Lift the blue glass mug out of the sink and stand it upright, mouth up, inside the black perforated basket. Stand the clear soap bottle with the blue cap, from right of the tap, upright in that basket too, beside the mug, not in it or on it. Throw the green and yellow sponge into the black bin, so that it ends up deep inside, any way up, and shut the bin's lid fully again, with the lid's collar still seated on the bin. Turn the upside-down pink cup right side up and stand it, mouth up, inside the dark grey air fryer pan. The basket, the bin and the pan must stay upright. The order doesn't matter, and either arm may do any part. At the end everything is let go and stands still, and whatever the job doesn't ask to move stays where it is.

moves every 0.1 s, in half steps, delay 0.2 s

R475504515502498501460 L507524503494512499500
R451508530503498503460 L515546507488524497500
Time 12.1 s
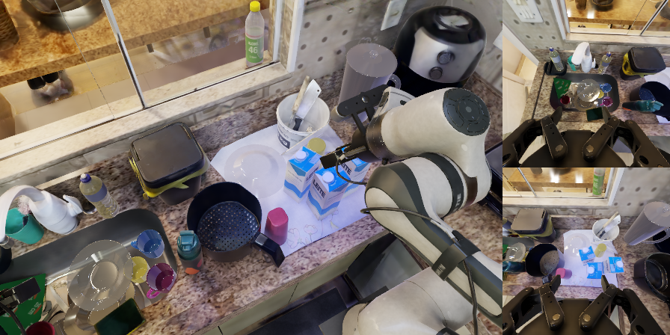C558 R549666363477588542588500548089e608618224 L389664282479587545588497547089e475616158

R427512544505496504460 L519562511484534497500
R411516552502496505460 L522566514483536494500
R404516555502496505460 L519564515483536494500
R402516556501498507460 L517562516484536497500
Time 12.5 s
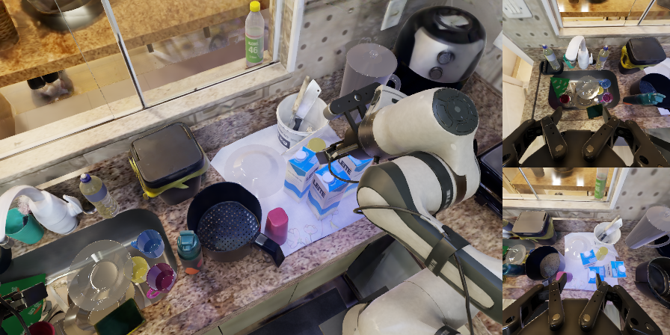C558 R542667367475587544587500549057e607613229 L392671282485589542593499537089e472614159

R402512556501498507460 L515560516484536497500
R401512554501498507461 L513560515484536497500
R399514548501498507470 L513560515486536498500
R396518545501498507479 L512560517486536498500
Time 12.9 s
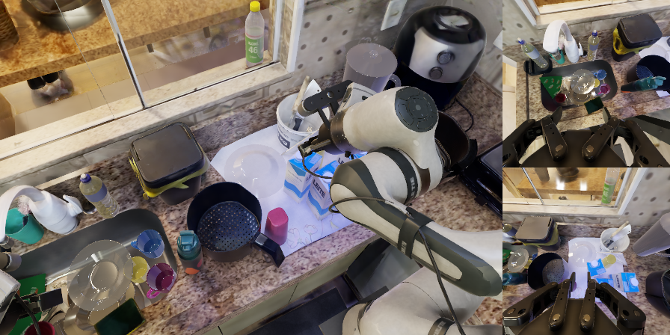C558 R529671374472585544586501551020e604604239 L395680283493593536598499521089e465609161

R398520541503496508488 L512558517486536498500
R396524536502496510500 L512560517485536500500
R397526534502498510500 L510560516483536499500
R396526531500498509500 L510558518483534499500
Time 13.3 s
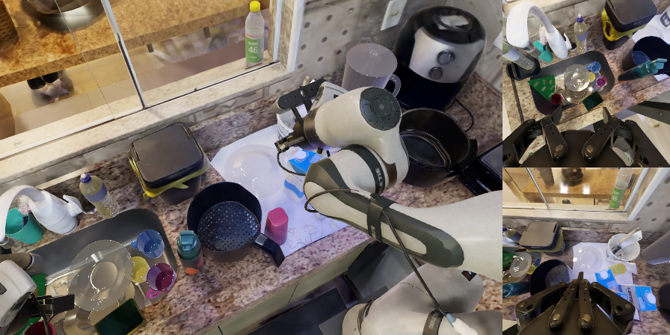C558 R516675379469584545585503553000e598596251 L397689284500595530600498505089e458603165

R395530527500498509500 L510558518484534497500
R395532523499496511500 L507556519484536497500
R397536519501496512500 L506554520483536499500
R398538513501496512500 L504554520483536499500
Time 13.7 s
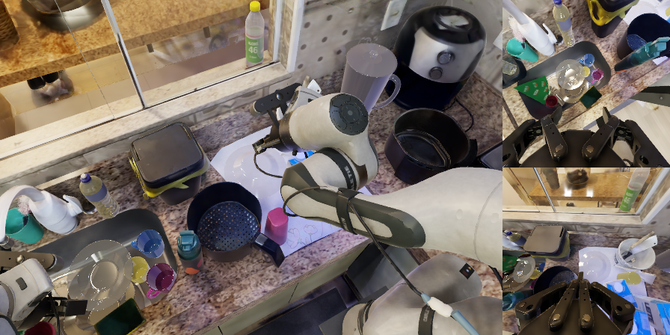C558 R503680381465582545583506555000e591592262 L401699285506597522599496489089e451598172

R397540508499498511500 L503554521483536499500
R399542505499498511500 L503556521483536499500
R400542503499498511500 L503556521483536499500
R401544501499496511500 L504558520483536499500
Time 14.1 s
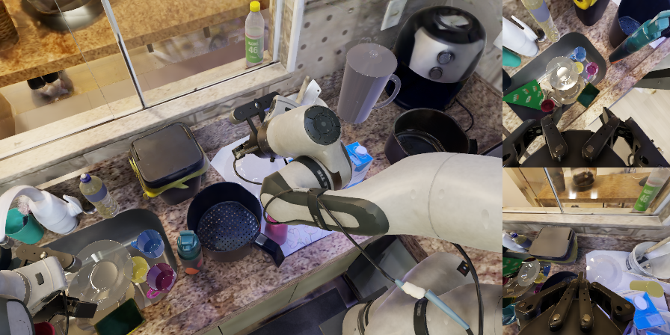C558 R490687381460580544581509557000e583589272 L403707286511599513596493473089e445594181

R402546499501496512500 L504558520483536499500
R404548494499498511500 L502558519483536499500
R406550488499498511500 L501558518483536499500
R411552484499498513500 L501556518483534499500
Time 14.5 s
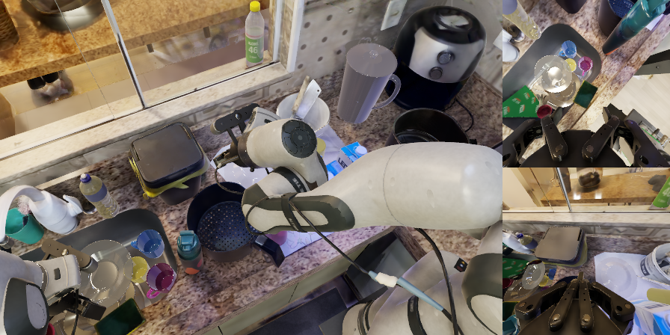C558 R477694379456578543579512560000e574589281 L405715287513599503590489458089e440591192

R412552480499498513500 L501558518486534498500
R414554476499496513500 L501560518487532499500
R418554478499498513500 L501562518490530498500
R420556479499496513500 L504574515492530499500
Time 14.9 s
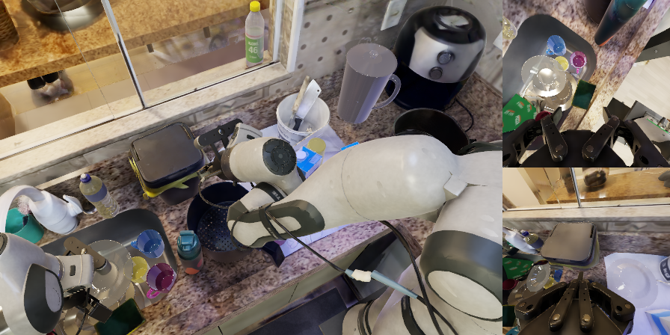C558 R465703374451577542577516561000e564590289 L407724288514599494583485446089e436589204

R420556477499496513500 L507586514496530498500
R420552477499496511500 L509590513498528499500
R435538484499496508500 L508570510499520497500
R453520492499498506500 L508564506499518497500
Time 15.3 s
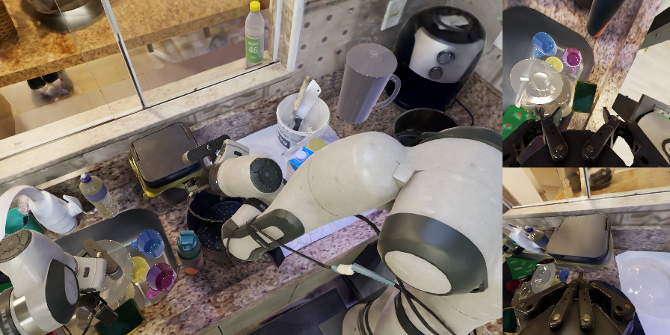C558 R456712370447575540575520563000e555593295 L408735289512599489574484435089e434589216

R472502503 L506554505499516497500
R481492507 L506546507501516498500
R487488505 L506542505501514498500
R489488504 L507536508501512498500
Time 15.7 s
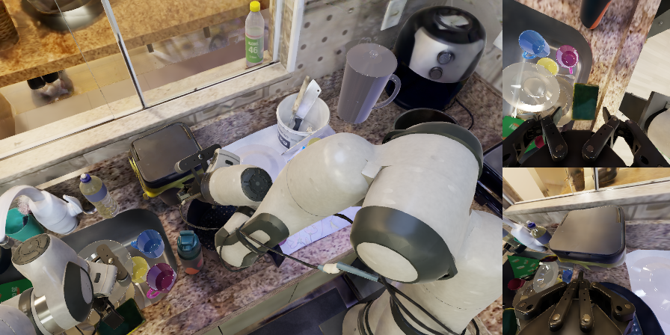C558 R452716368446574539574521564000e550596298 L408743289512599487569483429089e433591225

R489490504 L508530506501510498500
R490492502 L507526508501508498500
R493494501 L507522508501508498500
R496498498 L507522508501508498500
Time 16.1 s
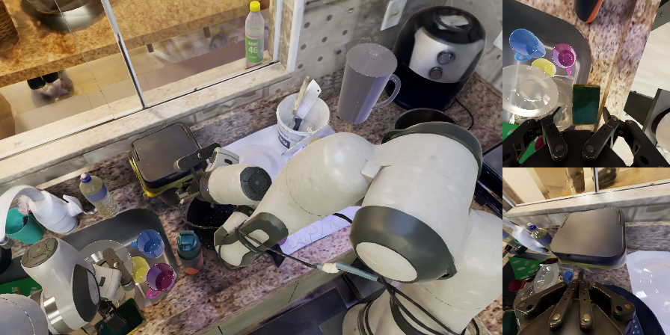C558 R451714369445574539574522563000e550596298 L409748289511598487565483426089e433592231

L509522509503508499500
L508516510503506499500
L507510508
L507506508
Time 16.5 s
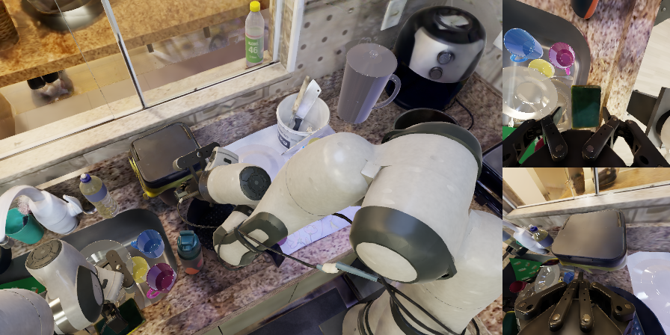C558 R450714369444573539574523563000e549596298 L409751289511599487563483425089e433593233

L507502508
L507502508
L507502508
L506502507
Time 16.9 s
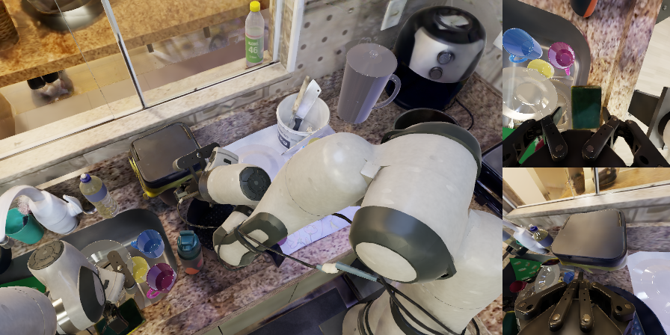C558 R450714369444573539574522563000e549596298 L409751289511599487563483424089e433593234

L502502505
L501500503
hold
hold
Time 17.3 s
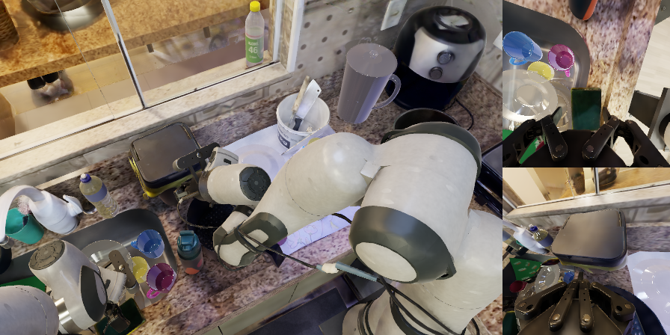C558 R450714369444573539574522563000e549596299 L410752289511599487562483424089e433593235

hold
R495496511500502500500
R488494521
R487490525
R486486526
R489486528
R492486527
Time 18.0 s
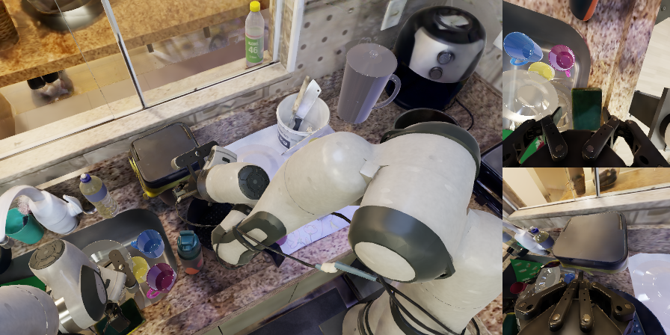C558 R449713370443572540574523563000e549596299 L410751290511599488562483423089e433593235

R496486527
R497486525
R499486522
R498484519
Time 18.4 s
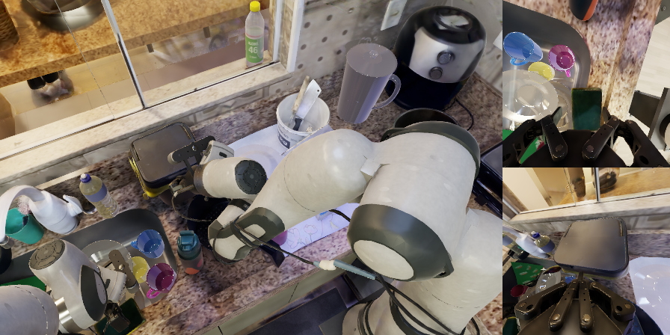C558 R447710373443572540574523563000e549596299 L410751290511599487562483423089e433593235

R499480517
R499476517
R502474514
R504470511
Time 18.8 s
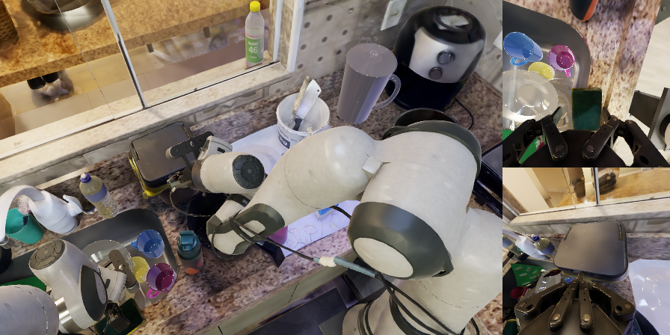C558 R446709375443572540574523563000e550596299 L410751290511599487562483423089e433593235

R503458512
R504450515
R503440517
R504434520
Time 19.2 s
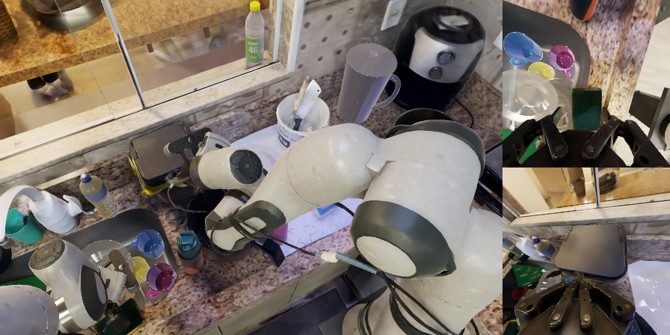C558 R445706376444572540574523563000e551596299 L410751290511599487562483423089e433593235

R498422534
R493412545
R484410559
R480414568
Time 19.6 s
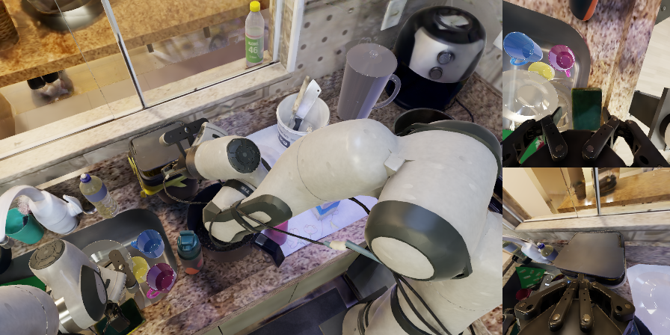C558 R443698378443572539574524562000e555594298 L410751290511599487562483423089e433593235

R479428561
R475436564
R472442566
R473454558
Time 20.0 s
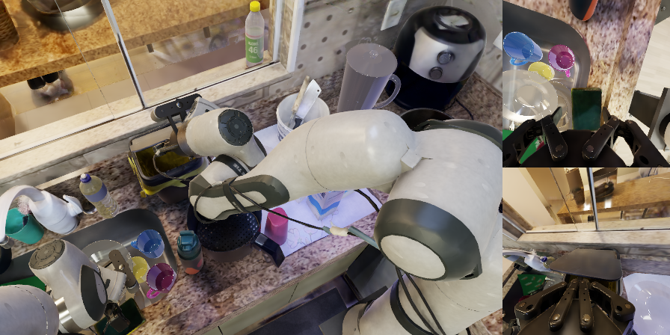C558 R440686387444572541575523562000e557594299 L410751290511599487562483424089e433593235

R466462566
R462466573e486522555
R463474571e485524557 L500506500
R466480570 L501514498
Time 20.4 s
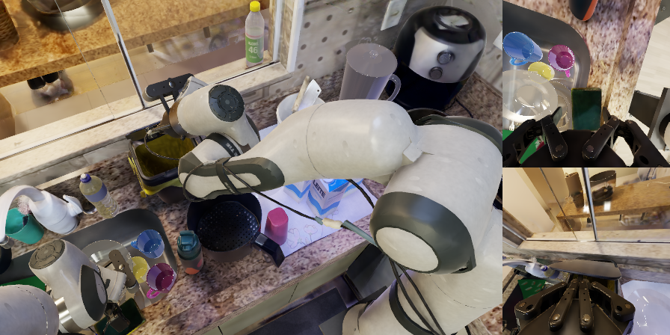C558 R436679395444572541575523561000e556595302 L410751290511599487562483424089e433593235

R501486536 L503520499
R535488501 L503524499
R542490484 L503520503
R567488469 L501518507
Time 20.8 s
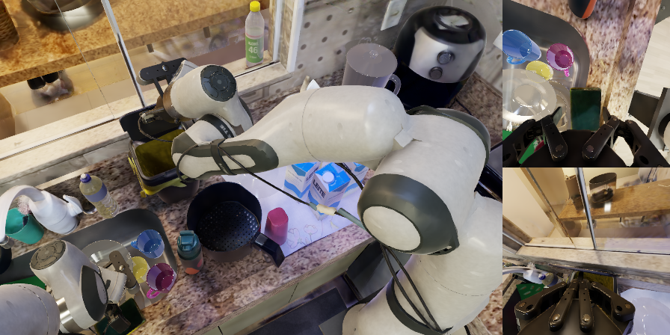C558 R434676402444572541575524562000e555596306 L410753288512598486563482424089e433594236

R587486458498498495500 L501518507
R606486450499498493500 L501518507504500502500
R595488455500498491500 L499514506
R602492461498500486500 L499512506
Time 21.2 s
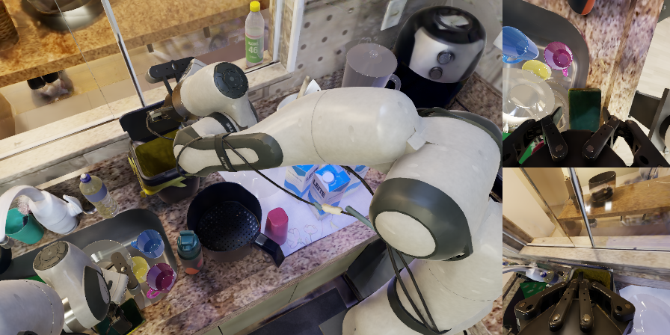C558 R441675400443572539575526561000e558594301 L411755288512598485563481425089e433594238

R608494466494500480500 L499512506
R619494471489502475500 L502510505
R599494477491502481500 L502510505
R600492478491502481500 L502510505
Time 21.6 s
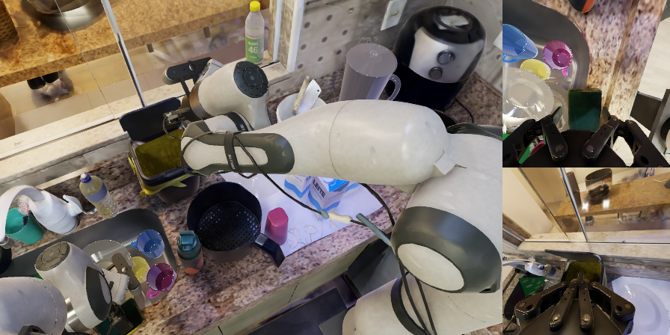C558 R453674397448576538577523559000e562591292 L411756288512598485563481425089e433595239

R602494478489502480500 L501510503
R613494479488502479500 L501510503
R594492481490500482500 L501508503
R597492480491500481500 L501508503
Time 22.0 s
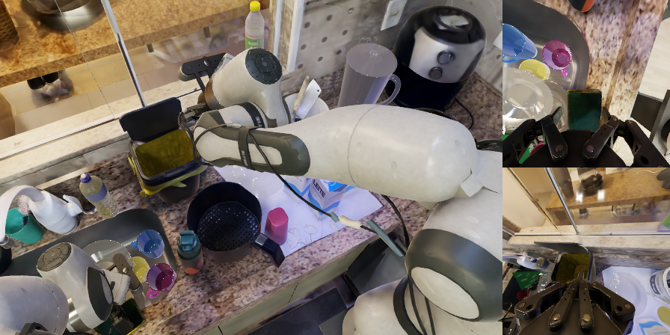C558 R465673397455582536581519556000e565590285 L411757288512598485563481425089e433595240

R600494479489500480500 L502510501
R610494480488500477500 L502510501
R593494483491500481500 L502510501
R596492482491500481500 L502510501
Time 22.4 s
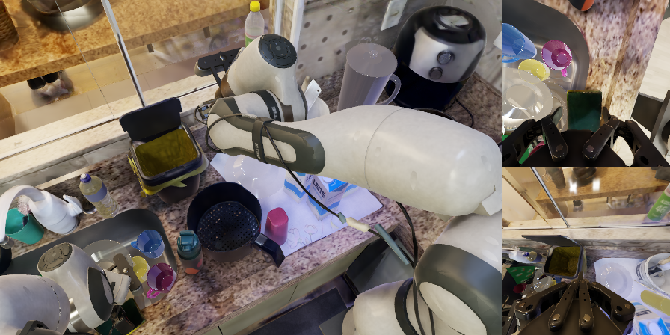C558 R477672397463587532583516553000e567589280 L411757288512598485563481425089e433595241

R599494481491500481500 L502510501
R610494480488500477500 L500512500
R590492482490498482500 L500510500
R592490481490498482500 L499510502
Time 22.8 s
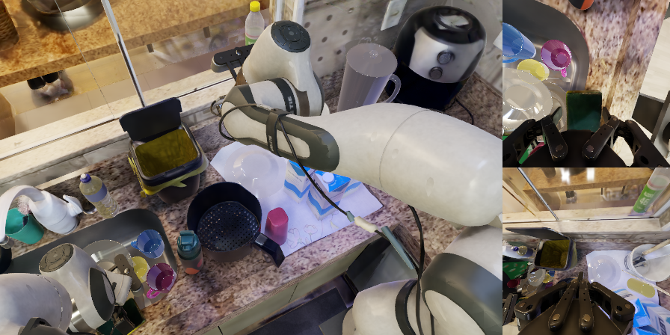C558 R490672397471591529586512550000e568589276 L412758288512598485563481425089e433596242

R595488480489498480500 L499510502
R606486480488500477500 L499512502
R583484483490498482500 L497510501
R580474484490500484500 L497510501
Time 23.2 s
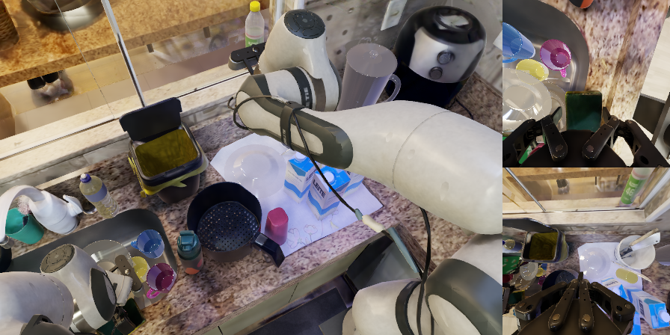C558 R503672396480595525588506547000e569589273 L412759288512598485563481425089e433596243

R582466485488502483500 L497510503
R593458485486502483500 L497512503
R574462488489502486500 L497510503
R568450485489504491500 L497510503
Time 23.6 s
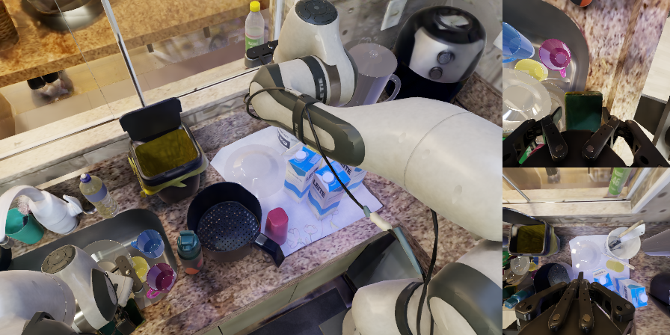C558 R515669395488597521590502544000e570589271 L412760288512598485563481425089e433597243

R560442484490506493500 L497510503
R558436483489508495500 L496510505
R554438483491508496500 L496510505
R538454484493504497500 L494508504
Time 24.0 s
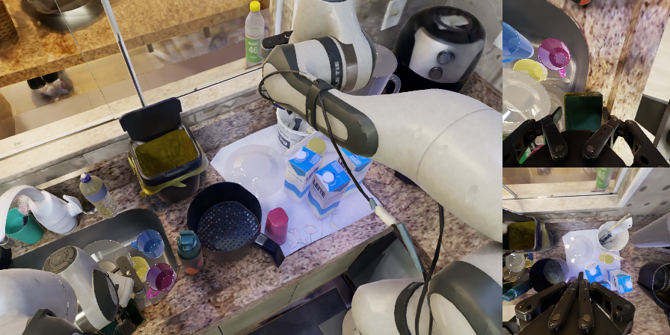C558 R524663395492598517592500540000e570589270 L412761287512598485563481425089e433597244

R529462485493504497500 L494508504
R523466484493504497500 L494508504
R523466484493504497500 L496508505
R520468485493504497500 L497508503
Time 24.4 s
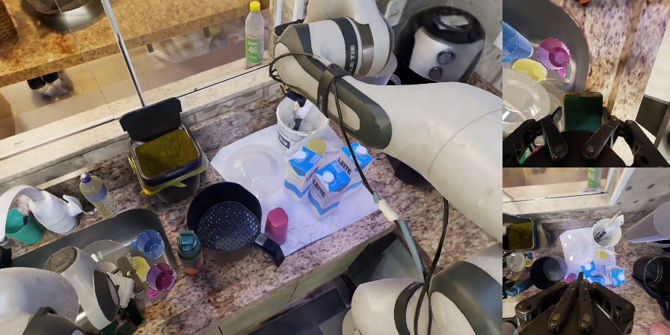C558 R529657395494599515593500537000e571589269 L412761288512598485563481425089e433597245

R519470487494502499500 L497506503
R517472486494502499500 L497506503
R517474486494502499500 L497504503
R516474485495502498500 L497504503
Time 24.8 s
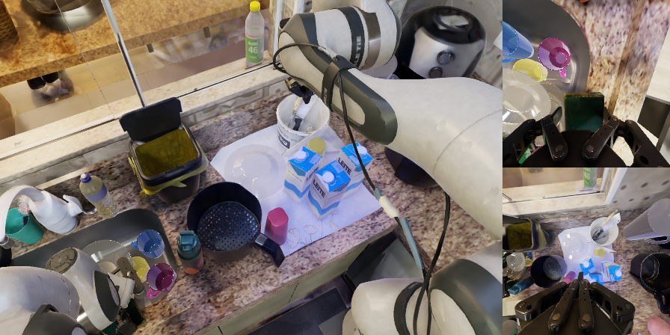C558 R532654395495599514594500535000e571589269 L412762288512598486563482425089e433598246

R513478486495502498500 L497504503
R508482486 L497504503
R504488486 L497504501
R504490486
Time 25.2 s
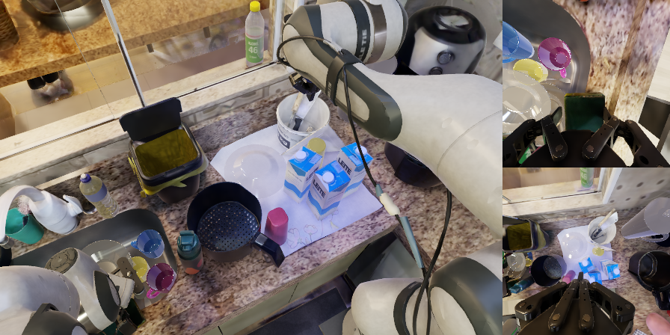C558 R533652395495599513594500533000e571589269 L412762288511598486563482424089e433598246

R504492486
R502492490
R501494494
R500496496
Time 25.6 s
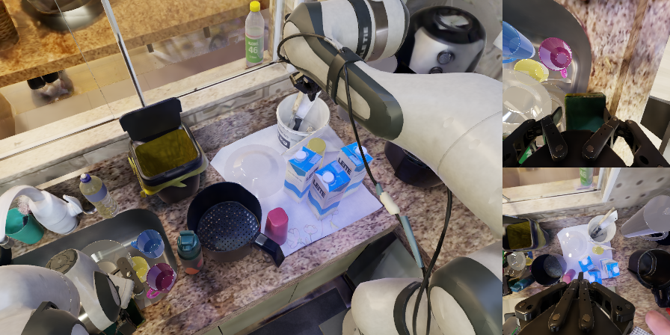C558 R534651393496599512594500533000e571589269 L411763288511598487563483424089e433598246

R499498497
hold
hold
hold
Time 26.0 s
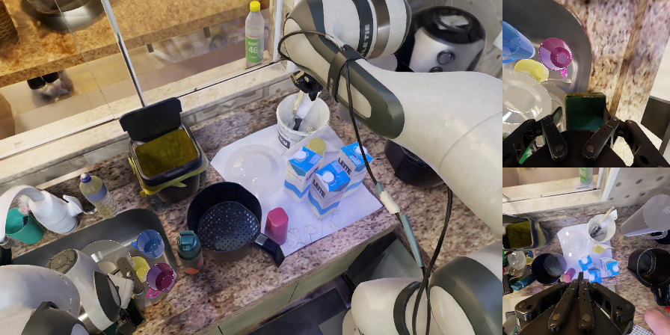C558 R534651393496599511594500533000e571589269 L411763288511599487563483424089e433598246

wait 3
L501494498
L500492500
L500490500500500500492
L500490500500500500492
L500490500500500500494
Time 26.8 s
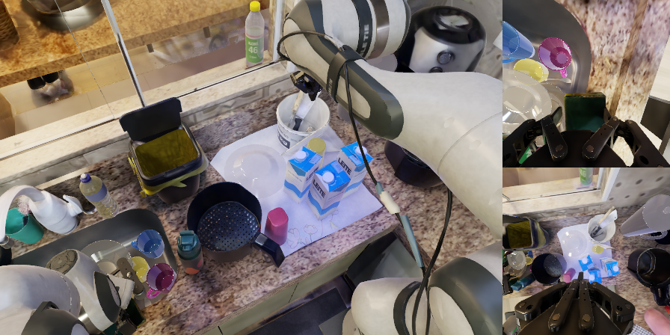C558 R534651393496599512594500533000e571589269 L411763288511598487563483424087e433598246

L500490500
L500490500
L501492498
L501492498
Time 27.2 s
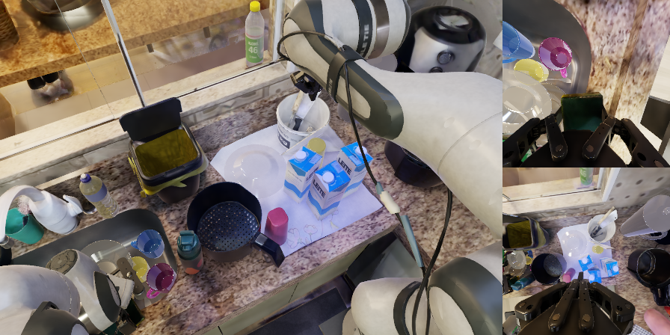C558 R534651393496599512594500533000e571589269 L411763288511599487563483424081e433598246

L502496496
L500498496
L500498496
L502500496498500499460
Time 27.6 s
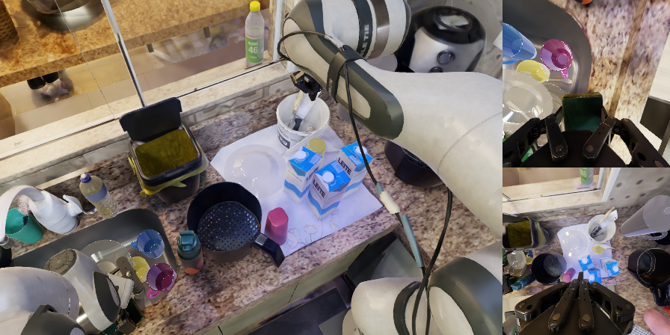C558 R534651393496599511594500533000e571589269 L411762288511599488563483424081e433598245

L501500498498498499460
L502500501500498500460
L503502499500498500460
L502502501500498500460
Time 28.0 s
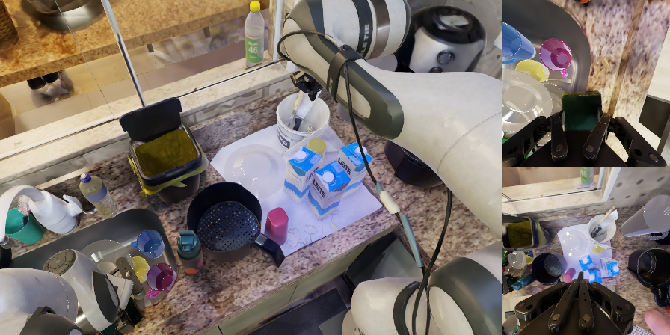C558 R534651393496599511594500533000e571589269 L411762288512599487562483424067e433597245

L502502501500498500460
hold
hold
hold
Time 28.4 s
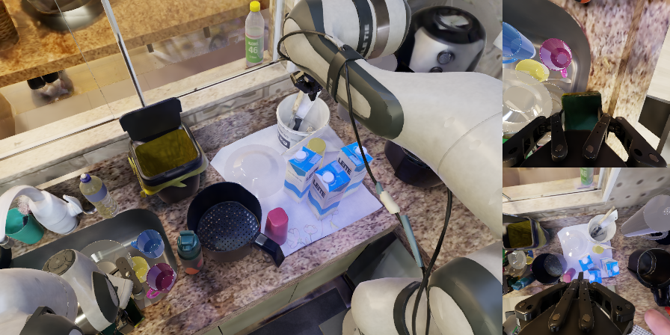C558 R534651393496599511594500533000e571589269 L411762288512598487563483424067e433597245

hold
L502472501
L502440501
L506398511502504501490
L507364523505506502490
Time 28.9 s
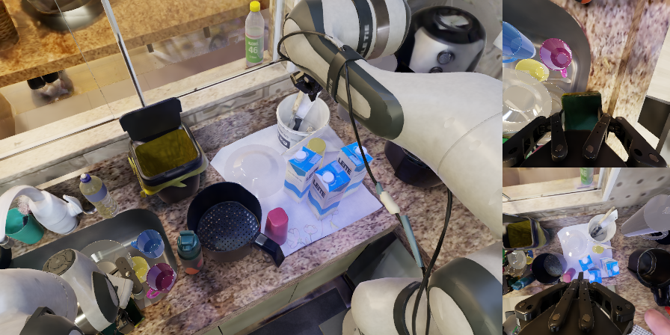C558 R534651393496599511594500533000e571589269 L411760288512598486563482425067e433596241

L517346541509512504490
L522340552513516506490
L527344561513518506490
L528350568514520508490
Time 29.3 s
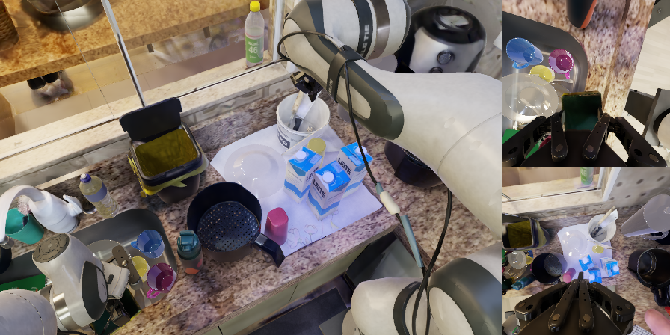C558 R534651393496599511594500533000e571589269 L413742293510599488560485421067e435591226

L527356572512520508490
L526360573511522509490
L520376566509520509490
L516390560509516509490
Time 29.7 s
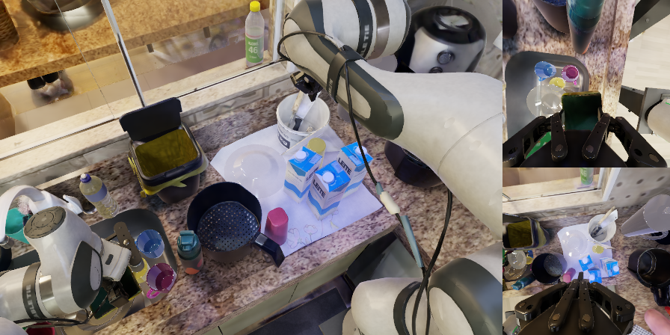C558 R534651393496599511594500533000e571589269 L418721302506600494552492415067e437589210

L508428541506512507490
L500460524502506505490
L496484514
L493494510
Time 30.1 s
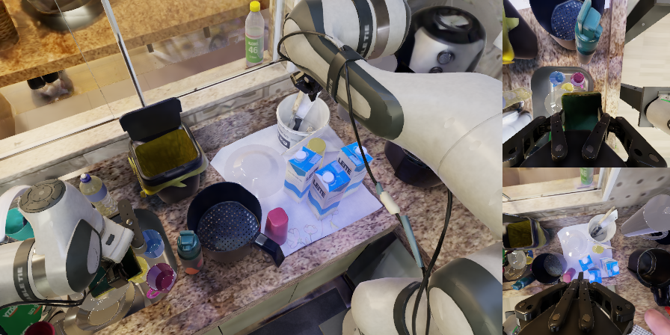C558 R534651393496599511594500533000e571589269 L421708308504600498547497412067e438589204

L493496510
L495496511
L495496511
L498498510
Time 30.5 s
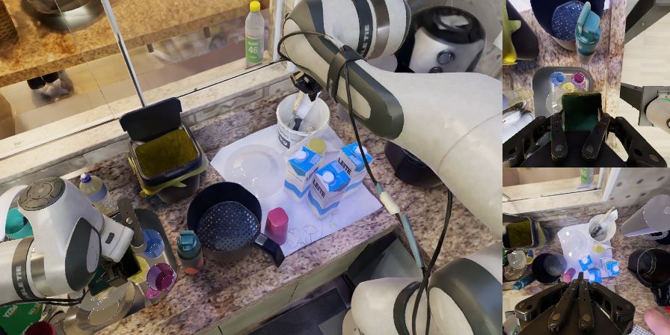C558 R534651393496599511594500533000e571589269 L420707308503600498547497412067e438589204

L499500508
L500502504
hold
hold
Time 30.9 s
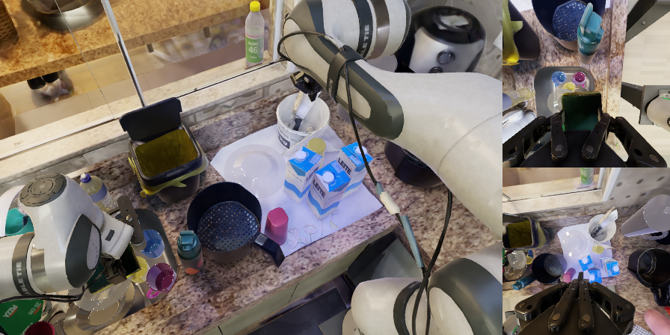C558 R534651393496599511594500533000e571589269 L420707310502600498546497411067e438589205

hold
hold
hold
L509488524
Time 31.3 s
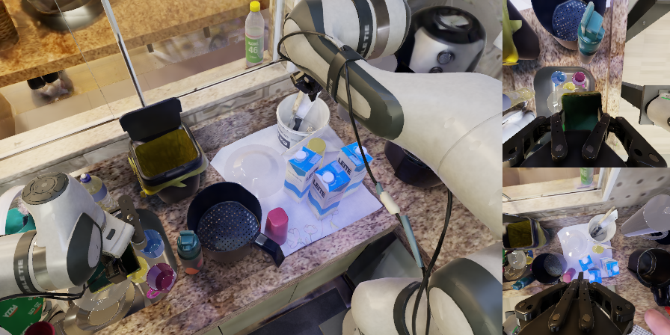C558 R534651393496599511594500533000e571589269 L420707310502600497546497411067e438589206

L517478545
L526468569
L532466585
L534468590
L536470594
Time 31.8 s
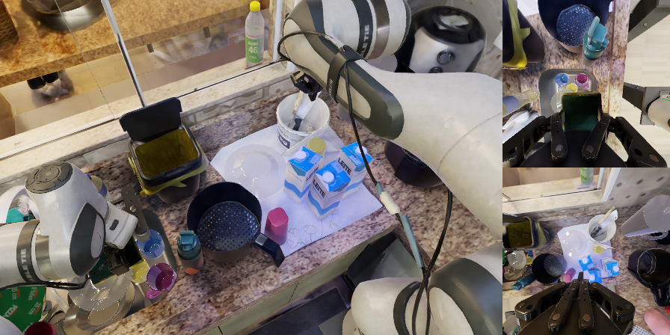C558 R534651393496599512594500533000e571589269 L422702317500600498546498411067e438589210

L536472594
L536472594
L536472595498498495490
L535472597498498495490
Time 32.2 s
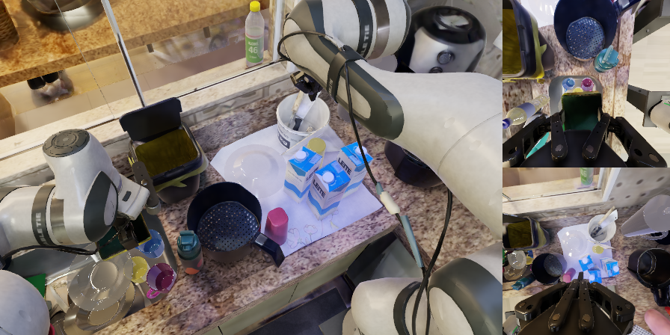C558 R534651393496599512594500533000e571589269 L427697329500600498546499411067e439589219

L535472597498498495490
L534476599502498496490
L532482603505498498490
L531486602507498499490
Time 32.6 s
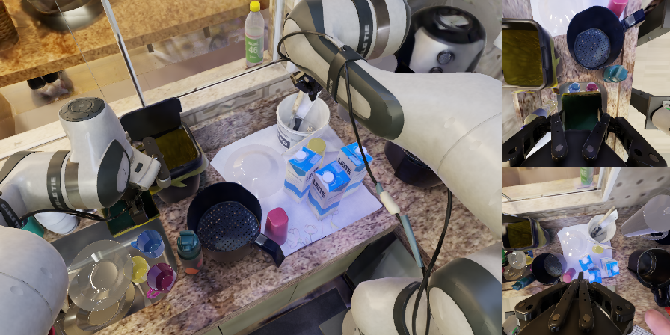C558 R534651393496599512594500533000e571589269 L431692342499600498546499411067e440591228

L528492603513498501490
L524496606518498504490
L522498607521500507490
L517502611524500511490
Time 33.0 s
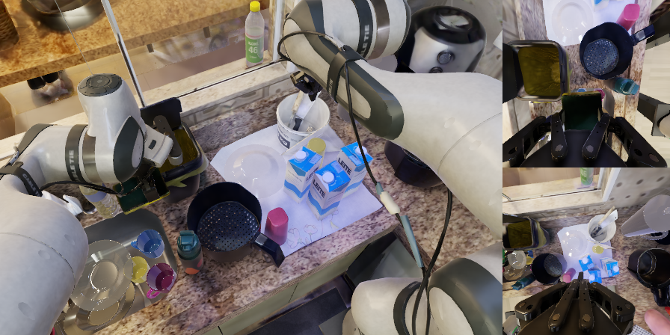C558 R534651393496599512594500533000e571589269 L437690355498600503546504411067e441594237

L515504612525500512490
L515506612525498512490
L510516612524498509490
L508526612524500509490
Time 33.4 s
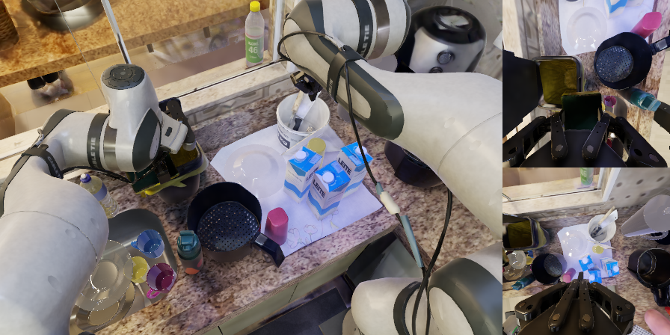C558 R534651393496599512594500533000e571589269 L440690369492599514546516413067e443597244

L504532607523500508490
L496550595515500507490
L490564585509500504490
L484572578506500501490
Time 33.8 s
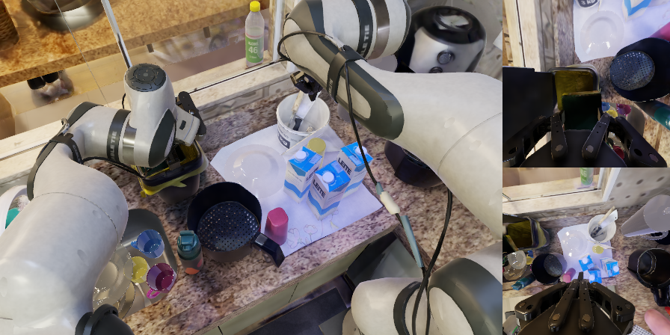C558 R534651393496599512594500533000e571589269 L442694382487596523545526415067e445601252

L483554561506500501522
L482530545506500501522
L482508529506500501522
L484494521506500501515
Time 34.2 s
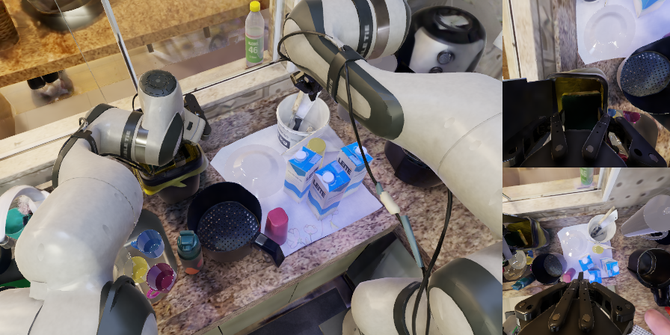C558 R534651393496599512594500533000e571589269 L443704389487596523545527415074e445606259

L484490517506500501505
L484496510
L489502506
L496504500
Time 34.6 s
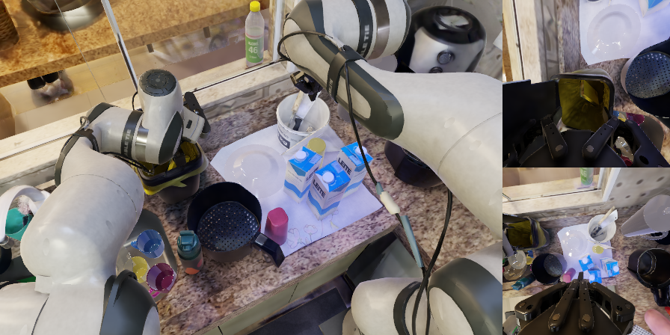C558 R534651393496599512594500533000e571589269 L441703392486596526545529415089e445607261

L500506500
L501504498
L501504498
hold
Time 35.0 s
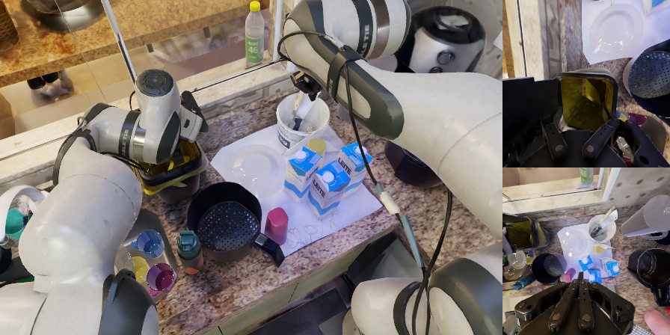C558 R534651393496599512594500533000e571589269 L440703393486596526545530416089e445607261

L504470491
L507438484
L509392480
L512354473
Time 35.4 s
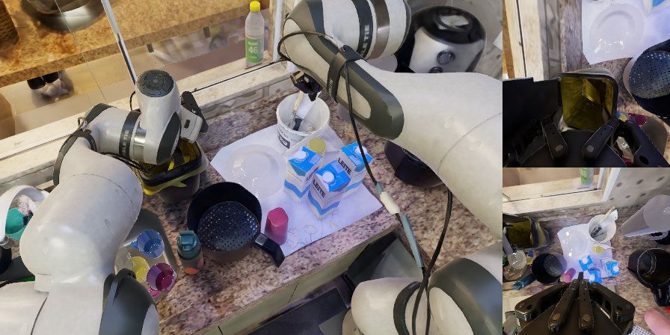C558 R534651393496599512594500533000e571589269 L440702393486595527545530416089e445607260

L509332480493500497500
L504326486489502495500
L502346496487502494500
L504372506488502492500
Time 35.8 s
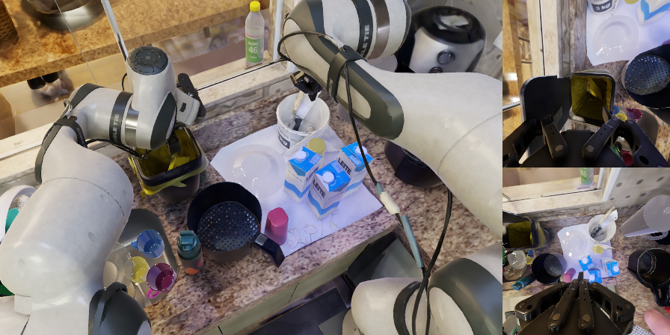C558 R534651393496599512594500533000e571589269 L440681391485595527546530416089e444604256

L510424507489504491500
L514466508491504491500
L516496507493504492500
L517508506493504492500
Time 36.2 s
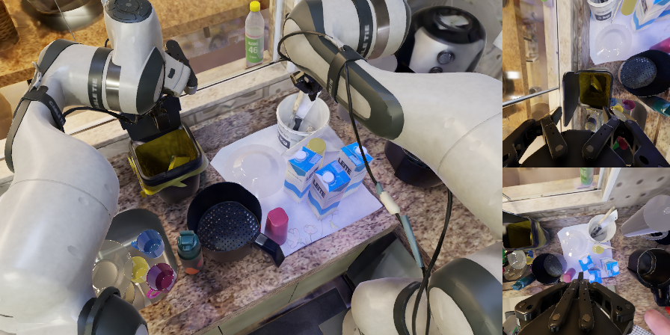C558 R534651393496599512594500533000e571589269 L439664391486596524546528416089e444603256

L517506501494504493500
L516500499494504493500
L512496499496502494500
L507494499
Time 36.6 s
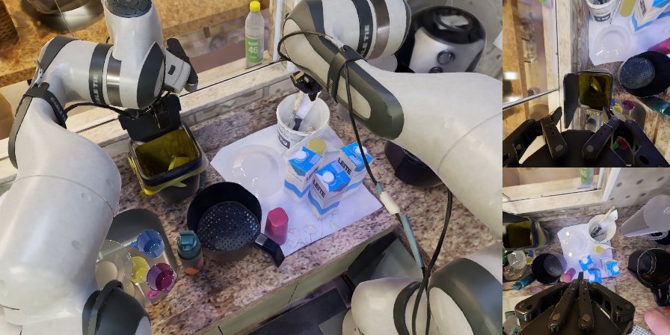C558 R534651393496599512594500533000e571589269 L440665392488597523546526415089e444605258

L503496499
hold
hold
hold
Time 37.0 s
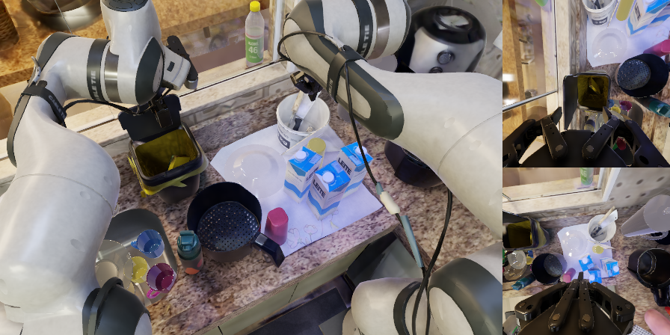C558 R534651393496599512594500533000e571589269 L441664392490597522546524414089e444606259

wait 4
L480506520493500497500
L459512541485500493500
L457512546485500493500
L462540551486500492500
L475566546486502492500
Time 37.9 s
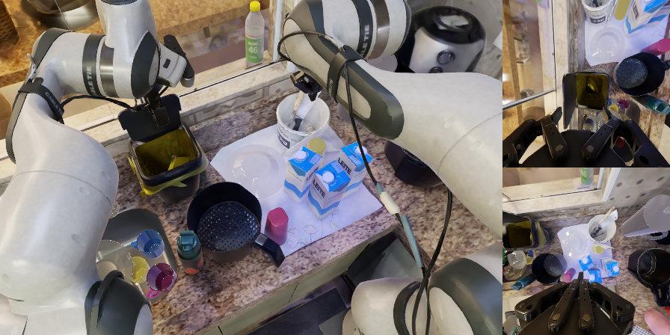C558 R534651393496599512594500533000e571589269 L437665393492598516547518413089e443610263

L487574538486502492500
L507560503489502495500
L526540472495500498500
L541522439496500498500
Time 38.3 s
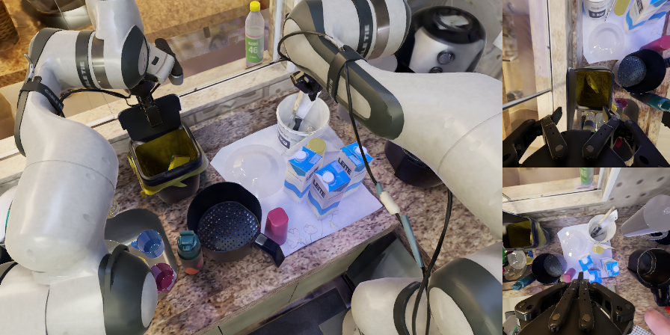C558 R534651393496599512594500533000e571589269 L433676397496600508547509412089e440618272

L536506440
L536510422498498499500
L538520412496496498500
L542534403495494498500
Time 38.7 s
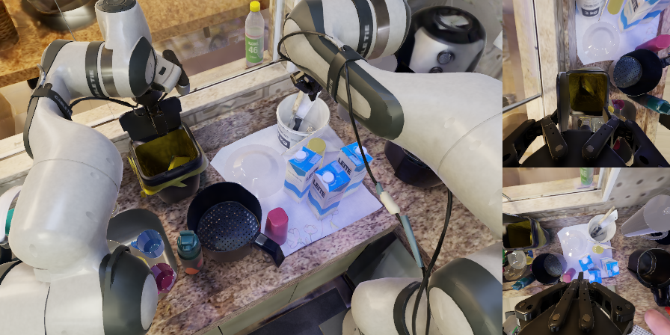C558 R534651393496599512594500533000e571589269 L438679393498600506545506411089e441616270

L534530416496494498500
L533542418495494498500
L529554421493494497500
L532566420490494493500
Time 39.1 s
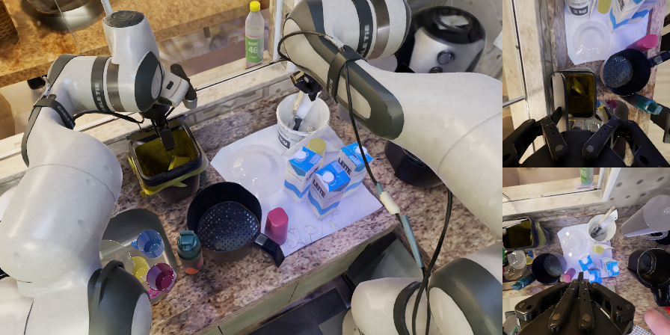C558 R534651393496599512594500533000e571589269 L443684383499600501544502410089e442609263

L525554436493492497500
L516558450493492497500
L510558463495492498500
L509558471495494496500
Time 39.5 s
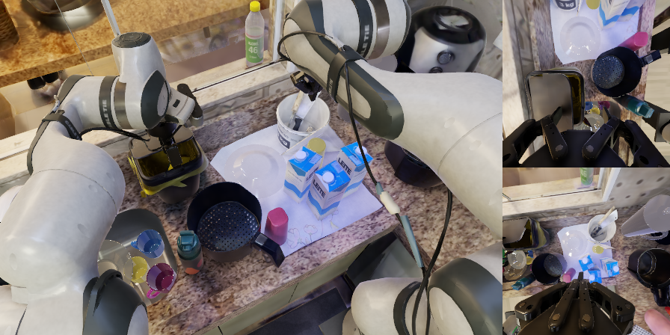C558 R534651393496599512594500533000e571589269 L447693375503600495544494411089e442607261

L505554478497494497500
L503548484496494498500
L502542490
L502530495
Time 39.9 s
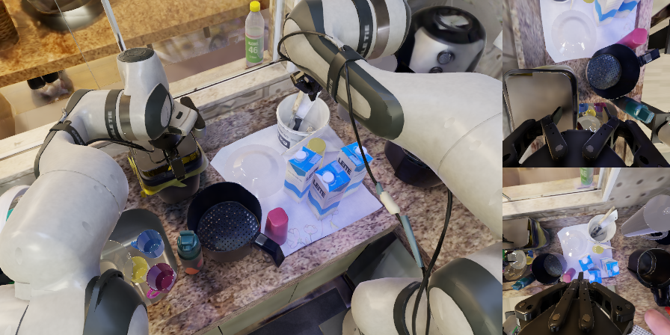C558 R534651393496599512594500533000e571589269 L448701371505599491545490411089e442607261

L502524496
L501522498
L499522497
L498526499
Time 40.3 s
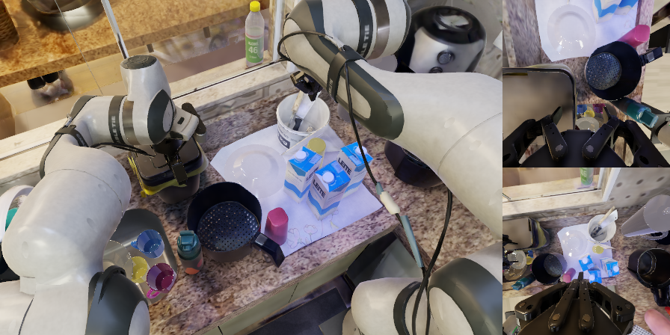C558 R534651393496599512594500533000e571589269 L448704371505599489545488411089e442608262

L498528499
L500524500
L501516498
L501516498
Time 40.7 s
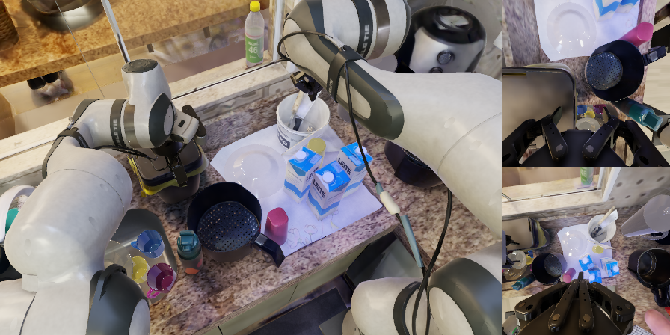C558 R534651393496599512594500533000e571589269 L448706371505599490545489411089e442608262

L499516497
L499516497
L499516497
L500516496
L501516494
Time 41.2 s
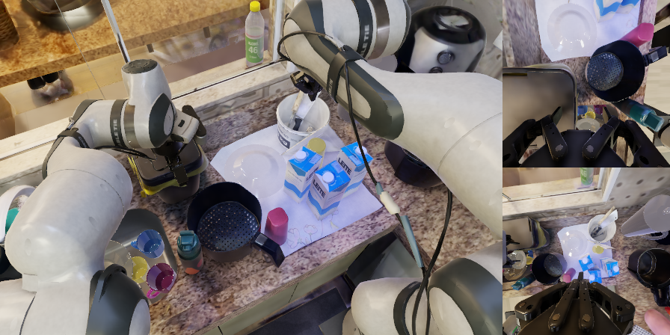C558 R534651393496599512594500533000e571589269 L448706371505599490545489411089e442608262

L499516493
L500516491
L500484491
L500454491
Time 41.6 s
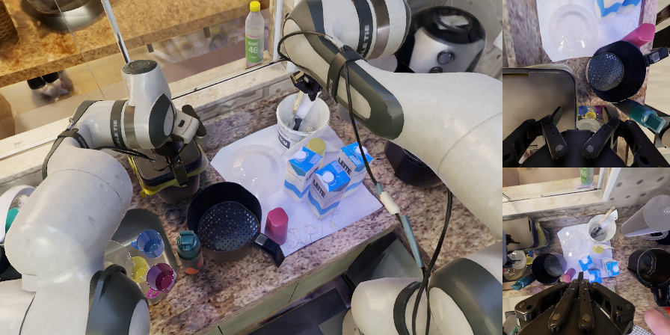C558 R534651393496599512594500533000e571589269 L448706372505599491545490412089e442608262

L483444470500496500473
L464434448500496500473
L457438436498498499477
L448456417498498499487
L444476406
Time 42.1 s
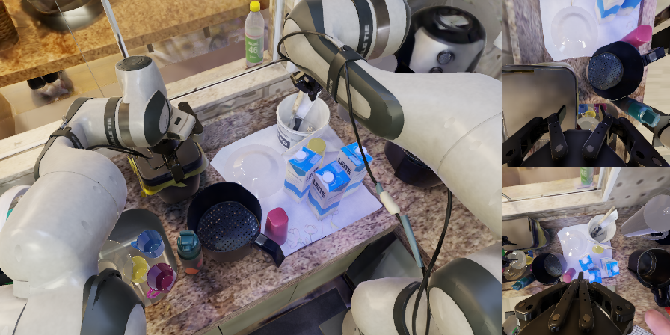C558 R534651393496599512594500533000e571589269 L445701370505600492547491412064e441606259

L441490398
L457494421
L456494423
L454494422
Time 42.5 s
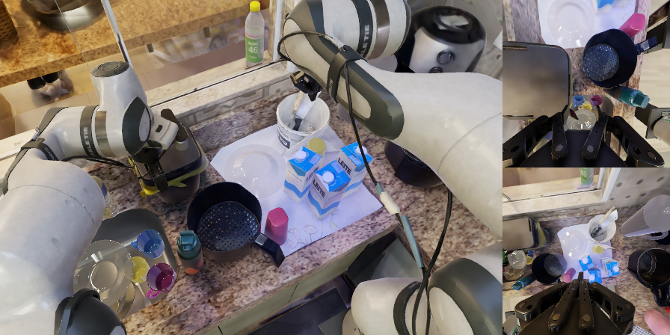C558 R534651393496599512594500533000e571589269 L436700359506599490548488413062e439600251

L445496413
L457492430
L455502429504504500488
L455514429504504500488
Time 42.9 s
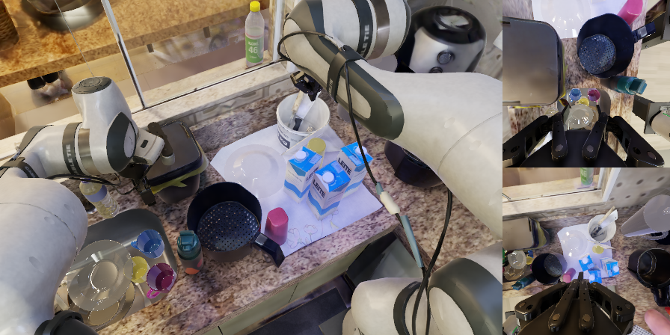C558 R534651393496599512594500533000e571589269 L429701350506599489548488413062e438597244

L449526424504504500491
L452546436505502502500
L461562449507500503500
L471574463509500504500
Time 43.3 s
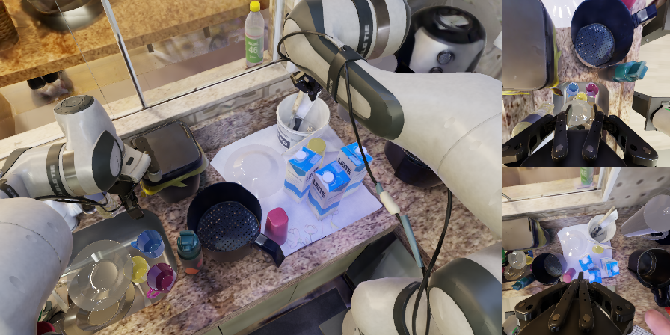C558 R534651393496599512594500533000e571589269 L423706342506599490548489413050e437594239

L481582478507500503500
L485586489506502505500
L487590500506502505500
L489564504505502504500
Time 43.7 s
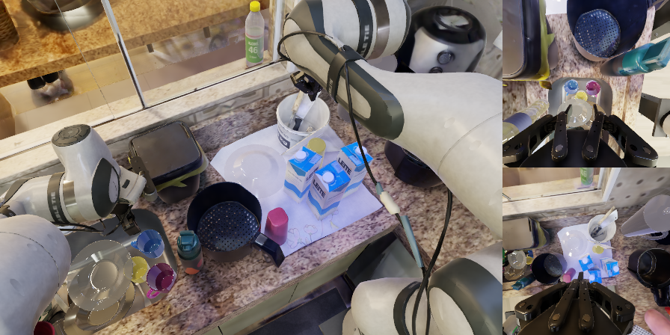C558 R534651393496599512594500533000e571589269 L420718338505600494550492414050e436595239

L489566506505502504500
L489568510506500505500
L488580512506500505500
L490562508504500506500
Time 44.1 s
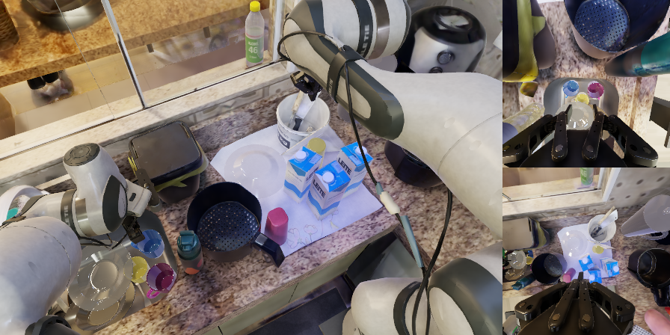C558 R534651393496599512594500533000e571589269 L420730338504600496550495414050e435597245

L490568508504500506500
L489572510506498507500
L490582513506498507500
L490562508504498506500
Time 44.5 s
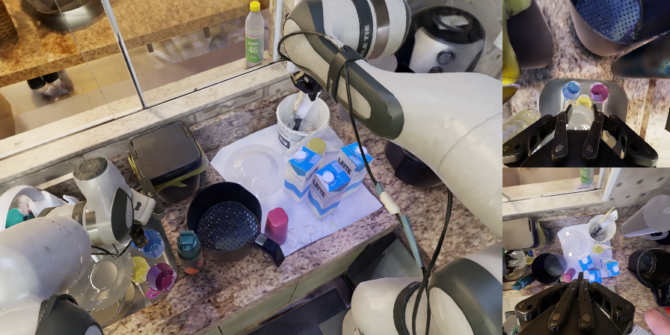C558 R534651393496599511594500533000e571589269 L419741340503600499551497414050e434601251

L491568511504498506500
L490570513506496507500
L491576516506496507500
L492562514503498508500
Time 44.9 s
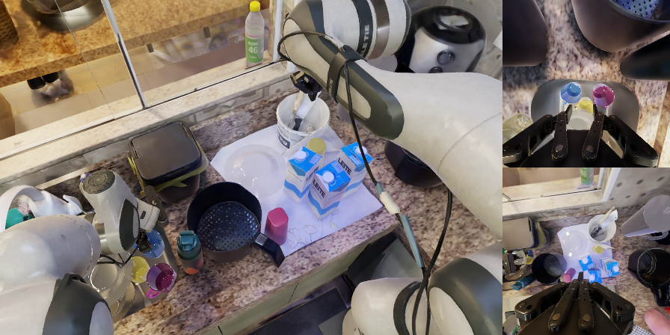C558 R534651393496599511594500533000e571589269 L419752340502600501552500414050e433605258

L492558514503498508500
L492546518504498506500
L491540520504498506500
L491534520504500506500
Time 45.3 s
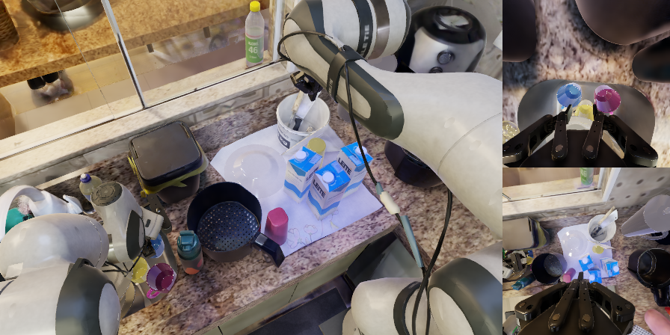C558 R534651393496599511594500533000e571589269 L418763340501600502553501415050e432610263

L492528518504500506500
L492524518502500505500
L492518518501500507500
L492516518501500507500
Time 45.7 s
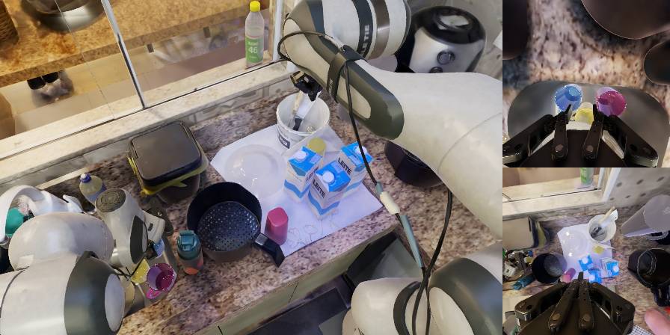C558 R534651393496599511594500533000e571589269 L418768341501600504553503415050e432613267

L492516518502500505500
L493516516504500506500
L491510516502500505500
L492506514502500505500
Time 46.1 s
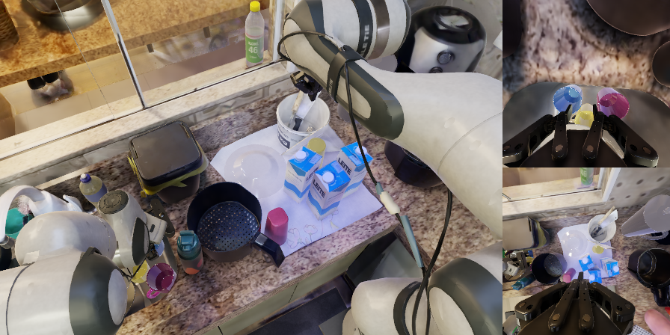C558 R534651393496599511594500533000e571589269 L418771341500600504553503416050e431615269

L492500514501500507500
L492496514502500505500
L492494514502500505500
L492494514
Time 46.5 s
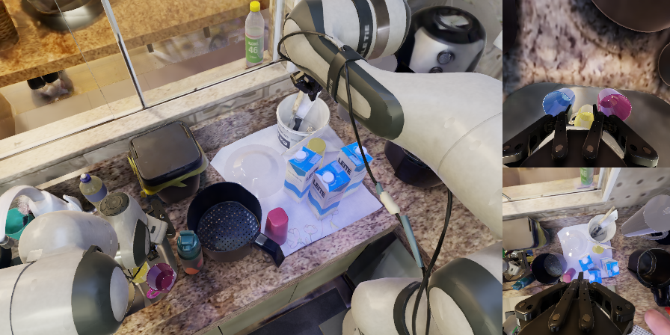C558 R534651393496599511594500533000e571589269 L418772341500600504554504416050e431616270

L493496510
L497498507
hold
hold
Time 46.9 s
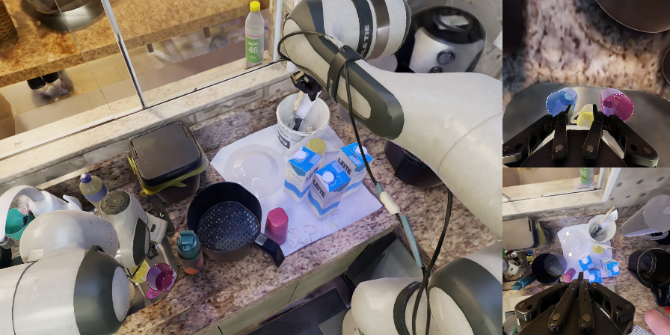C558 R534651393496599511594500533000e571589269 L417771343498600505554505416050e432616270

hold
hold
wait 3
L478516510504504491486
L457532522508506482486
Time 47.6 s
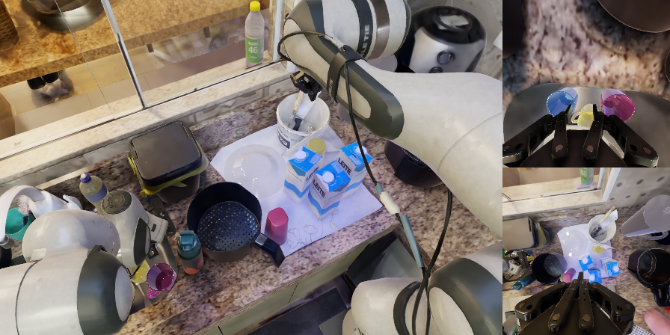C558 R534651393496599511594500533000e571589269 L417772343498600505554506416050e431617270

L443542529511508476489
L452560524510506478500
L474572519508506486500
L501570516507504490500
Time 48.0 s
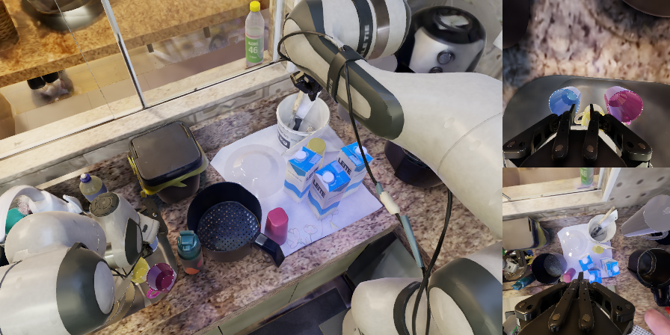C558 R534651393496599511594500533000e571589269 L409776345504600508553504415036e424621272

L521562516503504493500
L524542515502504495500
L513524515504504495500
L508508512503504497464
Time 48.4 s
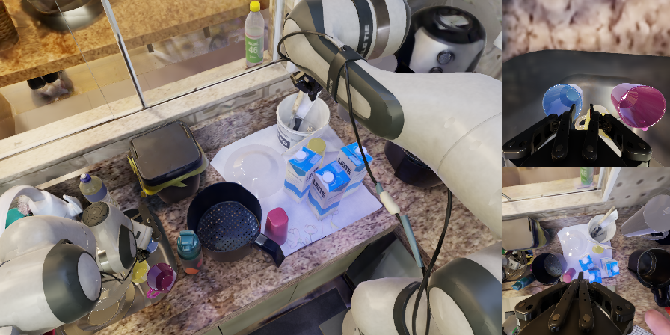C558 R534651393496599511594500533000e571589269 L409786345507599509552504415036e417628275

L507500510503504497464
L506496507502504496468
L506496507502504496478
L506496505502504496488
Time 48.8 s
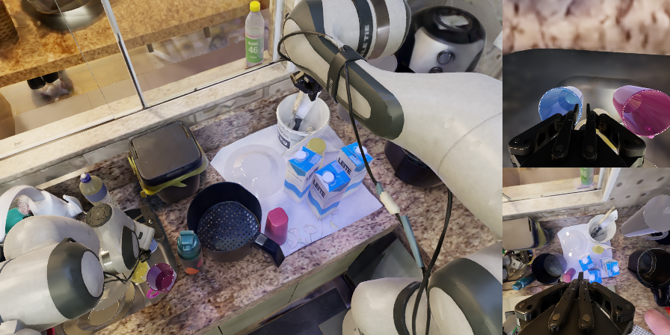C558 R534651393496599511594500533000e571589269 L409788346507599510552505415011e417630276

L507500499500502496494
L505498498499502497494
L505500498499500497494
L503500497
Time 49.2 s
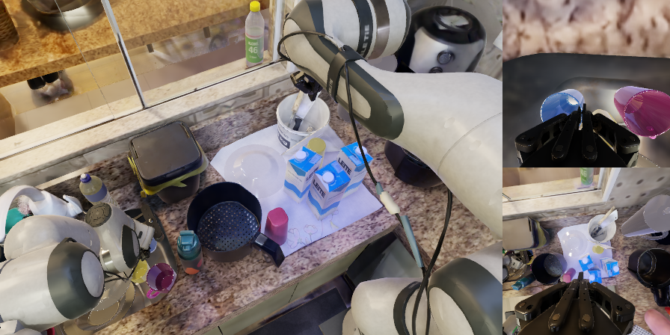C558 R534651393496599511594500533000e571589269 L409787347508599511551505414006e417630276

hold
hold
hold
L501470492
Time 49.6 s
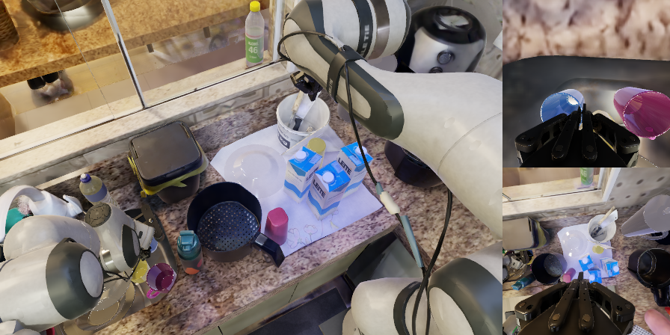C558 R534651393496599511594500533000e571589269 L410787347509599511551505414006e417630276

L505438489
L511396476
L516356465
L517328453
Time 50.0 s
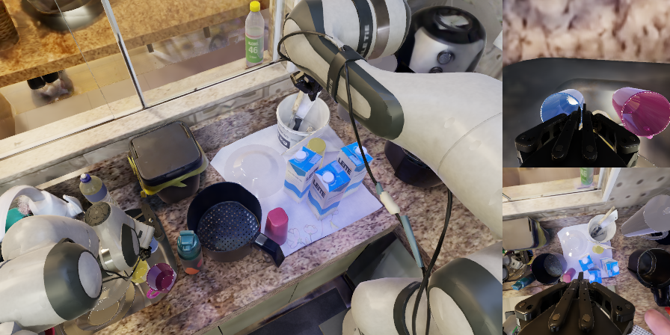C558 R534651393496599511594500533000e571589269 L411785347510599510551503414006e417627273

L512360455
L511356448
L511356448
L513344447
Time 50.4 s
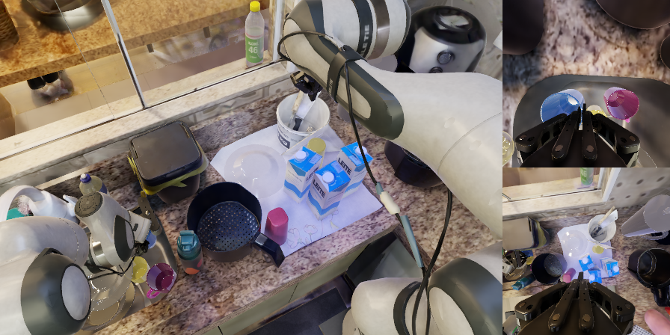C558 R534651393496599511594500533000e571589269 L413766344510599510550503413006e420614264

L512330449
L511322446
L507366455502498505494
L509368456504498506494
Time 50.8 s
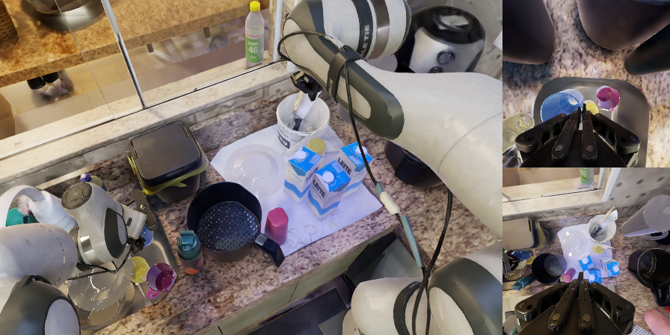C558 R534651393496599511594500533000e571589269 L416746340511599509551502414006e426603251

L515368458
L526356463
L533342467
L542334471505498504494
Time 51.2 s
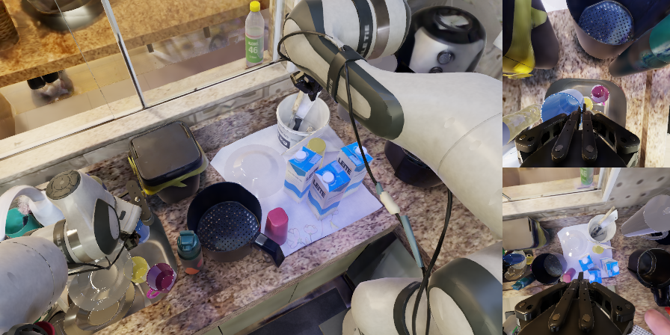C558 R534651393496599511594500533000e571589269 L418729336511599508550502414006e433594237

L547334473505496504494
L546352477505496504494
L542370484505494504494
L526412492503492503494
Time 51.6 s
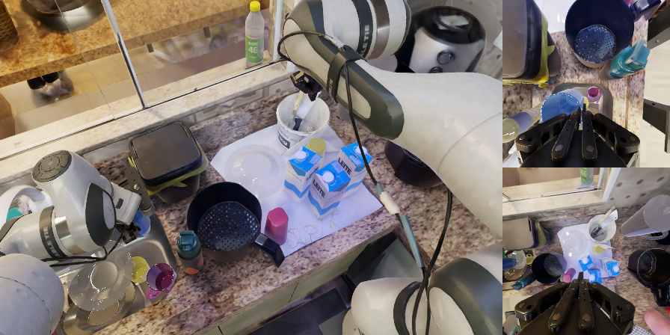C558 R534651393496599511594500533000e571589269 L426707333511599509548502412006e441590223

L512446499503492503494
L501474503503490503494
L498486505502490501494
L498488505502490501494
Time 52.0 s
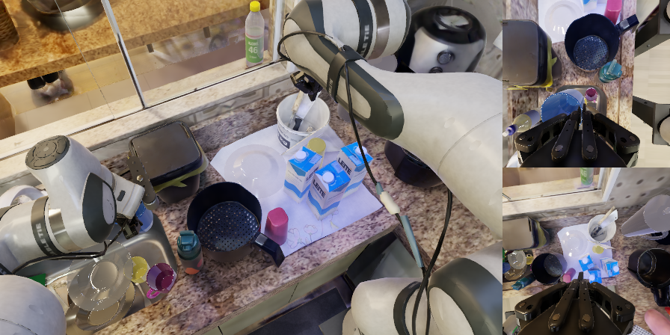C558 R534651393496599511594500533000e571589269 L429697331510599509547503412006e445589216

L498488505502490501494
L498488505502492501494
L496488505
L496490505
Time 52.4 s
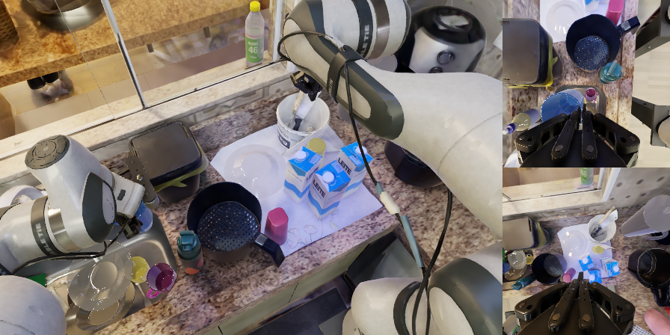C558 R534651393496599511594500533000e571589269 L429697331510599509550503414006e445589215

L496494500
L496498498
L497500497
L497502497
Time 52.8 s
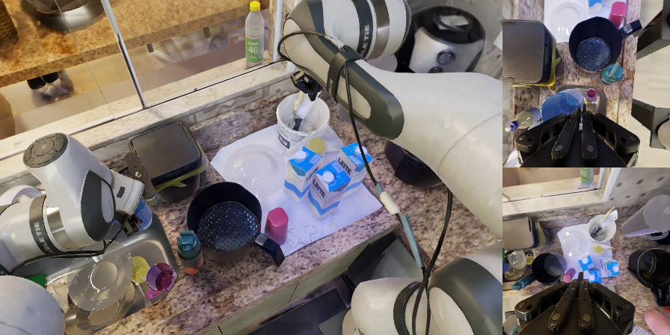C558 R534651393496599511594500533000e571589269 L429696332510599510552504414006e445589215

L497502497
L497502497
L497502497
L497502497
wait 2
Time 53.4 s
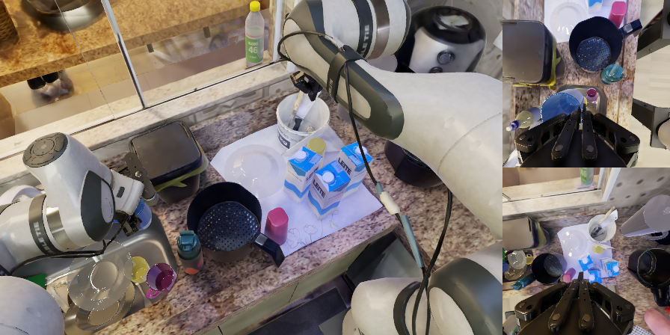C558 R534651393496599511594500533000e571589269 L429696332509599510551504414006e445589215

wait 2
L524500509
L550498521
L575496532
L591494541
L594494549
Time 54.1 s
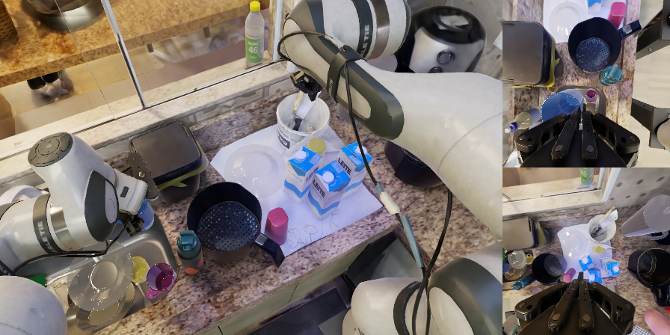C558 R534651393496599511594500533000e571589269 L433696332509599510551504414006e445589215

L593494556
L591498561
L590500563
L592500564
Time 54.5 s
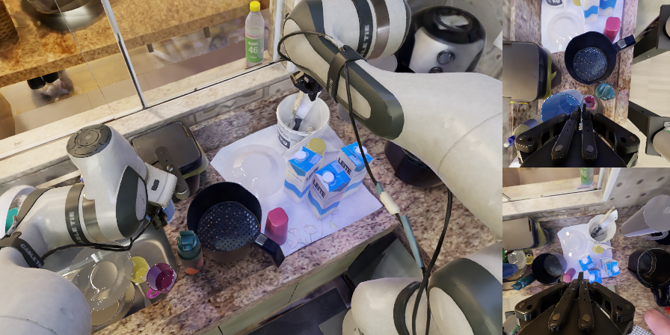C558 R534651393496599511594500533000e571589269 L447694336508599510551505414006e446589217

L594500565
L595500565
L598502565
L598502565
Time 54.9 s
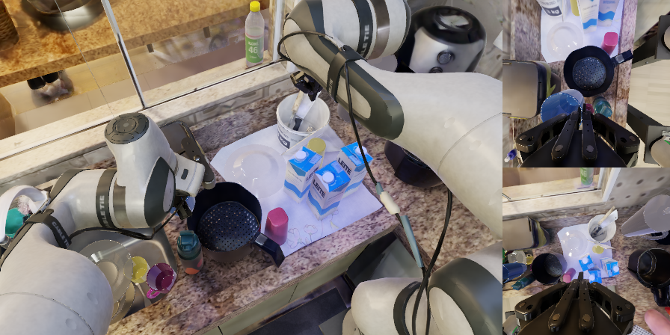C558 R534651393496599511594500533000e571589269 L460693342507599511551505414006e446590222

L599504563
L588528558
L579552554
L568566549
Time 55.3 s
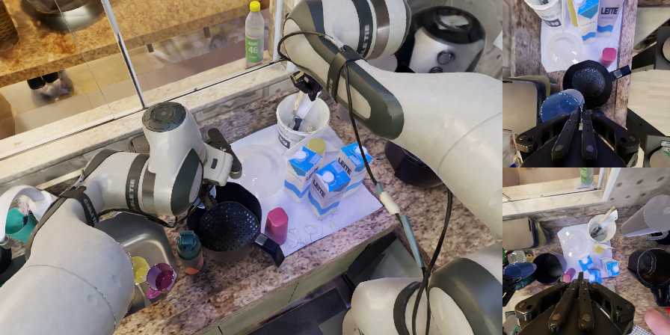C558 R534651393496599511594500533000e571589269 L473694348507599511551506414006e446591230

L548584544
L533594539
L523600532
L516602527
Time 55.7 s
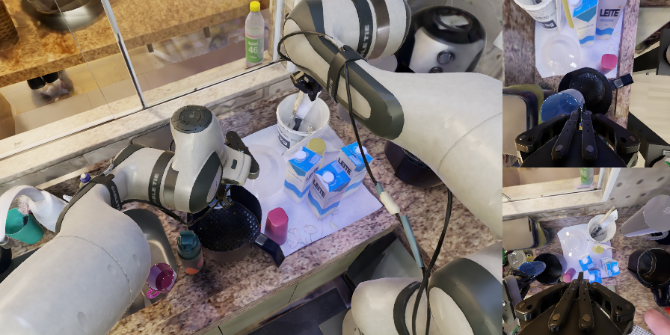C558 R534651393496599511594500533000e571589269 L480704351507599509551505414006e444594238

L515606520
L512606517
L511600514
L511588514
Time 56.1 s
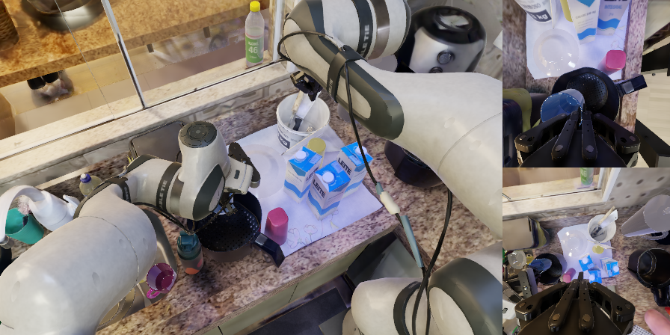C558 R534651393496599511594500533000e571589269 L480718352507599509551504414006e443598247

L511574514
L511560514
L511550514
L511540514
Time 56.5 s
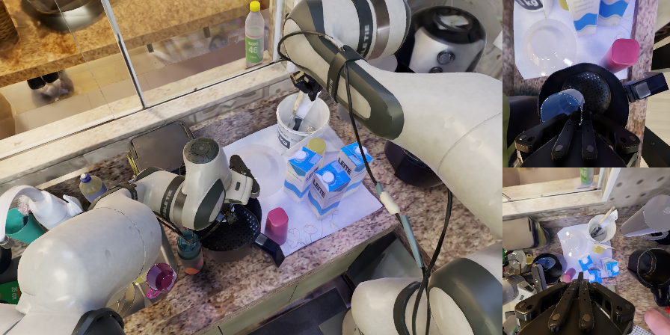C558 R534651393496599511594500533000e571589269 L481730352508599508551503414006e442601253

L509534513
L509530513
L509528513
L510526511
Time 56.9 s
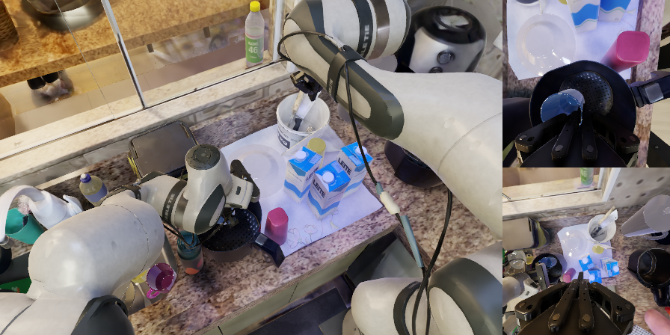C558 R534651393496599511594500533000e571589269 L481735352508599508551503414006e442603256

L510526511
L510524511
L510518511503500497526
L510514511503500497526
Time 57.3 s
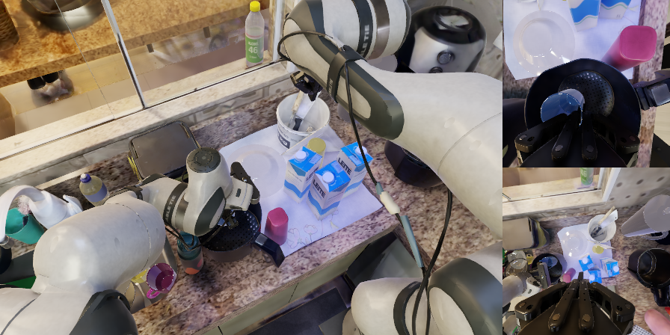C558 R534651393496599511594500533000e571589269 L481737352508599508551503414006e442604257

L510510511503500497525
L508510510503498497515
L508510510503498497505
L507512508
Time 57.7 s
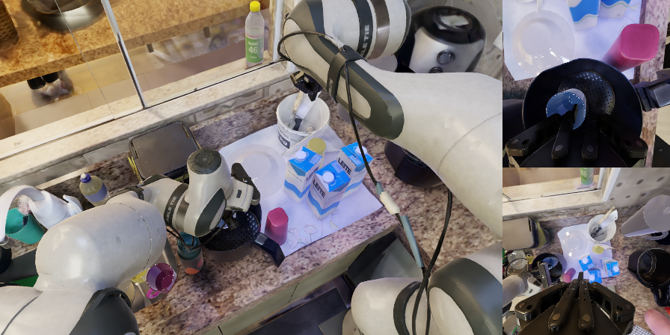C558 R534651393496599511594500533000e571589269 L481738353508599509550504414032e442605258

L505512502
L504510502
L502504501
hold
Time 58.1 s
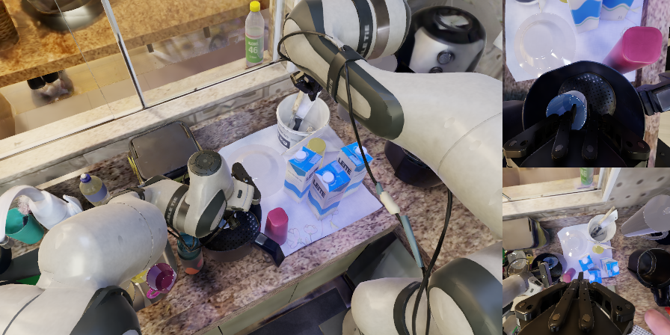C558 R534651393496599511594500533000e571589269 L482739354508599510551505414032e442605259

hold
L499496502
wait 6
L499468497
L499438497
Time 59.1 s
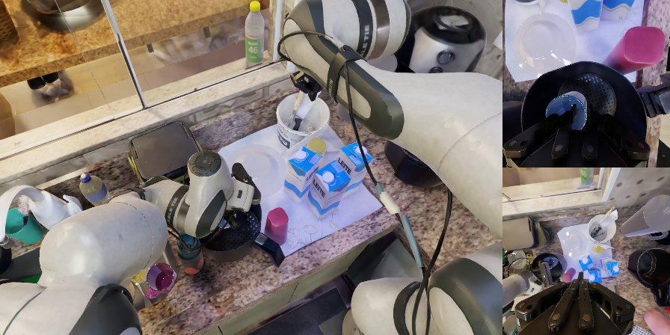C558 R534651393496599511594500533000e571589269 L482739354509599511551505414032e442605258

L493396492497500501527
L486362483497500501527
L475344473496502498524
L463338466496504498514
L444348464496504498505
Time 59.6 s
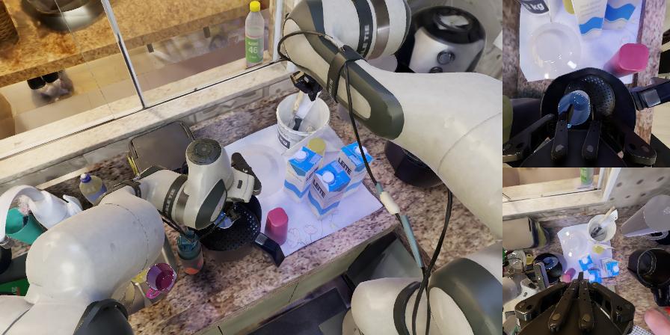C558 R534651393496599511594500533000e571589269 L481724356508599512553506415055e442600251

L431360464496506498500
L419396474495502498500
L415428483495498498500
L416454492493494497500
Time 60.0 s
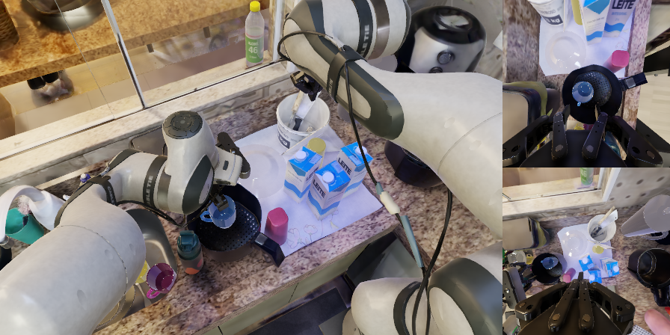C558 R534651393496599511594500533000e571589269 L471702354506599512554507416060e443594238

L444478492494496495500
L445490499492496494500
L439496503492494494500
L425498510491492496500
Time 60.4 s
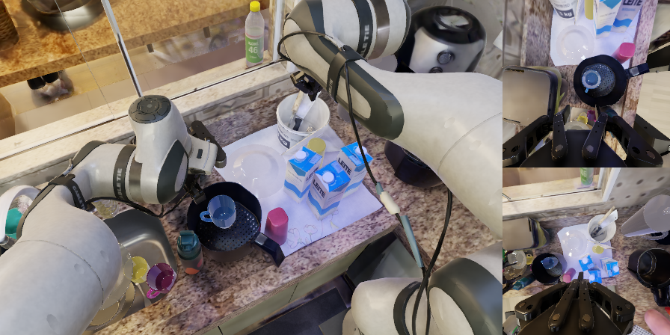C558 R534651393496599511594500533000e571589269 L459696354504599512558507419060e442592234

L443500509494496495500
L439504514494496495500
L435508517493496497500
L423510520491496496500
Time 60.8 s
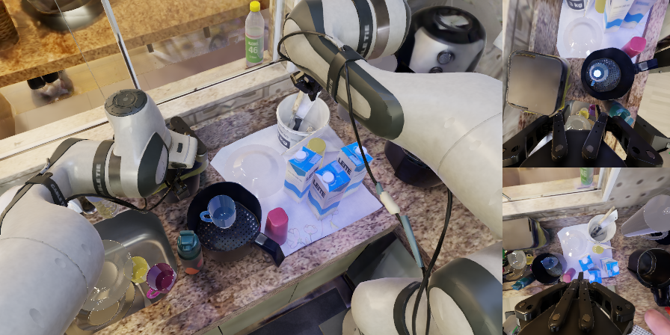C558 R534651393496599512594500533000e571589269 L448695355503599511564506423060e440593235

L440510516493498497500
L434510518493498497500
L429510520492496499500
L418508522492496499500
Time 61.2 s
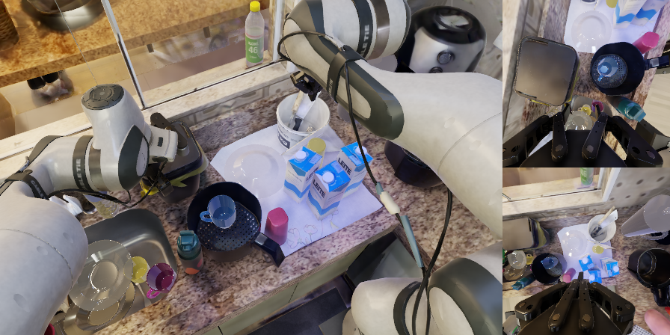C558 R534651393496599512594500533000e571589269 L438695358503600509568505427060e438594238

L436508519493498497500
L434508520493496497500
L429510520493496497500
L417508524492494499500
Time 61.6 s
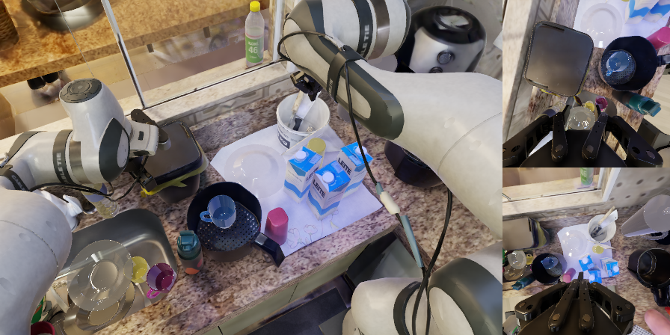C558 R534651393496599512594500533000e571589269 L427695360502600508572504431060e434595241

L436508519495498498500
L434510520495496498500
L431510521495496498500
L419510524492494499500
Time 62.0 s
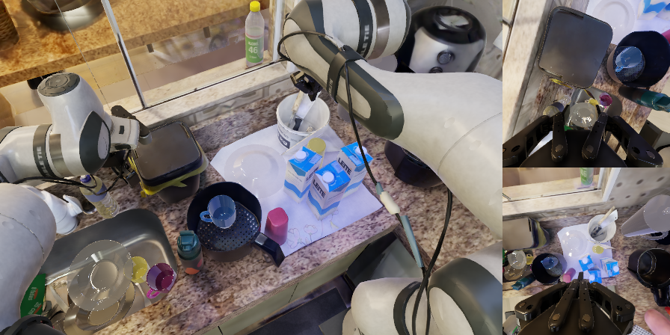C558 R534651393496599512594500533000e571589269 L416696363501600506576503435060e431598245

L436508519493496497500
L433508522493496497500
L429510525493494497500
L422508526495494498500
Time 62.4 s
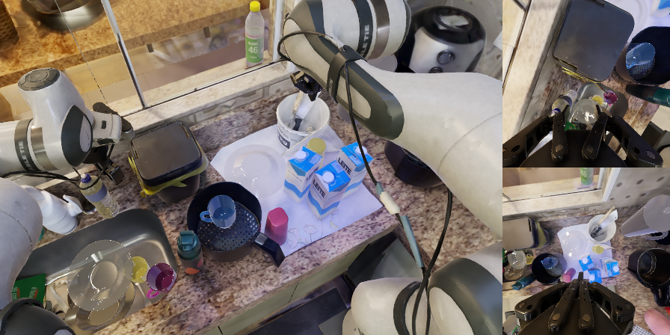C558 R534651393496599512594500533000e571589269 L405696365500600505579503439060e427600248

L435508521495494498500
L443510520495496498500
L452510518495496498500
L459508518495498498500
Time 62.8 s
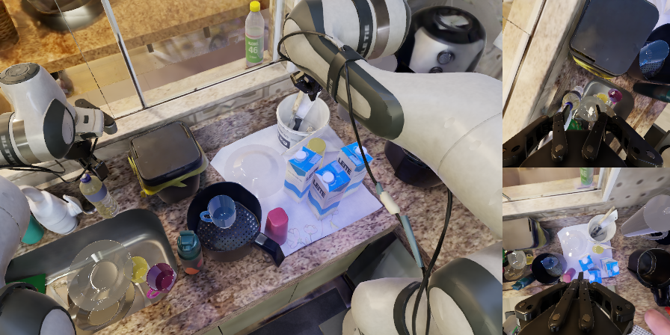C558 R534651393496599512594500533000e571589269 L394697368499600503582503443060e424603252

L462508516495498496500
L468506512495498496500
L474506510495498496500
L476506509
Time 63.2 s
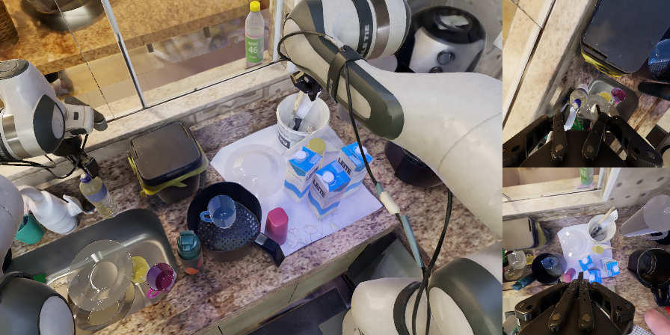C558 R534651393496599512594500533000e571589269 L388697369499600502583502445060e422606255

L481506509
L481506507497500497500
L480508506
L485508504
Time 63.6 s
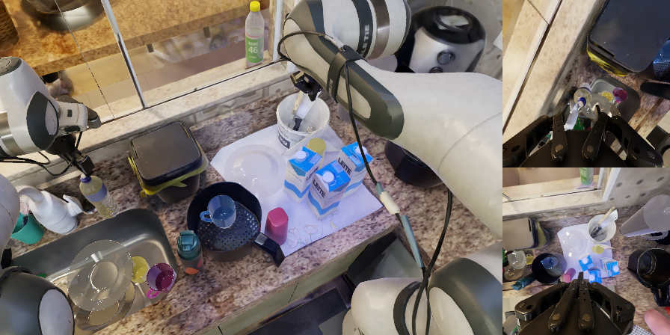C558 R534651393496599512594500533000e571589269 L385697371499600502584502446060e420608257

L490506502
L495506502
L497506501
L500506500
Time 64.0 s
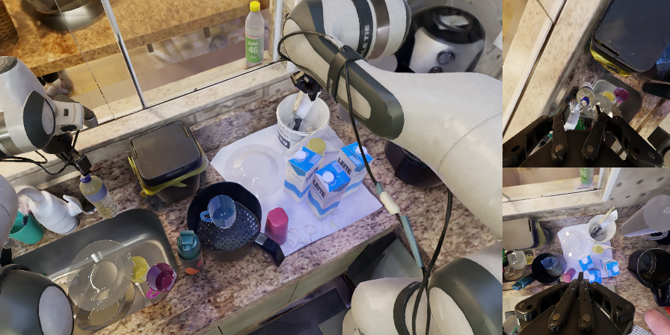C558 R534651393496599512594500533000e571589269 L383697371499600502585502447060e420608258

L500506500
L500506500
hold
hold
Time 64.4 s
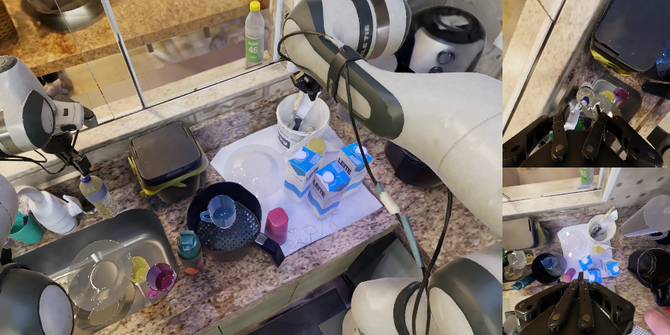C558 R534651393496599512594500533000e571589269 L383698371499600501585501447060e419609258

hold
L504498502
L504498500
hold
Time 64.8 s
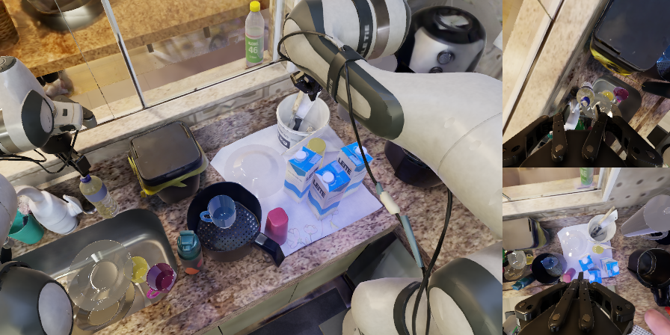C558 R534651393496599512594500533000e571589269 L383698371500600501584500446060e419610259

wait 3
L502524496
L501542494
L501556494
L500560496
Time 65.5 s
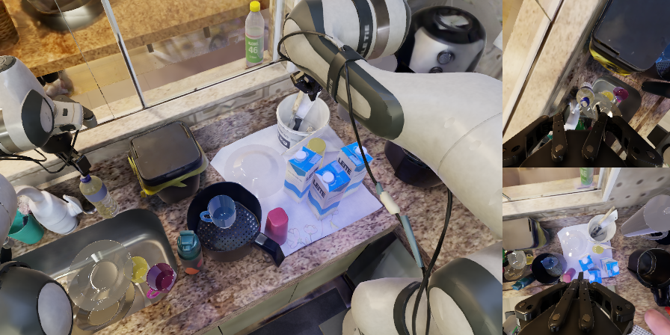C558 R534651393496599512594500533000e571589269 L383699371500600500584500445060e418610259

L499554497
L499544497
L499534497
L499522497
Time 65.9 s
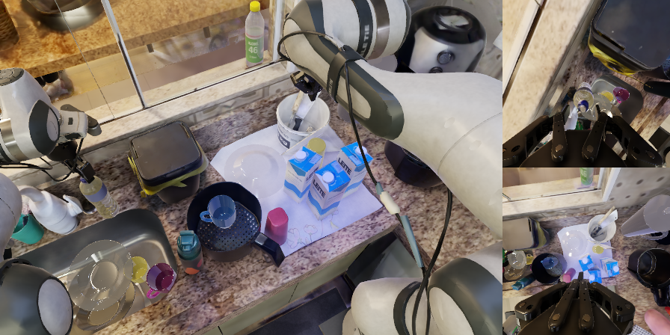C558 R534651393496599512594500533000e571589269 L383707370501600499584498445060e418611260

L498518499
L496520498
L496522500
L496526500
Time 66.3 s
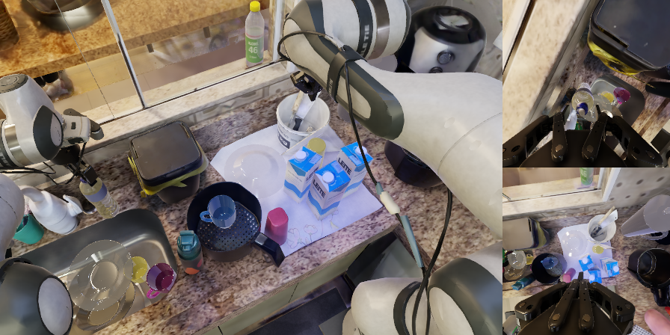C558 R534651393496599512594500533000e571589269 L384709370502600499584498445060e417612261

L496522500
L496516500
L496510500
L496506500
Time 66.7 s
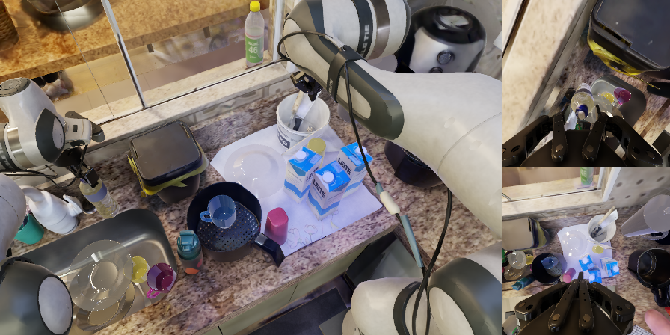C558 R534651393496599512594500533000e571589269 L384712370502600499584498445060e417612261

L496504498
L496502494
L496498494
L499496493
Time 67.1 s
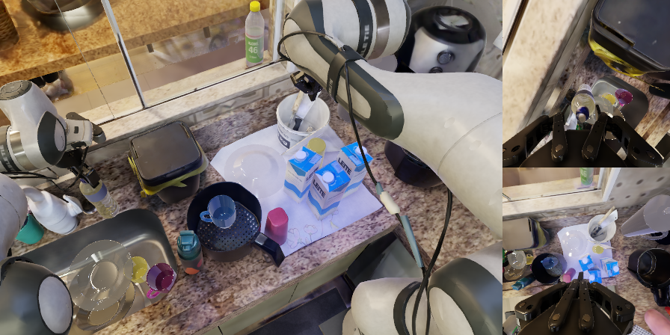C558 R534651393496599512594500533000e571589269 L383713371501600501584499445060e417612261

L500492496
L502492496
L502496496
hold
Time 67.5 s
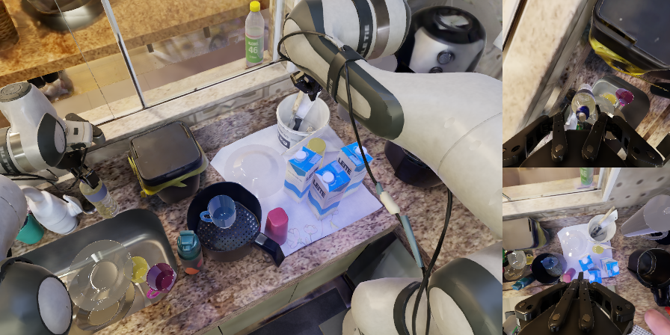C558 R534651393496599512594500533000e571589269 L383713370501600501584500445060e417612261

hold
hold
hold
hold
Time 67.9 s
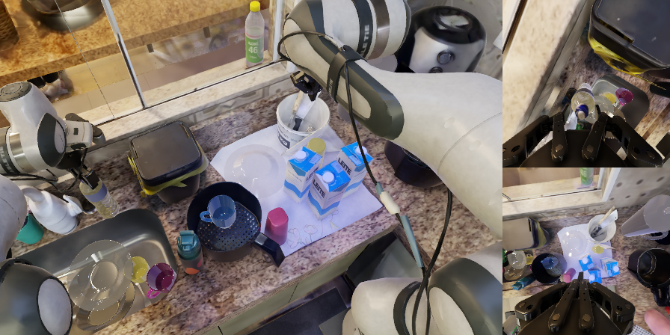C558 R534651393496599512594500533000e571589269 L383713370500600501584500445060e417611260

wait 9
L498500504500498500460
L498500504500498500460
L498500504500498500460
L498500504500500500460
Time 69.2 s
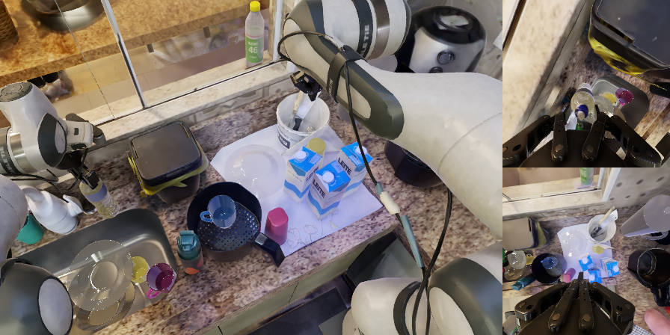C558 R534651393496599512594500533000e571589269 L383713370500600501584500446046e418611260

L499500502498500499461
L500502500498500499464
L500504500498500499465
L501504498498500499465
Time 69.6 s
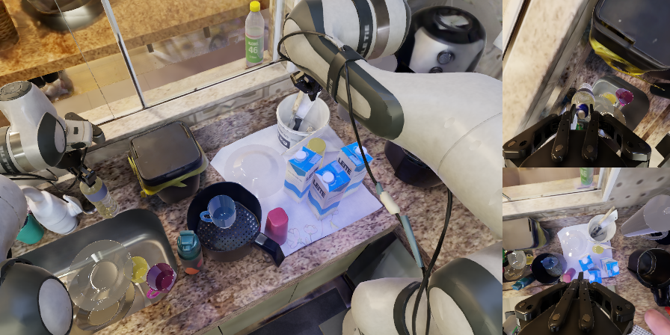C558 R534651393496599512594500533000e571589269 L383712370500600501584501446034e418611260

L501504498498500499465
L501504498
L501504498
L501504498
L501504498
L500478500
L501452498
L511416490
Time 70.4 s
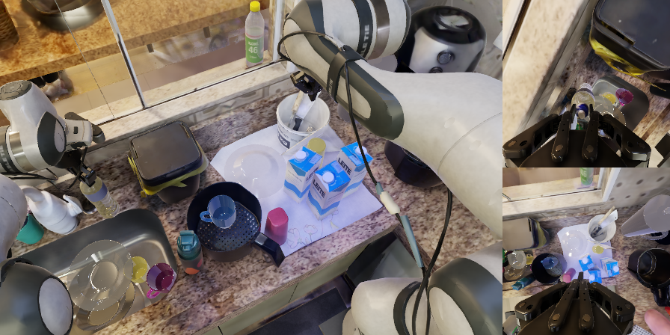C558 R534651393496599512594500533000e571589269 L383712370500600501584500446034e418611260

L520384480502500501469
L540366461502500501471
L554356443503500499471
L570358429503500499471
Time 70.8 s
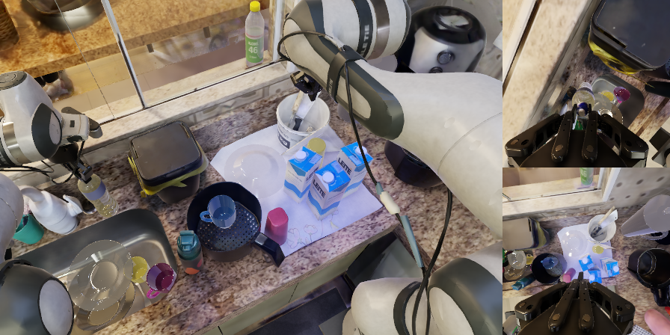C558 R534651393496599512594500533000e571589269 L384703369500600499584500446028e419609258

L578368417
L581378409
L582384408
L575398413
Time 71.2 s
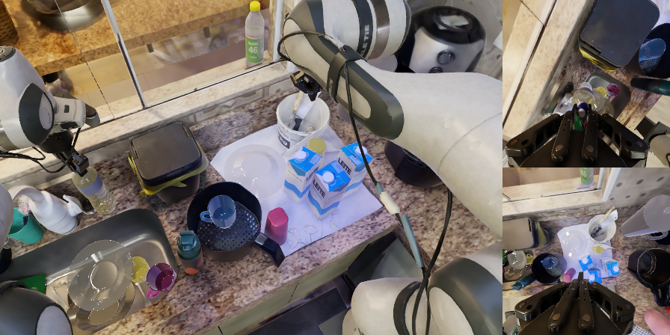C558 R534651393496599512594500533000e571589269 L392684361499600498584500446028e425601249

L566412422
L548442443
L533468460505500498490
L525486474504500495490
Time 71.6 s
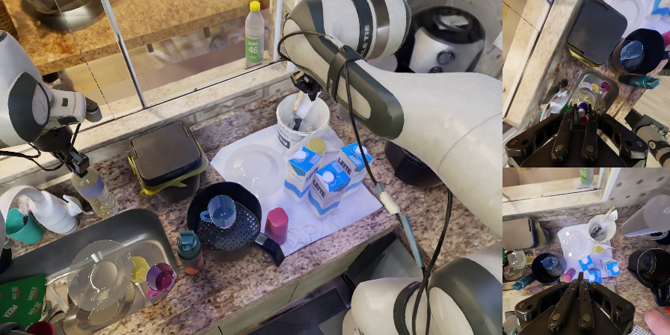C558 R534651393496599512594500533000e571589269 L399671352499600498584500446028e430595240

L521496483504500495490
L519494487504500495490
L516492490506500496490
L513488491505500498490
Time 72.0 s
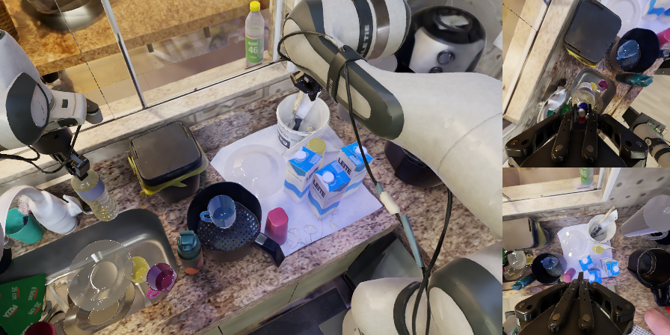C558 R534651393496599512594500533000e571589269 L401670350499600498584499446028e432594236

L507490494
L503492497
hold
L498502504
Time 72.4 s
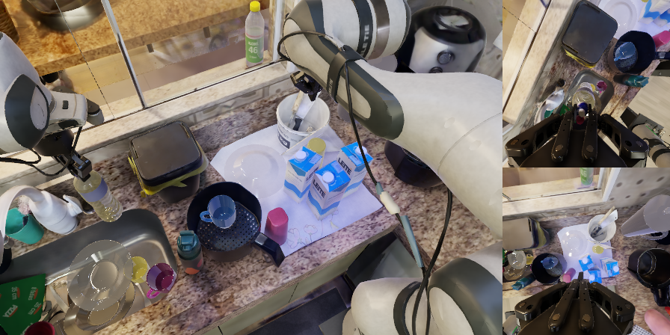C558 R534651393496599512594500533000e571589269 L403668349500600500584500446028e433593235

L498504504
L498504504
L498502504
L498502505
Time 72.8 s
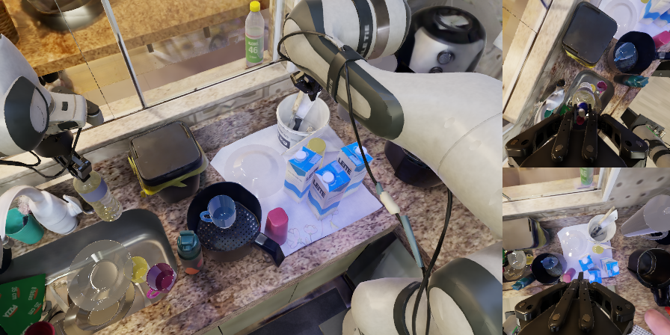C558 R534651393496599512594500533000e571589269 L402669348500600500585500447028e434593234

L498502505
L498502505
L498502504
L498500504
L498500504
L498498504
L500498504
L500496504
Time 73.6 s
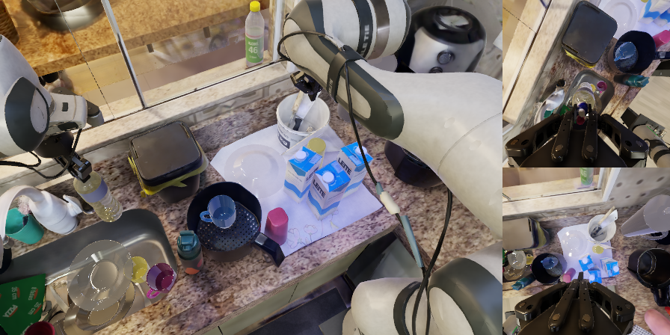C558 R534651393496599512594500533000e571589269 L402669349500600500584500446028e433593234

L500496504
hold
hold
hold
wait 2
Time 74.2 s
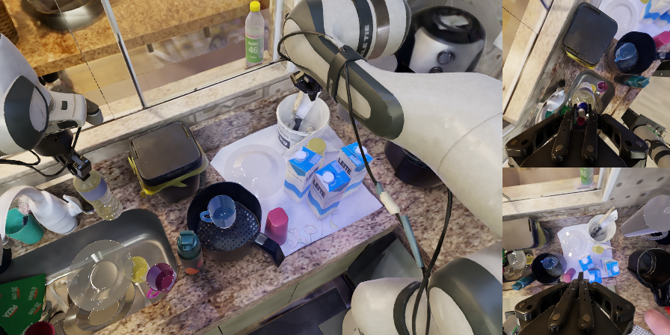C558 R534651393496599512594500533000e571589269 L402669349500600501584500446028e433593234

hold
L529498494
L560496490
L587494487
L601492480
L605490471
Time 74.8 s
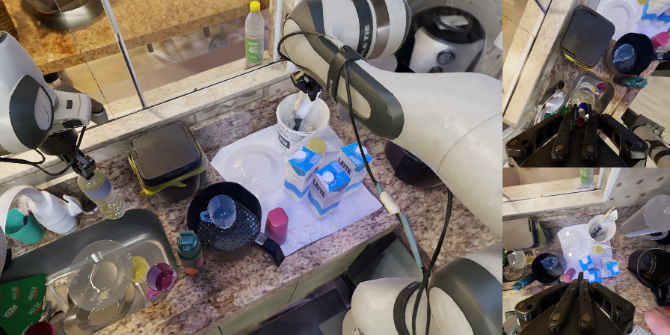C558 R534651393496599512594500533000e571589269 L408669351501600501583500444028e434593234

L576492469499494502490
L572494467499492502490
L573496465499492502490
L586498467499492502490
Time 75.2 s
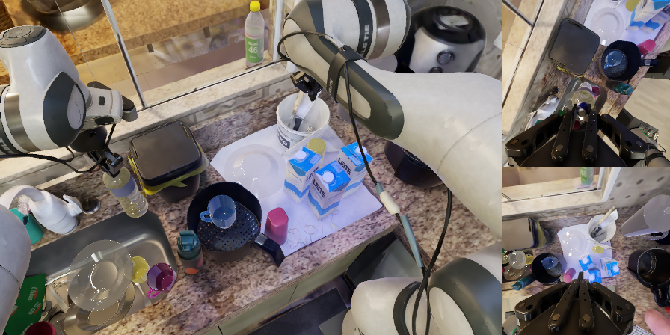C558 R534651393496599512594500533000e571589269 L422667350501600501582499443028e437592232

L570498468499492502490
L572498471500492504490
L575498475500492504490
L585498477499492502490
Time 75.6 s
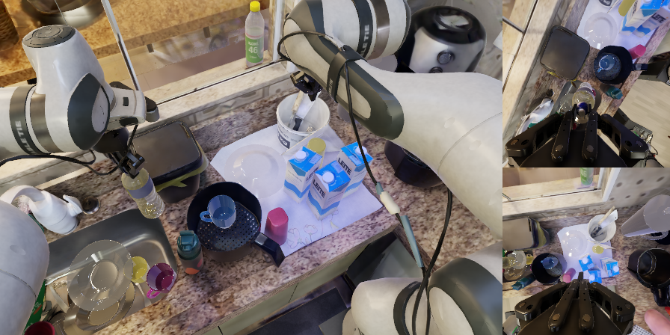C558 R534651393496599512594500533000e571589269 L433666349501600501582499443028e440591231

L565500477499492502490
L568500481499492502490
L570498486499492502490
L584498490499492502490
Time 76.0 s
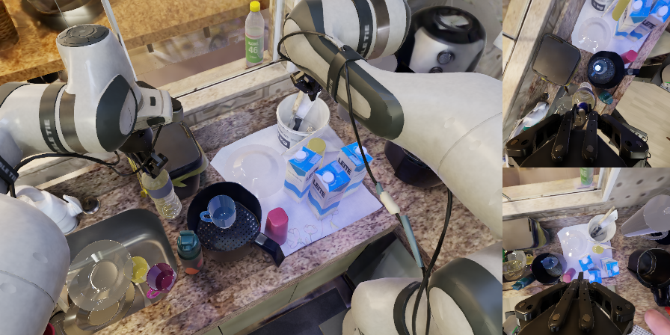C558 R534651393496599512594500533000e571589269 L445666349501600501582499443028e442591230

L566498490499492502490
L571496495499492502490
L573496498499492502490
L585496501499492502490
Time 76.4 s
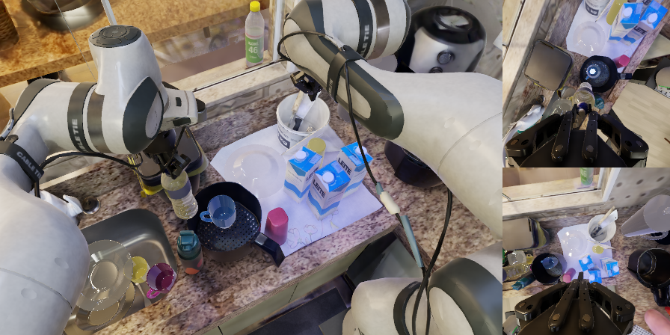C558 R534651393496599511594500533000e571589269 L456666348501600501582499443028e443591230

L565498501498492504490
L567500489498494504490
L565502477498494504490
L572504467500494504490
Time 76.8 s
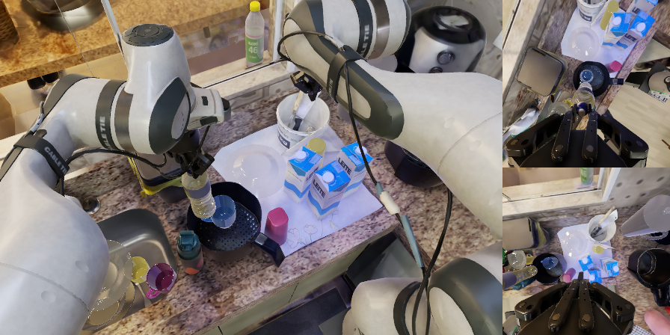C558 R534651393496599511594500533000e571589269 L468665348502600501583499444028e445592231

L555502470500492504490
L550522463500492504490
L543542458500492504490
L543556454500492504490
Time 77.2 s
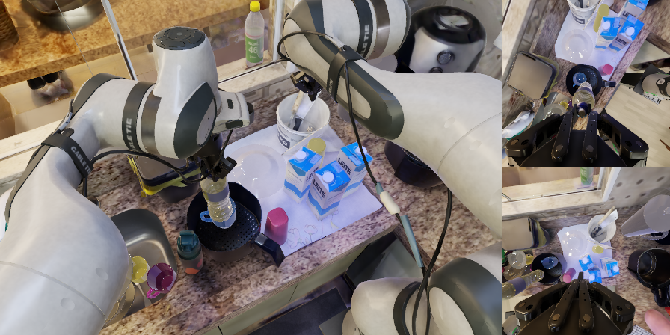C558 R534651393496599511594500533000e571589269 L479665345502600500582498443028e446592231

L530574463502492505490
L514588474503492503490
L499598482505492504490
L491578487505492502490
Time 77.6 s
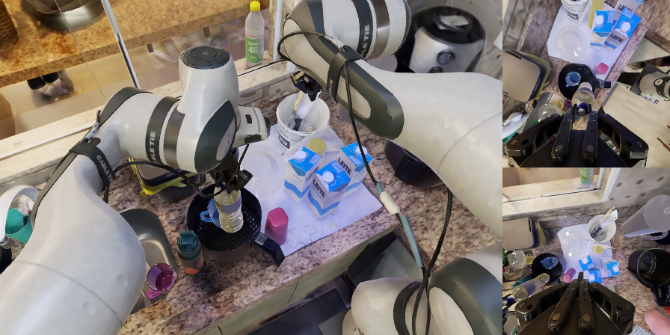C558 R534651393496599511594500533000e571589269 L485674341502600498582498443028e447592230

L491580491505492504490
L490584493505494504490
L489596495505494504490
L489578495505494504490
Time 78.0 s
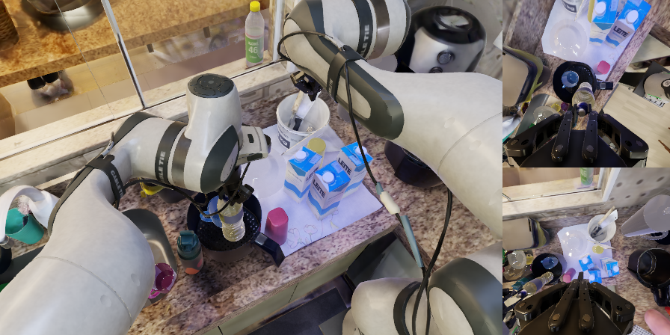C558 R534651393496599511594500533000e571589269 L485685340502600498583497444028e447592231

L488578497505494504490
L488570497506494507490
L487568499506494507490
L488562497506494507490
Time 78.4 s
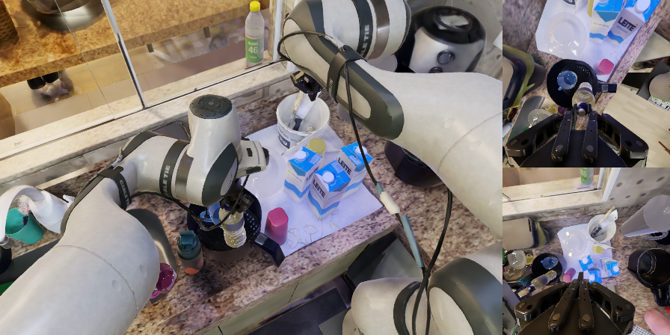C558 R534651393496599511594500533000e571589269 L485696340503600498583496444028e447593234

L491554496504496506490
L491546496504496506490
L493532497506496507490
L493526497506496505490
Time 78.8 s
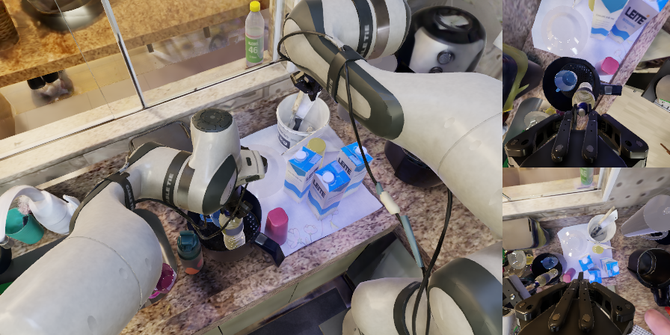C558 R534651393496599511594500533000e571589269 L485704340503600498583496444028e446594237

L491524496506496505490
L490526493506494507490
L490528493506494507490
L489528495506496507490
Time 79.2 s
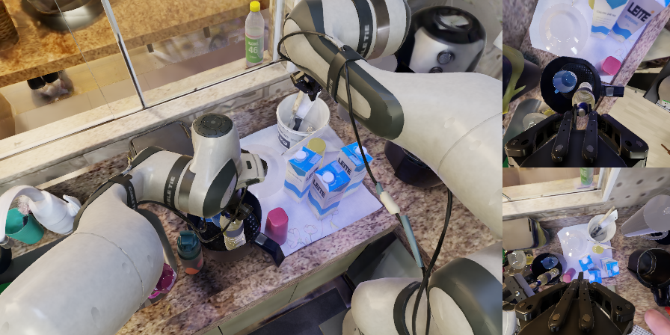C558 R534651393496599511594500533000e571589269 L485707340503600498583497444028e446594238

L491526496504496506490
L491520496504496506532
L491514496505496504532
L491510496506496505532
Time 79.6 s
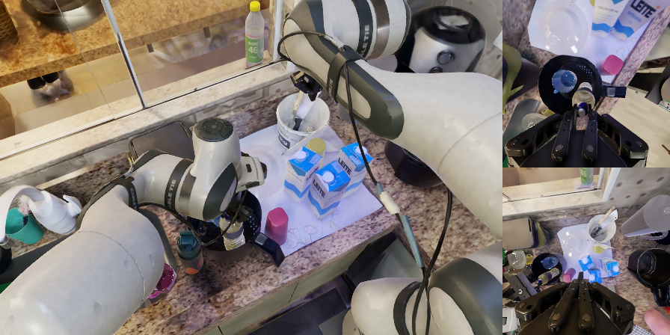C558 R534651393496599511594500533000e571589269 L485709340503600498583497444028e446594239

L491510496506496505523
L490508493504496506513
L493506492
L494500493
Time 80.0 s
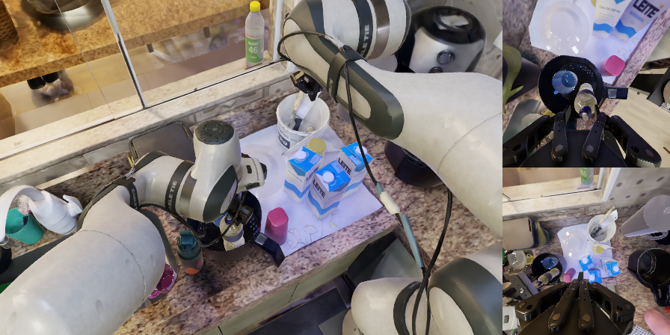C558 R534651393496599511594500533000e571589269 L484711340501600500584499445060e446594239

L495496496
L495494498
L496496498
hold
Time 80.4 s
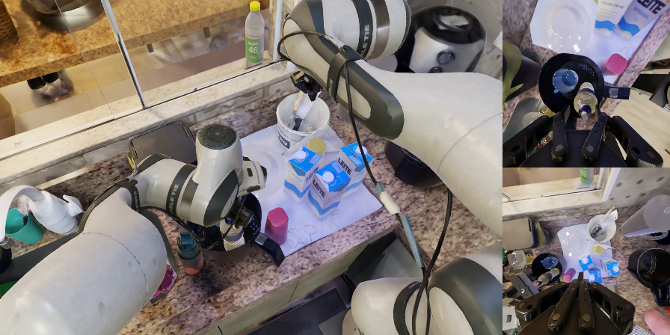C558 R534651393496599511594500533000e571589269 L484711339500600500584500446060e446594239

hold
hold
hold
hold
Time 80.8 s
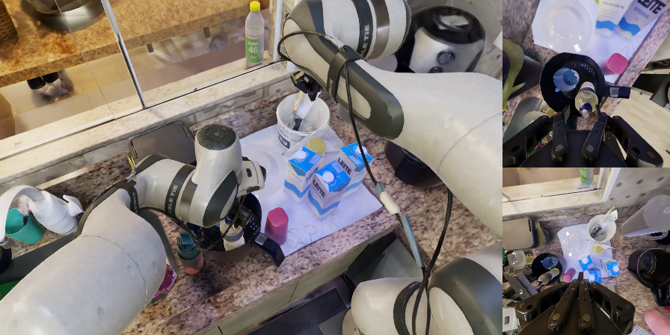C558 R534651393496599511594500533000e571589269 L483711339500600500584500446060e446594238

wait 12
R490518482497514501540 L503470503
R483534464497530501540 L503440503
R476552447495544502540 L500414504501502498529
R472564432495552502540 L496394498502504496529
R473568424497556501540 L495398498508512486526
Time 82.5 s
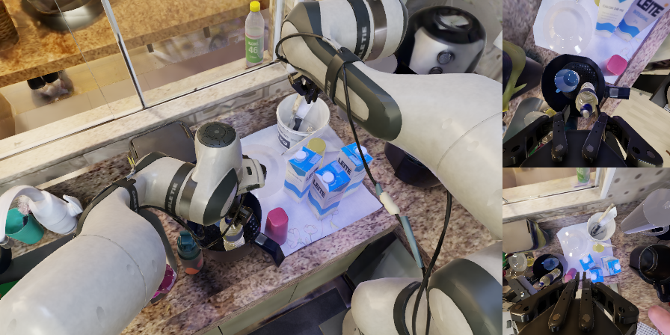C558 R532654391497600509597501524020e570589268 L484707341500600501584501446063e446593236

R478566424499558502540 L488408497516520479515
R479566425504560502540 L479422497521524472506
R483566426504562502533 L472434498527526470500
R484568429504562502525 L470440499529526469500
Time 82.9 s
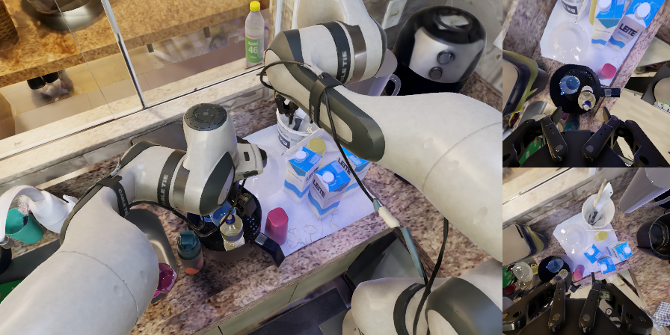C558 R527663381499600504600501497055e569590264 L485693343509599507580497440089e447591230

R486568430504562502516 L472442498531528470500
R487570432504562502507 L474442499531528470500
R488570435504562502500 L476440500531528470500
R491570437504562502500 L478440501531528470500
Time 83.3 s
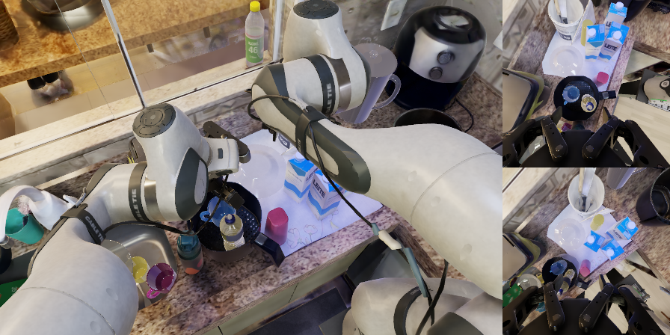C558 R522672370500600502595500469080e567592258 L482685346527594518571493430089e447590221

R492570439504562500500 L479440502533528471500
R494572445504562500500 L483440503534526469500
R496574450504562500500 L486440502532526468500
R502578457504560500500 L488442501532528468500
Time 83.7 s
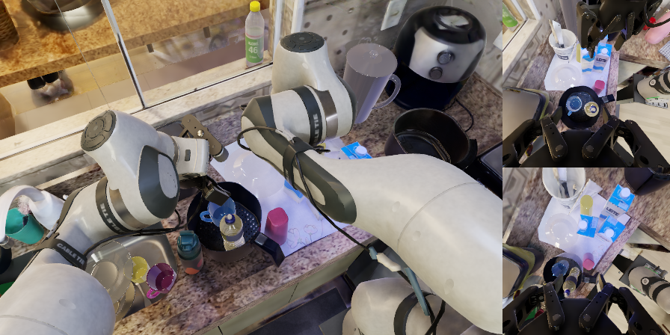C558 R518681360500600499582499443080e566594252 L479676348545585527560494420089e446589216

R508582464504558500500 L489440499530530468500
R513592475506550501500 L495456496522522477500
R518600484509544500500 L499468493513514486500
R521602492509538500500 L508478493508508493500
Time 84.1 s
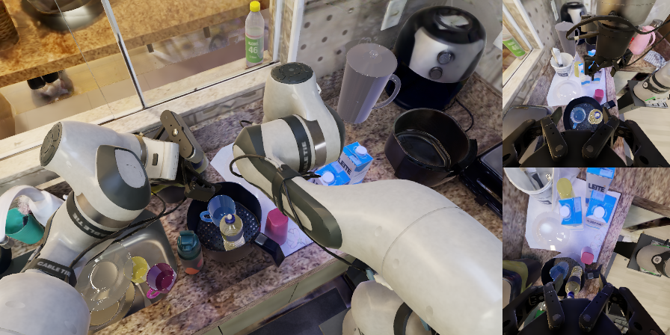C558 R515692352500600497565498424080e564595249 L476670350560573532549498413089e445589215

R523580497507530499500 L512482492505506494500
R523570504507524499500 L510482492504504495500
R521562507507522499500 L505484494502502495500
R517560510506520501500 L501486492
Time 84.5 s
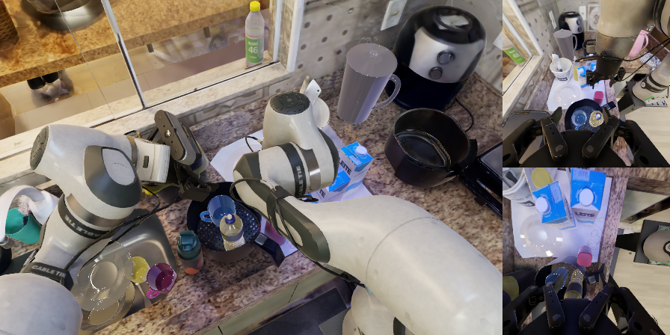C558 R516703349500600498554498416080e563596248 L476669350562572532547500411089e444589214

R517556510504518500500 L501490494
R517550510504518500500 L500496496
R516542509504516500500
R516538509504514500500 L501504498
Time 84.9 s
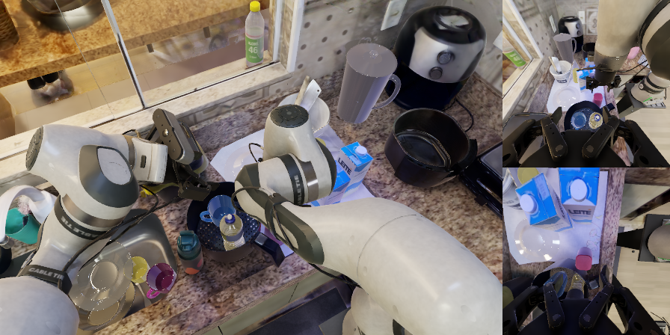C558 R516710349500600498549498413080e561595250 L477666350563570533546500411089e444589213

R516534509504512500500 L501506498
R516532509504512500500 L499506497
R516532509504512500500 L498504499
R516528507504512500500
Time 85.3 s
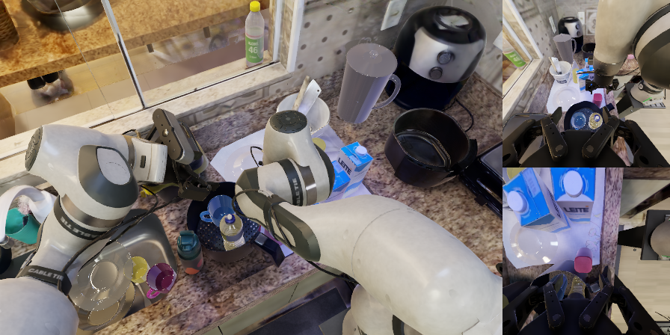C558 R516714349501600498546498411080e561595252 L477667349564570532546499411089e444589213

R516522507504510500500
R516518509506508501500
R517514510506506501500
R517514510506506501500
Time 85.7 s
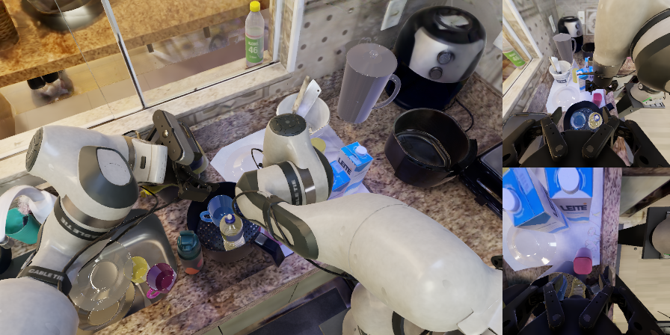C558 R516715349500600498544498410080e560594254 L477667349564570532546499411089e444589213

R518512508504506500500
R516510507504506500500
R511506505
R507500503
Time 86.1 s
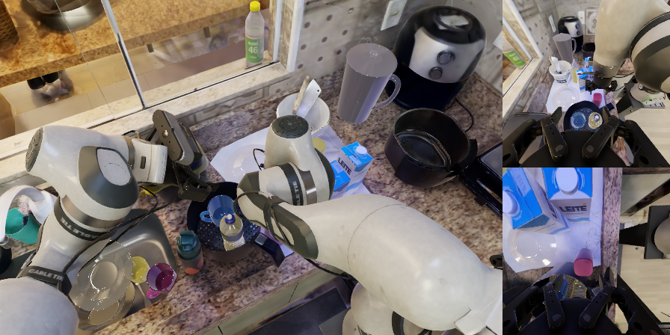C558 R518717350500600499542499409080e560594254 L477667349564570532546499411089e444589213

R504498500
R503496499
R500496500
R500496500
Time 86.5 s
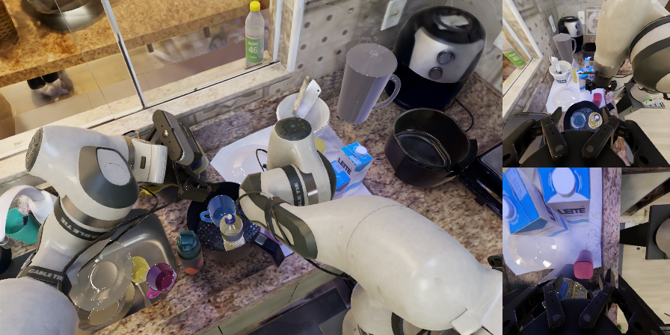C558 R518718350500600500541500409080e560594253 L477667349564570532546499411089e444589213

hold
hold
hold
hold
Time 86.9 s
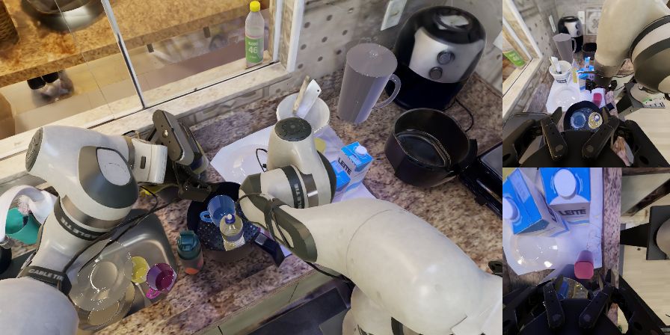C558 R518717351500600501541501409080e559595253 L477667349564570532546499411089e444589213

R501530498497498501500
R503560499
R503588499497496501500
R500578500
R494566499497496503500
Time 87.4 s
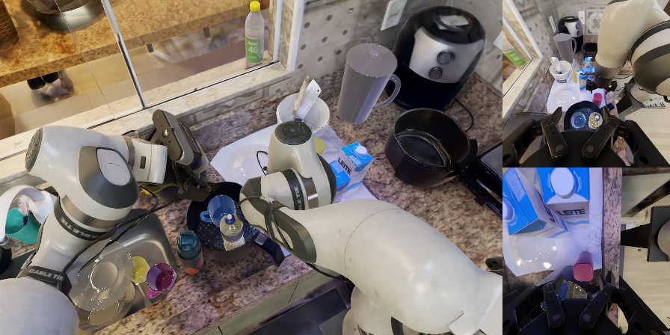C558 R520722350501600502542502409080e559594255 L477667349563570532546499411089e444589213

R489554504
R489540506
R491530505
R493520506497498501460
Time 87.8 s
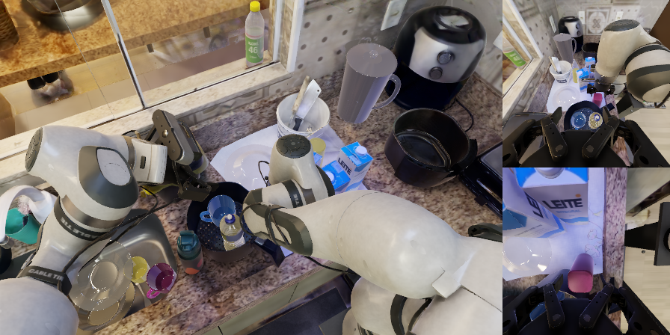C558 R520730350500600502542501409080e558592263 L477667349563570532546499411089e444589213

R493512506498498499460
R496508505498498499460
R493506506498498499460
R493506506500498500460
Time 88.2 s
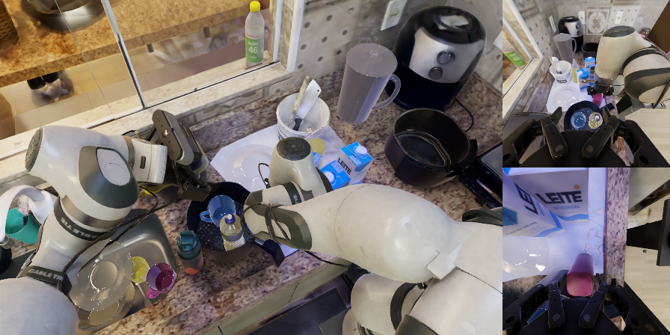C558 R520732350500600501542501409058e558592266 L477667349563570532546499411089e444589213

R493506506498498499460
R494506504498500499460
R495506502497500501460
R496506500
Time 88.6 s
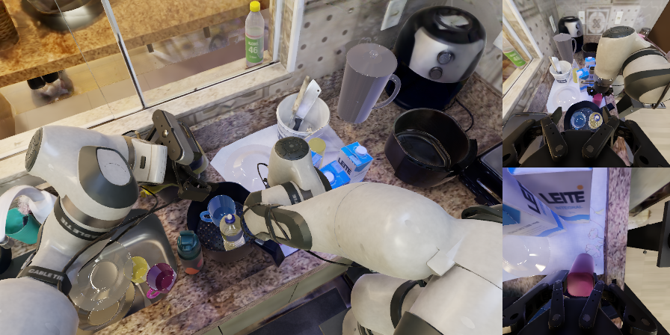C558 R519732351501600501543501410055e558592267 L477667349563570532546499411089e444589213

R496506498
R497506497
R497506497
R499478497
R499450497
R501420498
R499394497
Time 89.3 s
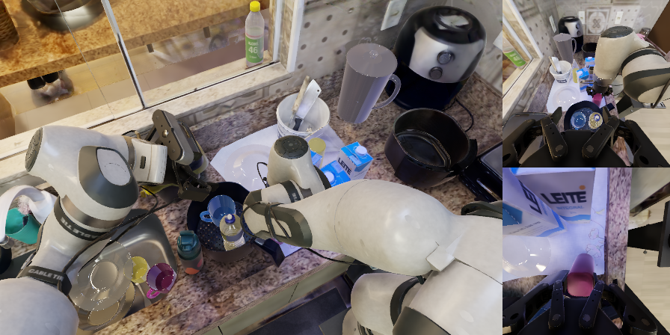C558 R520731351500600500543500410055e559592266 L477667349563570532546499411089e444589213

R498380495
R497376492502494501490
R499376488504494502490
R501378487501494503490
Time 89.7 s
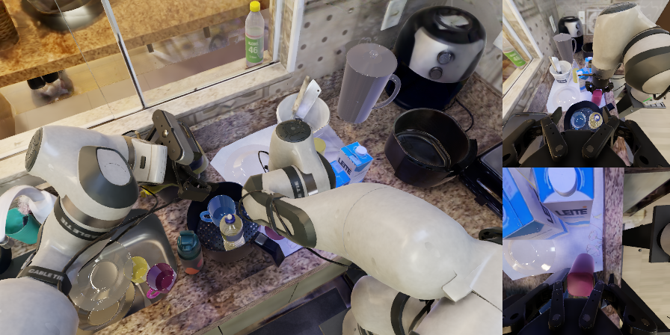C558 R520719353501600500541499409055e560593258 L477667349563570532546499411089e444589213

R504380491501492503490
R507382499499492502490
R505400498499492502490
R506410507493492516490
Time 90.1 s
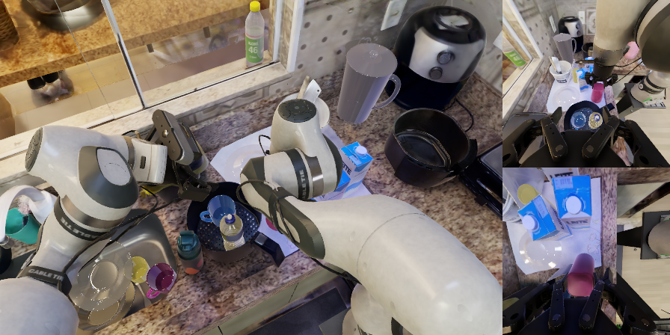C558 R521703354501600501540501408055e561596248 L477667349563570532546499411089e444589213

R507416514484490530490
R510420526478490543490
R505422537474490552490
R499426546471490555490 L526500514
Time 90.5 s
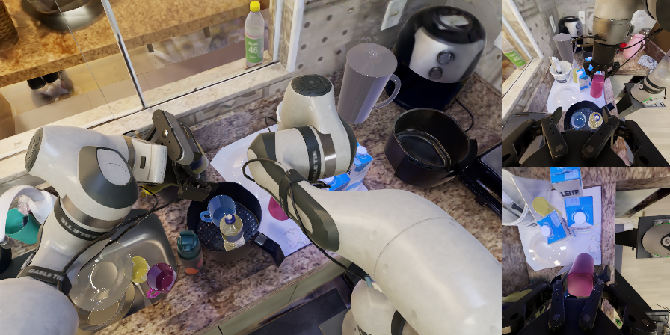C558 R524692357494600499540501409055e563596248 L477667349563570532546499411089e444589213

R496428551470490557490 L552500530
R493434549472490551490 L574500545
R490440546476490548490 L591500557
R488442541480488544490 L594500565
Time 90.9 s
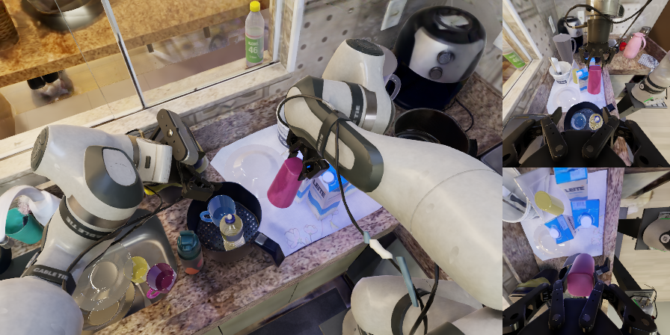C558 R527684365471595487541500409055e567592258 L481667351563571533545502411089e445589215

R483452527487490534490 L569502556495498496500
R484450526487490534490 L566502559495498496500
R487446525486490535490 L567502561495496498500
R489442528485490537490 L575500563495496498500
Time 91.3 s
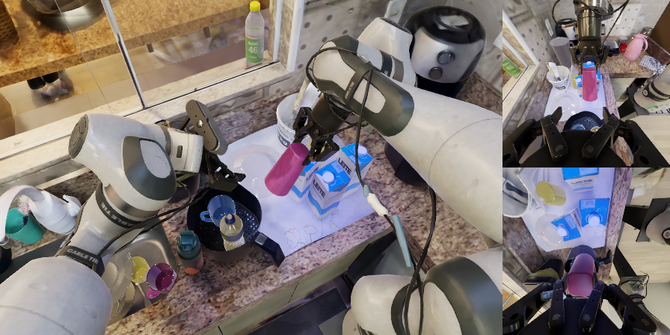C558 R529680371458589480542499409055e570589269 L493667356563570533544502410089e445589220

R491448524490492533490 L565502554
R491452524490492531490 L559504549
R487456518492492527490 L549504547
R487456514493492525490 L544504544
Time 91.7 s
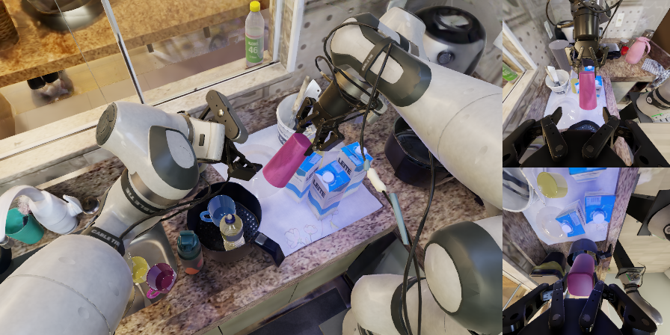C558 R530676375449582475542498409055e572589276 L502666362564570533545501411089e446591227

R486458511494492523490 L539502540
R488460508495492522490 L534504535
R489462506497492521490 L530504531
R488464503497492521490 L526504529
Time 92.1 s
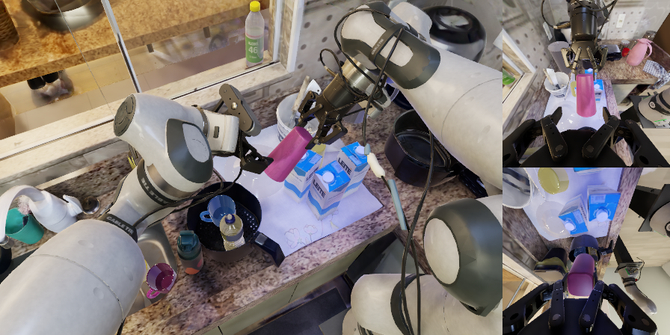C558 R530674378444578472543498410055e573589281 L508666366564570533545501411089e446592231

R488464503498494519490 L523504526
R488466503498494519490 L523504526
R488466503498494519490 L523504526
R487466500499494517490 L519504522
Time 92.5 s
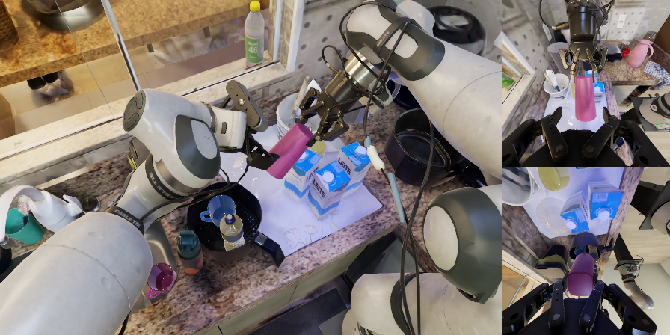C558 R530672379441575470543498410055e574589284 L510666368564570533545501411089e447593234

R487468499500494515490 L513504519
R486470496500494513490 L510506516
R487470494500494513490 L507506514
R487472494500494513490 L507506514
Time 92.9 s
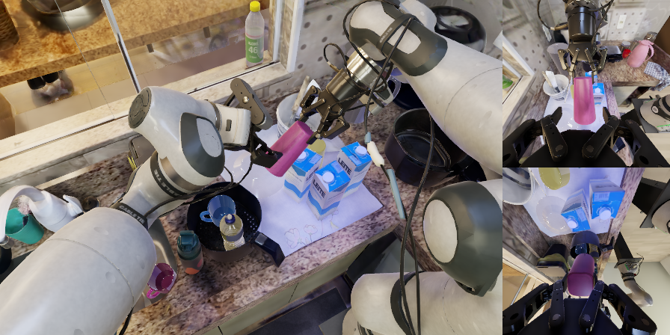C558 R530672380440574470543498410055e574589285 L512666369564570533545501411089e447593235

R491476496502494510490 L506504511
R495486498501496507490 L504502511
R495494498 L502502505
R496500498
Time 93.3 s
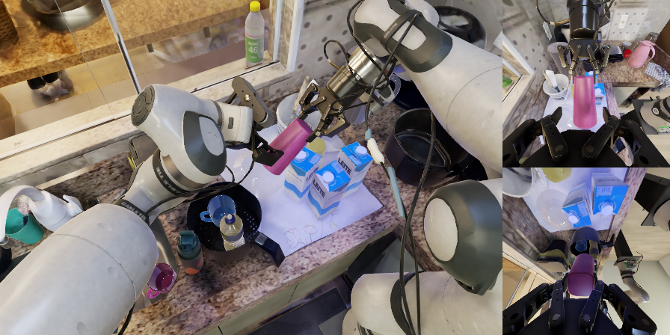C558 R529668379437571468545501411055e575589286 L513667370563570532546499411089e447594236

hold
hold
L497498497
L497498497
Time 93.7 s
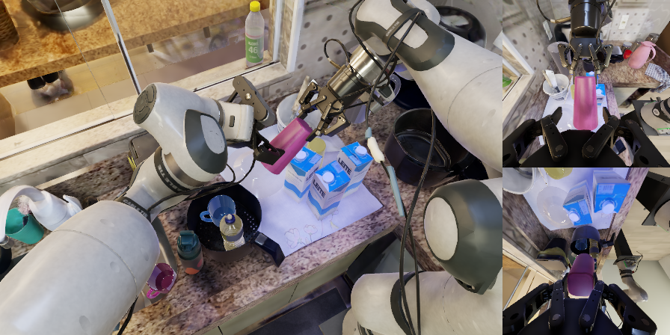C558 R529668379437570468546501411055e575589286 L513667371564570532546499411089e447594237

L497498497
L497498497
L497498497
L499498497
L499498497
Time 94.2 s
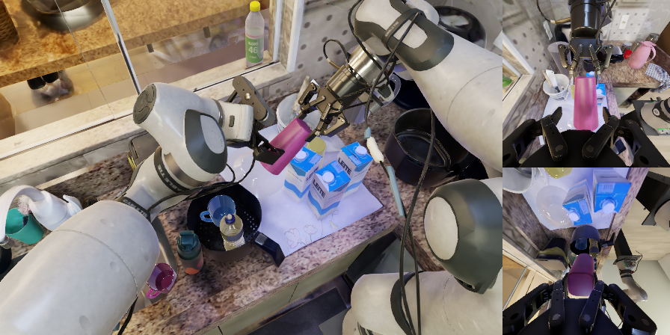C558 R529668379437570468546501411055e575589286 L513667371563570532546499411089e447594237

L499498497
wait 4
L499502497
L499502497
L499502497
L518524504
L538546513
L540548514
L551562523
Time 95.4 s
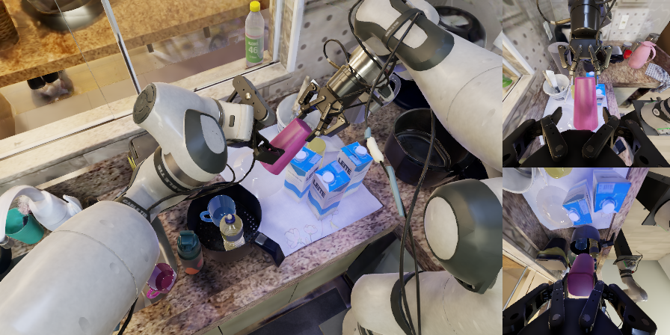C558 R529668379437570468546501411055e575589286 L514667371563570532546499411089e447594238

L557568530
L548554531
L542544532
L537534534
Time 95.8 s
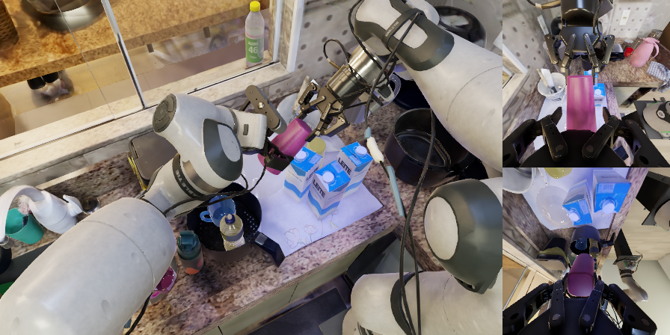C558 R529668379437570468546501411055e575589286 L521676371563571532546499411089e449596242

L529522533
L525516531
L519510526503500497460
L514504522502498496460
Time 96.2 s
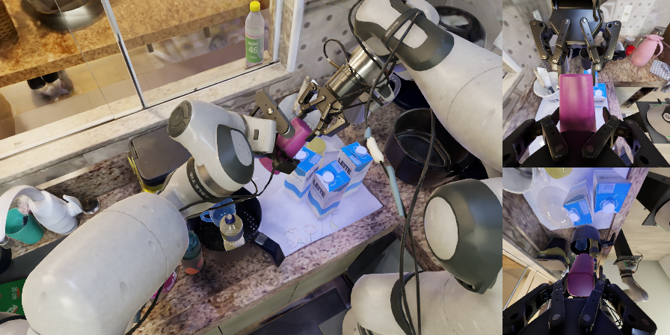C558 R529668379437570468546501411055e575589286 L524681373563571531546499411089e450598246

L511502518501498498460
L513502515501500498460
R496498500 L516502509499502497460
R496498498 L517502510499502497460
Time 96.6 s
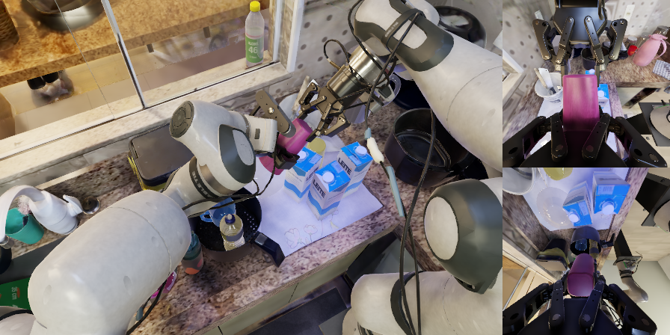C558 R529669379437571468546501411055e575589286 L524681375562571533546500411067e450599247

R496498498 L516502509499502497460
R495498498 L516502507
R494496495 L513502506
R492496494 L512502503
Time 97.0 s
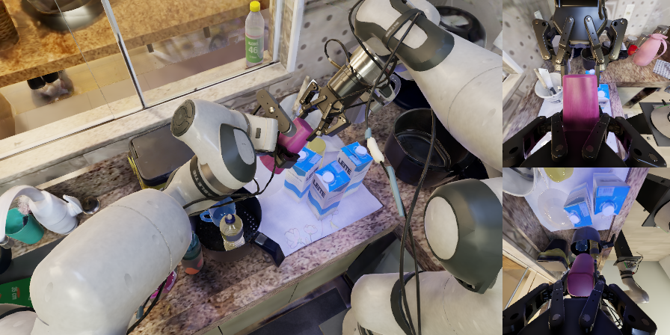C558 R530669380437571469545501411055e575589286 L525681376562571533546501411066e450599248

R490496493 L510500502
R490496493497498501534 L510500502
R490496493497498501534 L510500502
R490496493497498501534 L510500502
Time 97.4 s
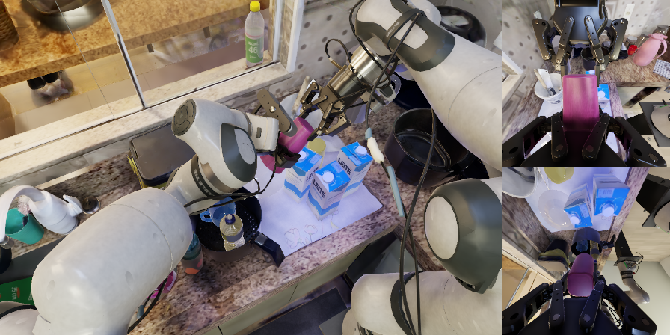C558 R530669380437571469545501411055e575589286 L525681376562571533546501411066e450599249

R492496494497498501527 L504500502
R497496497499500502518 L496498505
R501496498499500502509 L489496504
R503496499 L490496502
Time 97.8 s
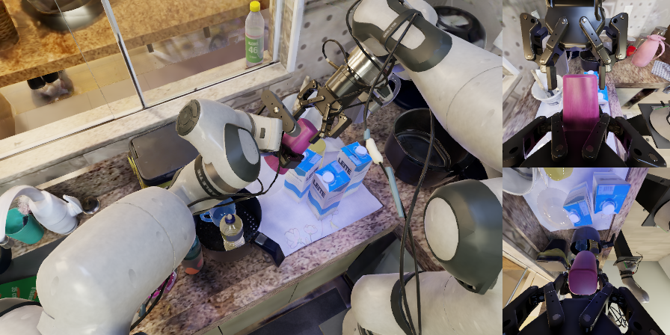C558 R528669379438571468546501411088e575589286 L527682376563571532545499411066e450600249

R503496497 L494496499
R503496497 L497498497
R504498500 L500498496
R504498500 L501498494
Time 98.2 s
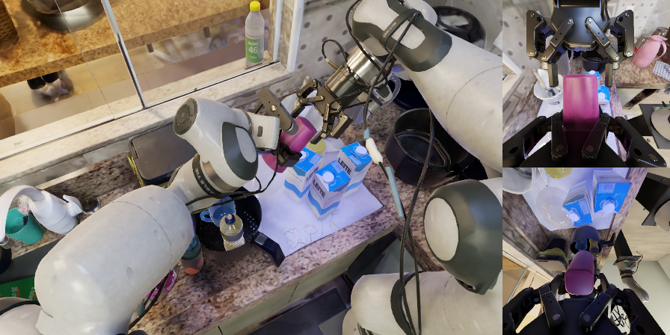C558 R528669379437571468546500411089e575589286 L526682377563571532546500411066e450600250

R504498502 L500498496
L500498496
R518486508 L499498497
R532476517 L499498497
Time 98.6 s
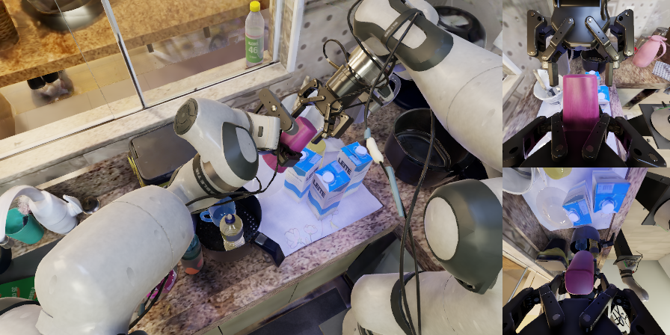C558 R529668379437571468546500411089e575589286 L526682377563571532546500411066e450600250

R543472522 L499498497
R537480519
R536488518
R532496517
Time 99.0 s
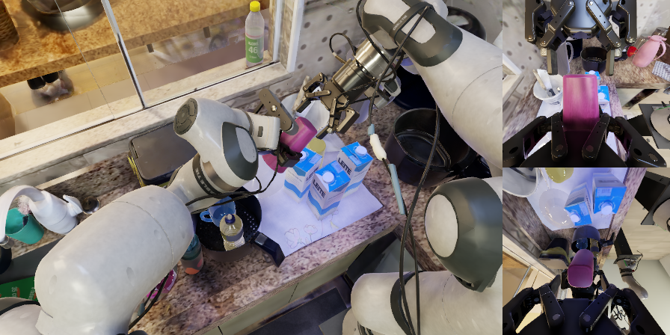C558 R532664381435570469544502410089e575589286 L526682376563571532546499411066e450600250

R532498517499496497500
R530502516500496496500
R530502516500494496500
R528504515498494495500
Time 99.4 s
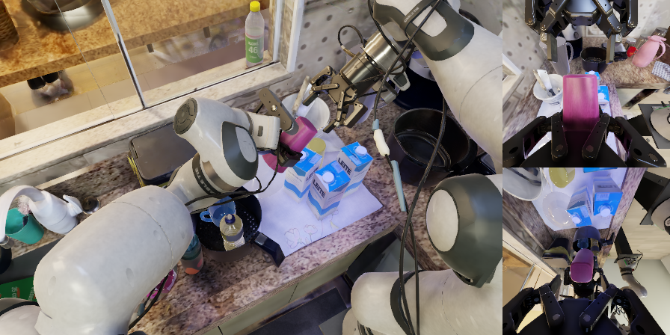C558 R535661382435570470544502410089e576589287 L526681376563571532546500411066e450600250

R526504514498494495500
R526504514499494497500
R523506513
R520510509 L499502497481476489490
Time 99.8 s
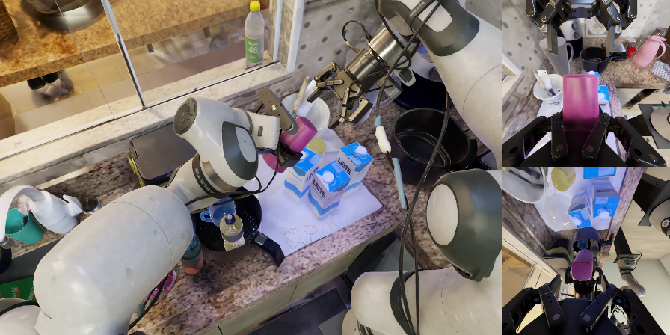C558 R538659384435570470544502410089e576589288 L526681376563571532546500411066e450600249

R516512507500496496500 L499502497459454479490
R513514506500494496500 L499502497436426466490
R513514506500494496500 L498502499422410460490
R513514506500494496500 L499502497411398455490
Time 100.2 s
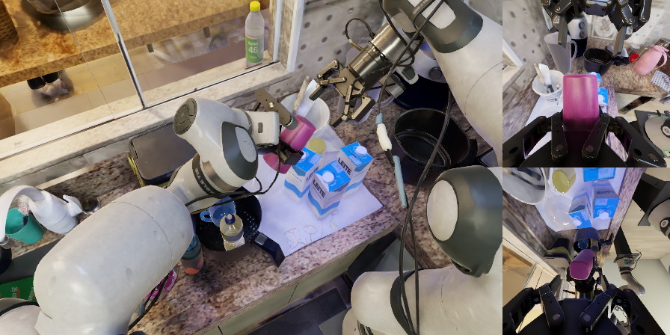C558 R538659384435570470544502410089e577589289 L526681376564570532560481422066e450600249

R510514507 L502500496405392452490
R505510504 L502500496402390451490
R501506503 L503500499400388450490
L503500499400386450490
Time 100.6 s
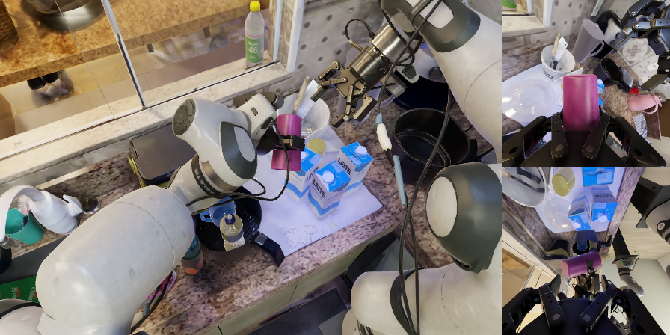C558 R540660385437571468545500411089e577589290 L526681376563571532577440479066e451600249

L502498501402388451490
R499498497 L504498502429418463490
L504496502427416462490
L504496502422408460490
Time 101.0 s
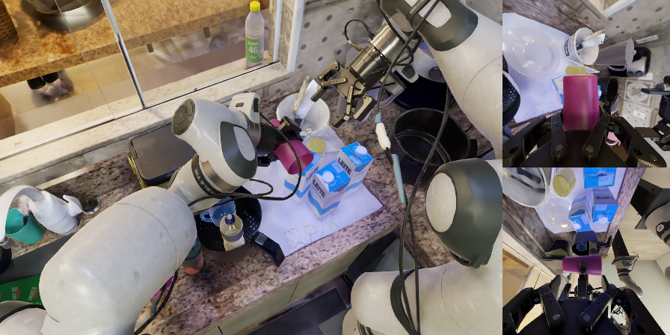C558 R540661385437571468546501411089e577590291 L527681376563571532554431549066e452600249

L504498502412400456490
L504498502409396454490
L504498502414402457490
L503498503423410461490
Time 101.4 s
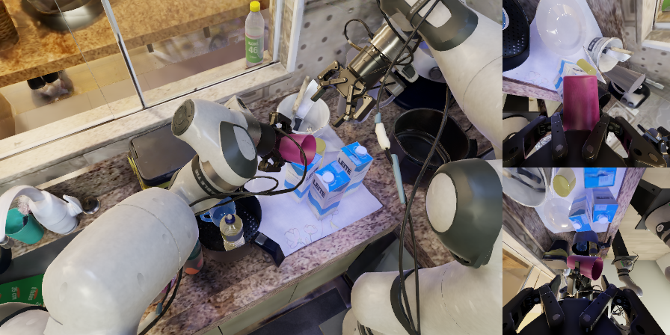C558 R540661385437571468546501411089e577590291 L527680377563571531507455589066e453600248

L503498503438426467490
L503498503448438474490
L501498503466460482490
L501498503482478492490
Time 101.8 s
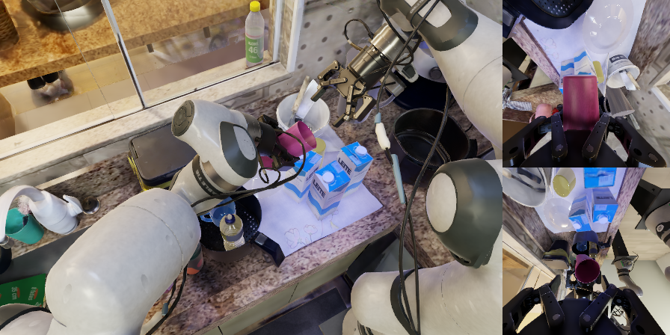C558 R540661385437571468546501411089e577590291 L527680377563571531463492593066e453599248

L501498503493490497490
hold
hold
hold
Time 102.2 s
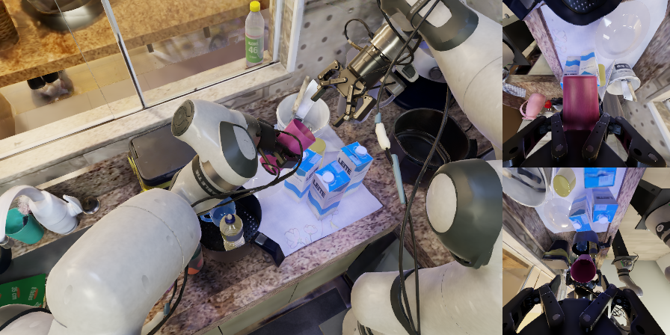C558 R540660385437571468546501411089e577590291 L526680377563571531455501589066e454599248

hold
hold
hold
L500500504
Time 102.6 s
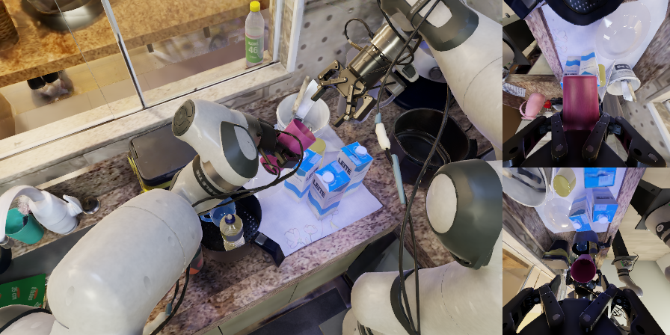C558 R540660385437571468546501411089e577589291 L527680377563572531455501589066e454599248

L500500504
L500500504
L500500504
L500500504
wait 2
R481516494
R467528485
R465530486
R459532488
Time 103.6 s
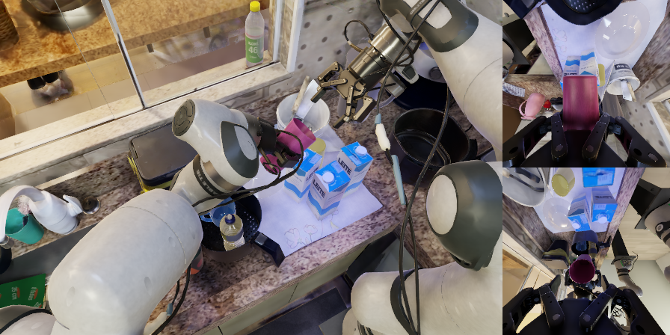C558 R539662384437570467547500412089e577589290 L527680377563571531454501589066e454599248

R458528490
R460524491
R463520494503504503500
R469514497503504503500
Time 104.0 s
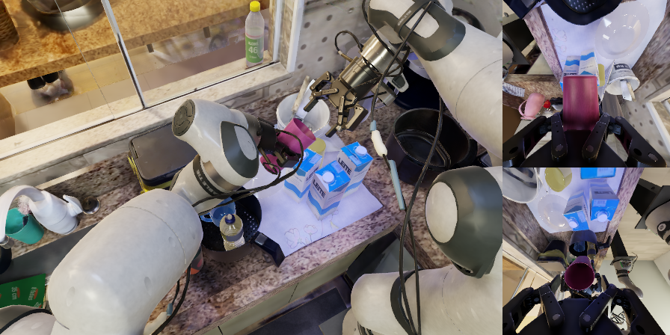C558 R535666381439571466548499412089e576589289 L527680377563571531454501589066e454599248

R471512500503506503500
R472510503503504503500
R472510503503504503500
R472510503503504503500
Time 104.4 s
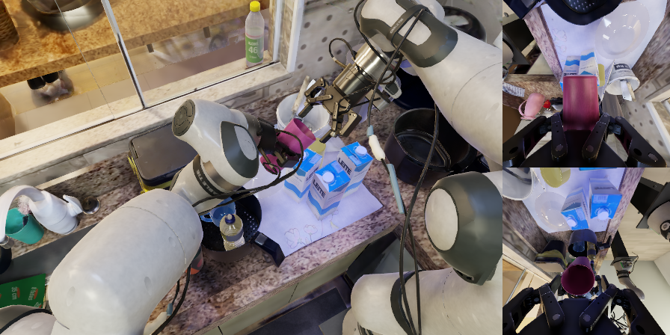C558 R533669379439571466547499412089e576589288 L527680377562571531454501589066e454599248

R472510503503504503500
R476506504503504503500
R480502506503504503500
R480500506503504503500
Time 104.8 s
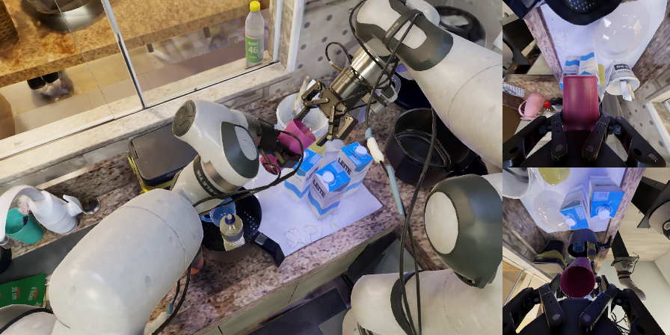C558 R532671378439571466547499412089e575589287 L527681377562572531454501589066e454600248

R480500506503504503500
R482500505 L502496501
R488500503
R497498503
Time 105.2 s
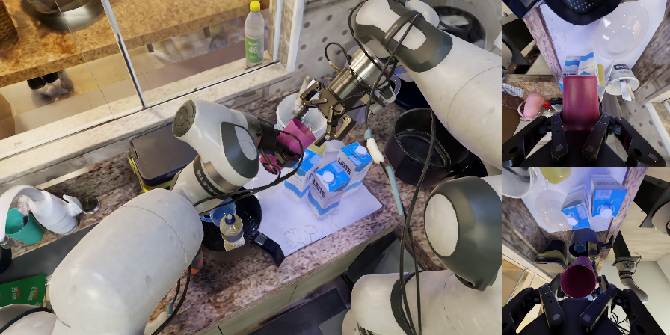C558 R529671379438571468546500411089e575589287 L527680378562571532454501589066e454600248

R503498503 L497504497
R505498502 L497504497
R505498502 L497504497
R504498502 L497504497
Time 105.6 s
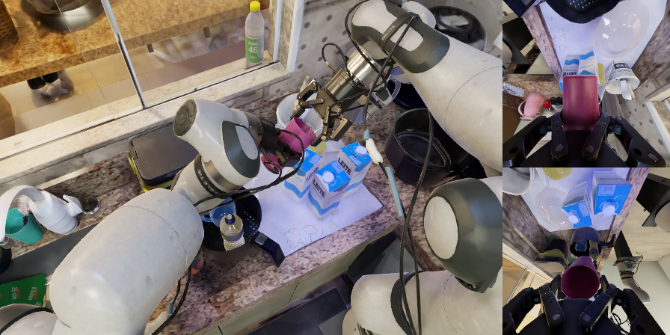C558 R529671379437571468546501411089e575589286 L527680378563571532454501589066e454600248

R504498502 L497502497
R504498502 L497502497
R504498502 L497500497
L497500497
L497500497
L497500497
R500498500500500500460 L497500497
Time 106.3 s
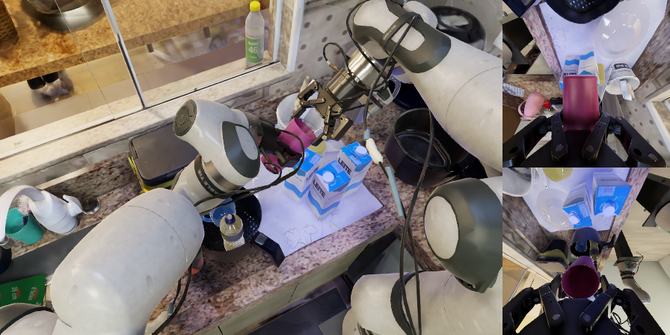C558 R529671379437571468546501411089e575589286 L527680378563571532454501589066e454600248

R500498500500500500460 L497500497
R500498500500500500460 L497500497
R501500498499500502460
R501500498499500502460
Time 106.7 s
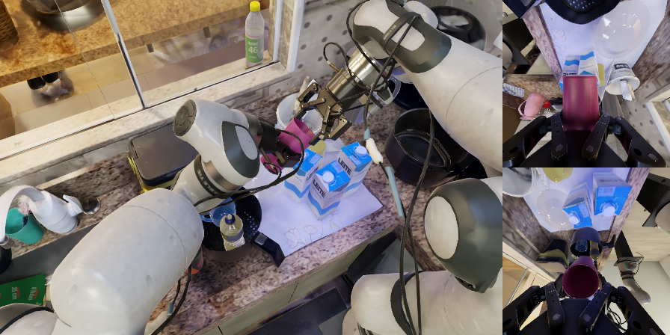C558 R529671379437571469545501411076e575589286 L527680378563571532454501589066e454600248

R501500498497500501460
hold
hold
hold
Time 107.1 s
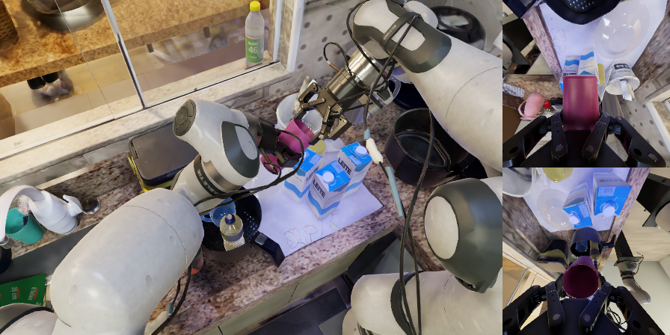C558 R529671379437571469545501411075e575589286 L527680378563571531454501589066e454600248

hold
L499500497500500500523
L498500499500500500523
L498500499500500500523
L498500499500500500516
L501500498500500500506
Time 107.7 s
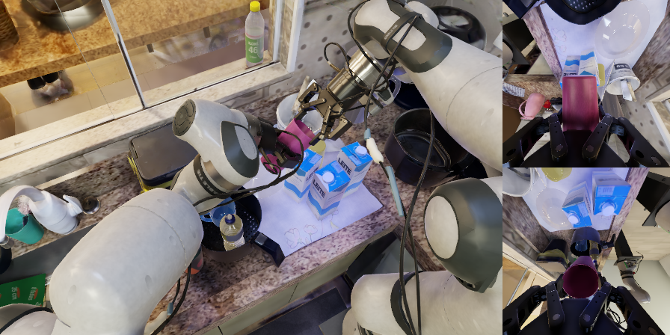C558 R529671379437571468545501411075e575589286 L526680378563571531454501589083e454600248

L503500497
L503500497
L504500500
L504500500
L504500500
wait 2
L485482493
L469464486
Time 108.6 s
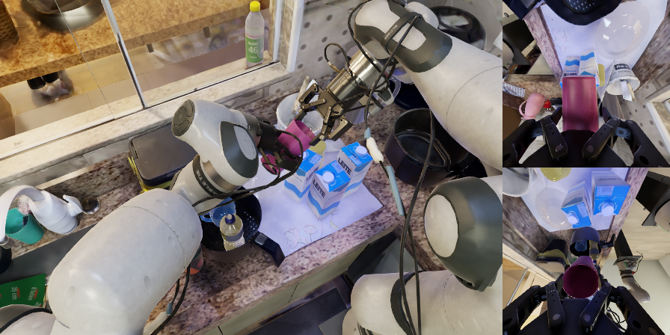C558 R529671379437570468545500411075e575589287 L527680377563571531455501589089e454599247

R517498510 L449444477
R537496519 L434432472
R551496523 L428434469
R574498530501498498490 L429436468
R591500533 L430442466
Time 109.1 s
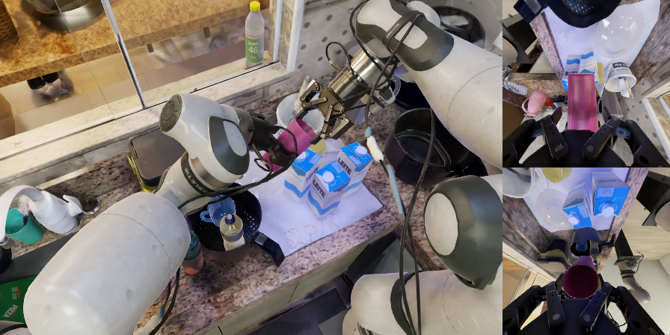C558 R531670381436570469544500410075e576589288 L521671375564570532455501589089e451596242

R600502537503494497490 L431446464
R606506537508492493490 L437454469
R607508536511488485490 L443460472498498505500
R607508531513488482490 L447466476498498505500
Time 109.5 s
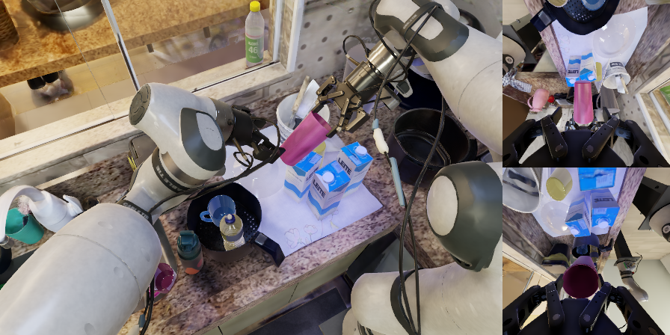C558 R544670386437571470543500410075e578590291 L512661371565569532455500589089e448593235

R606506528514486478490 L462482483496498505500
R606506528514486478490 L472494489496498505500
R608506527516486479490 L482504496495496506500
R608508529516488479490 L487510500495496506500
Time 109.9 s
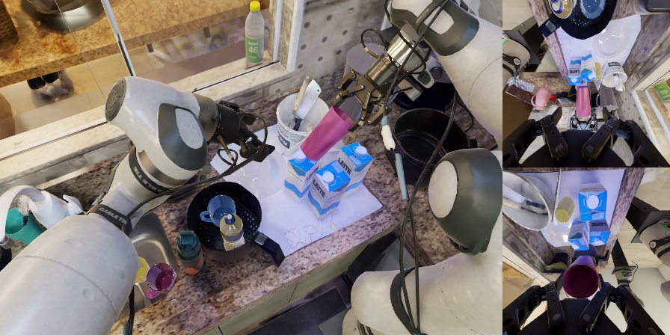C558 R558671390445579472546501411075e579590294 L507655368565569532456500590089e446591230

R609510530516488479490 L487510500495496506500
R610512535517488477490 L488508501496496505500
R611514537517488477490 L490504502497496503500
R610514539519488478490 L492502503
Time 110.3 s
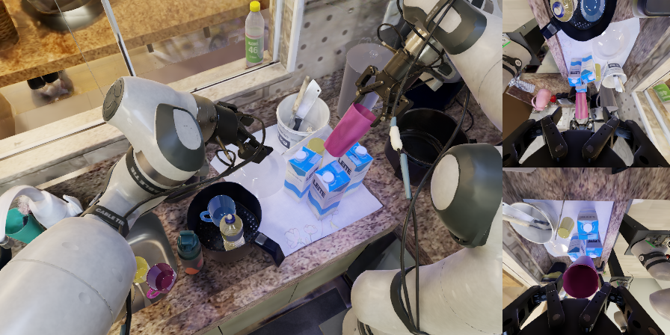C558 R573671394454585475549501413075e581590296 L507656367564570532455500589089e446591229

R610514539519488478490 L494500504
R611512537517486477490 L497500503
R611510535517486477490
R611510537517486477490
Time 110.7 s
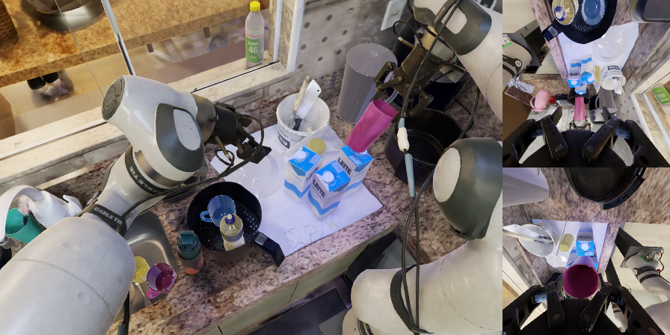C558 R587672398464591480551502414075e582591297 L506657368563571532454501589089e446591229

R611510537518486475490
R611510537518486475490
R611510537518486475490
R611510535517486477490
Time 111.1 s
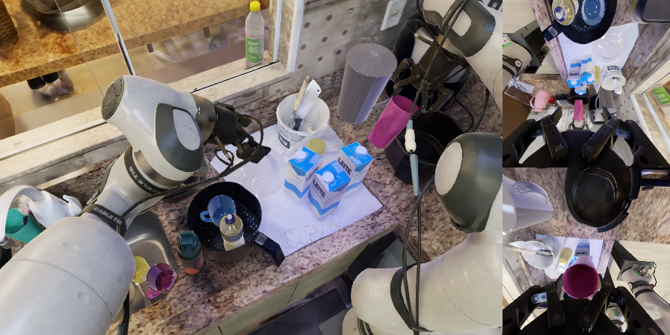C558 R601673403475596486554502416075e583591299 L506657368563571532454501589089e446591229

R611510535517486477490
R611512535516486474490
R611518537515486476490
R606524537512486479490
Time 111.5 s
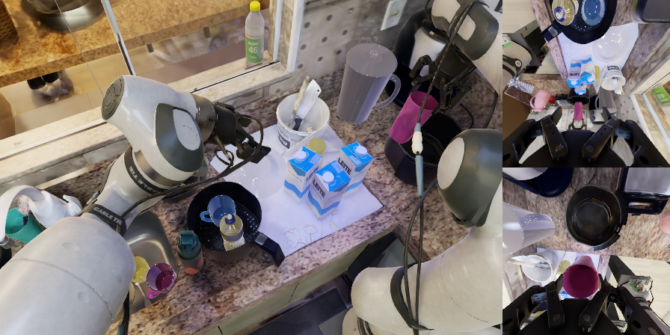C558 R616674407486599493556502417075e585592300 L506657368563571532454501589089e446591229

R601526535510486483490
R580522528508486486490
R569522527505486489490
R559520525505486489490
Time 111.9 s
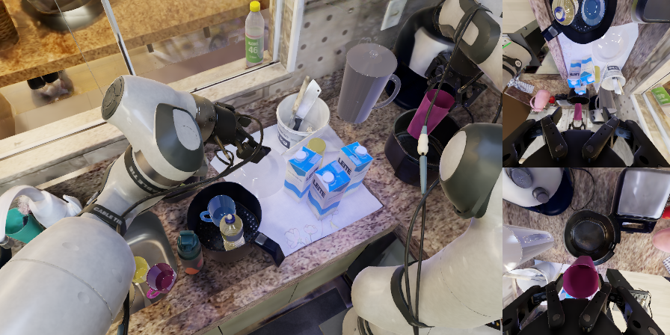C558 R629677411493600497558502418075e586593303 L506657368563571532454501589089e446591229

R555520523504486491490
R552518521504488491490
R547516517503488493490
R544514515503488493490
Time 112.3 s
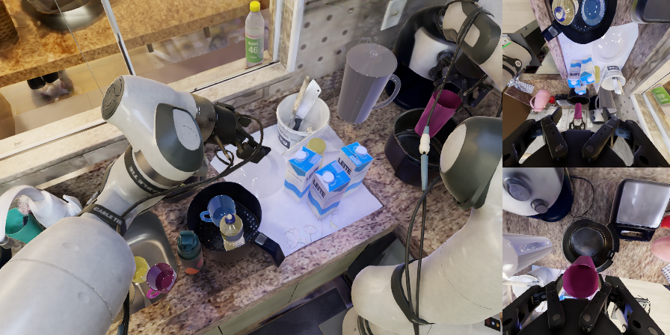C558 R634680414496600498559501420075e588594306 L506657368563571532454501589089e446591229

R540512514503488493490
R538510513503490493490
R536510512503490493490
R536508512503490493490
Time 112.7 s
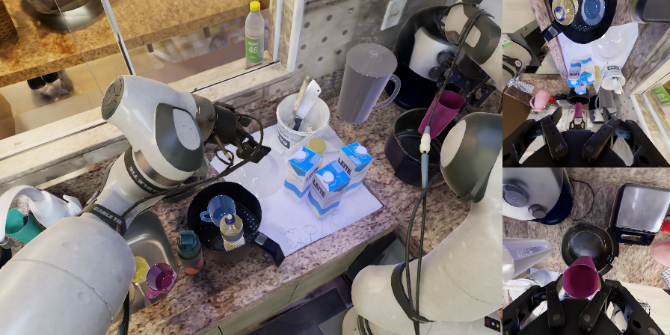C558 R637682415497600499560501420075e589595308 L506657368563571532454501589089e446591229

R531506510503490493490
R527504508502490495490
R523502506502490495490
R522500505502490495490
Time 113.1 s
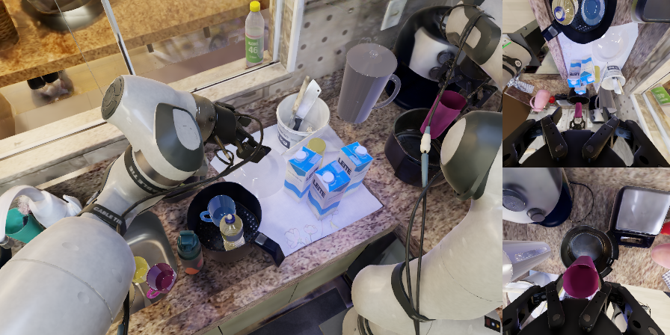C558 R639683416497600499560501420075e590595309 L506657368563571532454501589089e446591229

R520500505502490495490
R520500505502490495490
R516500503502492495490
R513502501502494496490
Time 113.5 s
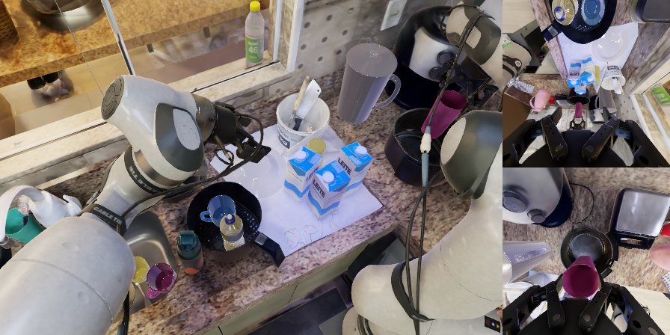C558 R640683417498600500562501421075e590596309 L506657368563571532454501589089e446591229

R504502500
hold
hold
hold
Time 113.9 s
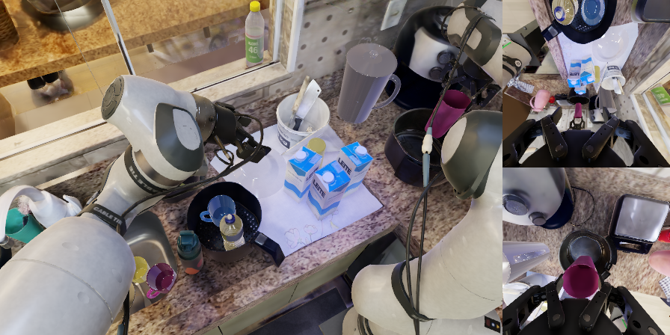C558 R642683417500600500564500423075e590596309 L506657368563571532454501589089e446591229

hold
R500530500
R501560503
R503588503
R502582501
R502586501
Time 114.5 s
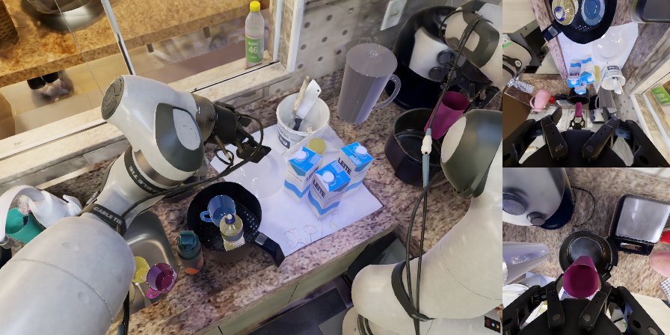C558 R643689418500600501564500423075e591596311 L506657368563571532454501589089e446591229

R502584501
R502588501
R501574498
R501576498
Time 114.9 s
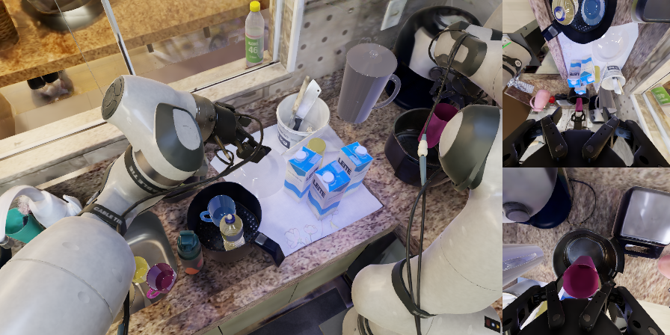C558 R643702419501600500564500423075e592599315 L506657368563571532454501589089e446591229

R502580501
R501588503
R499574502
R497564501
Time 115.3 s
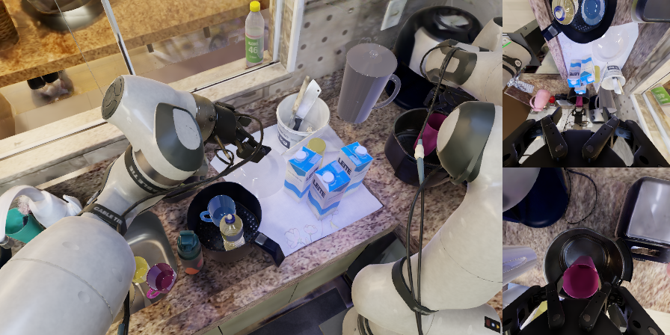C558 R644714419501600500564499423075e594601319 L506657368563571532454501589089e446591229

R496552500
R494536499
R493526497
R493514497502502505514
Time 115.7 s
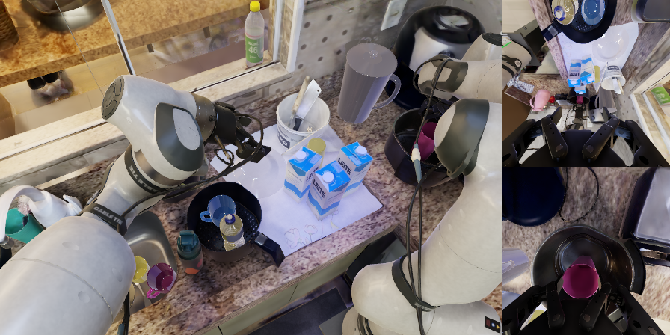C558 R645723419502600499565498424075e595604322 L506657368563571532454501589089e446591230

R492506499502502505514
R492500499502502505514
R492500499502504505509
R492500499502504505500
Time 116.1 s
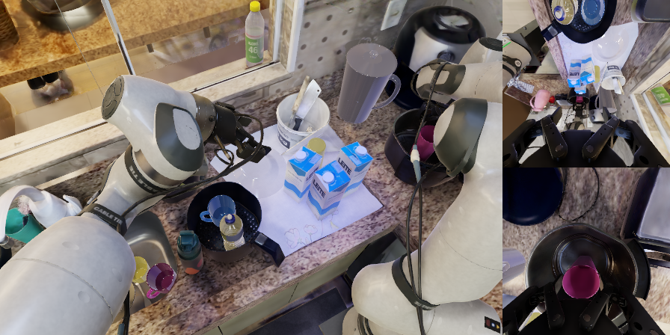C558 R645725419502600499565498424089e596605323 L506657368563571532454501589089e446591230

R492500499502504505500
R492500499
R493500497
R495500498
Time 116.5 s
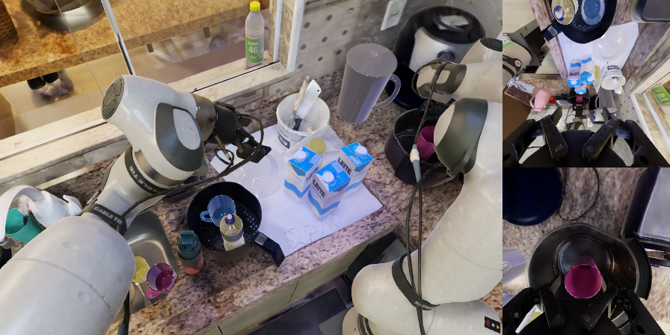C558 R645725419500600500564500423089e596605323 L506657368563571532454501589089e446591230

R495500498
R497498497
R497476497
R499452497
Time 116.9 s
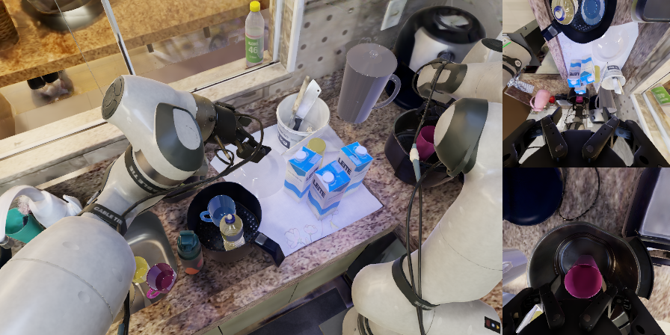C558 R644725419500600500563500423089e596604323 L506657368563571532454501589089e446591230

R499416497
R498386495
R498366495
R499358493
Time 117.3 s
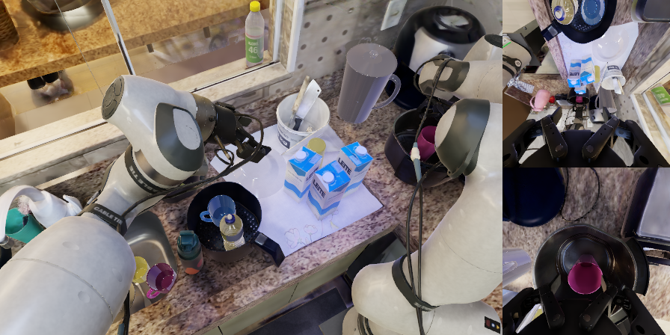C558 R644718420500600501563501423089e595602320 L506657368563571532454501589089e446591230

R501376492
R503394493
R505434494
R507466494495500498500
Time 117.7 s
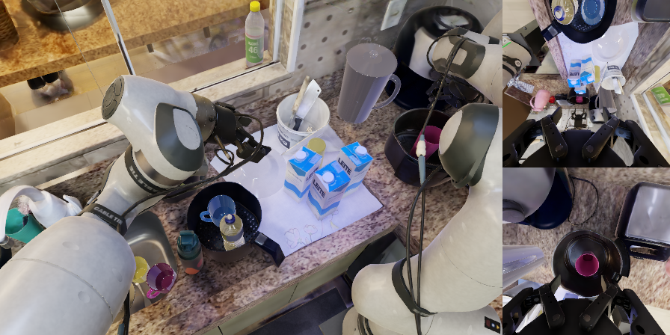C558 R643699420499600503564503423089e593599315 L506657368563571532454501589089e446591230

R509488495495500498500
R509496495493500497500
R509496495493500497500
R509496495495500498500
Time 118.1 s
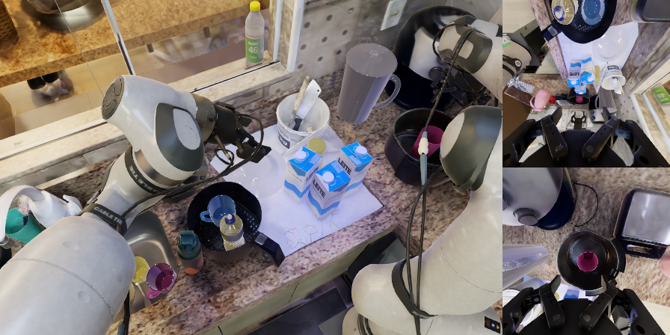C558 R643695420499600503564503423089e592598313 L506657368563571532454501589089e446591230

R512496499495500496500
R511498501
R508500501
R505502502
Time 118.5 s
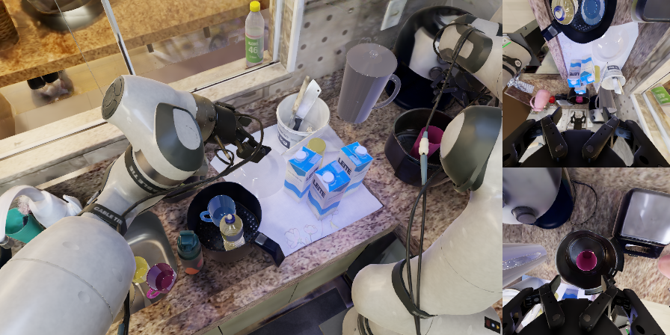C558 R643695419499600501564501424089e592598313 L506657368563571532454501589089e446591230

R503502503
hold
hold
hold
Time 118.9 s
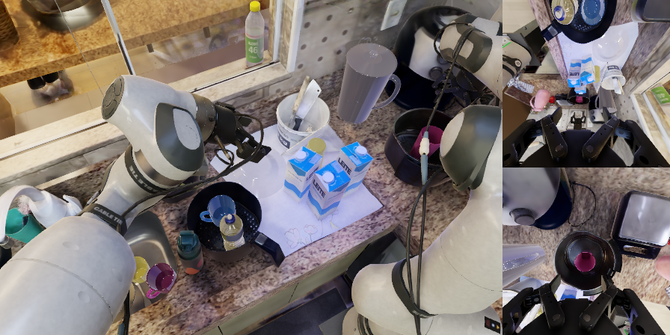C558 R645695419500600500565500424089e592598313 L506657368563571532454501589089e446591230

hold
hold
hold
hold
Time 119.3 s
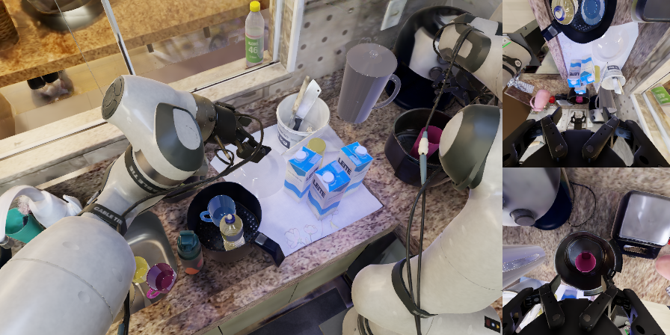C558 R644695419500600500564500423089e592598314 L506657368563571532454501589089e446591230

hold
hold
hold
hold
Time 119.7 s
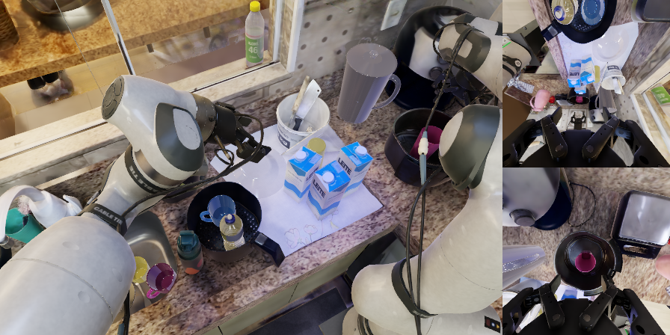C558 R644695419500600500564500423089e592598314 L506657368563571532454501589089e446591230

hold
hold
hold
hold
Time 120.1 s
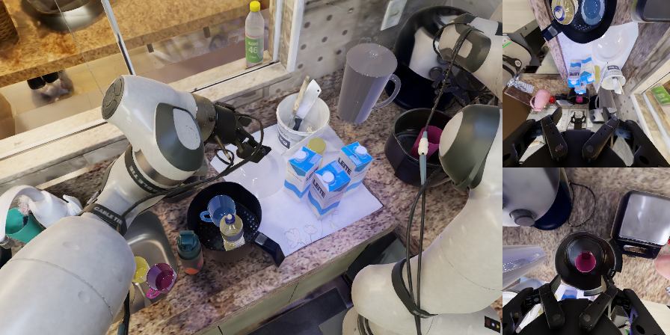C558 R644695419500600500564500423089e592598314 L506657368563571532454501589089e446591230

hold
hold
hold
hold
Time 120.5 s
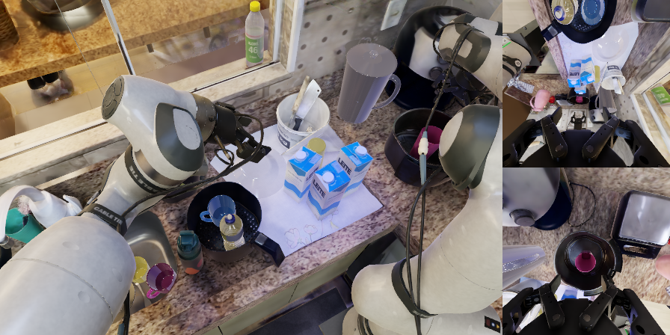C558 R644695419500600500564500423089e592598314 L506657368563571532454501589089e446591230

done
